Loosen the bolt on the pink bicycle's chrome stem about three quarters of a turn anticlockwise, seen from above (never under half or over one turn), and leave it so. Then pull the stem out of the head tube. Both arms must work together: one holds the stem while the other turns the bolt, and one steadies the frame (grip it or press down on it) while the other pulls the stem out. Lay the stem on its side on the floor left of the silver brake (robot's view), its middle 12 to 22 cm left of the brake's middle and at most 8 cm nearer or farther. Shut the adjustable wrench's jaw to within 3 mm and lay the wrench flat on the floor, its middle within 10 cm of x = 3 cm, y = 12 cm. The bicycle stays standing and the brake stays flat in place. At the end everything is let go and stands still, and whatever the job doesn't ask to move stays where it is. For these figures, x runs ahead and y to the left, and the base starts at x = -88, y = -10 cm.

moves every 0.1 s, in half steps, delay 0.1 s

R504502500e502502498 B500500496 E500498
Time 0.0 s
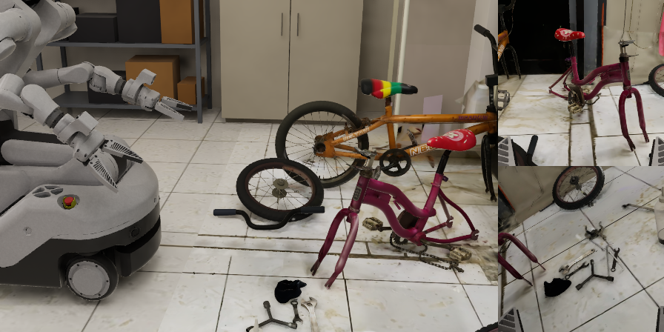C520 R416651631578562491461537416118e284614676 L444638759593535489487502401119e281603784 E500542

R514508499500498498500e505506491
R532518497500496496500e508512483
R547526491495492494500e513520474
R561532491493488491500e519524468
R572540494491486489500e522526461
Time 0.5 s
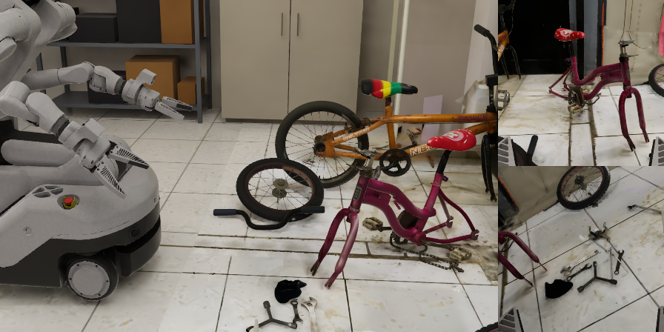C520 R422656630579561493465536413118e286616673 L444638759593535489487502401119e281603784 E500542

R580546497487482491500e529530453
R585552503481476492500e538534444
R589556508477468490500e544532439
R586564515473462493500e547530435
R579572520467456495500e553528432
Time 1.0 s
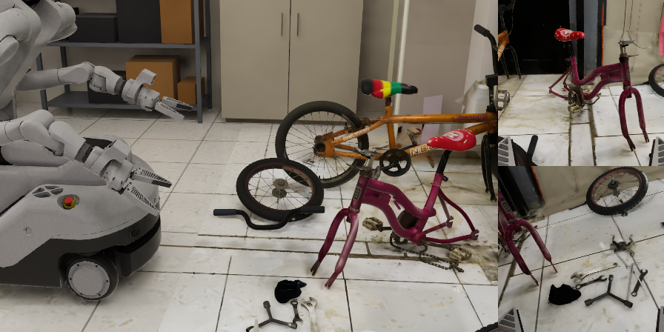C520 R442670632584555503488523404118e294623660 L444638759593535489487502401119e281603784 E500542

R565582523462450500500e557524430
R547596523458446504500e559518427
R528608513457442509500e560512425
R502620498455440515500e561508427
R475628477454440521500e561502429
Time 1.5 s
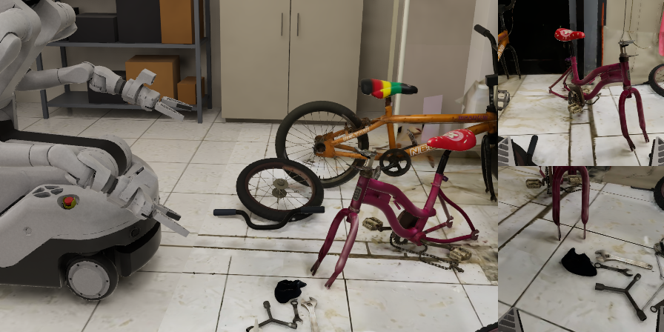C520 R451697638574563521535490407118e307628643 L444638759593535489487502401119e281603784 E500542

R448630449455442529500e559496431
R425626420455444533500e557492433
R412612395458450537500e552488440
R400594378460456539500e546486445
R399570368464464538500e541484451
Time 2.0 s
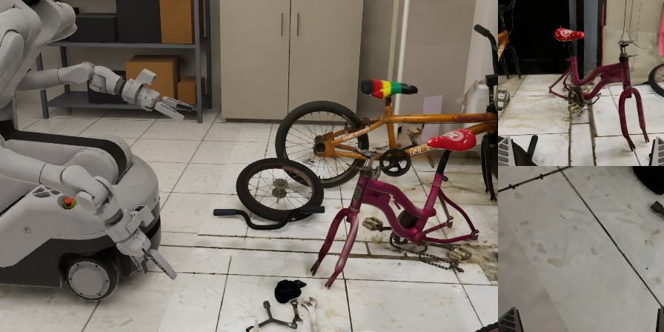C520 R432730622539590521580479443118e320626628 L444638759593535489487502401119e281603784 E500542

R404550372468472536500e534484460
R419530386475478529500e529486467
R440514412482484522500e522488476
R464506444489492513500e515494486
R489500477494498505500e508498495
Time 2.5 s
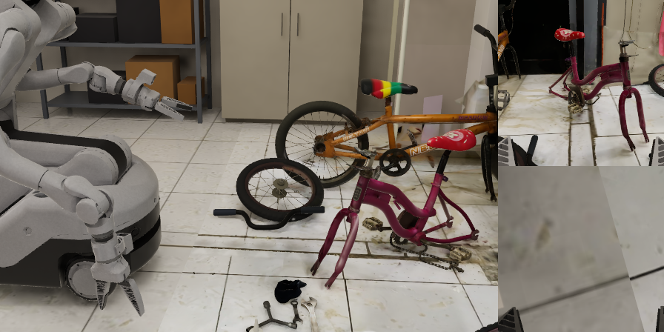C520 R410741596511599505593492465118e327623619 L444638759593535489487502401119e281603784 E500542

R499498494
R502498496
R502498496
hold
hold
B505499503
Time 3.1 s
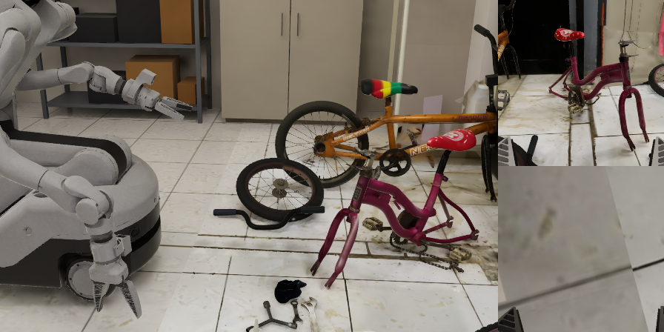C520 R409741594509599504594493466118e327623619 L444638759593535489487502401119e281603784 E500542

B510498505
B514498507
B518497507
B520496507
B521496508
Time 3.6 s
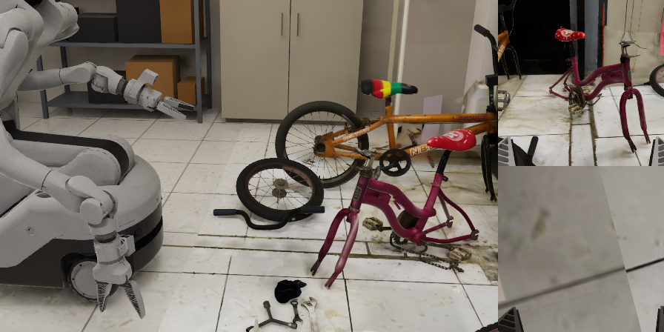C520 R412741594509600504594493466118e330623618 L446638759593535489488502401119e283603784 E500542

B522495508
B522495508
B522495508
B522495508
B522495508
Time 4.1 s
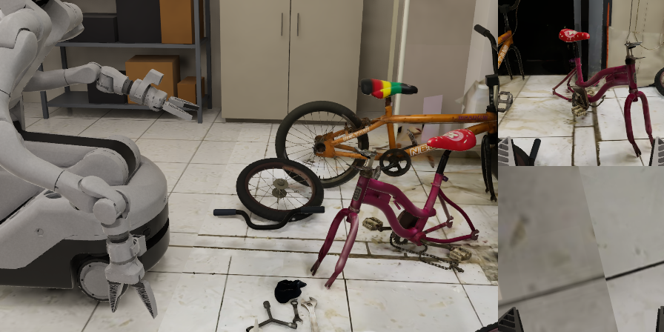C520 R421741593509600504594493468118e338623616 L452638760593535491490502401119e288603781 E500542

B521496508
B521496508
B521496508
B521495509
B522495509
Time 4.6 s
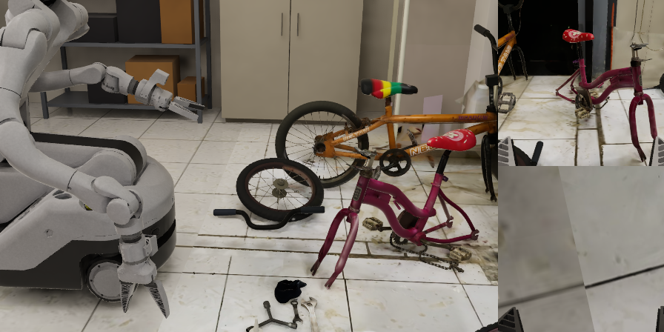C520 R429741594509600504595493470118e346623615 L457638760593535493492502400119e293603778 E500542

B522495509
B522495508
B522495508
B521495508
B521495508
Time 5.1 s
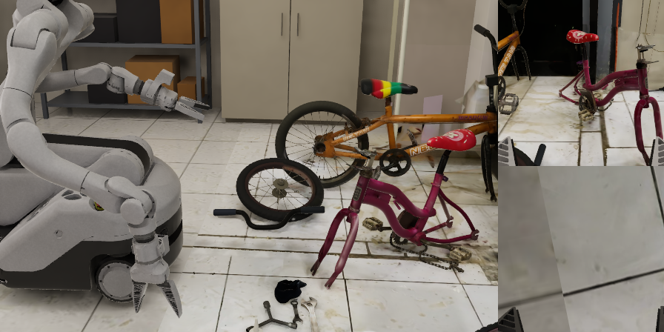C520 R439741594509600504596493472118e355623613 L462638761593535495494502400119e298603776 E500542

B521496508
B521496508
B522496508
B522495509
B522495509
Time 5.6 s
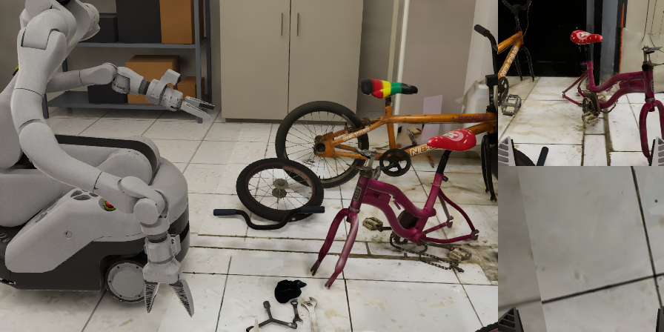C520 R447741594509600504596493474118e363623612 L467638762593535497496502400119e303603773 E500542

B522495508
B521495508
B521495508
B521495508
B521495508
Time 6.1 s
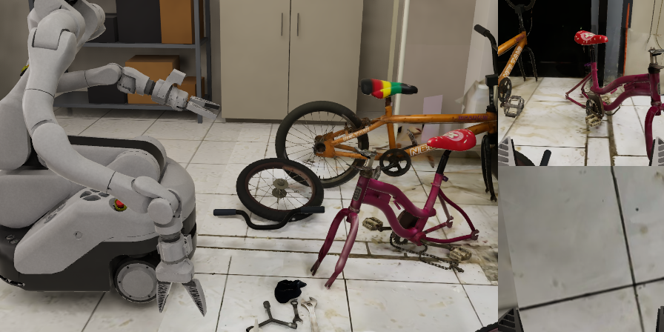C520 R455741595509600505597493476118e371623611 L472638763594535499498502400119e307603771 E500542

B521495508
B522495509
B522495509
B522496509
B522496508
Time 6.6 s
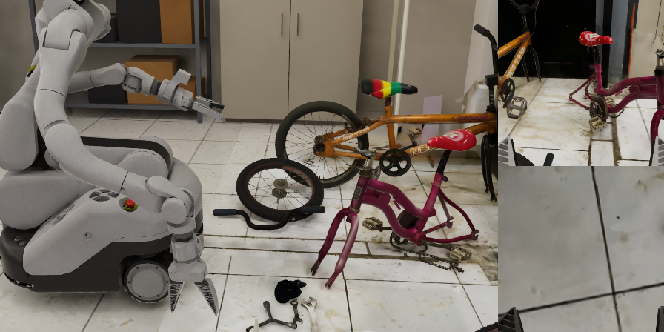C520 R463741596509600505597493478118e379623610 L477638764594535501500502400119e312603769 E500542

B521496508
B521495508
B521495508
B521495508
B521495508
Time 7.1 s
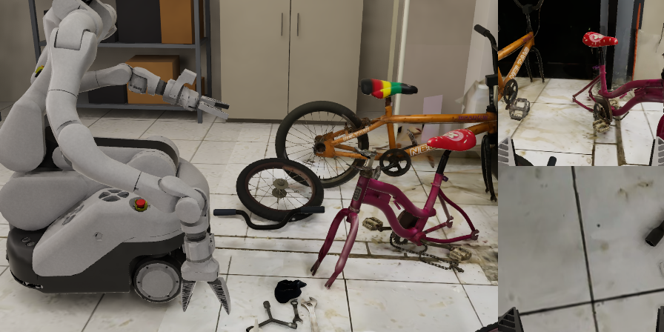C520 R472741597509600505598493480118e387623609 L482638766594535502502502400119e317603766 E500542

B521495508
B521495508
B522495509
B522495509
B522495509
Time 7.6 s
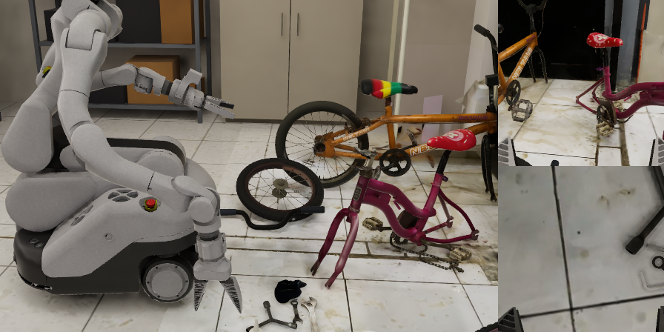C520 R481741598509600505598493482118e396623609 L487638767593535505504502400119e323603764 E500542

B522495508
B521495508
B521495508
B521496508
B521496508
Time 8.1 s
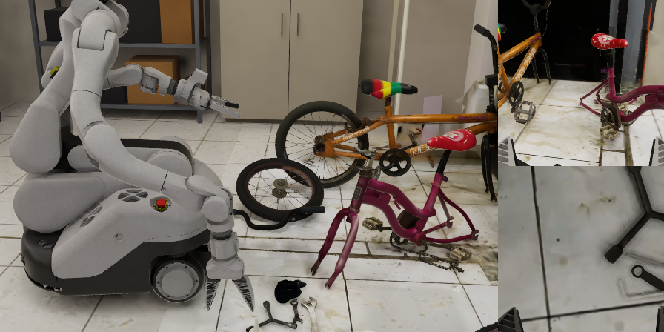C520 R489741599508600505598493484118e404623608 L492638768593535506506502400119e327603762 E500542

B521496508
B521496508
B522496509
B522496509
B522496508
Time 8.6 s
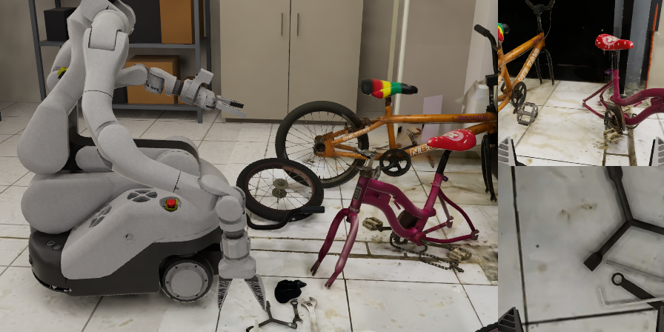C520 R497741600508600505599493486118e412623608 L497638769593535508508502400119e332603760 E500542

B522496508
B522496508
B521497508
B521497508
B521497508
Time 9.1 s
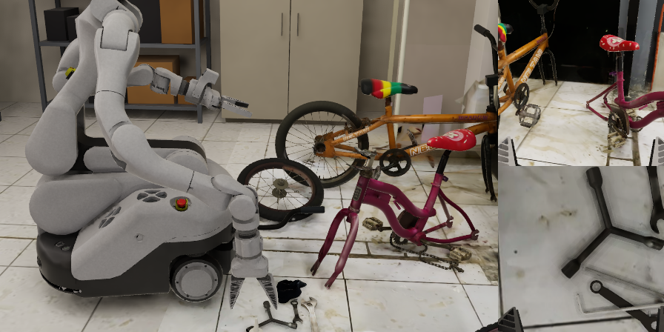C520 R505741602508600506599493488118e420623607 L502638771593535510510502401119e337603758 E500542

B522497509
B522497509
B522497509
B522497508
B522498508
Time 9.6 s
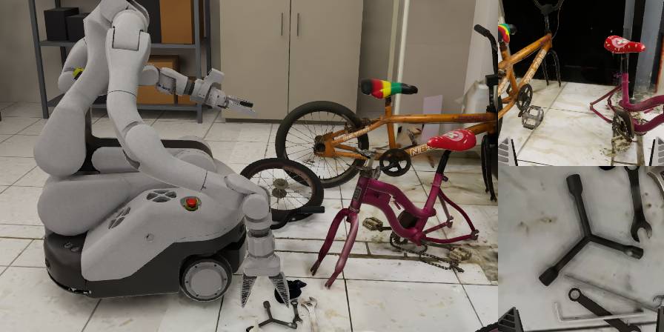C520 R515741604508600506599493490118e429623607 L507638773593535512512502401119e343603756 E500542

B522498508
B522498508
B522497508
B522497508
B522497508
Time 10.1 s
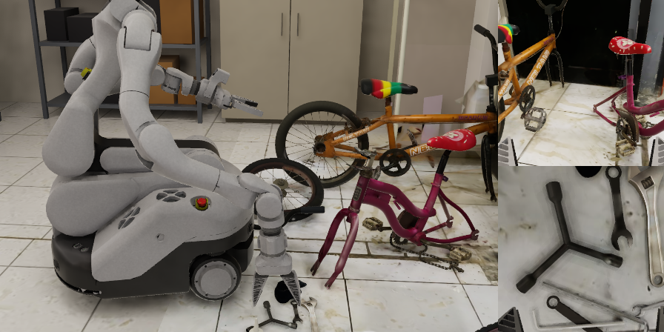C520 R522741605508600506599493492118e436623608 L511638774592535514514502401119e348603755 E500542

B522497508
B522497509
B522497509
B521497509
B521497508
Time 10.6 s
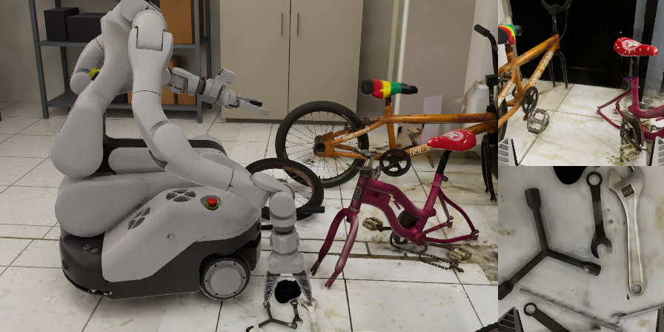C520 R531741608508600506600493494118e446623608 L517638776592535516517502401119e353603753 E500542

B521498508
B522498508
B522498508
B522497508
B522497508
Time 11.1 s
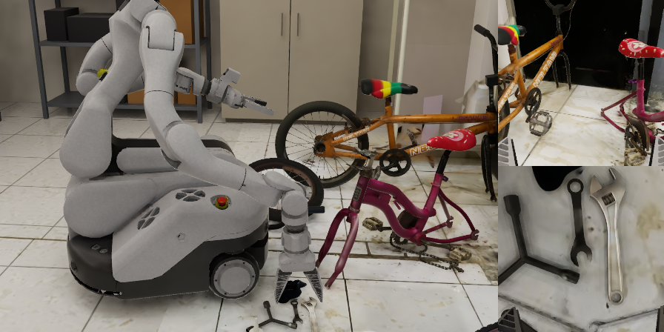C520 R538741610508600506600493496118e453623608 L521638778592535518518502402119e358603752 E500542

B522497508
B522497509
B522497509
B522497509
B517498506
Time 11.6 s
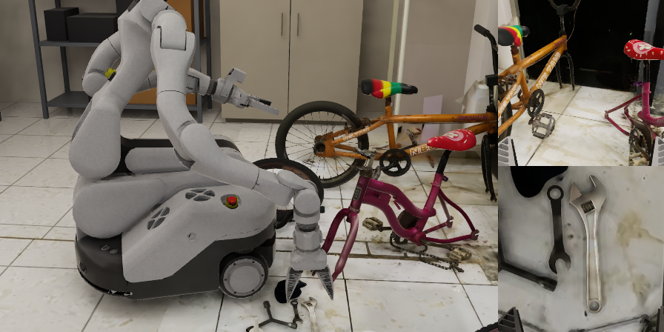C520 R547741612508600506600493498118e461623609 L526638780591535520520502402119e363603751 E500542

B512499503
B507500502
hold
hold
hold
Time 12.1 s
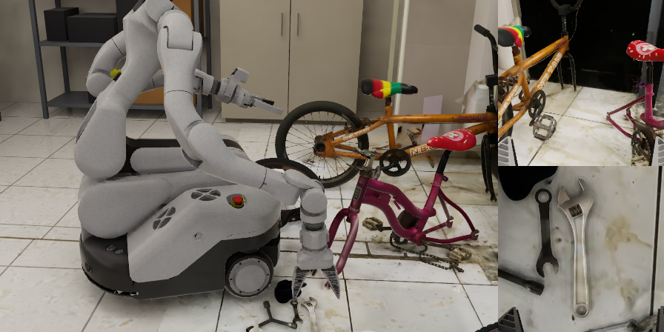C520 R551741613508600507600493499118e466623610 L528638781591535520521502402119e366603750 E500542

hold
R500512502e508502508
R500540510500502502500e521508526
R499572522497502505500e539514551
R502582533495500505500e552514566
R509576541493498502500e553510570
R509558539494496501500e547504563
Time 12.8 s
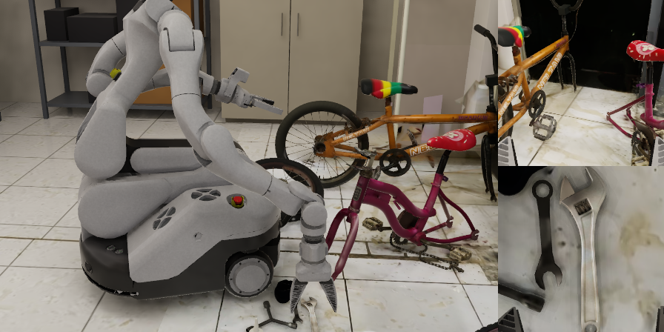C520 R549756616504600502600496499118e472625619 L528638781591535520521502402119e366603750 E500542

R510532529e533502543
R506514518e516500520
R502504509
R501502504
R499502506
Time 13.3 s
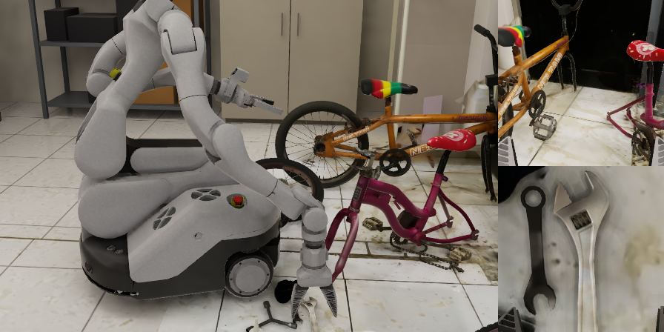C520 R551762620504600500600496500118e478626627 L528638781591535520521502402119e366603750 E500542

R499502506
R499502506
R499500504
hold
hold
R500504502500500502460
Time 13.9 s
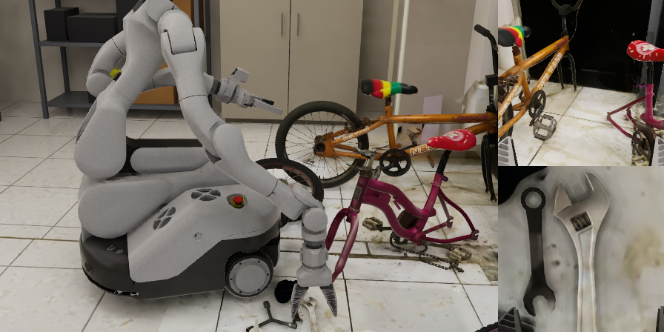C520 R551762621504600500600496500118e478626627 L528638781591535520521502402119e366603750 E500542

R499506504500500502460
R503508503500500500460
R502508500500500500460
R500510500500500500465
R502510500500498498488
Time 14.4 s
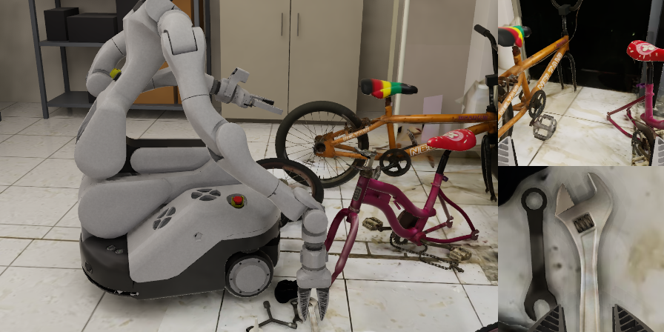C520 R550764621503600500600497500036e480625629 L528638781591535520521502402119e366603750 E500542

R502512500
R502514499
R502508499
R504502499
R502504499
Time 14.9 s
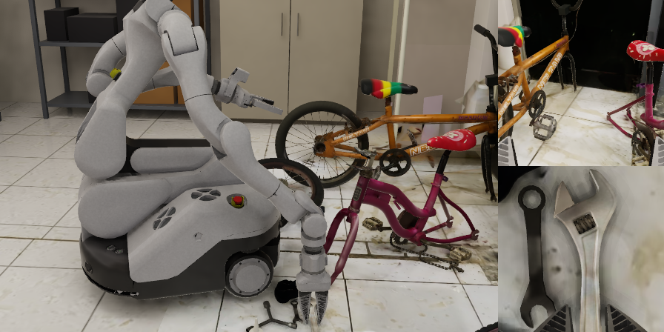C520 R550766622504600501600496501029e483625631 L528638781591535520521502402119e366603750 E500542

R502502499498500500470
R502500499498500500470
R501500496498500501484
R499500494498500501484
R501500494498500500484
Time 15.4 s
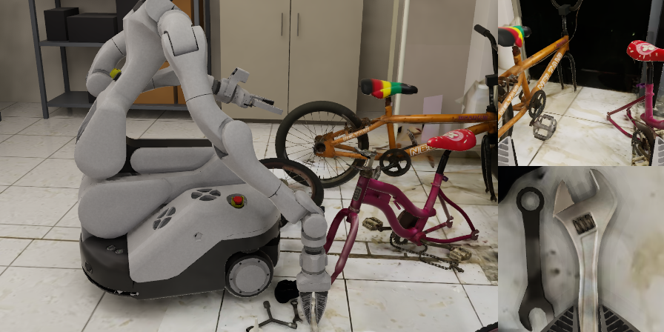C520 R550767622504600500600496501016e484625632 L528638781591535520521502402119e366603750 E500542

hold
R497500495
R497494495
R497488495
R496482491
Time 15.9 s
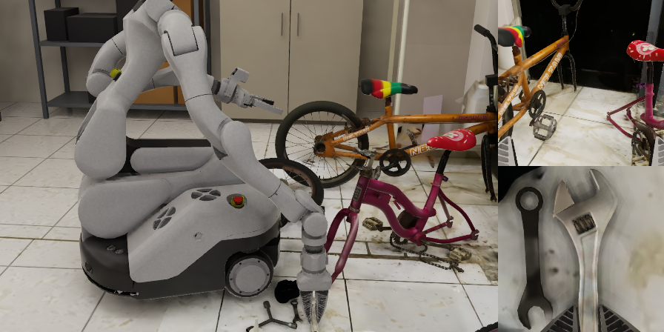C520 R551766622504600500600496501017e482625631 L528638781591535520521502402119e366603750 E500542

R493478488
R491476486
R492486490
R495498497
R496500501
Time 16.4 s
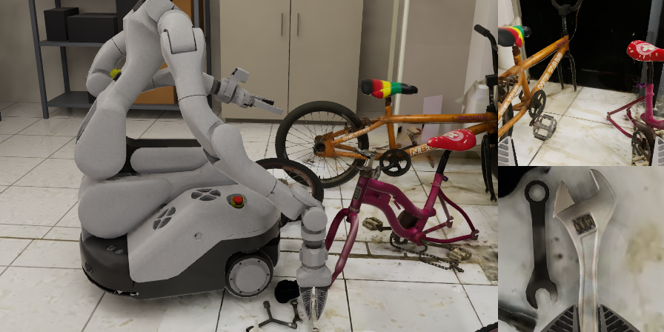C520 R550761619504600499600496502017e477626626 L528638781591535521521502402119e366603750 E500542

R497500503
hold
hold
hold
hold
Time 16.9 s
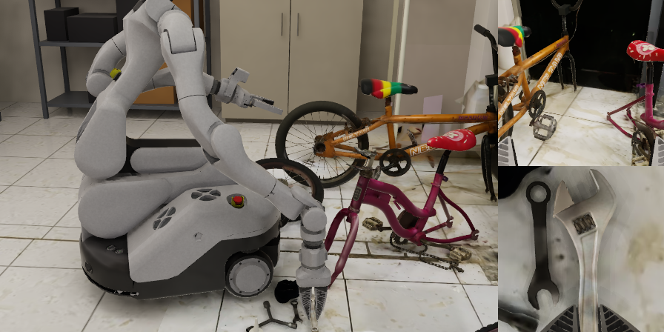C520 R550761619504600499600496501017e477626625 L528638781591535521521502402119e366603750 E500542

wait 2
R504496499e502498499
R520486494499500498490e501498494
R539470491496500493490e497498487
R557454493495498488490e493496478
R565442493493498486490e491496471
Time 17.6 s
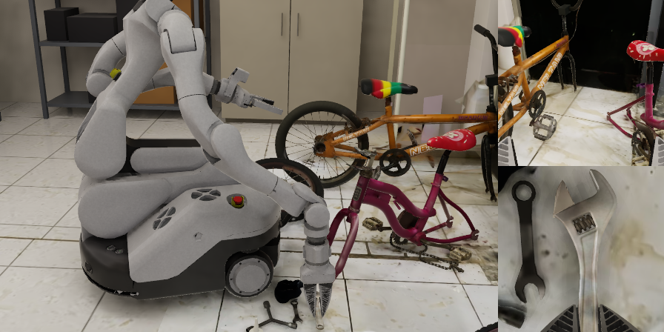C520 R555757618507600498600493501016e476625623 L528638781591535521521502402119e366603750 E500542

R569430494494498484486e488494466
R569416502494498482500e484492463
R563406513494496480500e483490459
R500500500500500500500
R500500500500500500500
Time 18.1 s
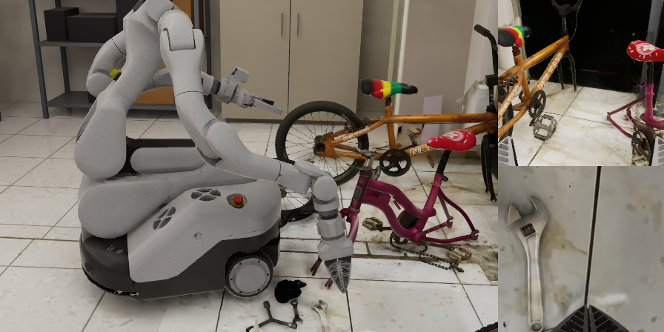C520 R571739619521598494598479502000e474624616 L528638781591535521521502402119e366603750 E500542

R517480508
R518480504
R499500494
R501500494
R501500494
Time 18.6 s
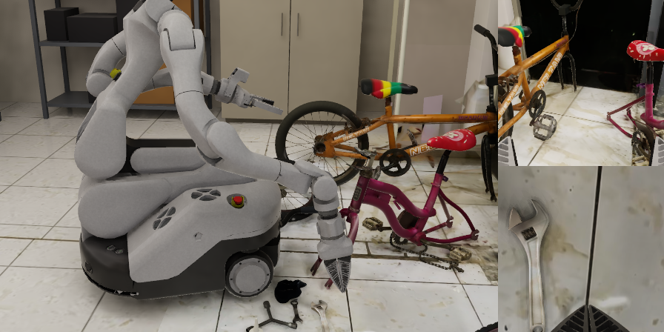C520 R571738620521598495598479502000e474623615 L528638781591535521521502402119e366603750 E500542

R501500494 B499498505
B497495511
B495493516
B493491519
B491490519
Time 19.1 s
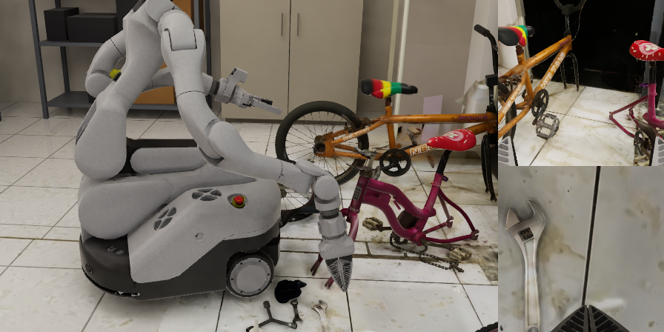C520 R573738621522597494598479504000e475623615 L526638782591535522523502403119e365603748 E500542

B490490519
B490490519
B489490519
B489490520
B489491520
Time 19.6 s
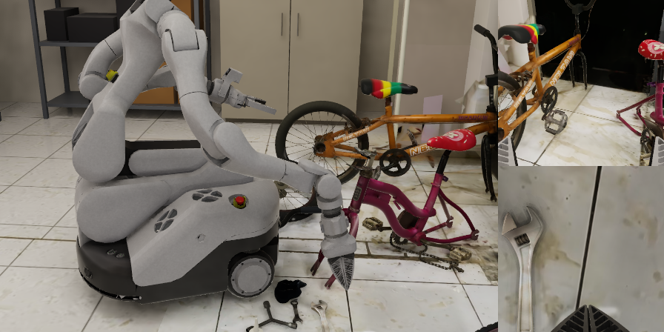C520 R575738624522597495597479509000e478623613 L520638782590535527528502404119e361603741 E500542

B489491520
B490491519
B490490519
B489490519
B489490520
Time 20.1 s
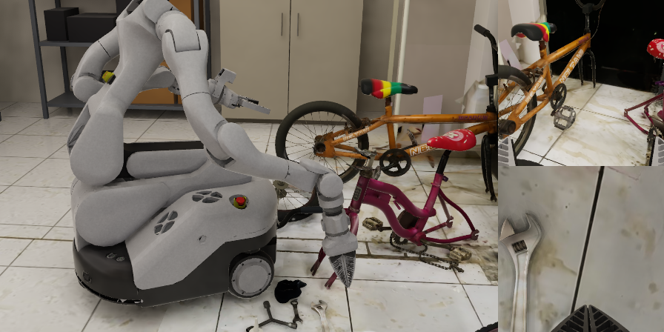C520 R576738627522597496597479514000e480623612 L514638783588535531532502405119e357603733 E500542

B489490520
B489490520
B489490519
B490490519
B490490519
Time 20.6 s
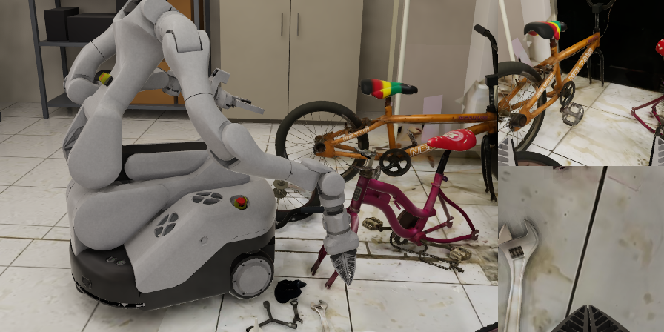C520 R577738630522597498596479519000e482623610 L508638783587535535537502407119e353603725 E500542

B490490519
B489491520
B489491520
B489491520
B489490520
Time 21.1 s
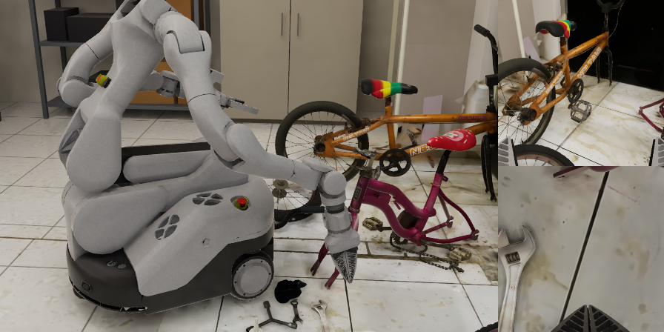C520 R578738634522597499595479523000e484623608 L501638782585535540542502409119e350603717 E500542

B489490520
B489490519
B489490519
B490491519
B490491519
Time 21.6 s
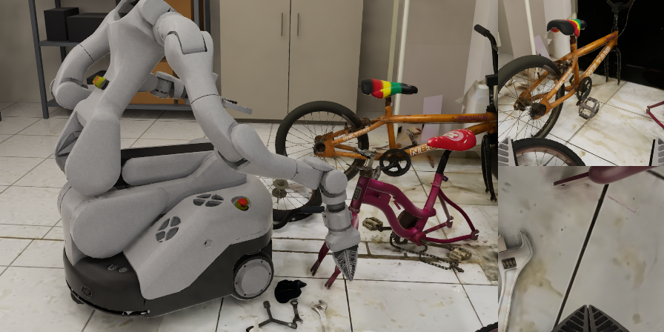C520 R579738637522597500593479528000e486623607 L495638781583535544546502411119e347603708 E500542

B490491520
B489491520
B489490520
B491493514
B494495508
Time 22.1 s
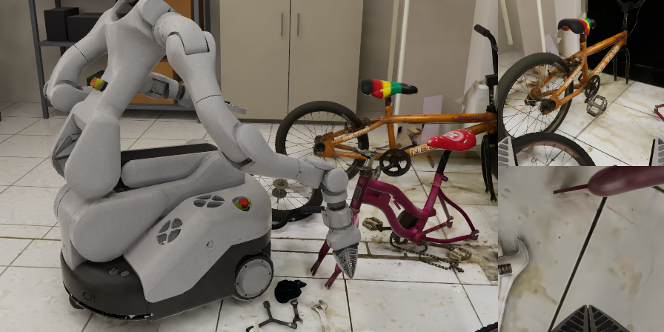C520 R580738640522597501592479533000e488623606 L489638781581535548550502414119e344603702 E500542

hold
hold
hold
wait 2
R493506493501504503514
R486512484502506504507
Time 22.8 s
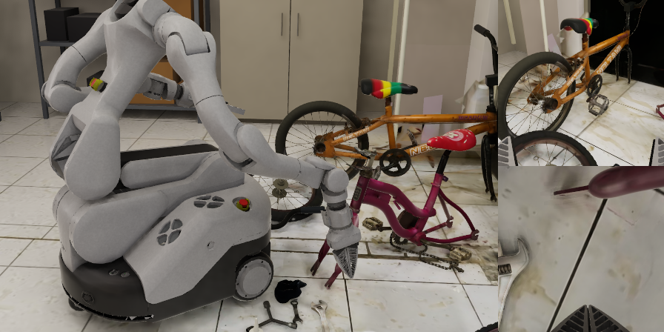C520 R580739640522598501592479533002e489624605 L488638780580535548551502414119e344603699 E500542

R482514484504508505500
R479516485503508507506
R479516485503508507508
R479516485506510506505
R478516486506510506500
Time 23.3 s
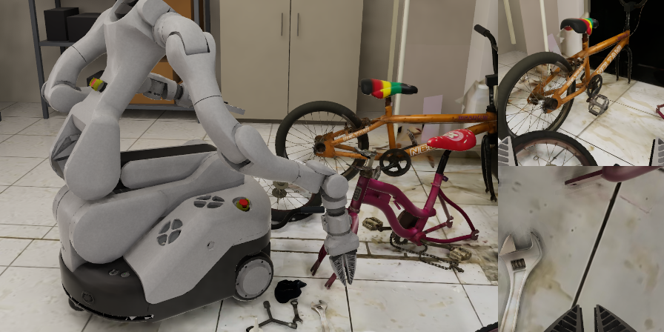C520 R577742635519598501595482527010e488624604 L488638780580535548551502414119e344603699 E500542

R476516485505508508500
R478516486505508508500
R485510493502506504500
R485510493502506504510
R483512489504508505510
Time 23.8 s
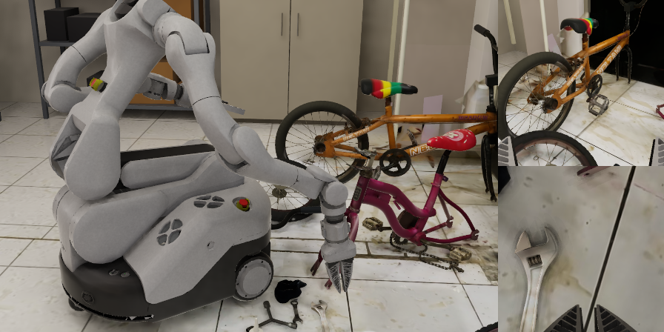C520 R572745631514599502597485521013e487624604 L488638780580535548551502414119e344603699 E500542

R480516483506508506506
R478516486505508508500
R479516485503508507500
R481514488504510505500
R486510496504506505500
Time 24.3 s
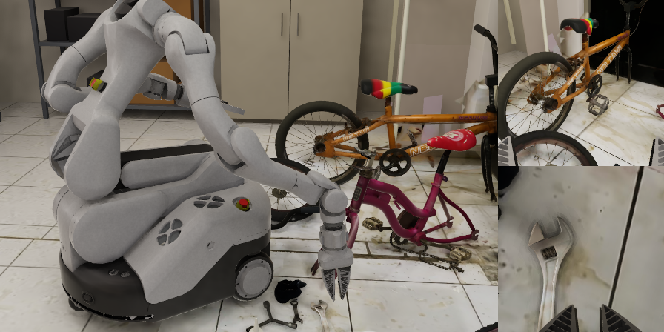C520 R568749626510599503599490513019e486624604 L488638780580535548551502414119e344603699 E500542

R484512495504506505508
R484512492504506505508
R485514490504508505505
R482514491504508505500
R485512493505506503500
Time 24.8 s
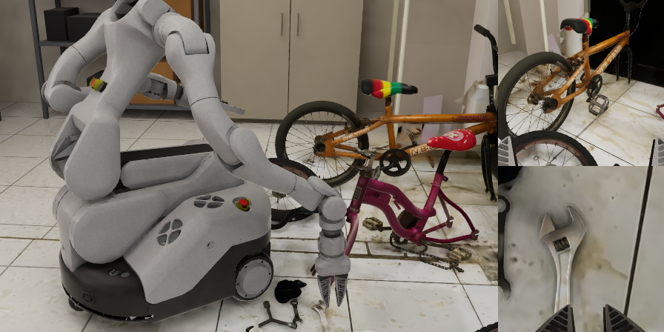C520 R564752622507600504599493508026e486624604 L488638780580535548551502414119e344603699 E500542

R487512494505506503500
R487510494504506505500
R490510501
R497510505
R500510507
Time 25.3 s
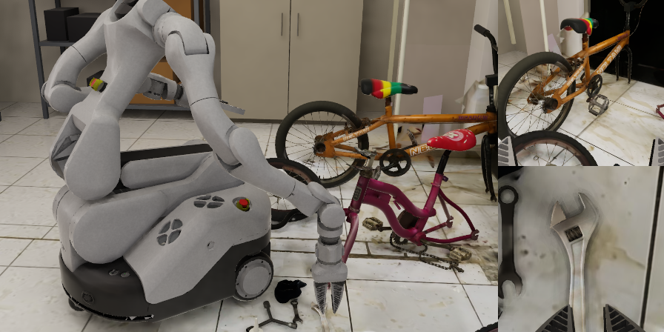C520 R561756619504600505600496505026e486624604 L488638780580535548551502414119e344603699 E500542

R497508508
R499506509
R497506508503502502500
R499506509
R501504510
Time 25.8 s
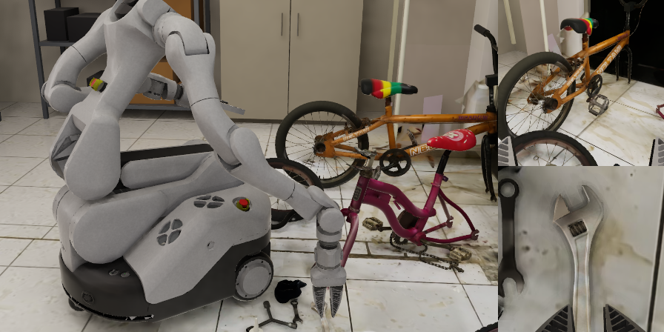C520 R560758617504600505600496504026e486624605 L488638780580535548551502414119e344603699 E500542

R500504512
R500504512
R501504510
R501504510
R503504511
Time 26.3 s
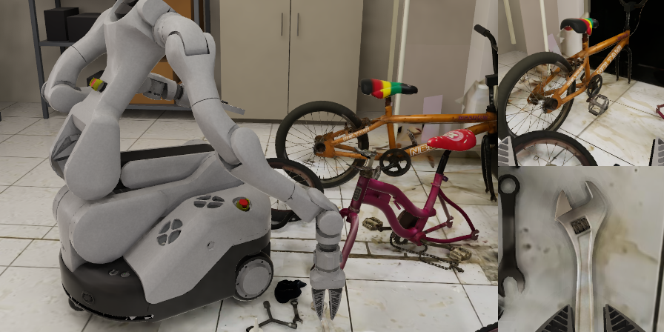C520 R559760617503600505600496504026e487625606 L488638780580535548551502414119e344603699 E500542

R501506513
R501506513
R503504511
R503504511
R503502511
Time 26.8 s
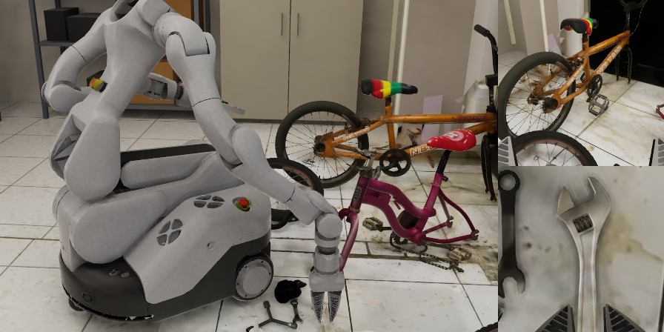C520 R559762616503600505600496504026e487625608 L488638780580535548551502414119e344603699 E500542

R503500511
R504498512
R504498512
R504498512
R504498512
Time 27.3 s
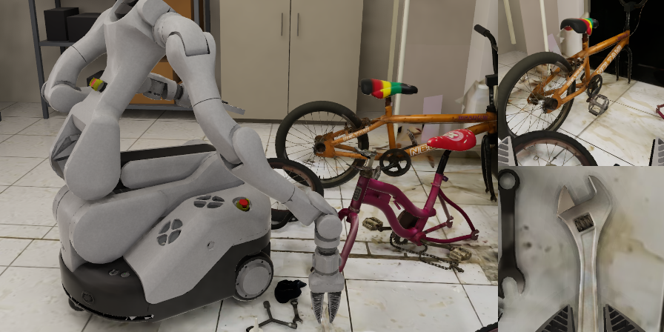C520 R559762617503600506600496504026e488625608 L488638780580535548551502414119e344603699 E500542

R502498508
R501498506
hold
hold
hold
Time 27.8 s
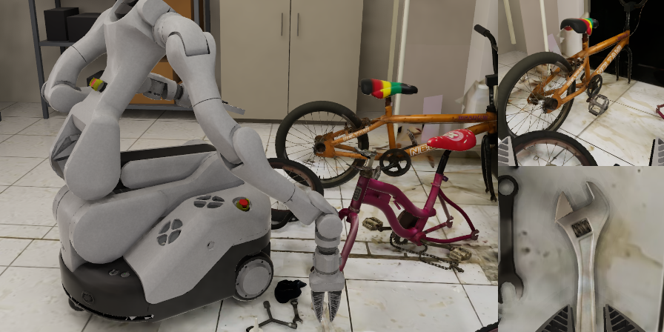C520 R559762618503600506600496504026e488625609 L488638780580535548551502414119e344603699 E500542

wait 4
R498510499500502500500
R499518502
R501518506
R504510505
R503510502
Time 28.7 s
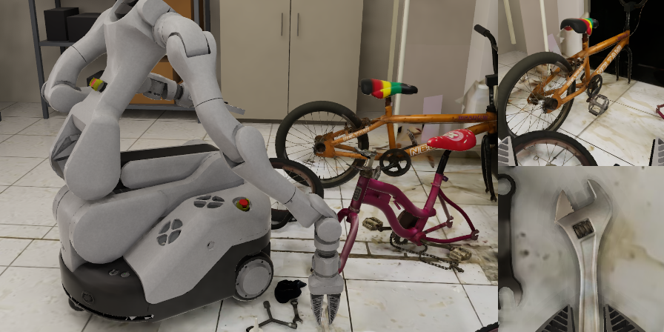C520 R558765618503600507600497502026e490625612 L488638780580535548551502414119e344603699 E500542

R503512499
R504508500
R504504500
R503504499
R501502498500498500473
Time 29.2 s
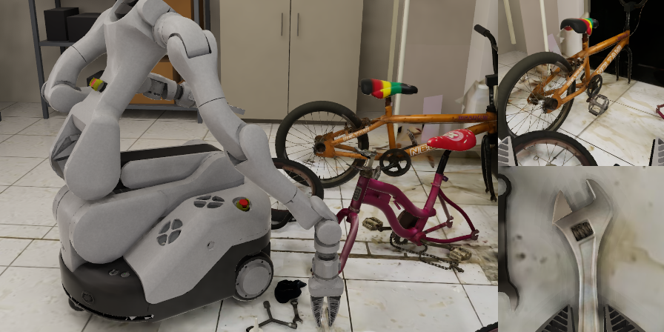C520 R559767619503600507600497502026e492624615 L488638780580535548551502414119e344603699 E500542

R504500498500498500473
R504500498498500499484
R504500498498500499484
R502500497498498499484
R500502493
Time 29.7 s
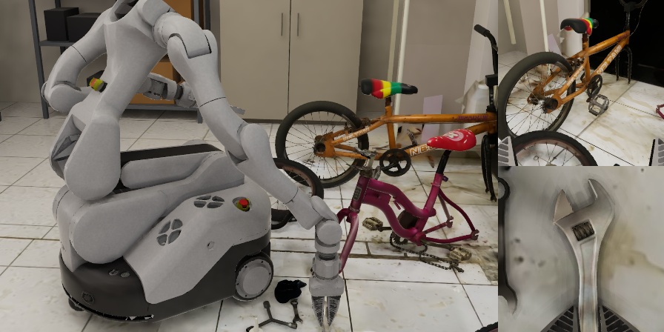C520 R559767619503600507600497502016e492624615 L488638780580535548551502414119e344603699 E500542

R500502496
R498494496
R500488496
R496482488
R493476484
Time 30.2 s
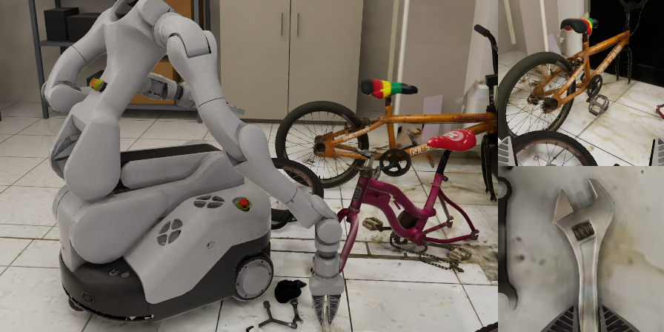C520 R559765619504600507600496504016e490624612 L488638780580535548551502414119e344603699 E500542

R490474482
R491486487
R494498491
hold
hold
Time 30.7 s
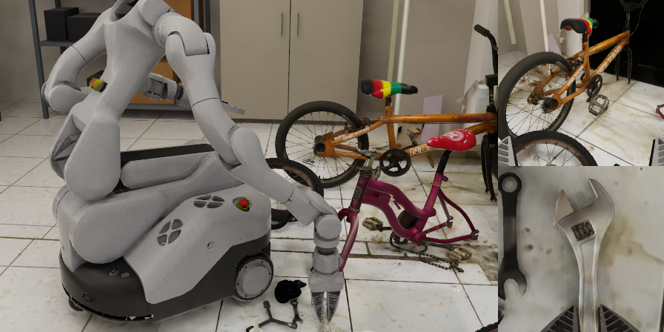C520 R558762617504600507600496504016e486625607 L488638780580535548551502414119e344603699 E500542

hold
R502496501e498500496
R508490503499500497490e497500493
R518480509498496496490e493500489
R525470513497494493490e491498485
R532460517495492490490e488498478
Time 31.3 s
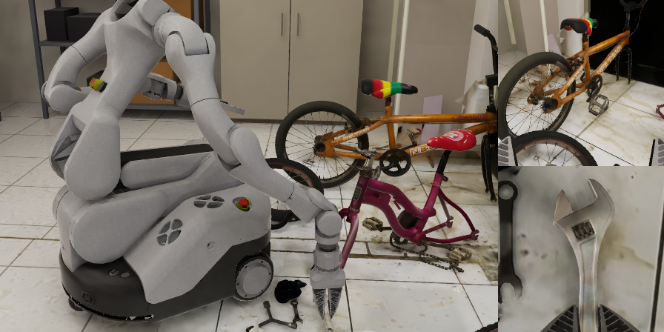C520 R561759619505600507600494505016e486625605 L488638780580535548551502414119e344603699 E500542

R532450525495490490490e485496474
R534440533495488490490e486496473
R533430542495488485490e485494472
R529420549496488483490e481494467
R517414556498488485490e481492467
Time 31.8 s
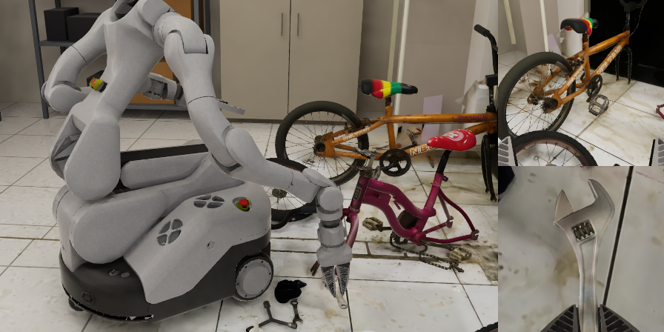C520 R569743628516599504598484513016e482624599 L488638780580535548551502414119e344603699 E500542

R510408563500488486490e482490465
R500402568502488485490e482490465
R492398570505490484490e480488464
R479398572507492485490e481488467
R472398567507492485490e484488469
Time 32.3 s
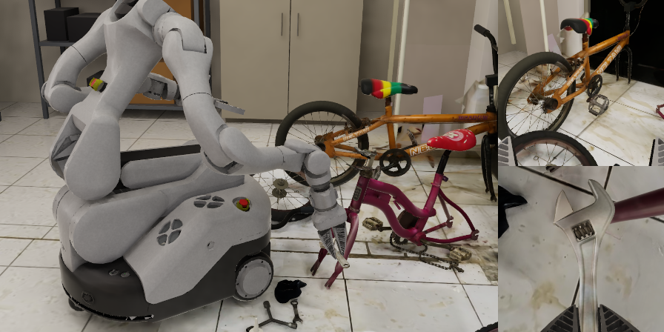C520 R570719646528596509593471522016e478621590 L488638780580535548551502414119e344603699 E500542

R463402567507492488490e485488472
R456410562510492492490e488488474
R458418556511494493490e489488476
R462428545509496494490e489490479
R469438535509496494490e492492483
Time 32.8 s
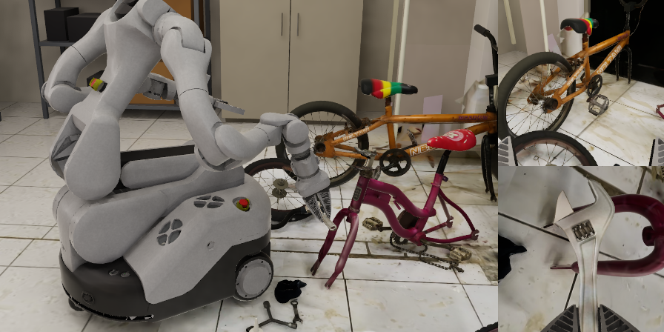C520 R560696662535592519589461524016e474618584 L488638780580535548551502414119e344603699 E500542

R472454525508496495490e492492486
R484474514e495496492
R495488504e500500500
R502494501
R504496500
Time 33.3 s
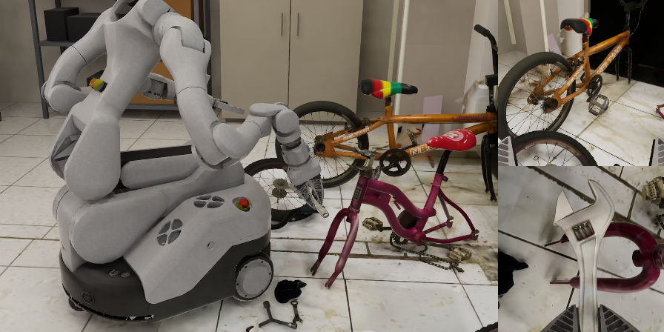C520 R555689667536590523588459525016e473617582 L488638780580535548551502414119e344603699 E500542

R504496500
R504496500
R504496500
hold
B499502495
B500504490
B501506485
B502508484
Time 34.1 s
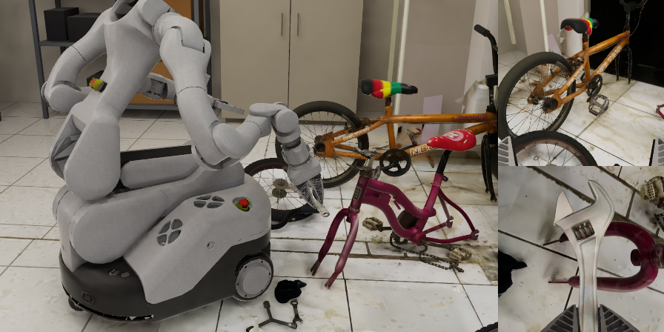C520 R555688666536590523588458524016e472617582 L488638780580535548551502414119e344603700 E500542

B503509481
B503510481
B503510481
B503510481
B503510481
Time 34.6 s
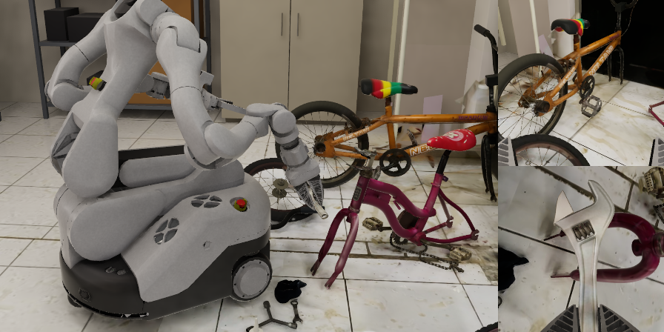C520 R554688663537590521589458520016e468617582 L492638780582535544547502412119e345603706 E500542

B503510481
B503510481
B503510481
B503510481
B503510480
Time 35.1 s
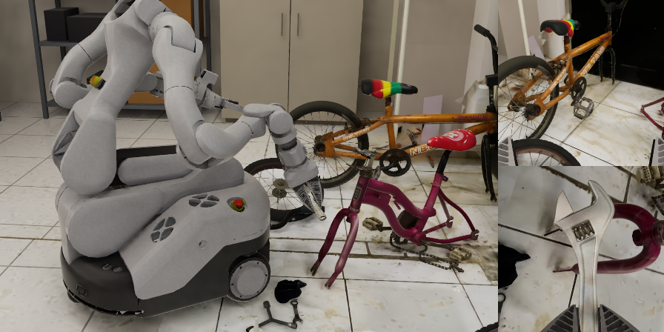C520 R553688660538590520589458516016e463617584 L497638780584535540543502410119e346603713 E500542

B503510481
B503510481
B503510481
B503510481
B503510481
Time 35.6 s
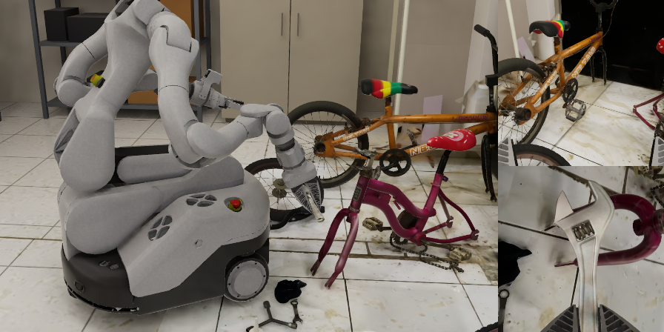C520 R552688657539590518590458512016e459617585 L502638779586535536538502408119e348603720 E500542

B503510480
B504510480
B506510480
B507510480
B507510480
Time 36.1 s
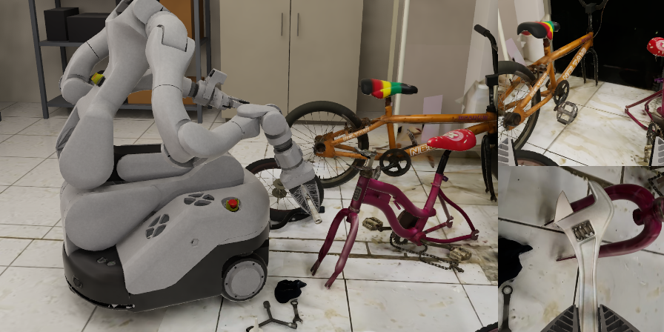C520 R551688654540590516591458507016e454617587 L507638779588535532534502406119e350603727 E500542

B508509480
B509509481
B510508480
B510509480
B510509480
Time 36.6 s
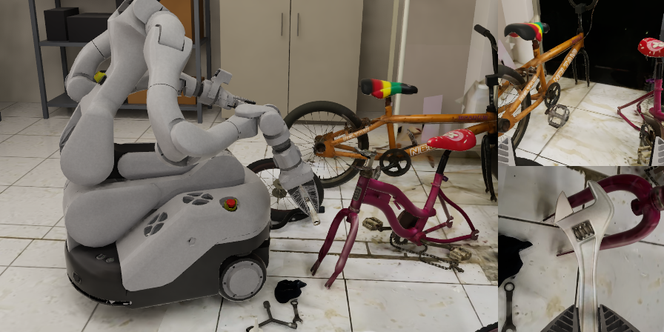C520 R550688651541590513591458502016e450617589 L513638778589535527528502404119e353603735 E500542

B510509480
B510509480
B510508480
B510508480
B510508480
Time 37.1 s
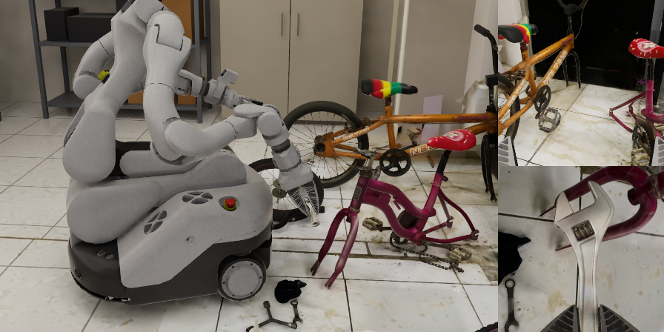C520 R550688649542590512591458498016e447617592 L518638777591535523524502403119e357603742 E500542

B510509480
B510509480
B510509480
B510509480
B510509480
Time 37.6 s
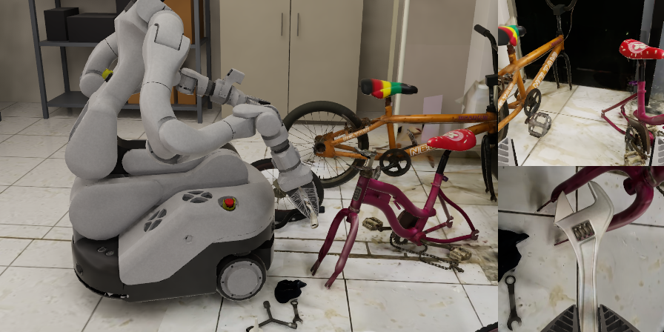C520 R550688646542590509591458494016e444617594 L525638776592535519519502402119e362603748 E500542

B510509481
B510509481
B510508480
B510508480
B510508480
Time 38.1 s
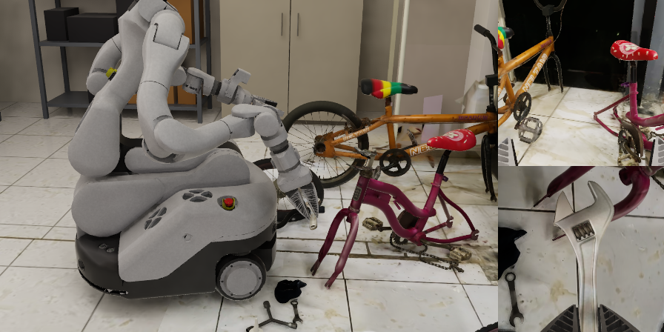C520 R550688644543590507590458489016e441617597 L531638775592535514514502401119e367603755 E500542

B510509480
B510509480
B510509480
B510509480
B510509480
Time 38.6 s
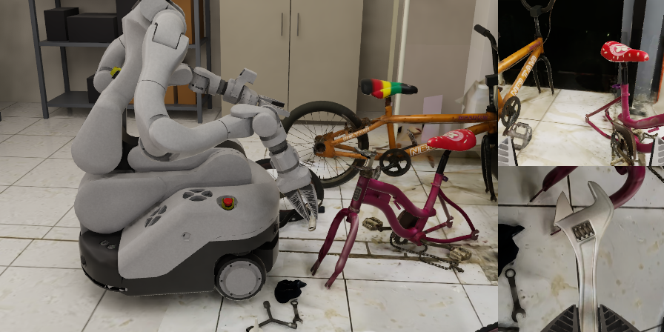C520 R549688641543590505590458484016e438617600 L537638772593535509509502400119e373603762 E500542

B510509480
B510509480
B509509480
B509509480
B509509480
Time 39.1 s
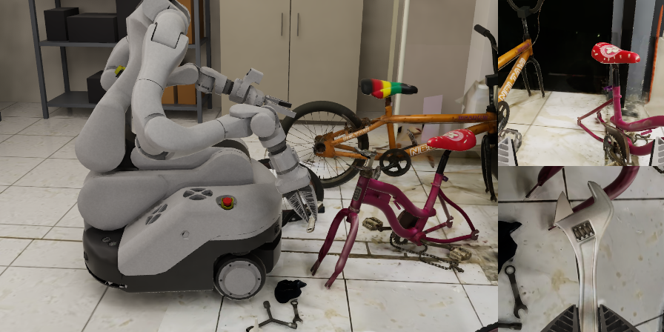C520 R549688639543590503589458480016e436617603 L543638771593535505504502400119e378603768 E500542

B510509480
B510509480
B510509481
B510509481
B510509480
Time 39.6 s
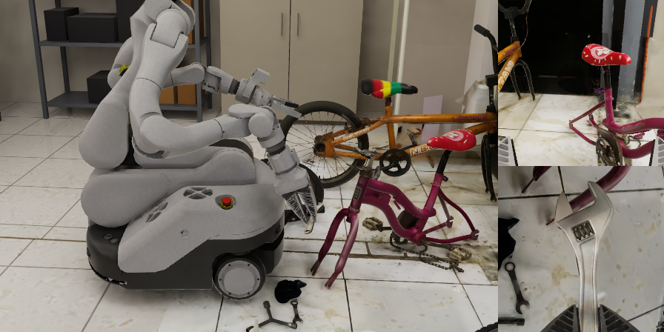C520 R548688636543590501588458476016e433617606 L549638768594535500499502400119e384603773 E500542

B510509480
B510509480
B510509480
B510509480
B510509480
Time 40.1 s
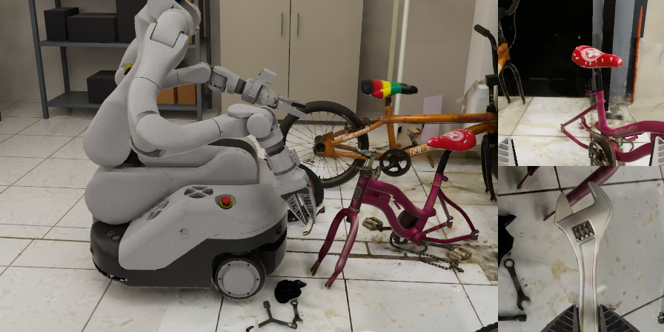C520 R547688634543590499586458472016e431617609 L554638766593535495494502400119e390603779 E500542

B510509480
B510509480
B510509480
B509509480
B509509480
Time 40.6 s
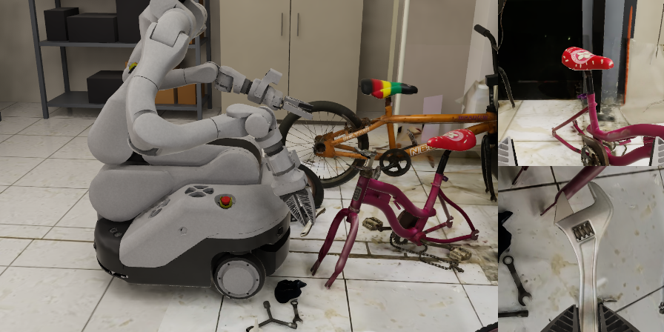C520 R546688631543590496585458467016e429617613 L561638762593535490489502401119e397603785 E500542

B509509480
B510509481
B510510481
B510510480
B510510480
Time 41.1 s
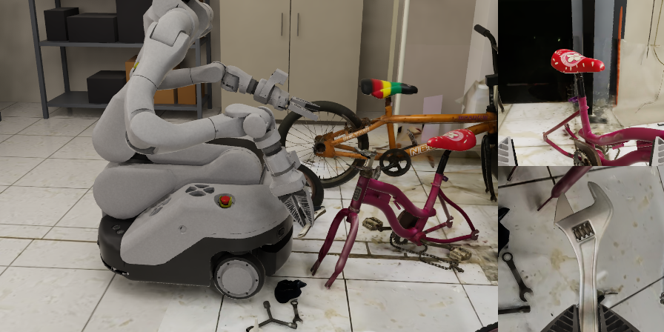C520 R545688629543590495583458463016e427617616 L565638759593535486484502401119e403603789 E500542

B510509480
B510509480
B510509480
B509509480
B507507486
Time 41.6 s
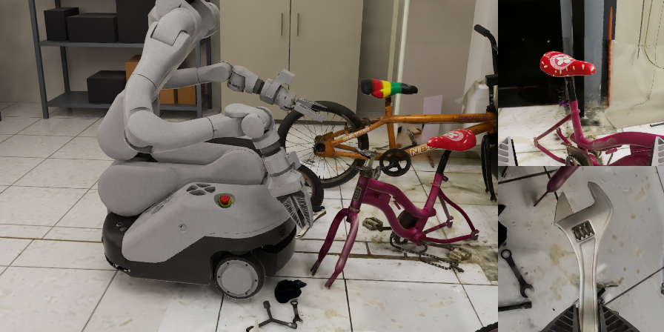C520 R544688627543590492581458459016e426617620 L571638756592535481480502402119e410603793 E500542

B505505492
hold
hold
hold
hold
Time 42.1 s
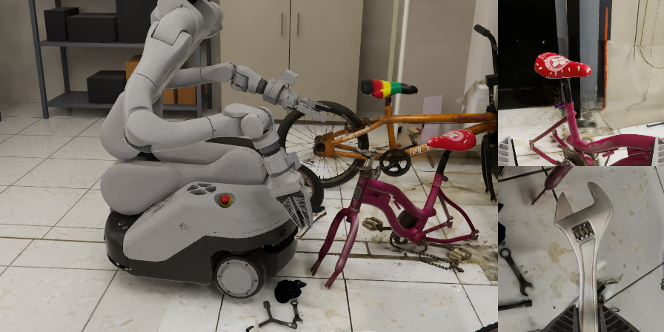C520 R544688626542590492580458457016e425617622 L573638755591535480478502403119e413603795 E500542

R501502504e501502504
R503510514498498498490e499510516
R506520531495498497490e498520531
R513526552495496495490e500526547
R521522571494494493490e500532561
R529514590494490489490e501532573
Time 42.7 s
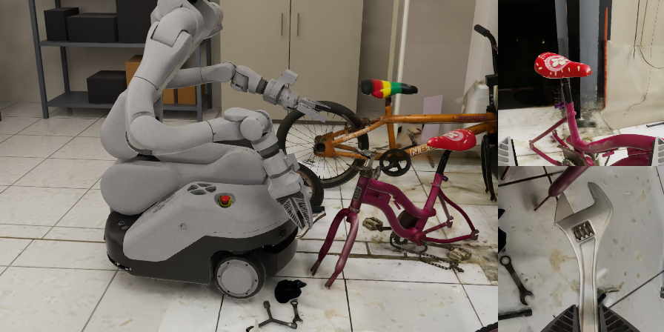C520 R545692634545589489580454461016e425621629 L573638755591535480478502403119e413603795 E500542

R534504614493486487490e502530581
R540488626492486483490e505526585
R547468637492486481490e508522586
R549448639494484479490e510516586
R549434637493484477490e510510578
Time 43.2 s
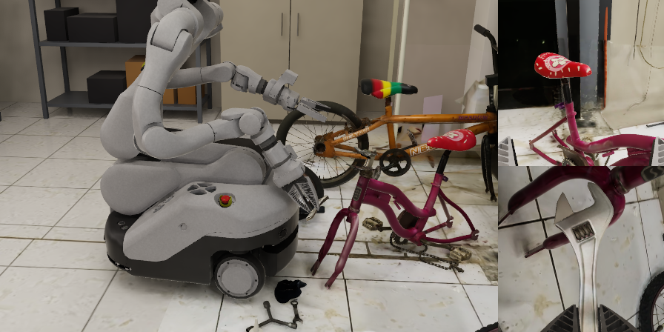C520 R554689664558580488577441475016e426627649 L573638755591535480478502403119e413603795 E500542

R542428626493486477490e510506569
R536428605496488480490e510502557
R528438578497492484490e509500543
R516462548498496490490e506500527
R508486519e502500512
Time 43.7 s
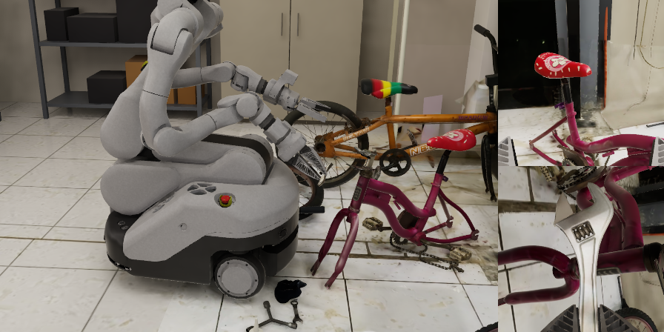C520 R563672691572569491567427486016e427629663 L573638755591535480478502403119e413603796 E500542

R503498504
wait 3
L500498498e500500500
L500494490496500499500e500500502
L502488479489502498500e503500504
L504480471483502497500e504500507
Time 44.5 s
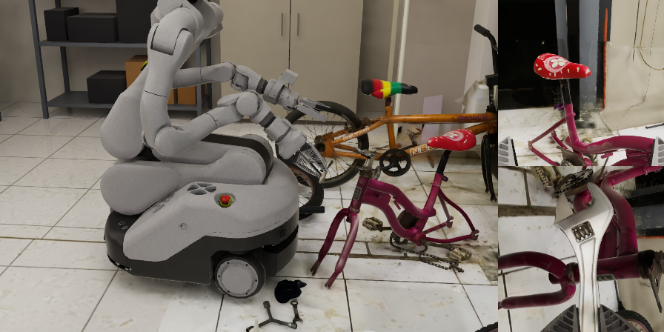C520 R563671692573568492567427486016e428629665 L573637753591535479477500403119e413603796 E500542

L505474466481502496500e504500509
L504466460476502495500e504500511
L503460454471502496500e506500511
L503458456469502496500e507500513
L504454458464502495500e507500515
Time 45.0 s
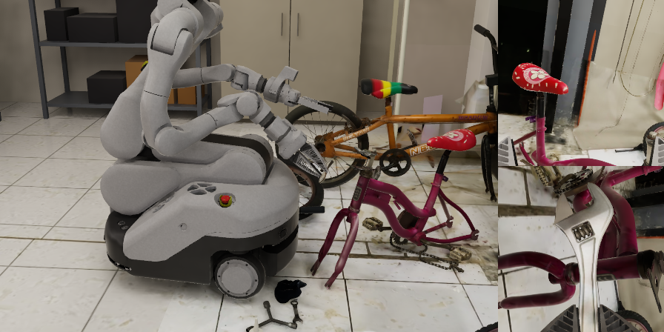C520 R563671692573568491567427486016e428629665 L574629743592526470475479405119e415604798 E500542

L503452463461500498500e510500516
L502454471457498501500e510500518
L503456477456496503500e510500518
L503464485454494505500e512500518
L504470491453494508500e512500520
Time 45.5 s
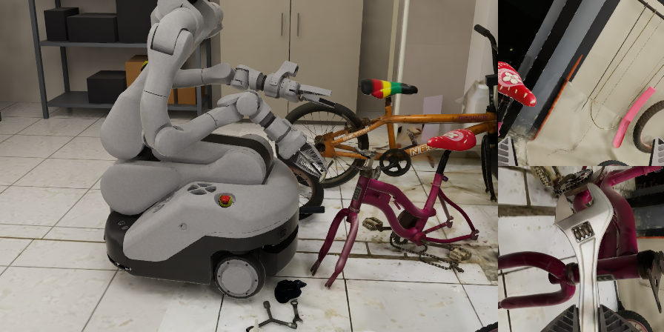C520 R563671692573568492567427486016e428629665 L574618735592514464477445420119e417603802 E500542

L504482501451492512500e512500520
L505494505452492516500e514500520
L506506509453492520500e514500520
L505520513454490524500e514500520
L503534514455488528500e514498520
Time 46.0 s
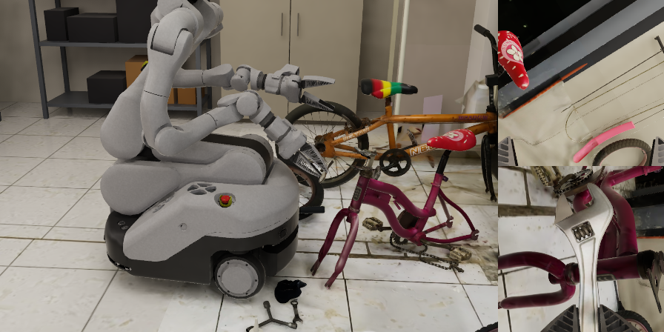C520 R563671692573568492567427486016e428629665 L575616736593512465493413451119e420603807 E500542

L500548512455490530500e516498519
L496558509457490531500e514498520
L491570506460490535500e516498517
L484576499463492536500e516498517
L478580494467494537500e514498518
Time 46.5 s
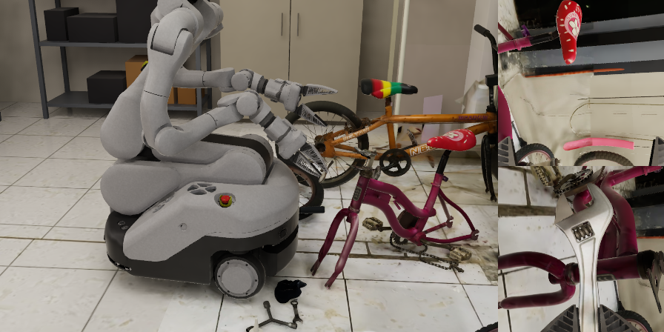C520 R563671692573568492567427486016e428629665 L574630738591526467523403489119e424603811 E500542

L471584490469494539500e513498516
L466582485471494537500e513498514
L461578481473496536500e513498514
L459574480476496533500e511498512
L459564480480498531500e510498510
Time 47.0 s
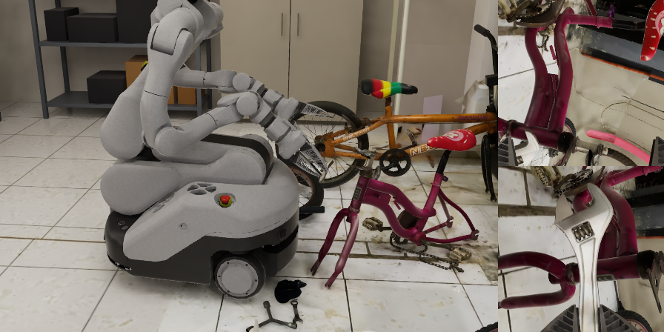C520 R563671692573568492567427486016e428629665 L565651734581545461554417517119e427602815 E500542

L459558480483498528500e510498510
L466546485486498523500e510500508
L468538484490500520500e507500505
L477528488493500514500e505500503
L486516493495500507500e503500504
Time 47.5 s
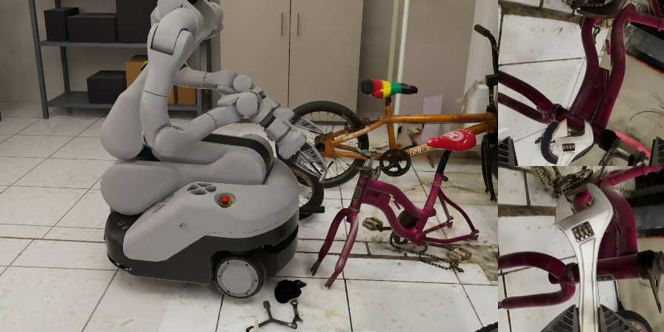C520 R563671692573568492567427486016e428629665 L556663729570555455570433527119e428601817 E500542

L493508497e502500502
hold
hold
hold
hold
hold
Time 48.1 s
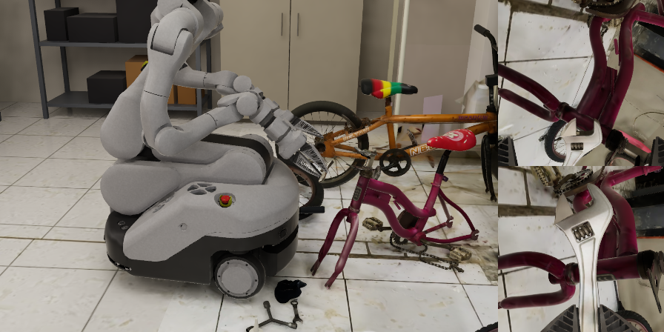C520 R563671692573568492567427486016e428629665 L555664729569556455571435528119e429602817 E500542

hold
L505506495498500500494
L512510491498502500494
L529518482498504498477
L539526472496506499480
L545530468494508499471
L543526469495506497480
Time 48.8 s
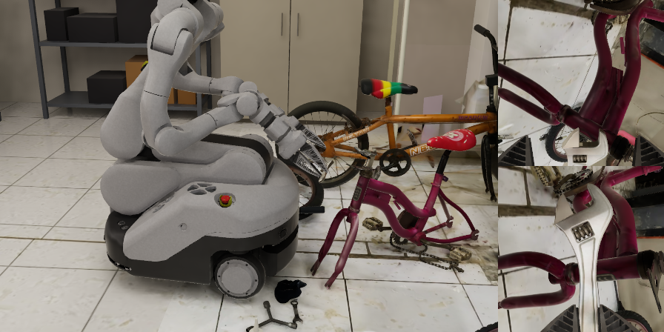C520 R563671692573568492567427486016e428629665 L561671725567555451572437528078e435607816 E500542

L536520474497506496492
L530512479
L527510480
L523506481
L518502488
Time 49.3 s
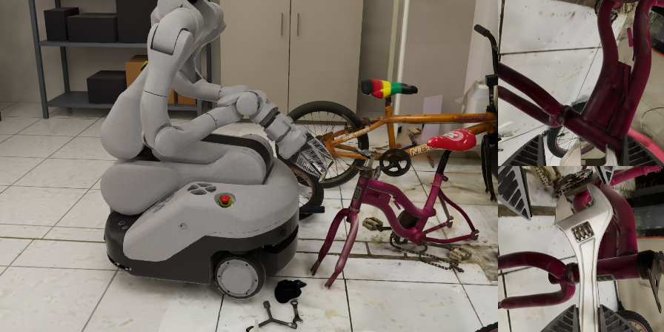C520 R563671692573568492567427486016e428629665 L567676720566554449573437527069e443612814 E500542

L515502493
L512500498500500498486
L508496500502500498486
L506494499502500498483
L506494501500500498491
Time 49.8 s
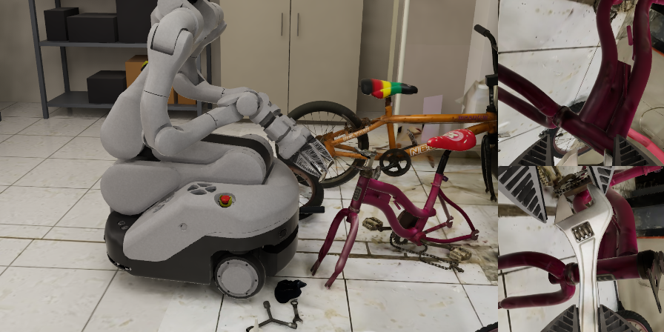C520 R563671692573568491567427486016e428629665 L569677719567554449572437528051e445614813 E500542

L508492500500500500486
L508490500500502500490
L508490500500502500484
L508490500500502500490
L506492499500502500471
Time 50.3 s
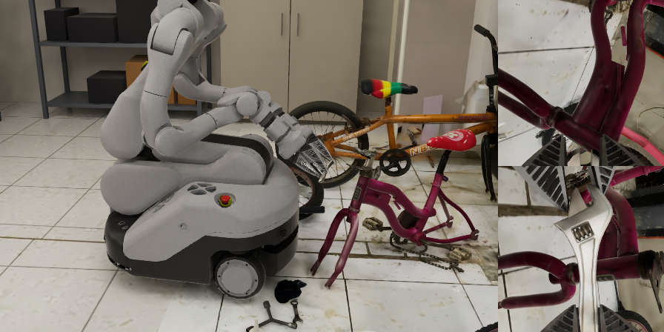C520 R563671692573568491567427486016e428629665 L571675720567554449572436528027e446614813 E500542

L502496498500500500475
L497498496500500500482
L497498496500502500482
L499498496500502500482
L499498496
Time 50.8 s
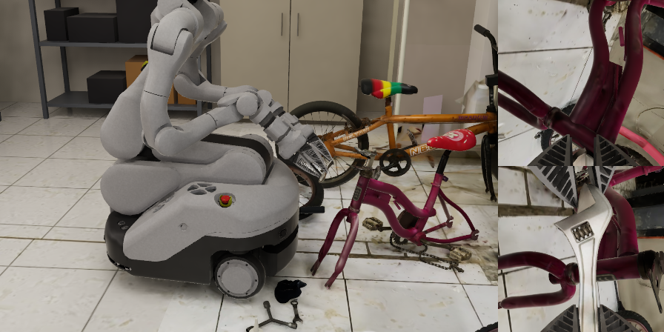C520 R563671692573568491567427486016e428629665 L572675720567554449572436528019e446614813 E500542

L499498496
L499498496
L499498496
L499498496
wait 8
L497498496500500500514
L497498496500500500512
L499500496500500500511
L503500504
L503500504
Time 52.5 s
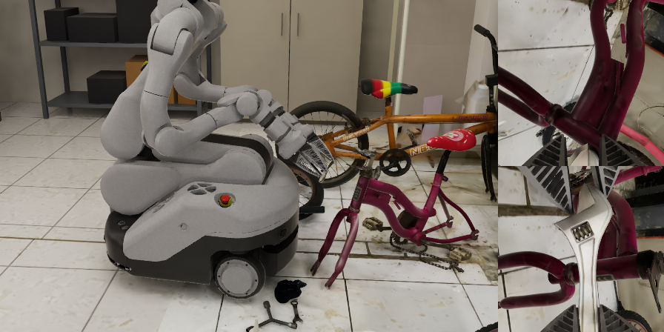C520 R563671692573568491567427486016e428629665 L571674719567554448572437527029e446614813 E500542

L503500504
hold
L494508499500500500540
L485514497500500500540
L486510491500504500527
L491502488502508498510
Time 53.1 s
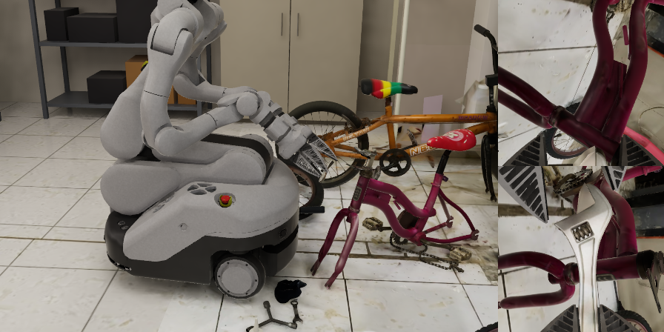C520 R563671692573568491567427486016e428629665 L570676719567554449572437527068e446614813 E500542

L494496479503516495505
L494492469505522495500
L494488462507528494500
L493486457507532493500
L493488458507532493496
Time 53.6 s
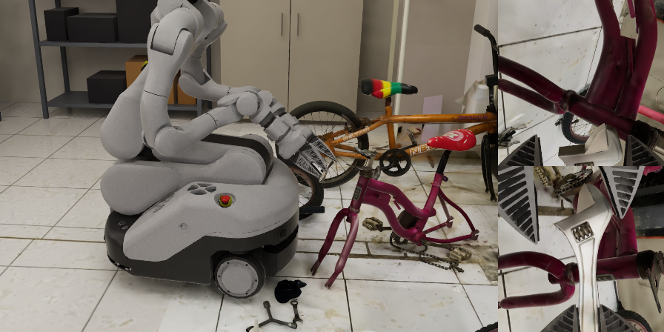C520 R563671692573568491567427486016e428629665 L568675712559554440573433511075e452613816 E500542

L493490465505528495500
L494490471503522495500
L496494482502512498500
L497496484502510498488
L494496483502512498488
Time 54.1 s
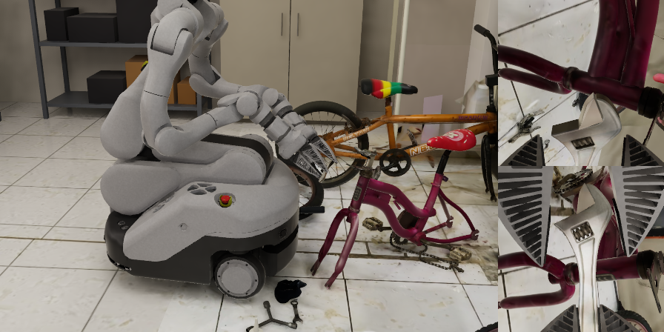C520 R563671692573568491567427486016e428629665 L567673706550554433571429495067e462612820 E500542

L495494485502510498500
L495494485502510500500
L493496485502510500500
L498496490500506498500
L496496491500506498500
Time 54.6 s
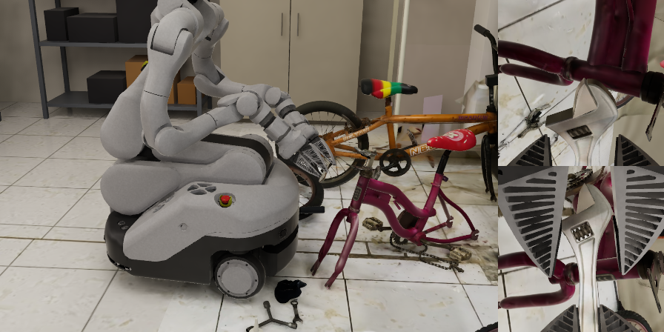C520 R563671692573568491567427486016e428629665 L566673703545555430569428488058e466611821 E500542

L495494487500508500500
L496496491500506500500
L497498495500502500460
L497498496498502500460
L500498498498502500462
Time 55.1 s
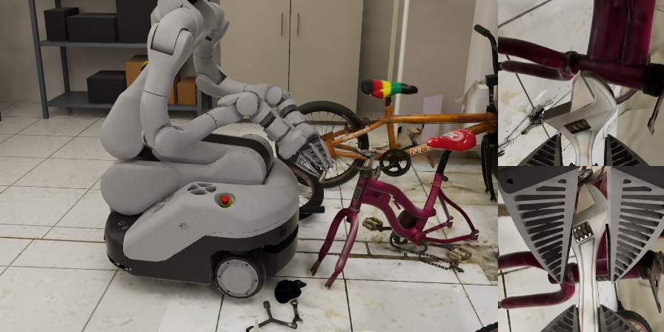C520 R563671692573568491567427486016e428629665 L566672701543555429568428485029e468611821 E500542

L500498498500500500481
L500496498500500500482
L500498498500500500482
hold
hold
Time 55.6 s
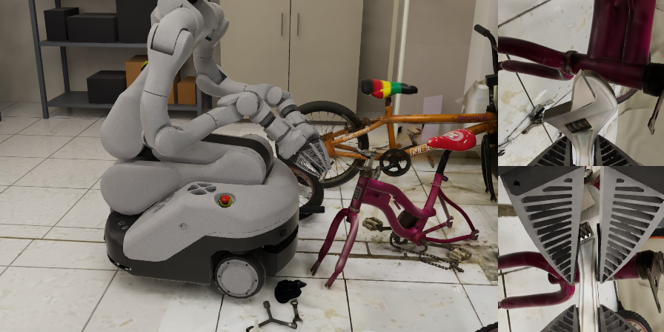C520 R563671692573568491567427486016e428629665 L566672701543555429568428485019e468611821 E500542

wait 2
R500500500500500500540
R500500500500500500540
R500500500500500500535
R500500500500500500512 L500500502500500500483
L500500502500500500483
L500500502500500500483
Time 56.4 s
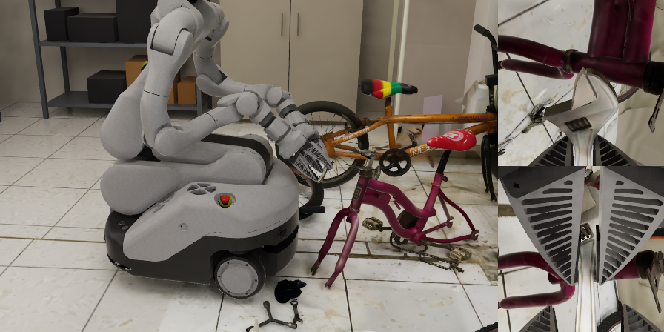C520 R563671692573568491567427486058e428629665 L566672701543555429568428485018e468611821 E500542

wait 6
L505504505
L512508510
L528520527
L541528539498498500490
L533538550499492506490
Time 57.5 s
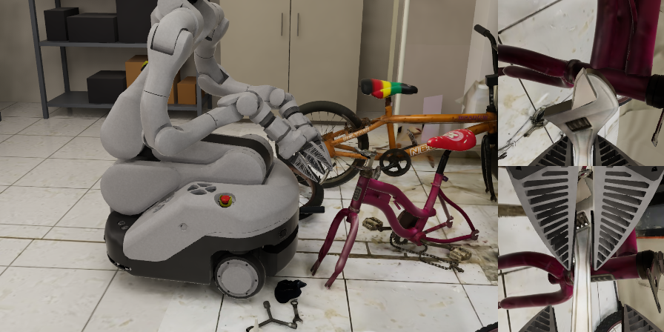C520 R563671692573568491567427486058e428629665 L569676705542556428569429485018e469610822 E500542

L521540553498488511490
L514540548499488513490
L508542549499486515490
L505544554497484515490
L502550559497482517490
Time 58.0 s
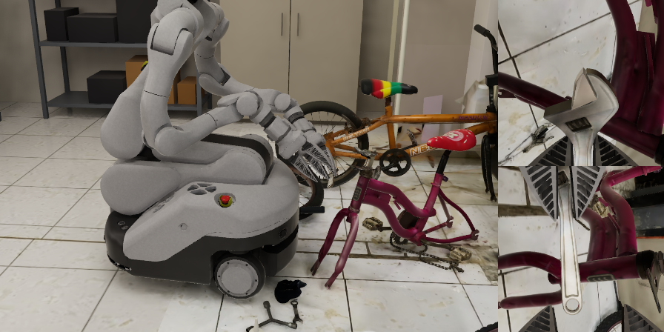C520 R563671692573568491567427486058e428629665 L574685718544559432576436494018e469609823 E500542

L499532537498488511490
L501532536499488513490
L502542549499484516490
L502550561500482518490
L499532537499488513490
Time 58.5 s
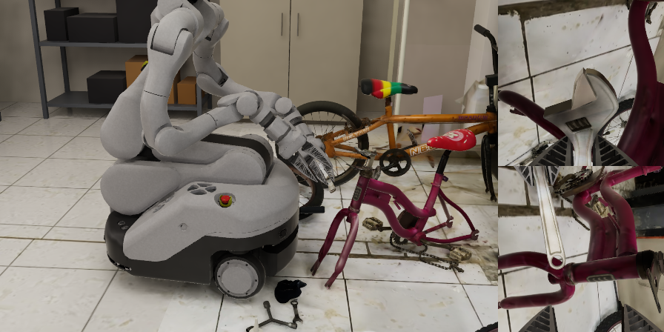C520 R563671692573568491567427486058e428629665 L574695730544563437584446505018e467609823 E500542

L501534536499488513490
L502542549499486515490e487516484
L502548561499482516490e486518480
L500530531498488511490
L497536527499488513490
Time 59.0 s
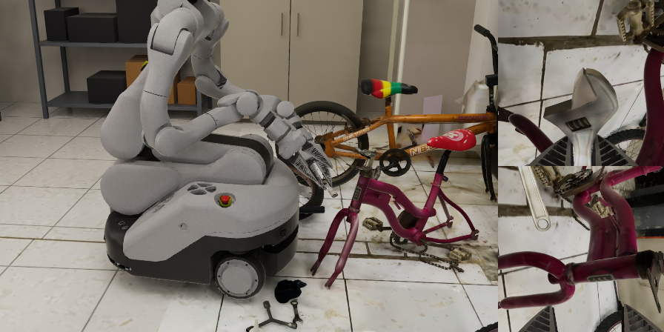C520 R563671692573568491567427486058e428629665 L574705741544568441589456515018e464611821 E500542

L500548539497484517490
L500556547498482519490
L497560533498482519490e500524471
L492568522498480519490e499530464
L488570513498480519490
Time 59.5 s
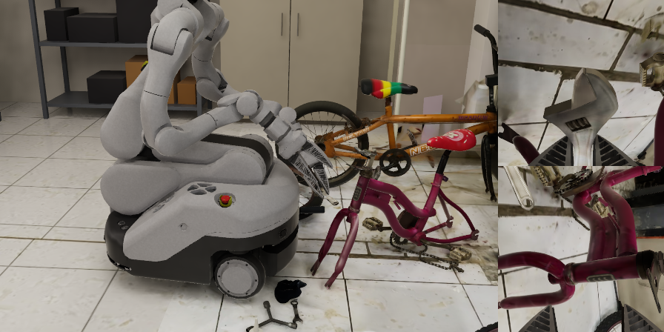C520 R563671692573568491567427486058e428629665 L573718750541573445591470529018e465614817 E500542

L484570503498482519490
L482570493499484516490
L483570487499484515490
L493544493500490510490
L492544491500490510490
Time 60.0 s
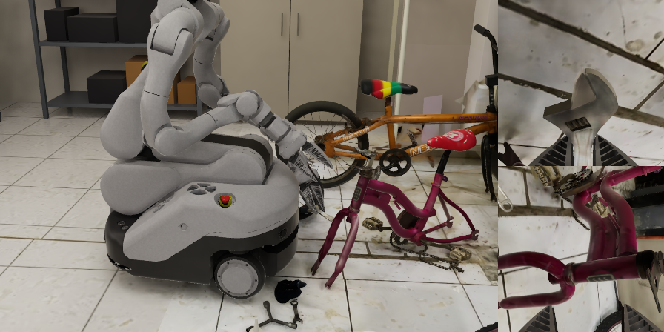C520 R563671692573568491567427486058e428629665 L568734750538578449589484542018e467620809 E500542

L486560491499488513490e512524459
L479570486499486515490e515526454
L483568479497486515490
L486570482499486515490
L494546489500492508490
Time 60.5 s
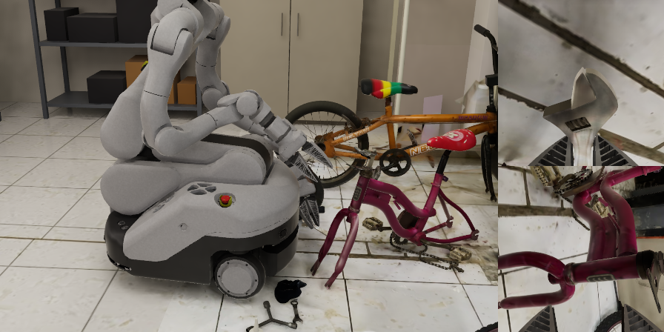C520 R563671692573568491567427486058e428629665 L564750748534581452585495552018e471624802 E500542

L496536491499494506490
L496542493499494506490
L500538488
L506528489e528506476
L507522493e525504481
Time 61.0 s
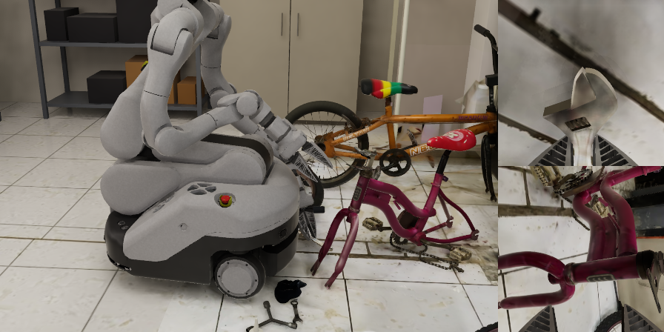C520 R563671692573568491567427486058e428629665 L562761747531583454582500557018e479626797 E500542

L501522487
L505516495
L505508497
L504502497502500500519
L502502498502502500519
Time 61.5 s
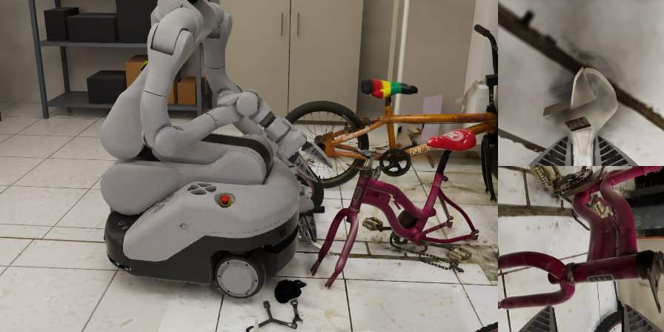C520 R563671692573568491567427486058e428629665 L563765746532583454582500557018e484626794 E500542

L498504498502502500517
L498504498
hold
hold
hold
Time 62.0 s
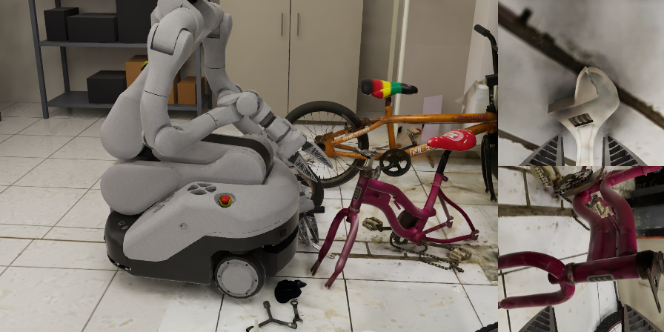C520 R563671692573568491567427486058e428629665 L562765746532583454582500557035e483626794 E500542

L494484509500500500505
L487468517500500500505
L490444520507510494505
L501420514512522487500
L512416508515528485500
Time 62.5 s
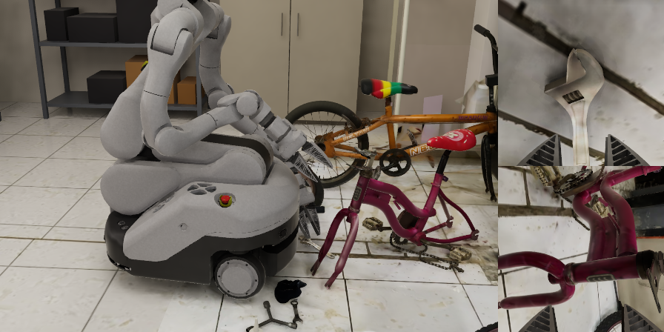C520 R563671692573568491567427486058e428629665 L564753748533583454587492550040e474625798 E500542

L515424503517528484500
L520424498517528482500
L522424497517530482500
L522424499519530482500
L524422499519530482500
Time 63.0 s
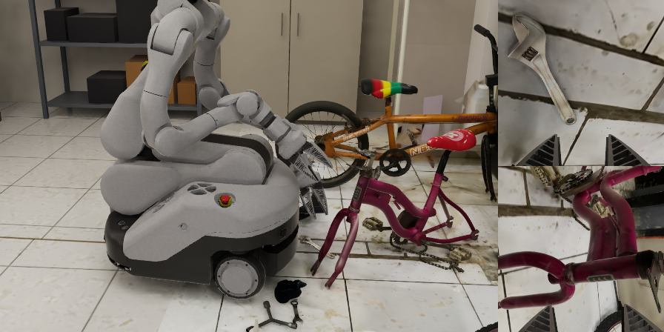C520 R563671692573568491567427486058e428629665 L571732746536583458593471522040e469621807 E500542

L524422497517530482500e519468551
L526422499517530482500e528462556
L529422504519528482496
L529424500519528482500
L522442499513522485500
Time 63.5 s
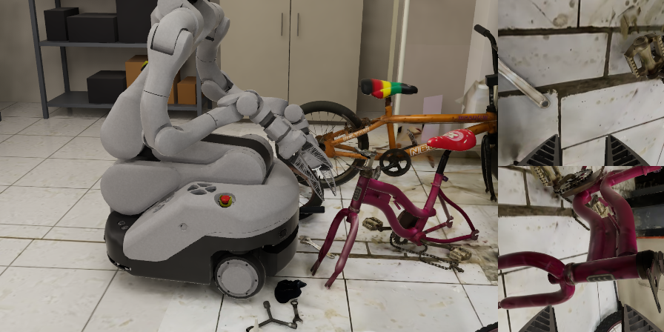C520 R563671692573568491567427486058e428629665 L577714745539583461590456495038e472615816 E500542

L514460499508516490500e530466535
L504482501504508497500e524474526
L506492509
hold
hold
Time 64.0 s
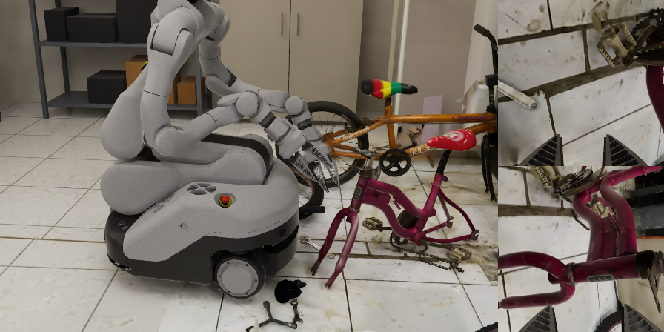C520 R563671692573568491567427486058e428629664 L579707744540583461586451484036e476610821 E500542

hold
R503498493507498503500 L504490501501506496500
R506496489515498505500 L508482500502512491500
R510490481517496505500 L510476500501518487500
R510488481519496504500 L510474500501520485500e514464530
R510488481519496504500e505500474 L506476501503520485500e519460531
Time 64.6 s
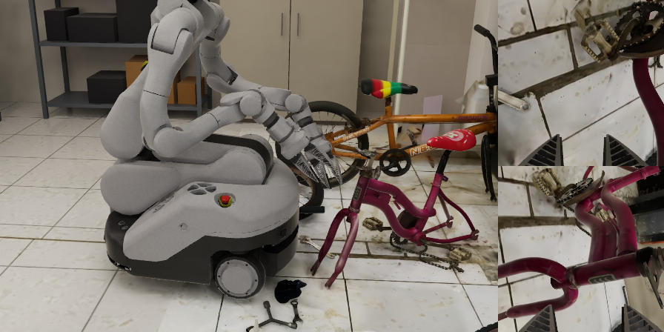C520 R564671690570571500570431479058e429629660 L582703744542580458581446476036e477607824 E500542

R509490486513496503500e503500485 L503486504504514491500
R504494491515496505500 L502484500502516491500
R503496487520496506500 L505478495502520489500
R505492483520496506500 L508474500501520487500
R501494487513496505500 L506482501502514489500
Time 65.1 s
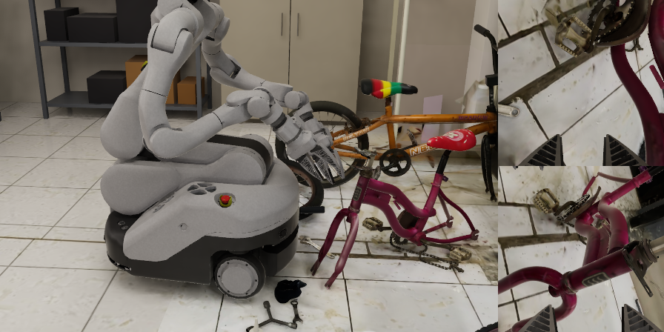C520 R567668686567573514573439469058e432629654 L584697744544577453570438464036e480600829 E500542

R504496489513496505500e513498465 L505484503502514489500
R507494486520496506500e516496458 L507480503503518487500
R513488475519498504500 L509476504503520487500
R509490486513498501500 L507484503502516491500
R508496490513498503500 L509482504504516489500
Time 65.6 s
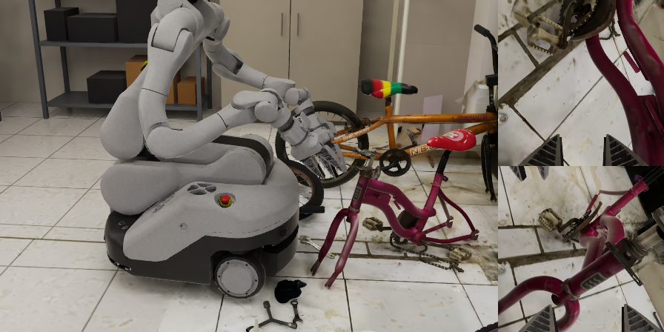C520 R569666682563573528577448462058e435629646 L586691744544573447558432454036e483595832 E500542

R510496488520496506500e521494461 L511478504503518485500
R511494485522496508500e525492454 L511474504503520485500
R512494477511498504500 L507484503504514491500
R511494485513498503500 L509482502504514489500
R512494489520496506500 L511476502503518485500
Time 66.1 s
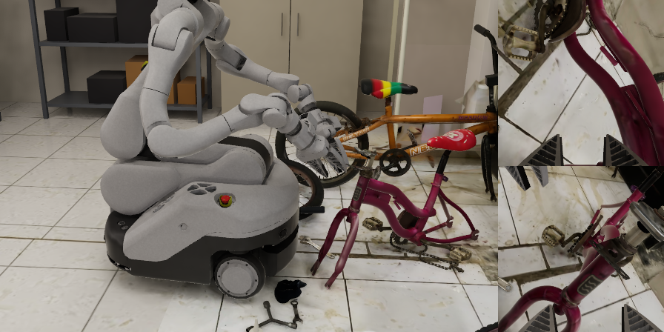C520 R571665679558570542580459456058e440628640 L588685744544569442542427445036e486590833 E500542

R516492487520496506500e528490466 L511474504503520485500
R512494491513496503500e518488459 L509482504504516491500
R516494480511498504500 L509482504504516491500
R517492484519498504500 L508478500503518487500
R520490486522498506500e529490472 L509476502503520485500
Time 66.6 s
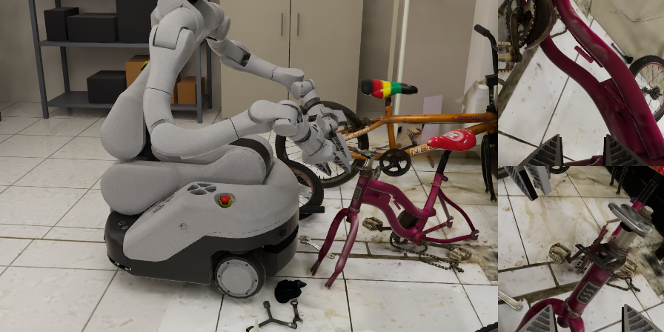C520 R574663676554565553583470453058e445627635 L591680744543565437526425439036e489586834 E500542

R513494493515498505500e521486465 L505484503502514489500
R517494484511498504505 L507484503502514491500
R518492490517496505505 L506480501504518489500
R522488487522496506500 L511474502503520485500
R517490492515498503500e525484470 L507482503504514489500
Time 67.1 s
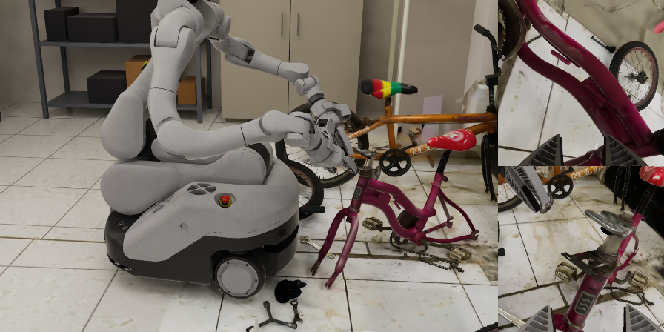C520 R578662674549558565585483451062e452625630 L593674744540562432508424436036e493583835 E500542

R519490492515498503500e523482465 L507484503504514491500
R519494484517496505500 L506480501503520487500
R525490485520498506500 L511474504503520485500
R520490496515498503500 L509482504502514491500
R518488498515498503506e530482477 L509484502502514491500
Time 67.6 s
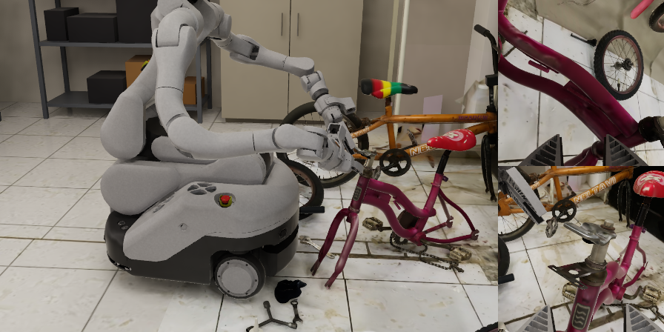C520 R582660672546549574587494450062e460622627 L595668744536559428491425434036e497580834 E500542

R520488498520496506506e537478474 L511478502503518487500
R528490478520498506500 L511472502503520485500
R522488487515498501500 L509480502502514491500
R522486496515498503500 L509482504502514491500
R522486497520496506500e547478490 L511478504503518487500e515498495
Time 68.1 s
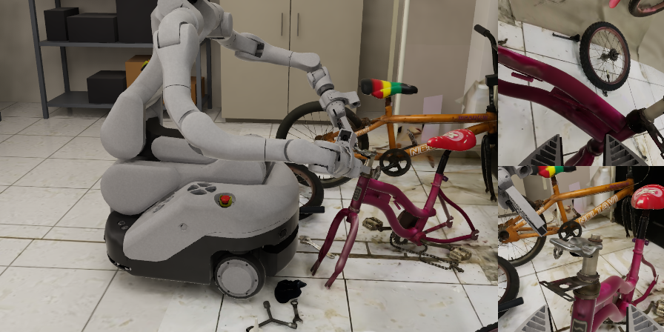C520 R586658671542539582588506453066e470619625 L597663743531557424474428436036e501577833 E500542

R525484495522496506500e556472493 L513472503503518485500e515498495
R526486478513500501500 L510478498502512491500
R520486490510500500505 L508482500502514491500
R512490500511498502505 L509478502501518487500
R512490500511498502500e530482498 L515470503503518485500
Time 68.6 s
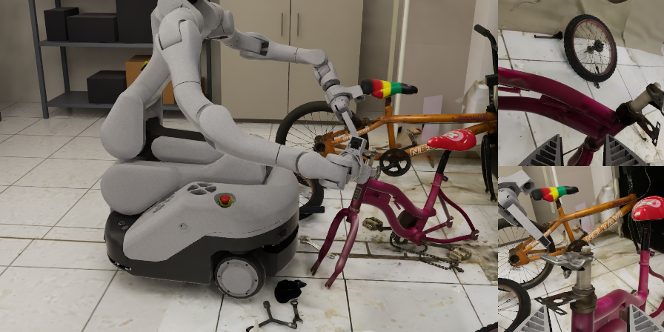C520 R590656670538528588588517456069e480615625 L599658743525555420457433440036e505576832 E500542

R510490500508500500500e518484490 L517476503504512489500
R513492485 L517476503501512487500
R507496492 L513476503501516485500
R502498498 L517472503503518485500
Re496492482 L515476503502514489500
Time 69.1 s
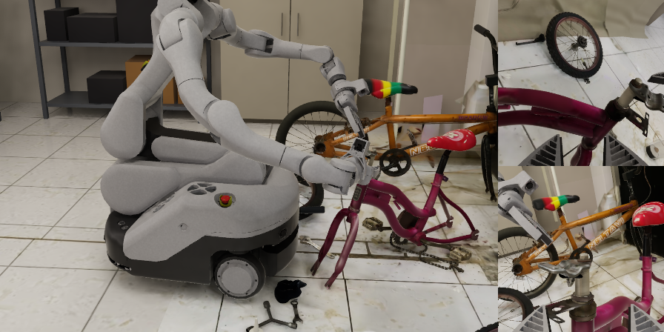C520 R592655670538525589588519457070e484612625 L601652744518554418440440447036e510573830 E500542

Re496490480 L516472501501514487500
R506494489 L516474501503516485500
L518468500503518485500
R496504503 L515476501502514489500
R496504503 L516476499500512488500
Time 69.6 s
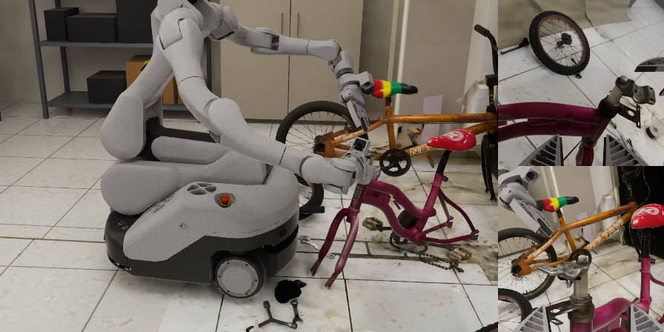C520 R592655670538524589588519457070e483612623 L604646744513554417429447454036e515571828 E500542

Re496490480 L512480500501512487500
R502496500e498488480 L510480500502512489500
R506494489 L511480502502512491500
L511482502502512491500
R497504505 L510484500500510492500
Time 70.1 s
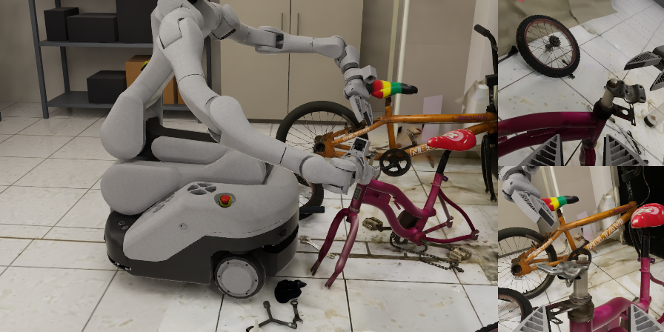C520 R592655669538525589588519457070e483610621 L605642744508554416420454462036e519569826 E500542

R498504502 L510486498500508492500
Re499490484 L508490500500508492500
Re498488482 L506490501501508494500e515478493
R504496489 L504492501503508495500e515476495
L517476505500504492500
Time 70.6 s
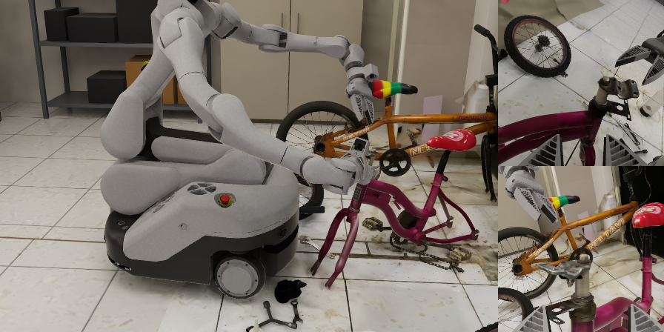C520 R592655669538524589588519457070e483609619 L607639743504554416414459469036e522567824 E500542

R496504503 L511486504501504494500
R496504503 L502496502501506496500
L502494500501506496500
L504496501501504496500e511482496
Re500490488 L504498501501504496500e513478493
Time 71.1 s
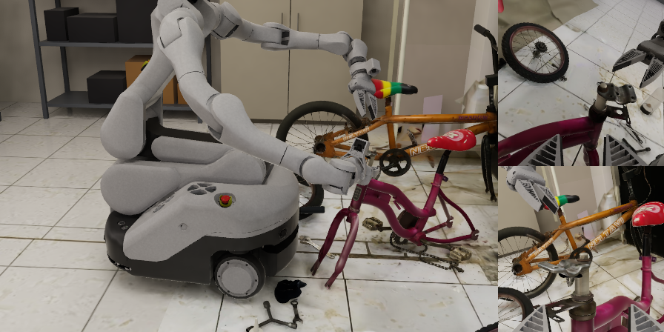C520 R592655669538525589588519457070e482609619 L607637743502554416412461473036e524565823 E500542

Re501490487 L515482505501504494500
R505494493 L513484503501504494500
L506492501501506496500
R496504503 L502496502503506495500
R496504503 L504494499501506496500
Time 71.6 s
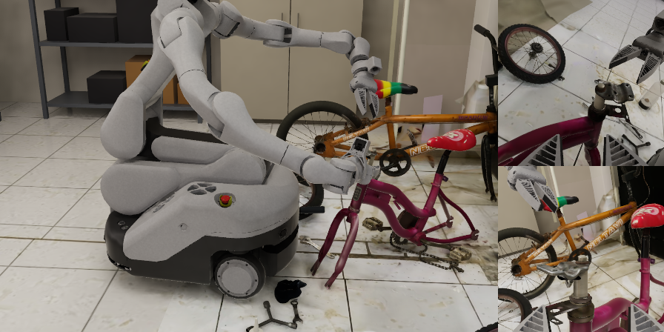C520 R592655669538525589588519457070e482608617 L609635744501555416409465476036e527562821 E500542

hold
L504498501
hold
hold
hold
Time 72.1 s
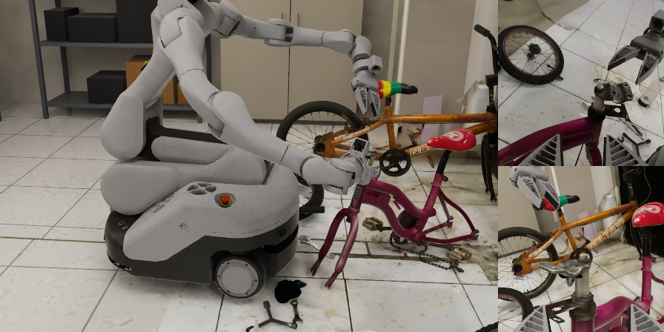C520 R592655670538525589588519457070e482608617 L609634744500555416408466478036e528562820 E500542

L500502498e500498500
L497502486e504496497
L496498470498504498500e509496494
L493496457496508499500e516494487
L494494444495510497500e521492481
L495490436493510497500e522488479
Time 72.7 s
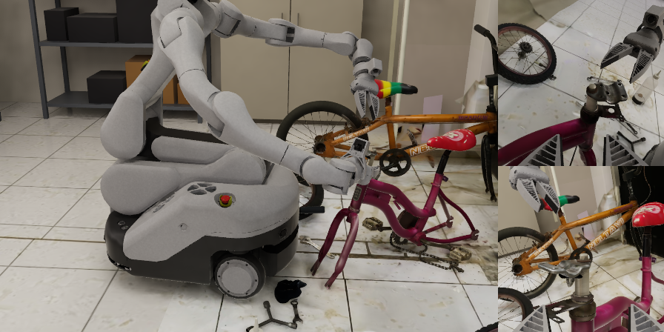C520 R592655670538525589588519457070e482608617 L607636738496554416408466483036e530561818 E500542

L491490428493510497500e524484477
L491488426493510495500e523480475
L491486426493510495500e525476474
L492486430495508497500e525474472
L492484434495506497500e524470470
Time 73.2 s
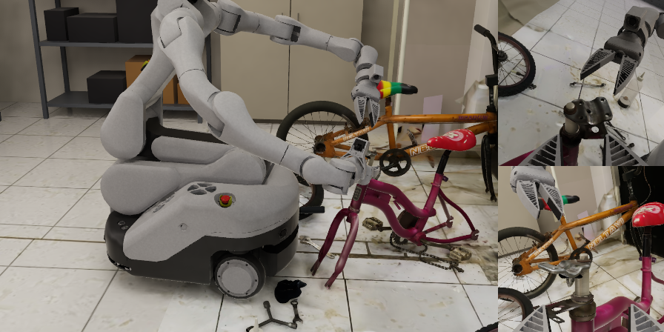C520 R592655670538525589588519457070e482608617 L602637721488551415406466493036e536557812 E500542

L494486442497506496500e523468471
L500486451497504495500e521466471
L502488459e519464472
L508488472501500496500e515462474
L517488482503498493500e512462477
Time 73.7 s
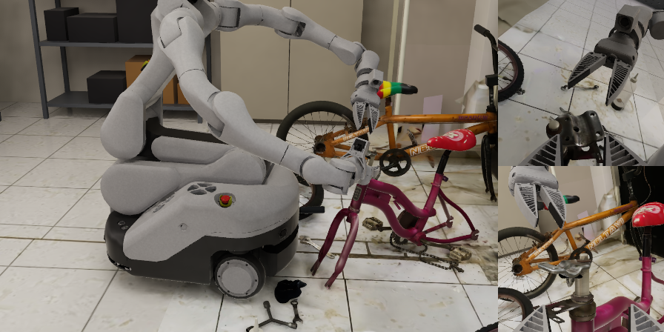C520 R592655670538525589588519457070e482608617 L599639710485550415406466496036e542550804 E500542

L519492492503494493500e508462480
L524490499503492495500e507464482
L529484504503492493500e505466485
L529490512503492493500e503472487
L530490514503492495500e502476489
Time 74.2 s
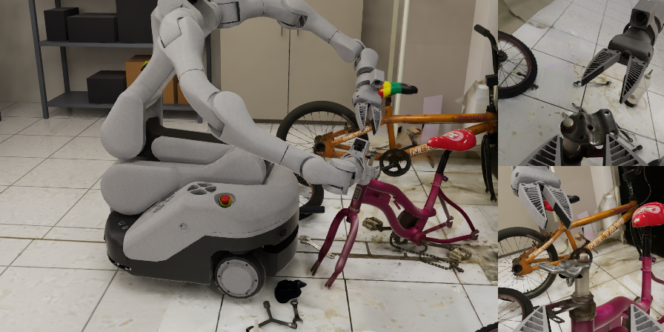C520 R592655670538525589588519457070e482608617 L602640711491554417405469490036e544542800 E500542

L527490513501492496500e502480489
L523492512501494496500e501484494
L517490505e499490496
L510494500e500496498
L504498501
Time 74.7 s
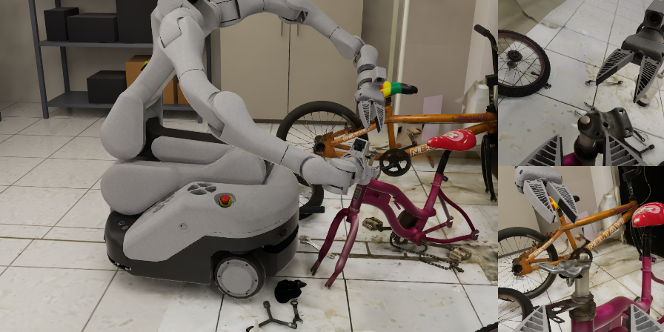C520 R592655670538525589588519457070e482608617 L606639714496556417405472486036e544539798 E500542

L504498499
L504498499
hold
hold
hold
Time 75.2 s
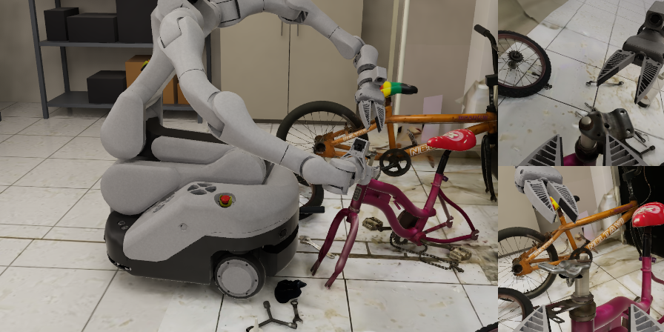C520 R592655670538525589588519457070e484609620 L607639714496556417405472485036e544539798 E500542

hold
R515512532e512506518
R544532605504502499500e533520559
R557544668505502497500e548528592
R543530655505498497500e540522584
R517510580e522508545
R508498521
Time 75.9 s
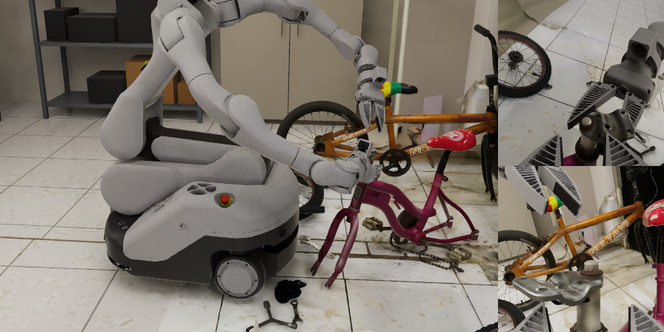C520 R601662697538521590588519458070e489612631 L607639714496556417405472485036e544539798 E500542

hold
hold
hold
R502500500500502500460
R502500498500502500460
R496504499500500500460
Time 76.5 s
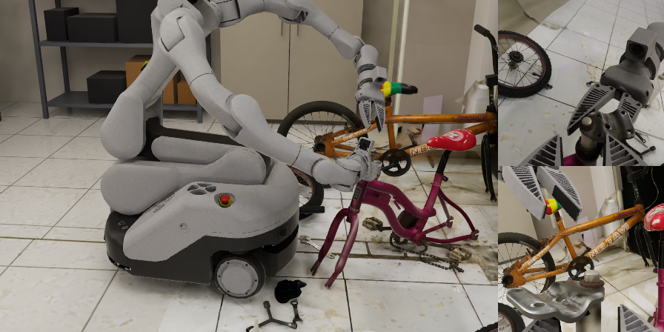C520 R602661697539521590588519457027e490612632 L607639714496556417405472485036e544539798 E500542

R496506501500500500473
R498504500500500500480
R498502500498500500480
R498502500498500500480
hold
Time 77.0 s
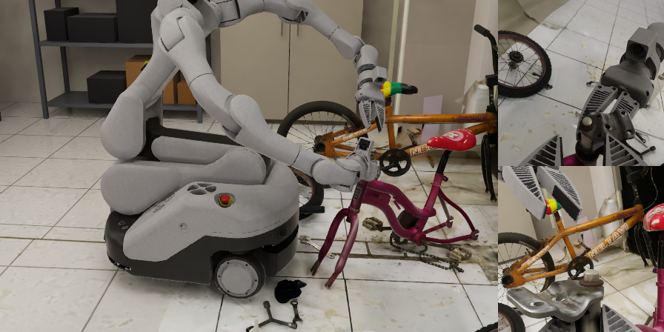C520 R602661697540521589588519457021e490612632 L607639714496556417405472485036e544538798 E500542

hold
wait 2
L500502492502502500500
L499506484504504501500
L497514466508510500500
L494520450513516501500
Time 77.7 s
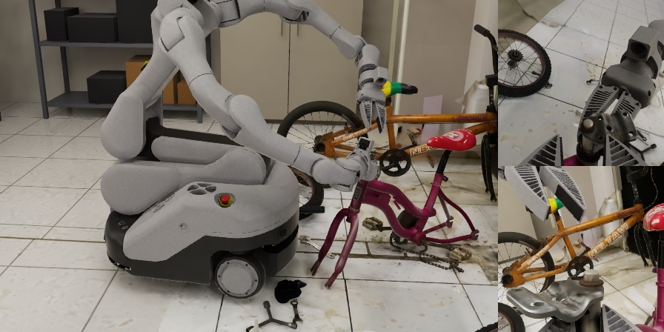C520 R602661697540521589588518457021e490612631 L607640712495558418405473487036e545539795 E500542

L490526441515520501495
L488528443515518501494
L488528453513516501500
L487528468509510502500
L487530478505506503500
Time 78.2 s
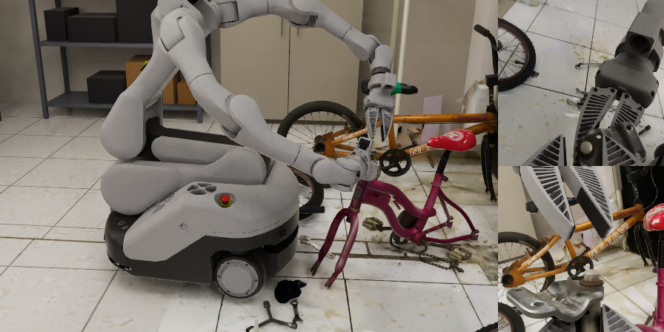C520 R602661697540521589588518457021e490612631 L607644699485565425403474496031e550541779 E500542

L487528486504504501500
L488520492
L491516496
L493518497
L491518498
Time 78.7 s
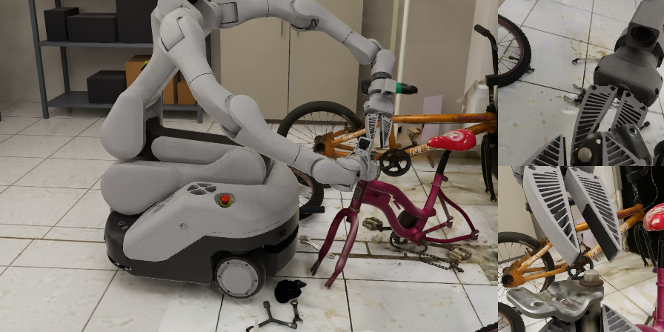C520 R602661697540521589588518457021e490612631 L606648695484566427404474498031e550544775 E500542

L494514499
L496512499
L495512497
L496508499500502500470
L496504501500502500470
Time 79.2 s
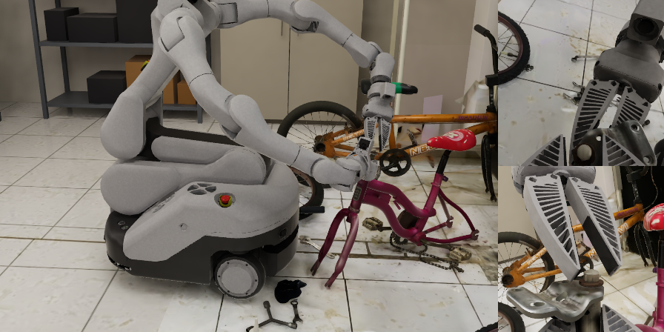C520 R602661697540521589588518457021e490612631 L605651695483566427404473498021e551545774 E500542

L498504500500502500489
L498504500502502500489
L498504500502500500489
L498504502504488501490
L500502502507478503490
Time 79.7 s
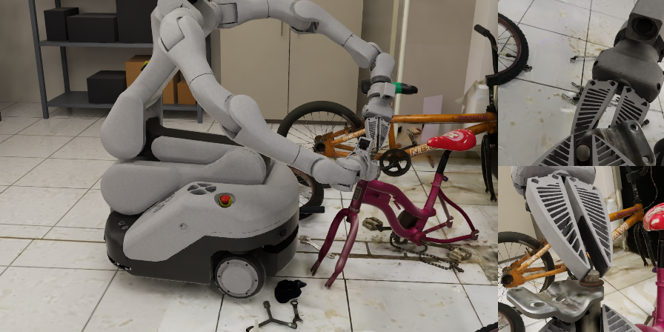C520 R602661697540521589588518456021e490612631 L605651695484567427404473497012e550545775 E500542

L501500504509468504490
L499502504511462506490
L499502504511462506490
L499500504511462506490
L497500505511462506490
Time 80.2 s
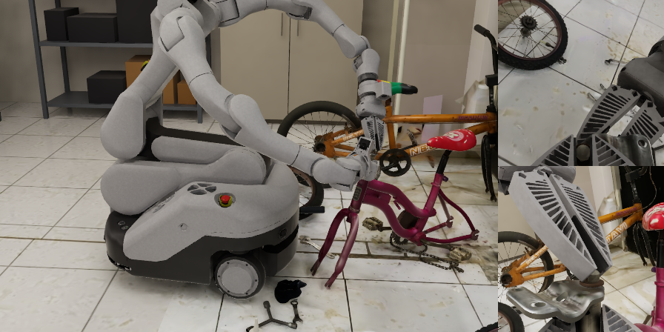C520 R602661696540521589588518456021e490612631 L605651694503572431410471466012e547533785 E500542

L497502505511462504490
L497502505511462504490
L497502505511464506490
L497502505513464505490
L496502503513464503490
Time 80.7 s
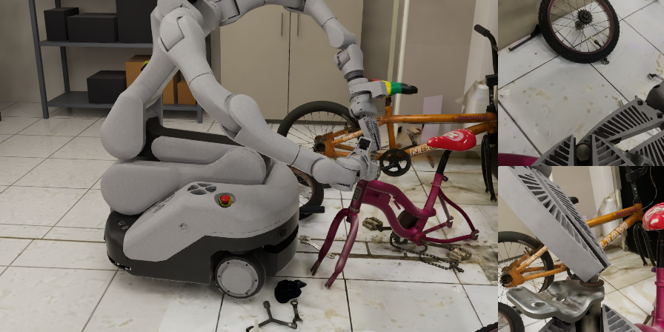C520 R602661697540521589588518456021e490612631 L606651695523579443430472434012e544526790 E500542

L496502503511464504490
L498502500511464504490
L498502500511464504490
L500502500511464504490
L500502500511462504490
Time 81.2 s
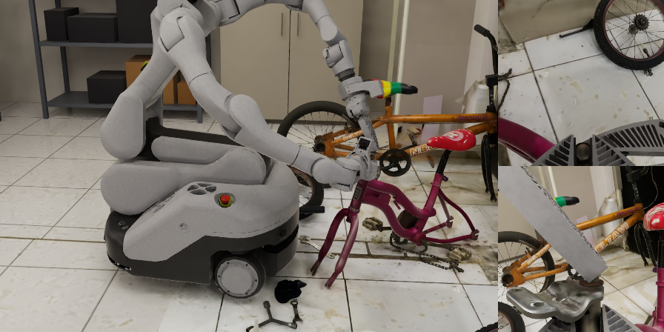C520 R602661697540521589588518457021e490612631 L605651696536585461458478412012e544524787 E500542

L500502498511462504490
L500502498511464504490
L500502498511464504490
L500502498511468502490
L500502498509472502490
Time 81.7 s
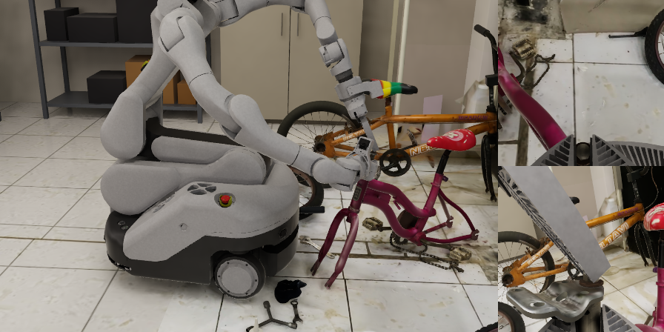C520 R602661697540521589588518457021e490612631 L605651696542589484492486401012e547525776 E500542

L500502498504484501490
hold
hold
hold
hold
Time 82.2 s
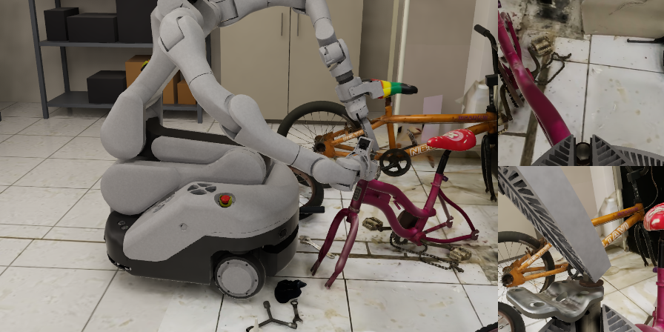C520 R602661697540521589588518457021e490612631 L605652696543590491501489401012e547525771 E500542

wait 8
L502502498500502500515
L502502498500502500515
L500500498500500500513
L497502496
hold
hold
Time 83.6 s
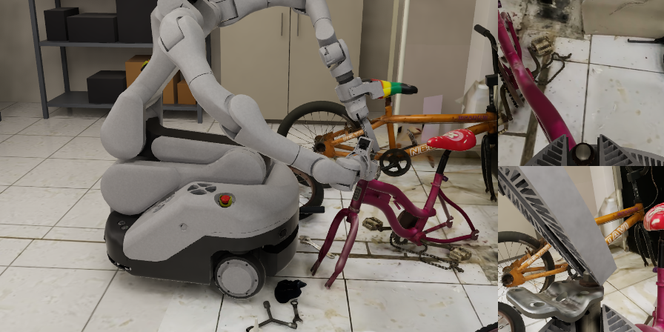C520 R602661697540521589588518457021e490612631 L605652696543590491502489401025e547525771 E500542

hold
L502498498496512499500
L502498498493524497500
L501498504491532498500
L501496504491536496500
L503496505491538496500
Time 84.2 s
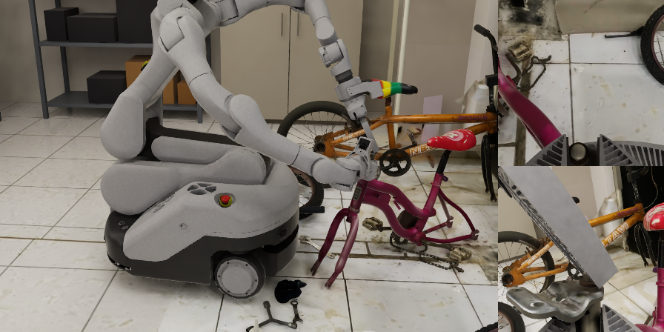C520 R602661697540521589588518457021e490612631 L605652695542588478483484403025e546525778 E500542

L501496504489538496500
L503496505489536496500
L504498507491536496500
L504500507491538496500
L502500508489538496500
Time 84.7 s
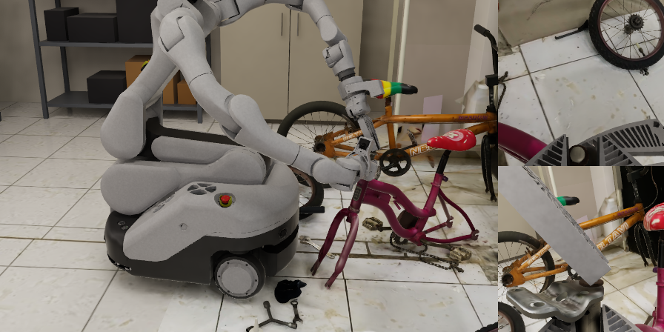C520 R602661697540521589588518457021e490612631 L605651694533583456449477417025e544524788 E500542

L502502508491536496500
L502504508491536498500
L499506506491536498500
L500510508491536496500
L499510506491538496500
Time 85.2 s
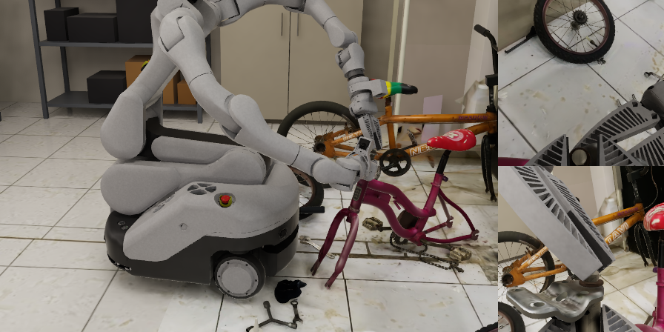C520 R602661697540521589588518457021e490612631 L605650694518577439423472442025e544527790 E500542

L501506504491536496500
L502506502489536496500
L500506502489538496500
L501508504491538496500
L500508502491538496500
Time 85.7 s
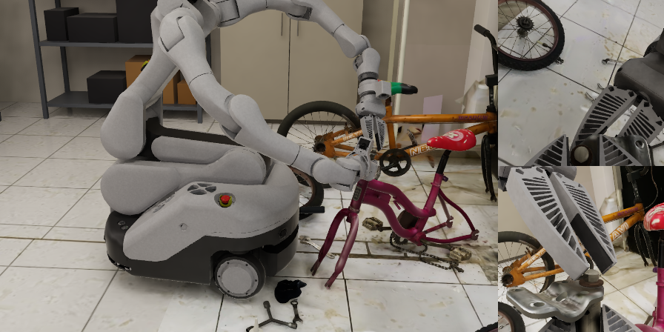C520 R602661697540521589588518457021e490612631 L605651695495570429407472478025e548536783 E500542

L500506498491534496500
L498510498493528497500
L498508498498516498475
L498508500500506498475
L500504500500502498489
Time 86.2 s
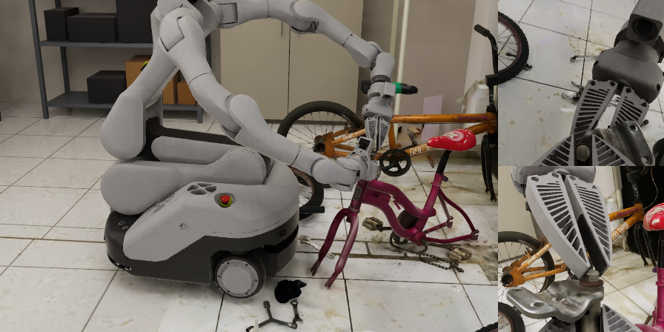C520 R602661697540521589588518457021e490612631 L605651695483566427404473498012e550545774 E500542

L500504500500500500489
L500504500500500500489
L500504500504488501490
L500504502507478503490
L501502504509468504490
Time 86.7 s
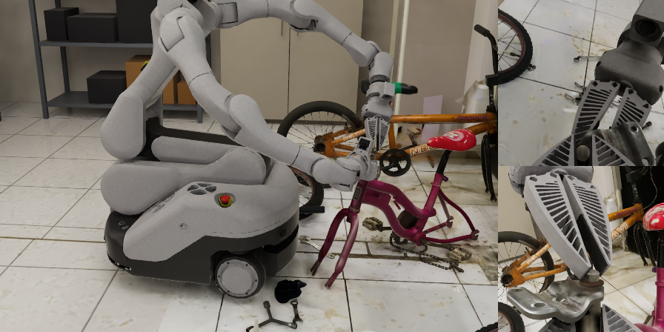C520 R602661697540521589588518456021e490612631 L605651694486567427404473493012e550543777 E500542

L501504504511462506490
L499502504511460506490
L499502504511462504490
R499502504 L499504506511462504490
R499502504 L499504506511462506490
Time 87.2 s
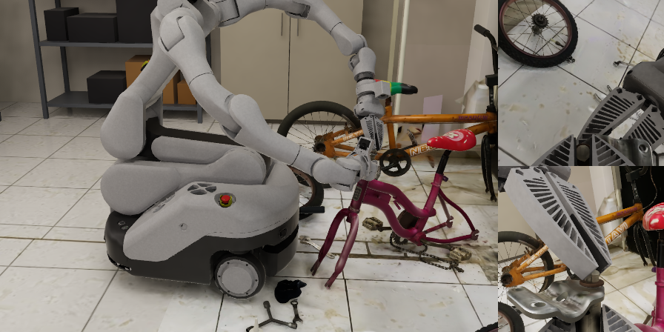C520 R602661697540521589588518456021e490612631 L605651695508573432413472459012e546531788 E500542

R499500504 L497504505511462506490
L497504505511462506490
L497504505511462506490
L497504505511462504490 B501501495
L499504504511462504490
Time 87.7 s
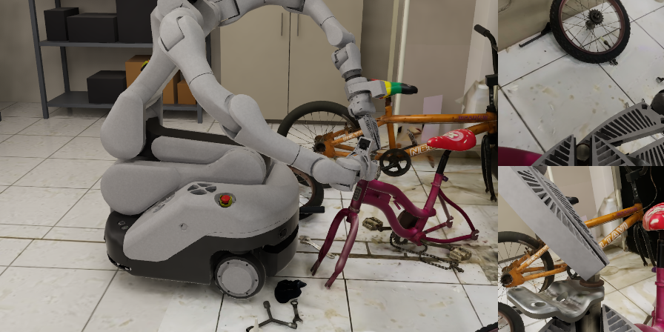C520 R602661697540521589588518456021e490612631 L606651695528581448437474427012e544526791 E500542

L498504502511462506490
L498504502511462506490
L498504502511462504490
L498504500511462504490
L500504500511462504490
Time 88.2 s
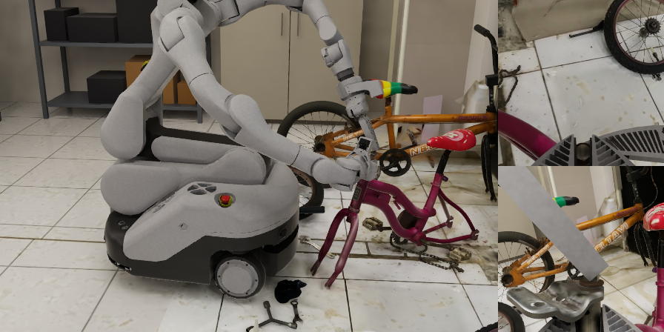C520 R602661697540521589588518456021e490612631 L605651696539586468468480407012e545525785 E500542

L500504500511462504490
L500504500511462504490
L500504500509468504490
L500504500507472505490
L500504500504484501490e501498465
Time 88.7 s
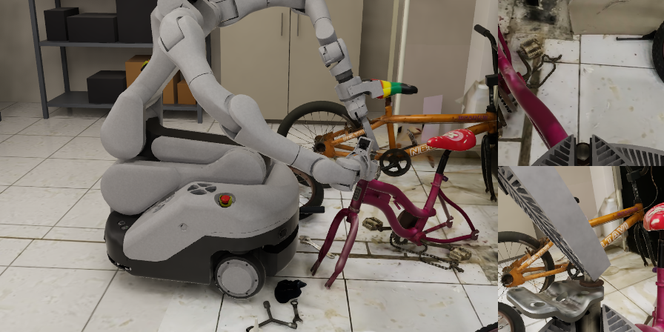C520 R602661697540521589588518456021e490612631 L605651696542590487496487401012e547526775 E500542

Le500496482
hold
hold
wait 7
L500502500500498502516
L500502500500498502516
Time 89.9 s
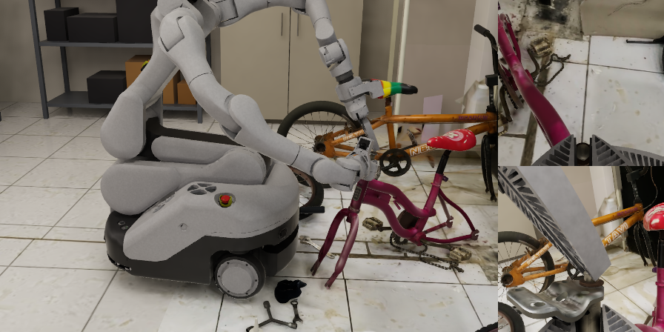C520 R602661697540521589588518456021e490612631 L606651696543590490501489401012e547525771 E500542

L500504500500500500514
L496504499
hold
hold
hold
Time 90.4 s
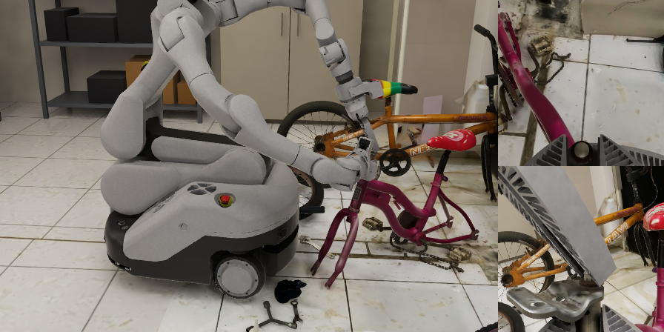C520 R602661697540521589588518456021e490612631 L605651696543590490501489401026e547525772 E500542

L502500502496512499500
L502500500493522497500
L500496502491532498500
L500494500491538496500
L501494506491538496500
L501494504489538496500
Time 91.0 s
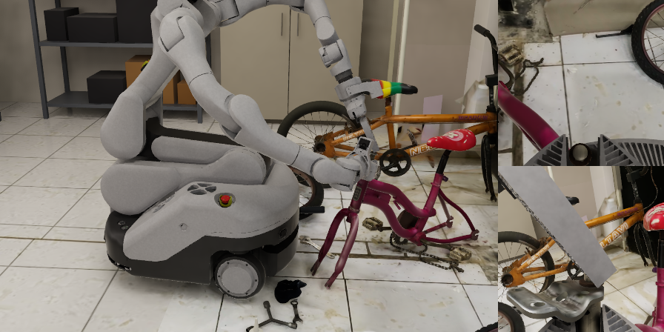C520 R602661697540521589588518456020e490612631 L605652695541587474476482405026e546524780 E500542

L501496504489538496500
L503496505491538496500
L501498506491538496500
L501500506491536496500
L501502506491536496500
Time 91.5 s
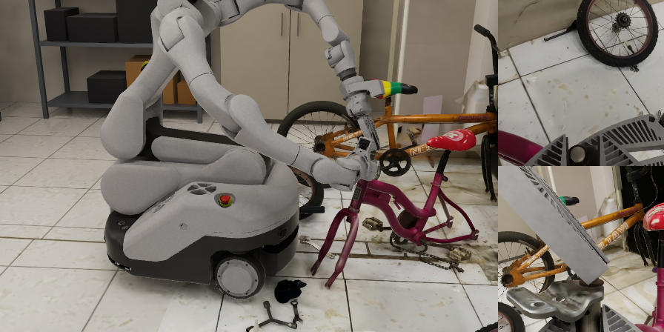C520 R602661697540521589588518456020e490612631 L605651694531582452444475421026e544525789 E500542

L501504506491538496500
L500506508491538498500
L500508508491536498500
L499508506493536495500
L500508502491538496500
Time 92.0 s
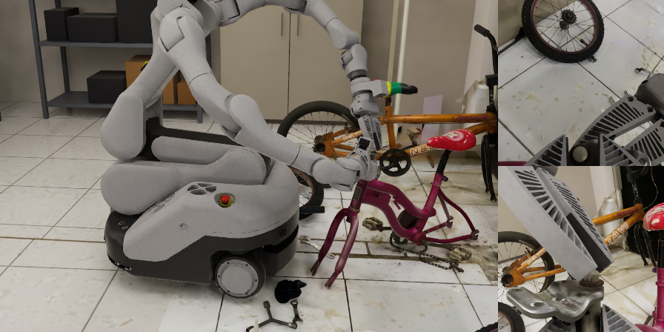C520 R602661697540521589588518456020e490612631 L605651695512575435418471451026e545529789 E500542

L502504500491538496500
L502508502491536494500
L500506500491538494500
L500508502491538496500
L502508500491534496500
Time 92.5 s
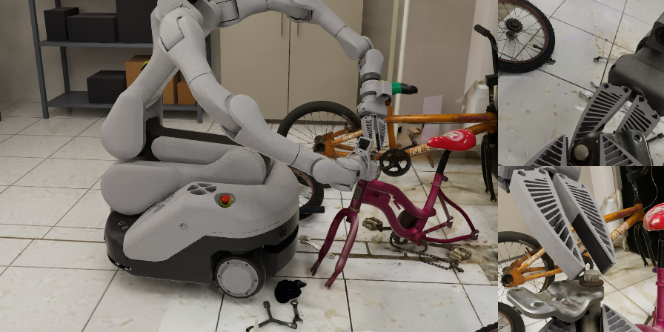C520 R602661697540521589588518457020e490612631 L605650695493569428406472482026e548537782 E500542

L500508498493528495500
L498508498498516498474
L499506496500504500474
L501504496500500500488
L500504498500500500489
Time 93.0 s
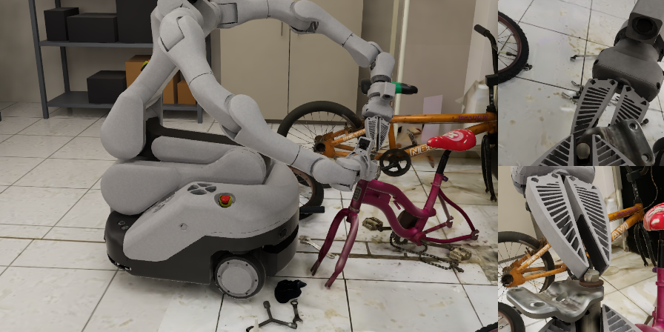C520 R602661697540521589588518456020e490612631 L605651695483567427404473498012e550545775 E500542

L500504498500500500489
L502504498502490500490
L502504498506478501490
L500502500509466504490
L500502500511462506490
L500502502511462506490
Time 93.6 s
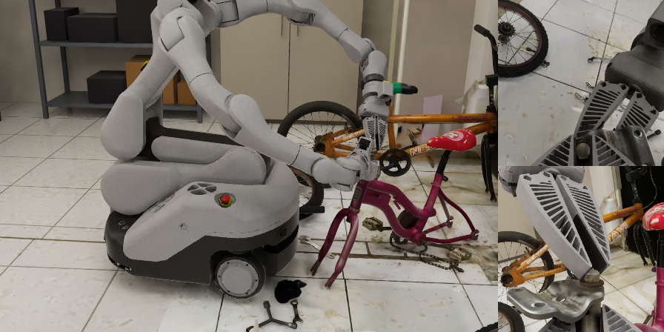C520 R602661697540522589588518456020e490612631 L605651695497570429407472477012e548537783 E500542

L500502502511462504490
L500502502511462504490
L500502502511462506490
L500502502513462505490
L498504502513462503490
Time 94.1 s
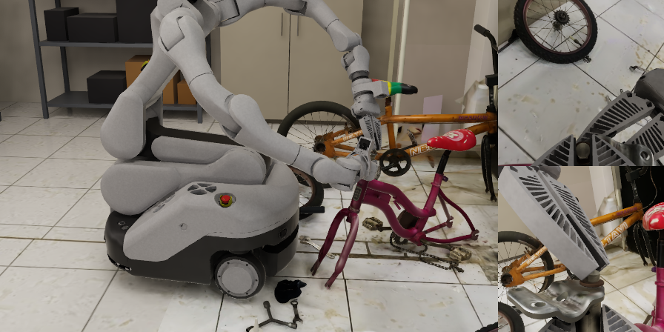C520 R602662697540522589588518456021e490612631 L605651695515576437421471446012e545528790 E500542

L498502502511462504490
L500502502511462504490
L500504502511462504490
L500504502511462504490
L500502502511462504490
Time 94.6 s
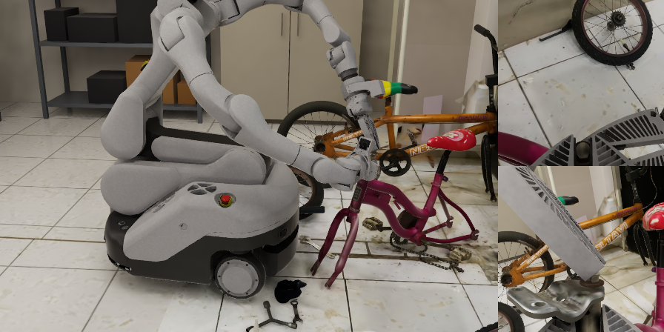C520 R602661697540522589588518456021e490612631 L605651696532583453446475420012e544525790 E500542

L500504500511462504490
L500504500513462503490
L500504500513464503490
L500504500511464504490
L500504500511462504490
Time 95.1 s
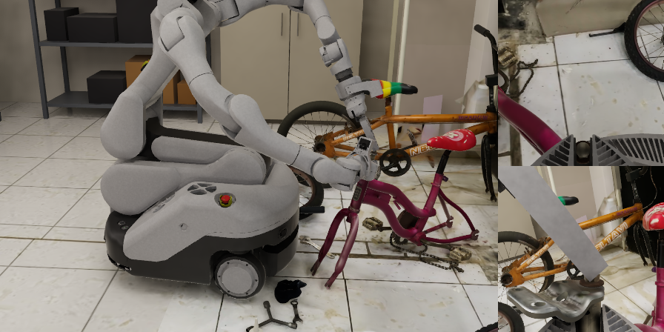C520 R602661697540522589588518456021e490612631 L605651696541588477481483403012e546525781 E500542

L500504500509466504490
L500504500509472502490
L500504500504484501490
hold
hold
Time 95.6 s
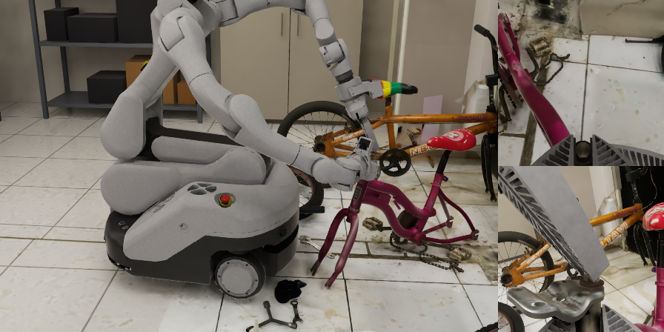C520 R602661697540522589588518456021e490612631 L605651696543590490500488401012e547526772 E500542

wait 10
L500502500500498500519
L500502500500498500519
L500504500500500502516
hold
hold
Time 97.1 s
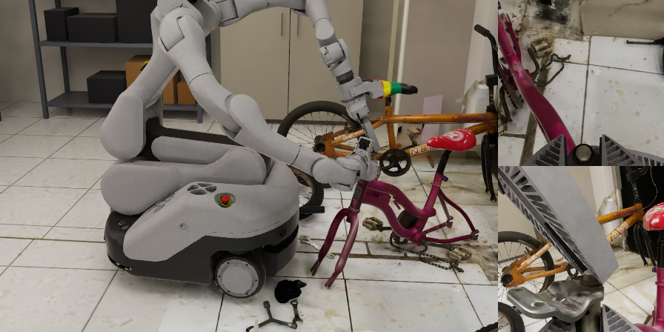C520 R602661697540521589588518456021e490612631 L606652696543590490501489401029e547526772 E500542

hold
hold
L498492500
L498484502
L479470506499500496509
L457462511501500494509
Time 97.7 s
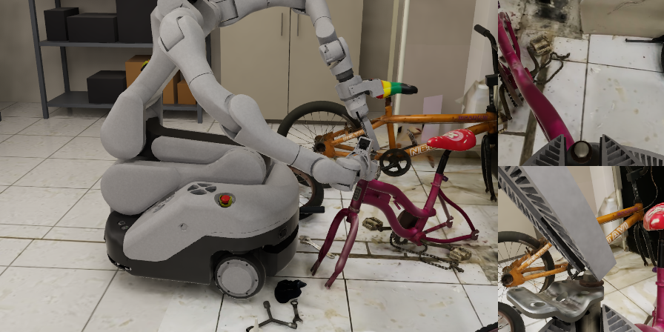C520 R602661697540521589588518456021e490612631 L604650696542590490501488401031e547525772 E500542

L448470513500500490511
L444480514500502488507e488464502
L435486513498502488500e488462490
L465482501498500490500
L467502499498502490509
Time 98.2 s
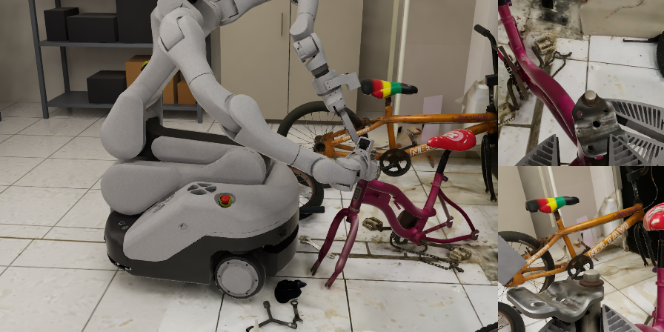C520 R602661697540521589588518457021e490612631 L589645699548587489499488401042e544518773 E500542

L453520502497502486509
L440530504499502486505e502504432
L454546497500502488508e501516408
L475556487497504486508
L479568486498504488500
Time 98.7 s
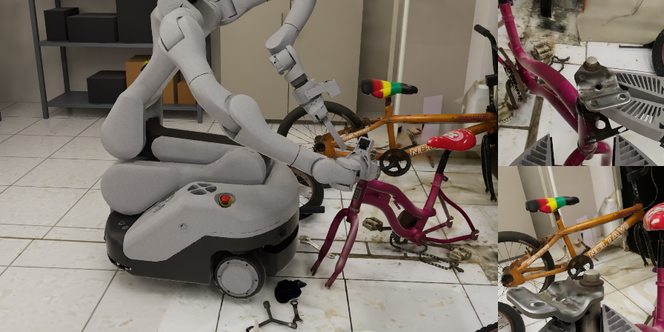C520 R602661697540521589588518457021e490612631 L579652700558581488497487401055e545521760 E500542

L481544488499502494500
L487544488498502492507e492540434
L494558489498502488507e487562419
L487570486500504488500
L489544488498504492500
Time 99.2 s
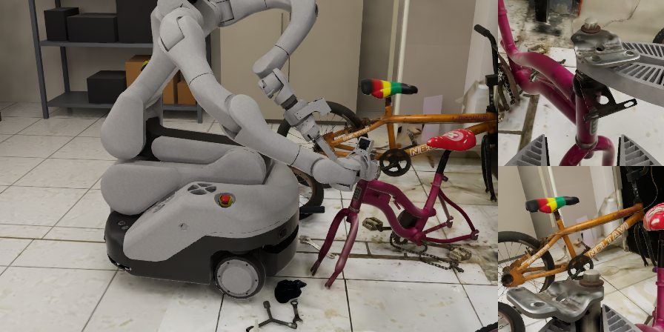C520 R602661697540521589588518457020e490612631 L575666698564575486495487401062e544535743 E500542

L509540484496504493500
L535550482497502486500
L537558482497502486500
L541550479496504489500
L546540484498502490500
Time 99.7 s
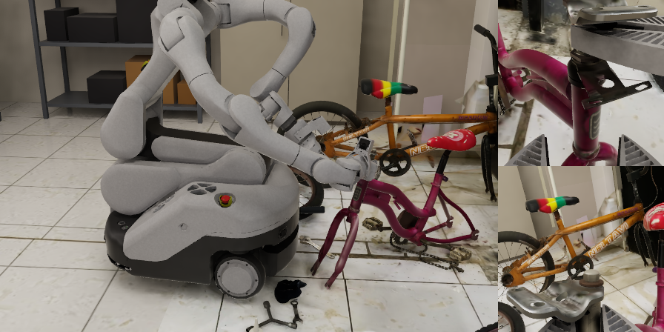C520 R602661697540521589588518457020e490612631 L581679695571569484491486401063e542551735 E500542

L542534487499502494500
L526524488
L521520494500502498500
L521518494
L519518494
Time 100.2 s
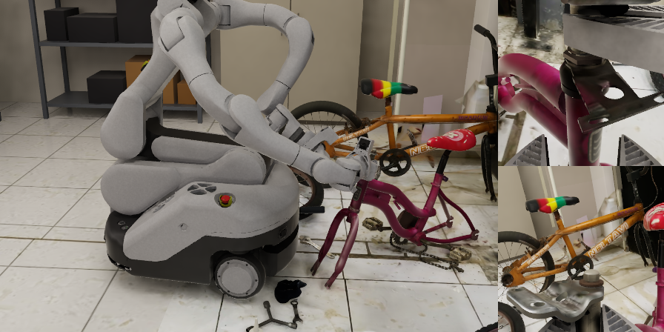C520 R602661697540521589588518457020e490612631 L589685693574566483490486402063e541559735 E500542

L517514494
L515510495
L511508496
L507506494
L507506494
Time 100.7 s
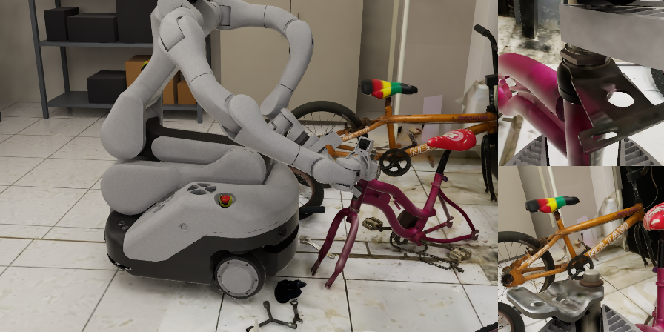C520 R602661697540521589588518457020e490612631 L593688693574565483490486402063e541561736 E500542

L509506496
L509508496
L507508496
L504504499500500498460
L502502500500500498460
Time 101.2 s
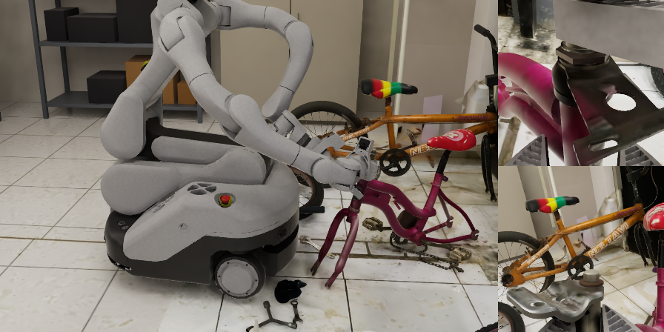C520 R602661697540521589588518457020e490612631 L594690692574565483490486402053e541562736 E500542

L504500499500500498460e504506507
L504500501500500500461e504504509
L502500502500500500461
L502500502500500500461
hold
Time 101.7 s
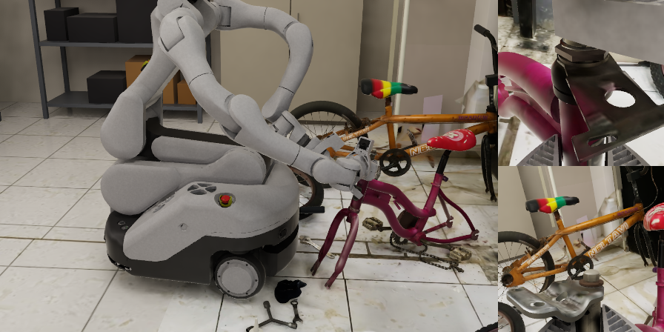C520 R602661697540521589588518457020e490612631 L594690692574565482490485402040e541563737 E500542

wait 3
R500498500
R500496500
R500494500
R502492500
R502488502
R502486502
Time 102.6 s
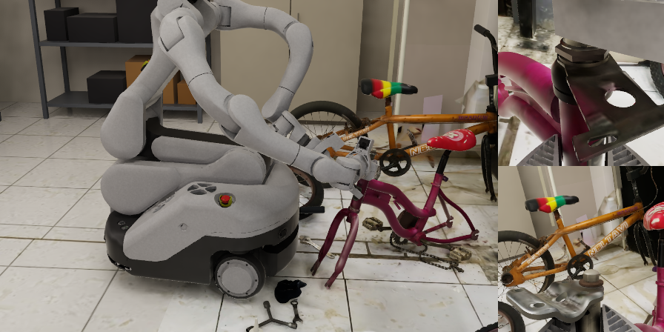C520 R602661697540522589588519456021e489612630 L594690692574565482490485402040e541563737 E500542

R504480501
R507476503
R509470504
R509468502
R509462502
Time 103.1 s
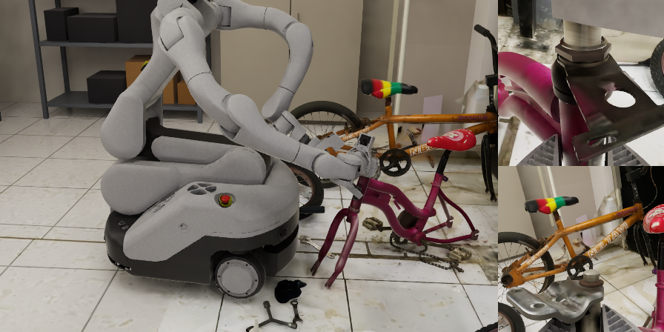C520 R602658697540523589588519456021e488611628 L594690692574565482490485402040e541563737 E500542

R511458504
R511460504
R511460504
R511458504
R513456503
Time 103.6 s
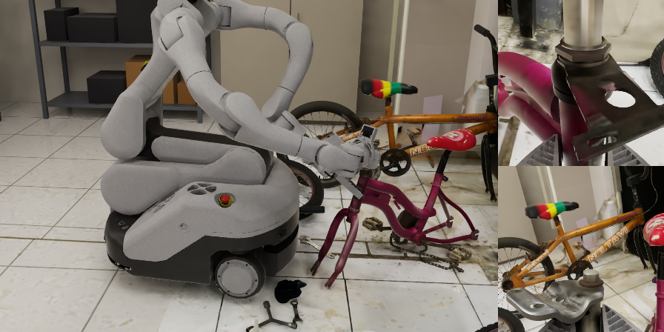C520 R604652698539523589588518456021e488610625 L594690692574565482490485402040e541563737 E500542

R513458503
R513458503
R513456501 L506500499
R515456501 L506500499
R515456501 L504500499
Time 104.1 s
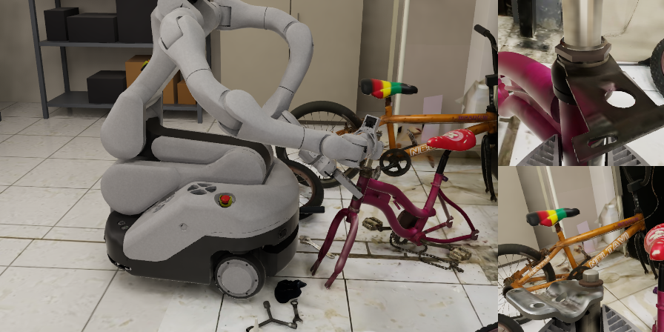C520 R606644699539523589588519457021e489607622 L594690692574565482490485402040e542563737 E500542

R513456501
R513456501
R514462499
R513474495
R511482496
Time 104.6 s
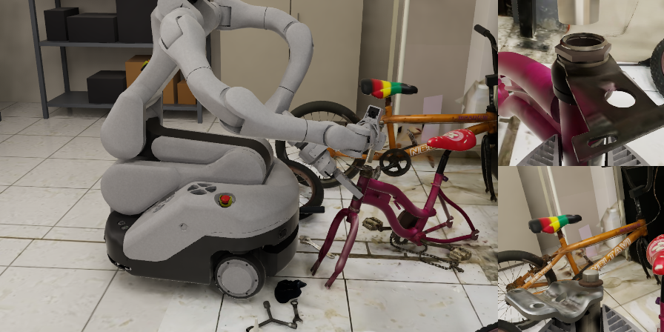C520 R607638701538522590588519457021e490606621 L594690692574565482490485402040e542563737 E500542

R509486494
R509486494
R509488494
R509488494
R507492496
R504494497
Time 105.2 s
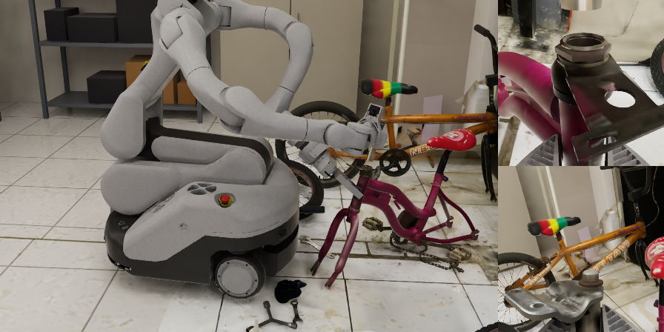C520 R608637700539522589588519457021e490605621 L594690692574565482490485402040e542563737 E500542

R502498500e502494491
hold
R502498498
hold
hold
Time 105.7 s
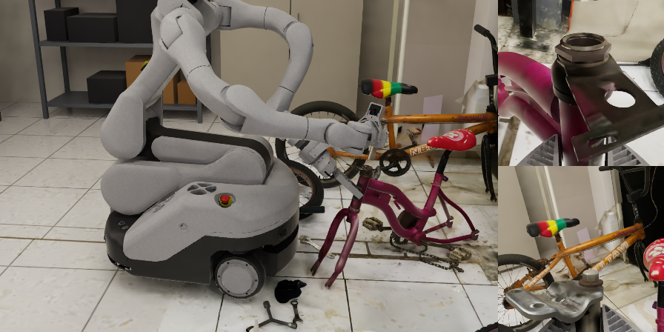C520 R608636700539521589588519457021e490605620 L594690692574565482490485402040e542563737 E500542

hold
hold
hold
hold
R502512471493500497490e498494492
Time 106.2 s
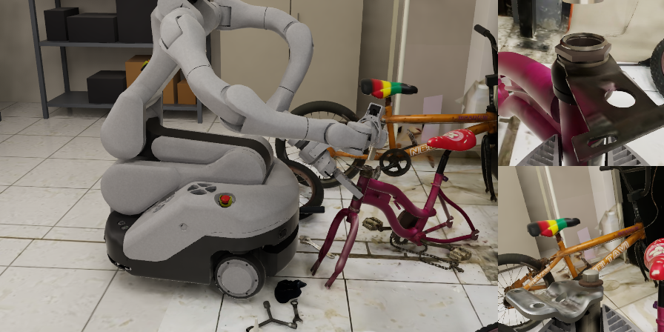C520 R608636700539522589588518457021e490604619 L594690692574565482490485402040e542563737 E500542

R499540396474500493490e492482469
R487572309453500489490e481466447
R473578254443500491490e472456434
R462566259446500495490e473456440
R468538327463500498490e479468459
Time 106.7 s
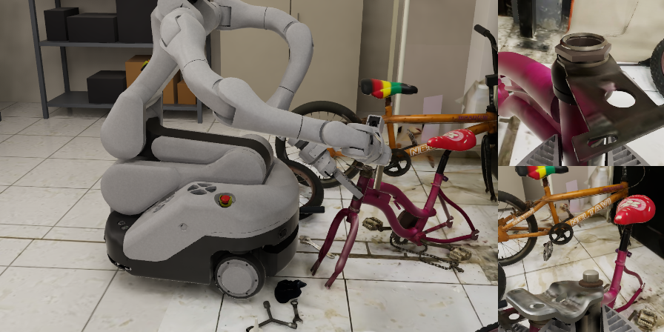C520 R604650662540547579589499455021e487598611 L594690692574565482490485402040e542563737 E500542

R486514421484500499490e490486484
R498504480
R500502498
hold
hold
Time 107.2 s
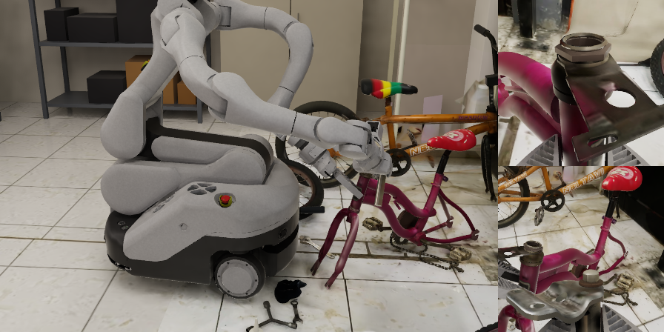C520 R601653646541555573589493455021e485595606 L594690692574565482490485402040e542563737 E500542

R498520500496502503490e498504500
R493570497489506508490e495514507
R484640491479510515490e493526518
R465702489469510519490e491540526
R447738482459510521490e487548535
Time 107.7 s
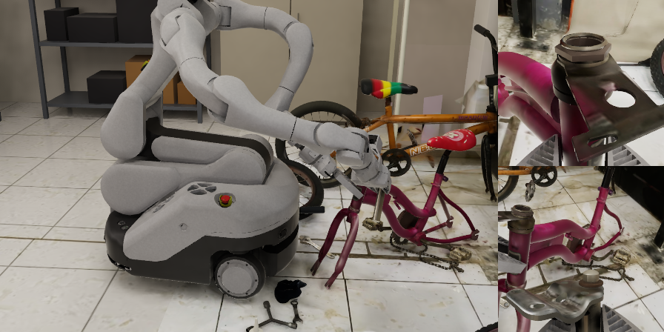C520 R600672644541565564587492452021e484598608 L594690692574565482490485402040e542563737 E500542

R430756470451510518490e482554541
R417752462446506513490e475558546
R408732460442498508490e470558551
R411700465443490500490e468556552
R422662477445484493490e464552550
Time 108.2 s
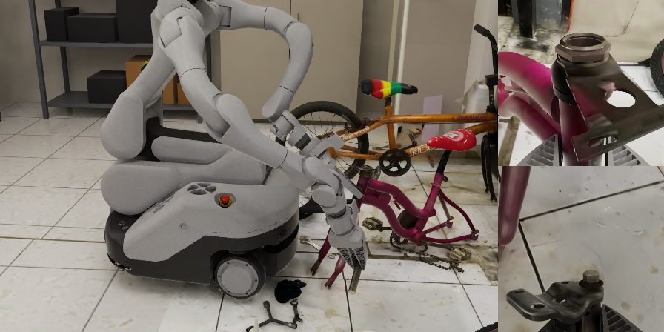C520 R584731633537590523587476456020e479611619 L594690692574565482490485402040e542563737 E500542

R439622490450480488490e461546549
R455586507458478484490e464540544
R468558521468478484490e467532538
R476536523477482486490e473522528
R483522516486490493490e483514516
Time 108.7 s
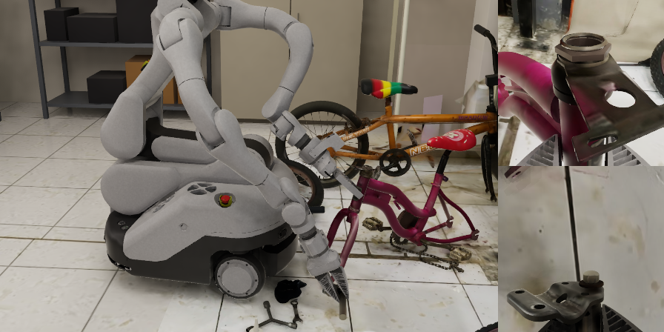C520 R574755634549587496586451488020e471620629 L594690692574565482490485402040e541563737 E500542

R487512507493496497490e491506508
R493504497
R493504495
R493504497
R493504495
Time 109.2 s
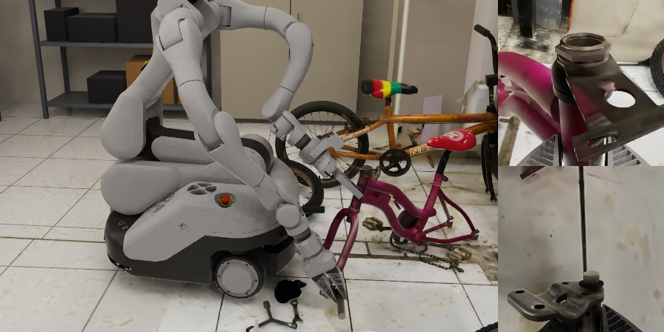C520 R573756635550586495586450490020e469622631 L594690692574565482490485402040e541563737 E500542

R495504497
hold
R500506500e503502505
R502518502e509508525
R506528511e518512547
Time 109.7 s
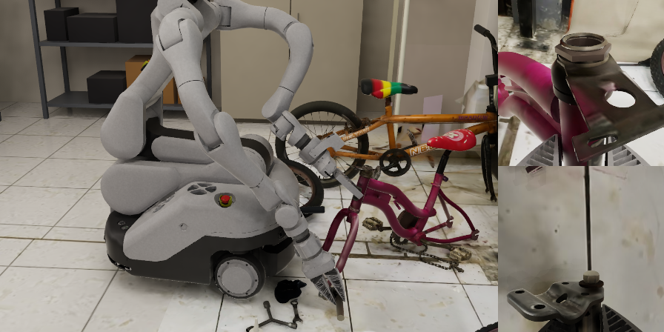C520 R572757634550586494586450491020e470622632 L594690692574565482490485402040e541563737 E500542

R506532519e522512559
R499532525e520510557
R498520521e515506542
R503506516e508502519
R506500507
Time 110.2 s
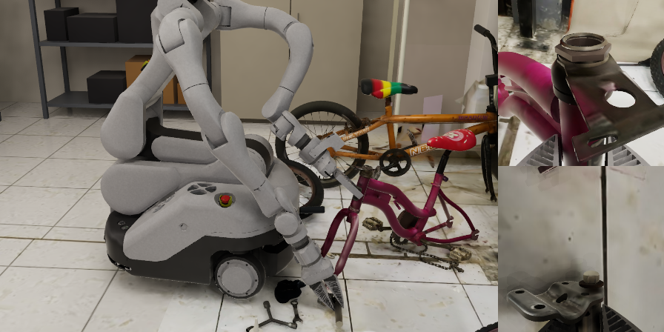C520 R572764636550586494586450491020e473624643 L594690692574565482490485402040e541563737 E500542

R503500504
R503500504
R501500504
R501500504
R501500504
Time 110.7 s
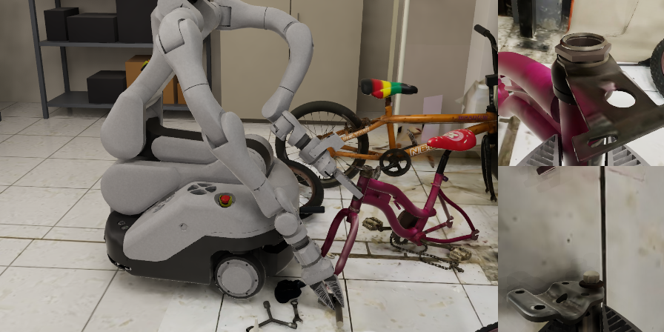C520 R573764637550586494586449491020e473624644 L594690692574565482490485402040e542563737 E500542

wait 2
R502500502502500502516 L502500500500500500527
R502500500502500500516 L502500500500500500527
R502498500500500500514 L502500502500500500525
L500500500500500500505
R497502496
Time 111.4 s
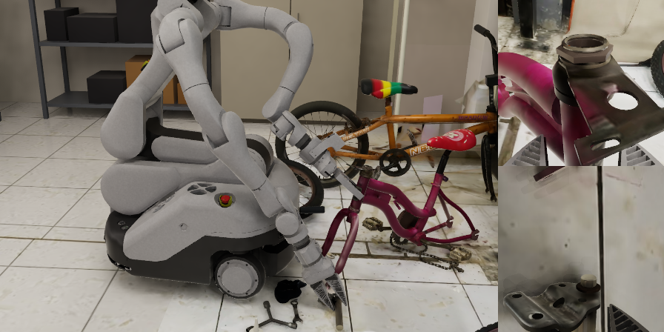C520 R573763638550586495586450491033e474624643 L594690692574565483490485402065e542563737 E500542

R497502496
hold
R498496502 L496496501
R496490503 L492492502
R489486496 L484486503501502504500
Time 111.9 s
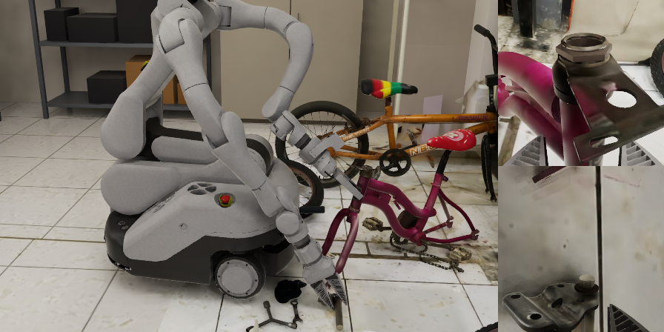C520 R574762638550586495586450491034e472624641 L593690692573566482489485402065e542562737 E500542

R484484493 L481480506501502506500
R484480493 L483478506502500508500
R484478493 L481480508502500510500
R484476493 L482480510500500510500
R484476493 L482480510500500510500
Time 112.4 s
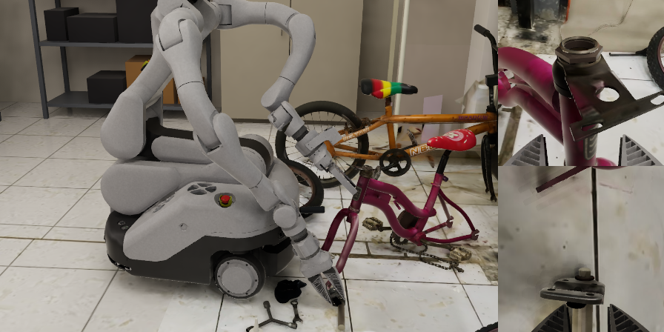C520 R571757638550587495586450491034e468623632 L588685692569570482489485402065e544555740 E500542

R484474493 L481480508502500510500
R488482492 L489484504502500508500
R490482492 L489486506502500508500
R489478494 L486486509502502510500
R487474495 L483484508500502510500
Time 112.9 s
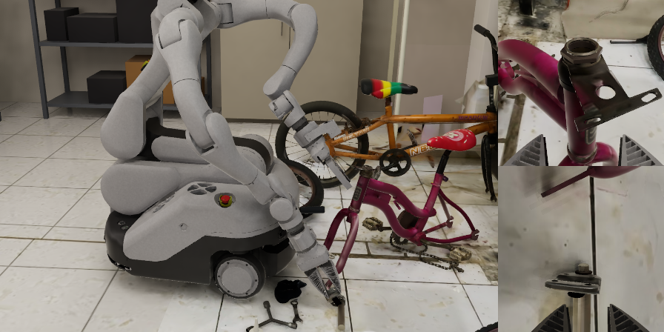C520 R568751638550587495586450491034e464620625 L584682694562576482489486402065e546547744 E500542

R487474495 L485482505500500510500
R489476494 L487486505502500508500
R492484493 L493490504501500506500
R496490493 L495494503
R497492495 L496494503
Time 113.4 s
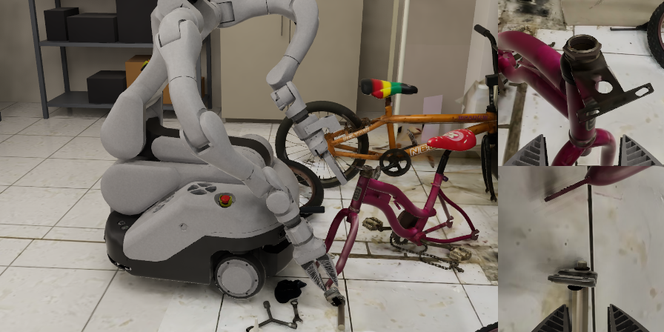C520 R565746639550587495586450491034e461618620 L581679695557580482489486402065e547541749 E500542

R497492495 L495496503501500504500
R497492495 L496496503e504494518
R497492495 L496496503
R497492495 L494496501500500502500
R497492495 L494496501499502504500
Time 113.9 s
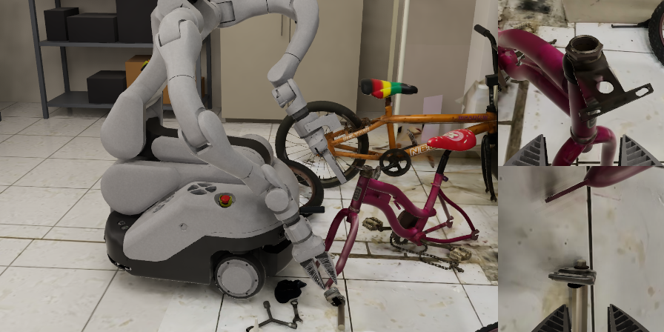C520 R565744639550587495586450491034e460617619 L579678695555582482490486402065e548539752 E500542

R497492495 L496496501
R497492495 L496494501500500502500
R499492494 L496496499
R499494496
R501498496 L499500504
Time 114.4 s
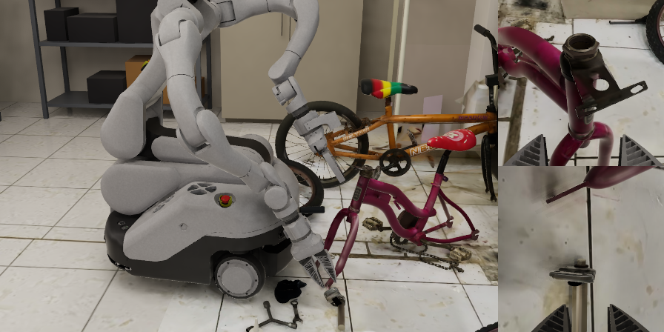C520 R564743639549587495586450491034e459617618 L579677695554582482489485402065e548538753 E500542

R501500496 L499500504
R501500496
R501500494
R499500496
hold
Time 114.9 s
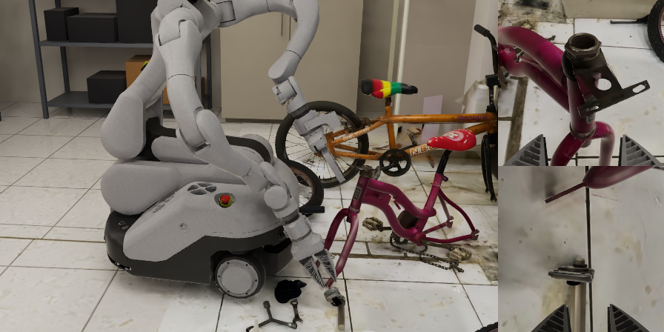C520 R564742638550587495586450491034e459617617 L578677695553583482489486402065e548538753 E500542

hold
hold
hold
hold
hold
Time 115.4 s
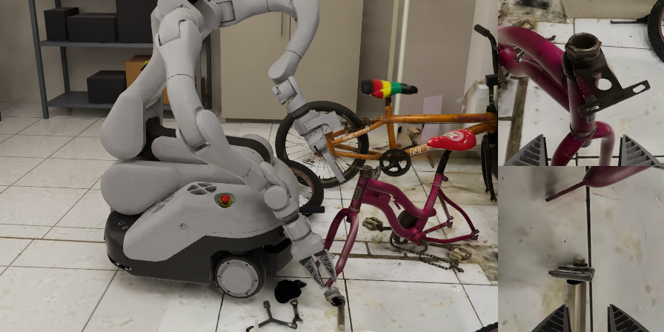C520 R564743638550587495586450491034e459617617 L578677695553583482489486402065e548538753 E500542

hold
hold
hold
hold
hold
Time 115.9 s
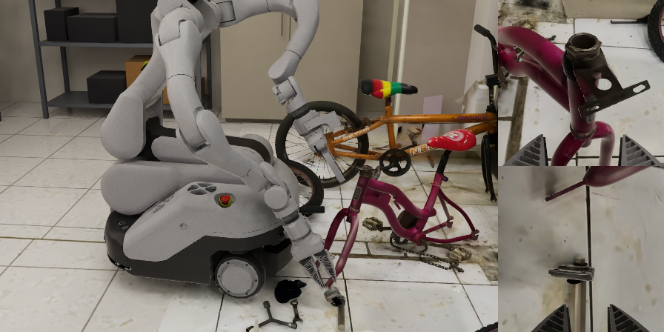C520 R564743638550587495586450491034e459617617 L578677695553583482489486402065e548538753 E500542

hold
hold
hold
hold
hold
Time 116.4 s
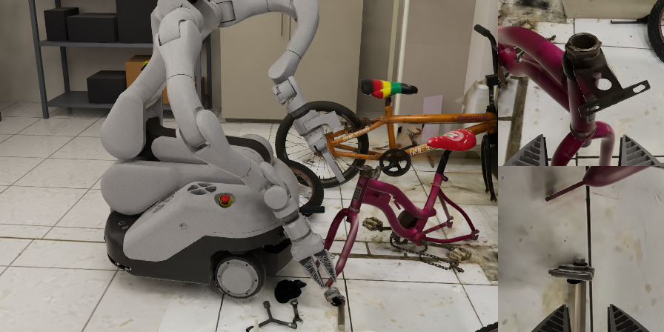C520 R564743638550587495586450491034e459617617 L578677695553583482489486402065e548538753 E500542

done
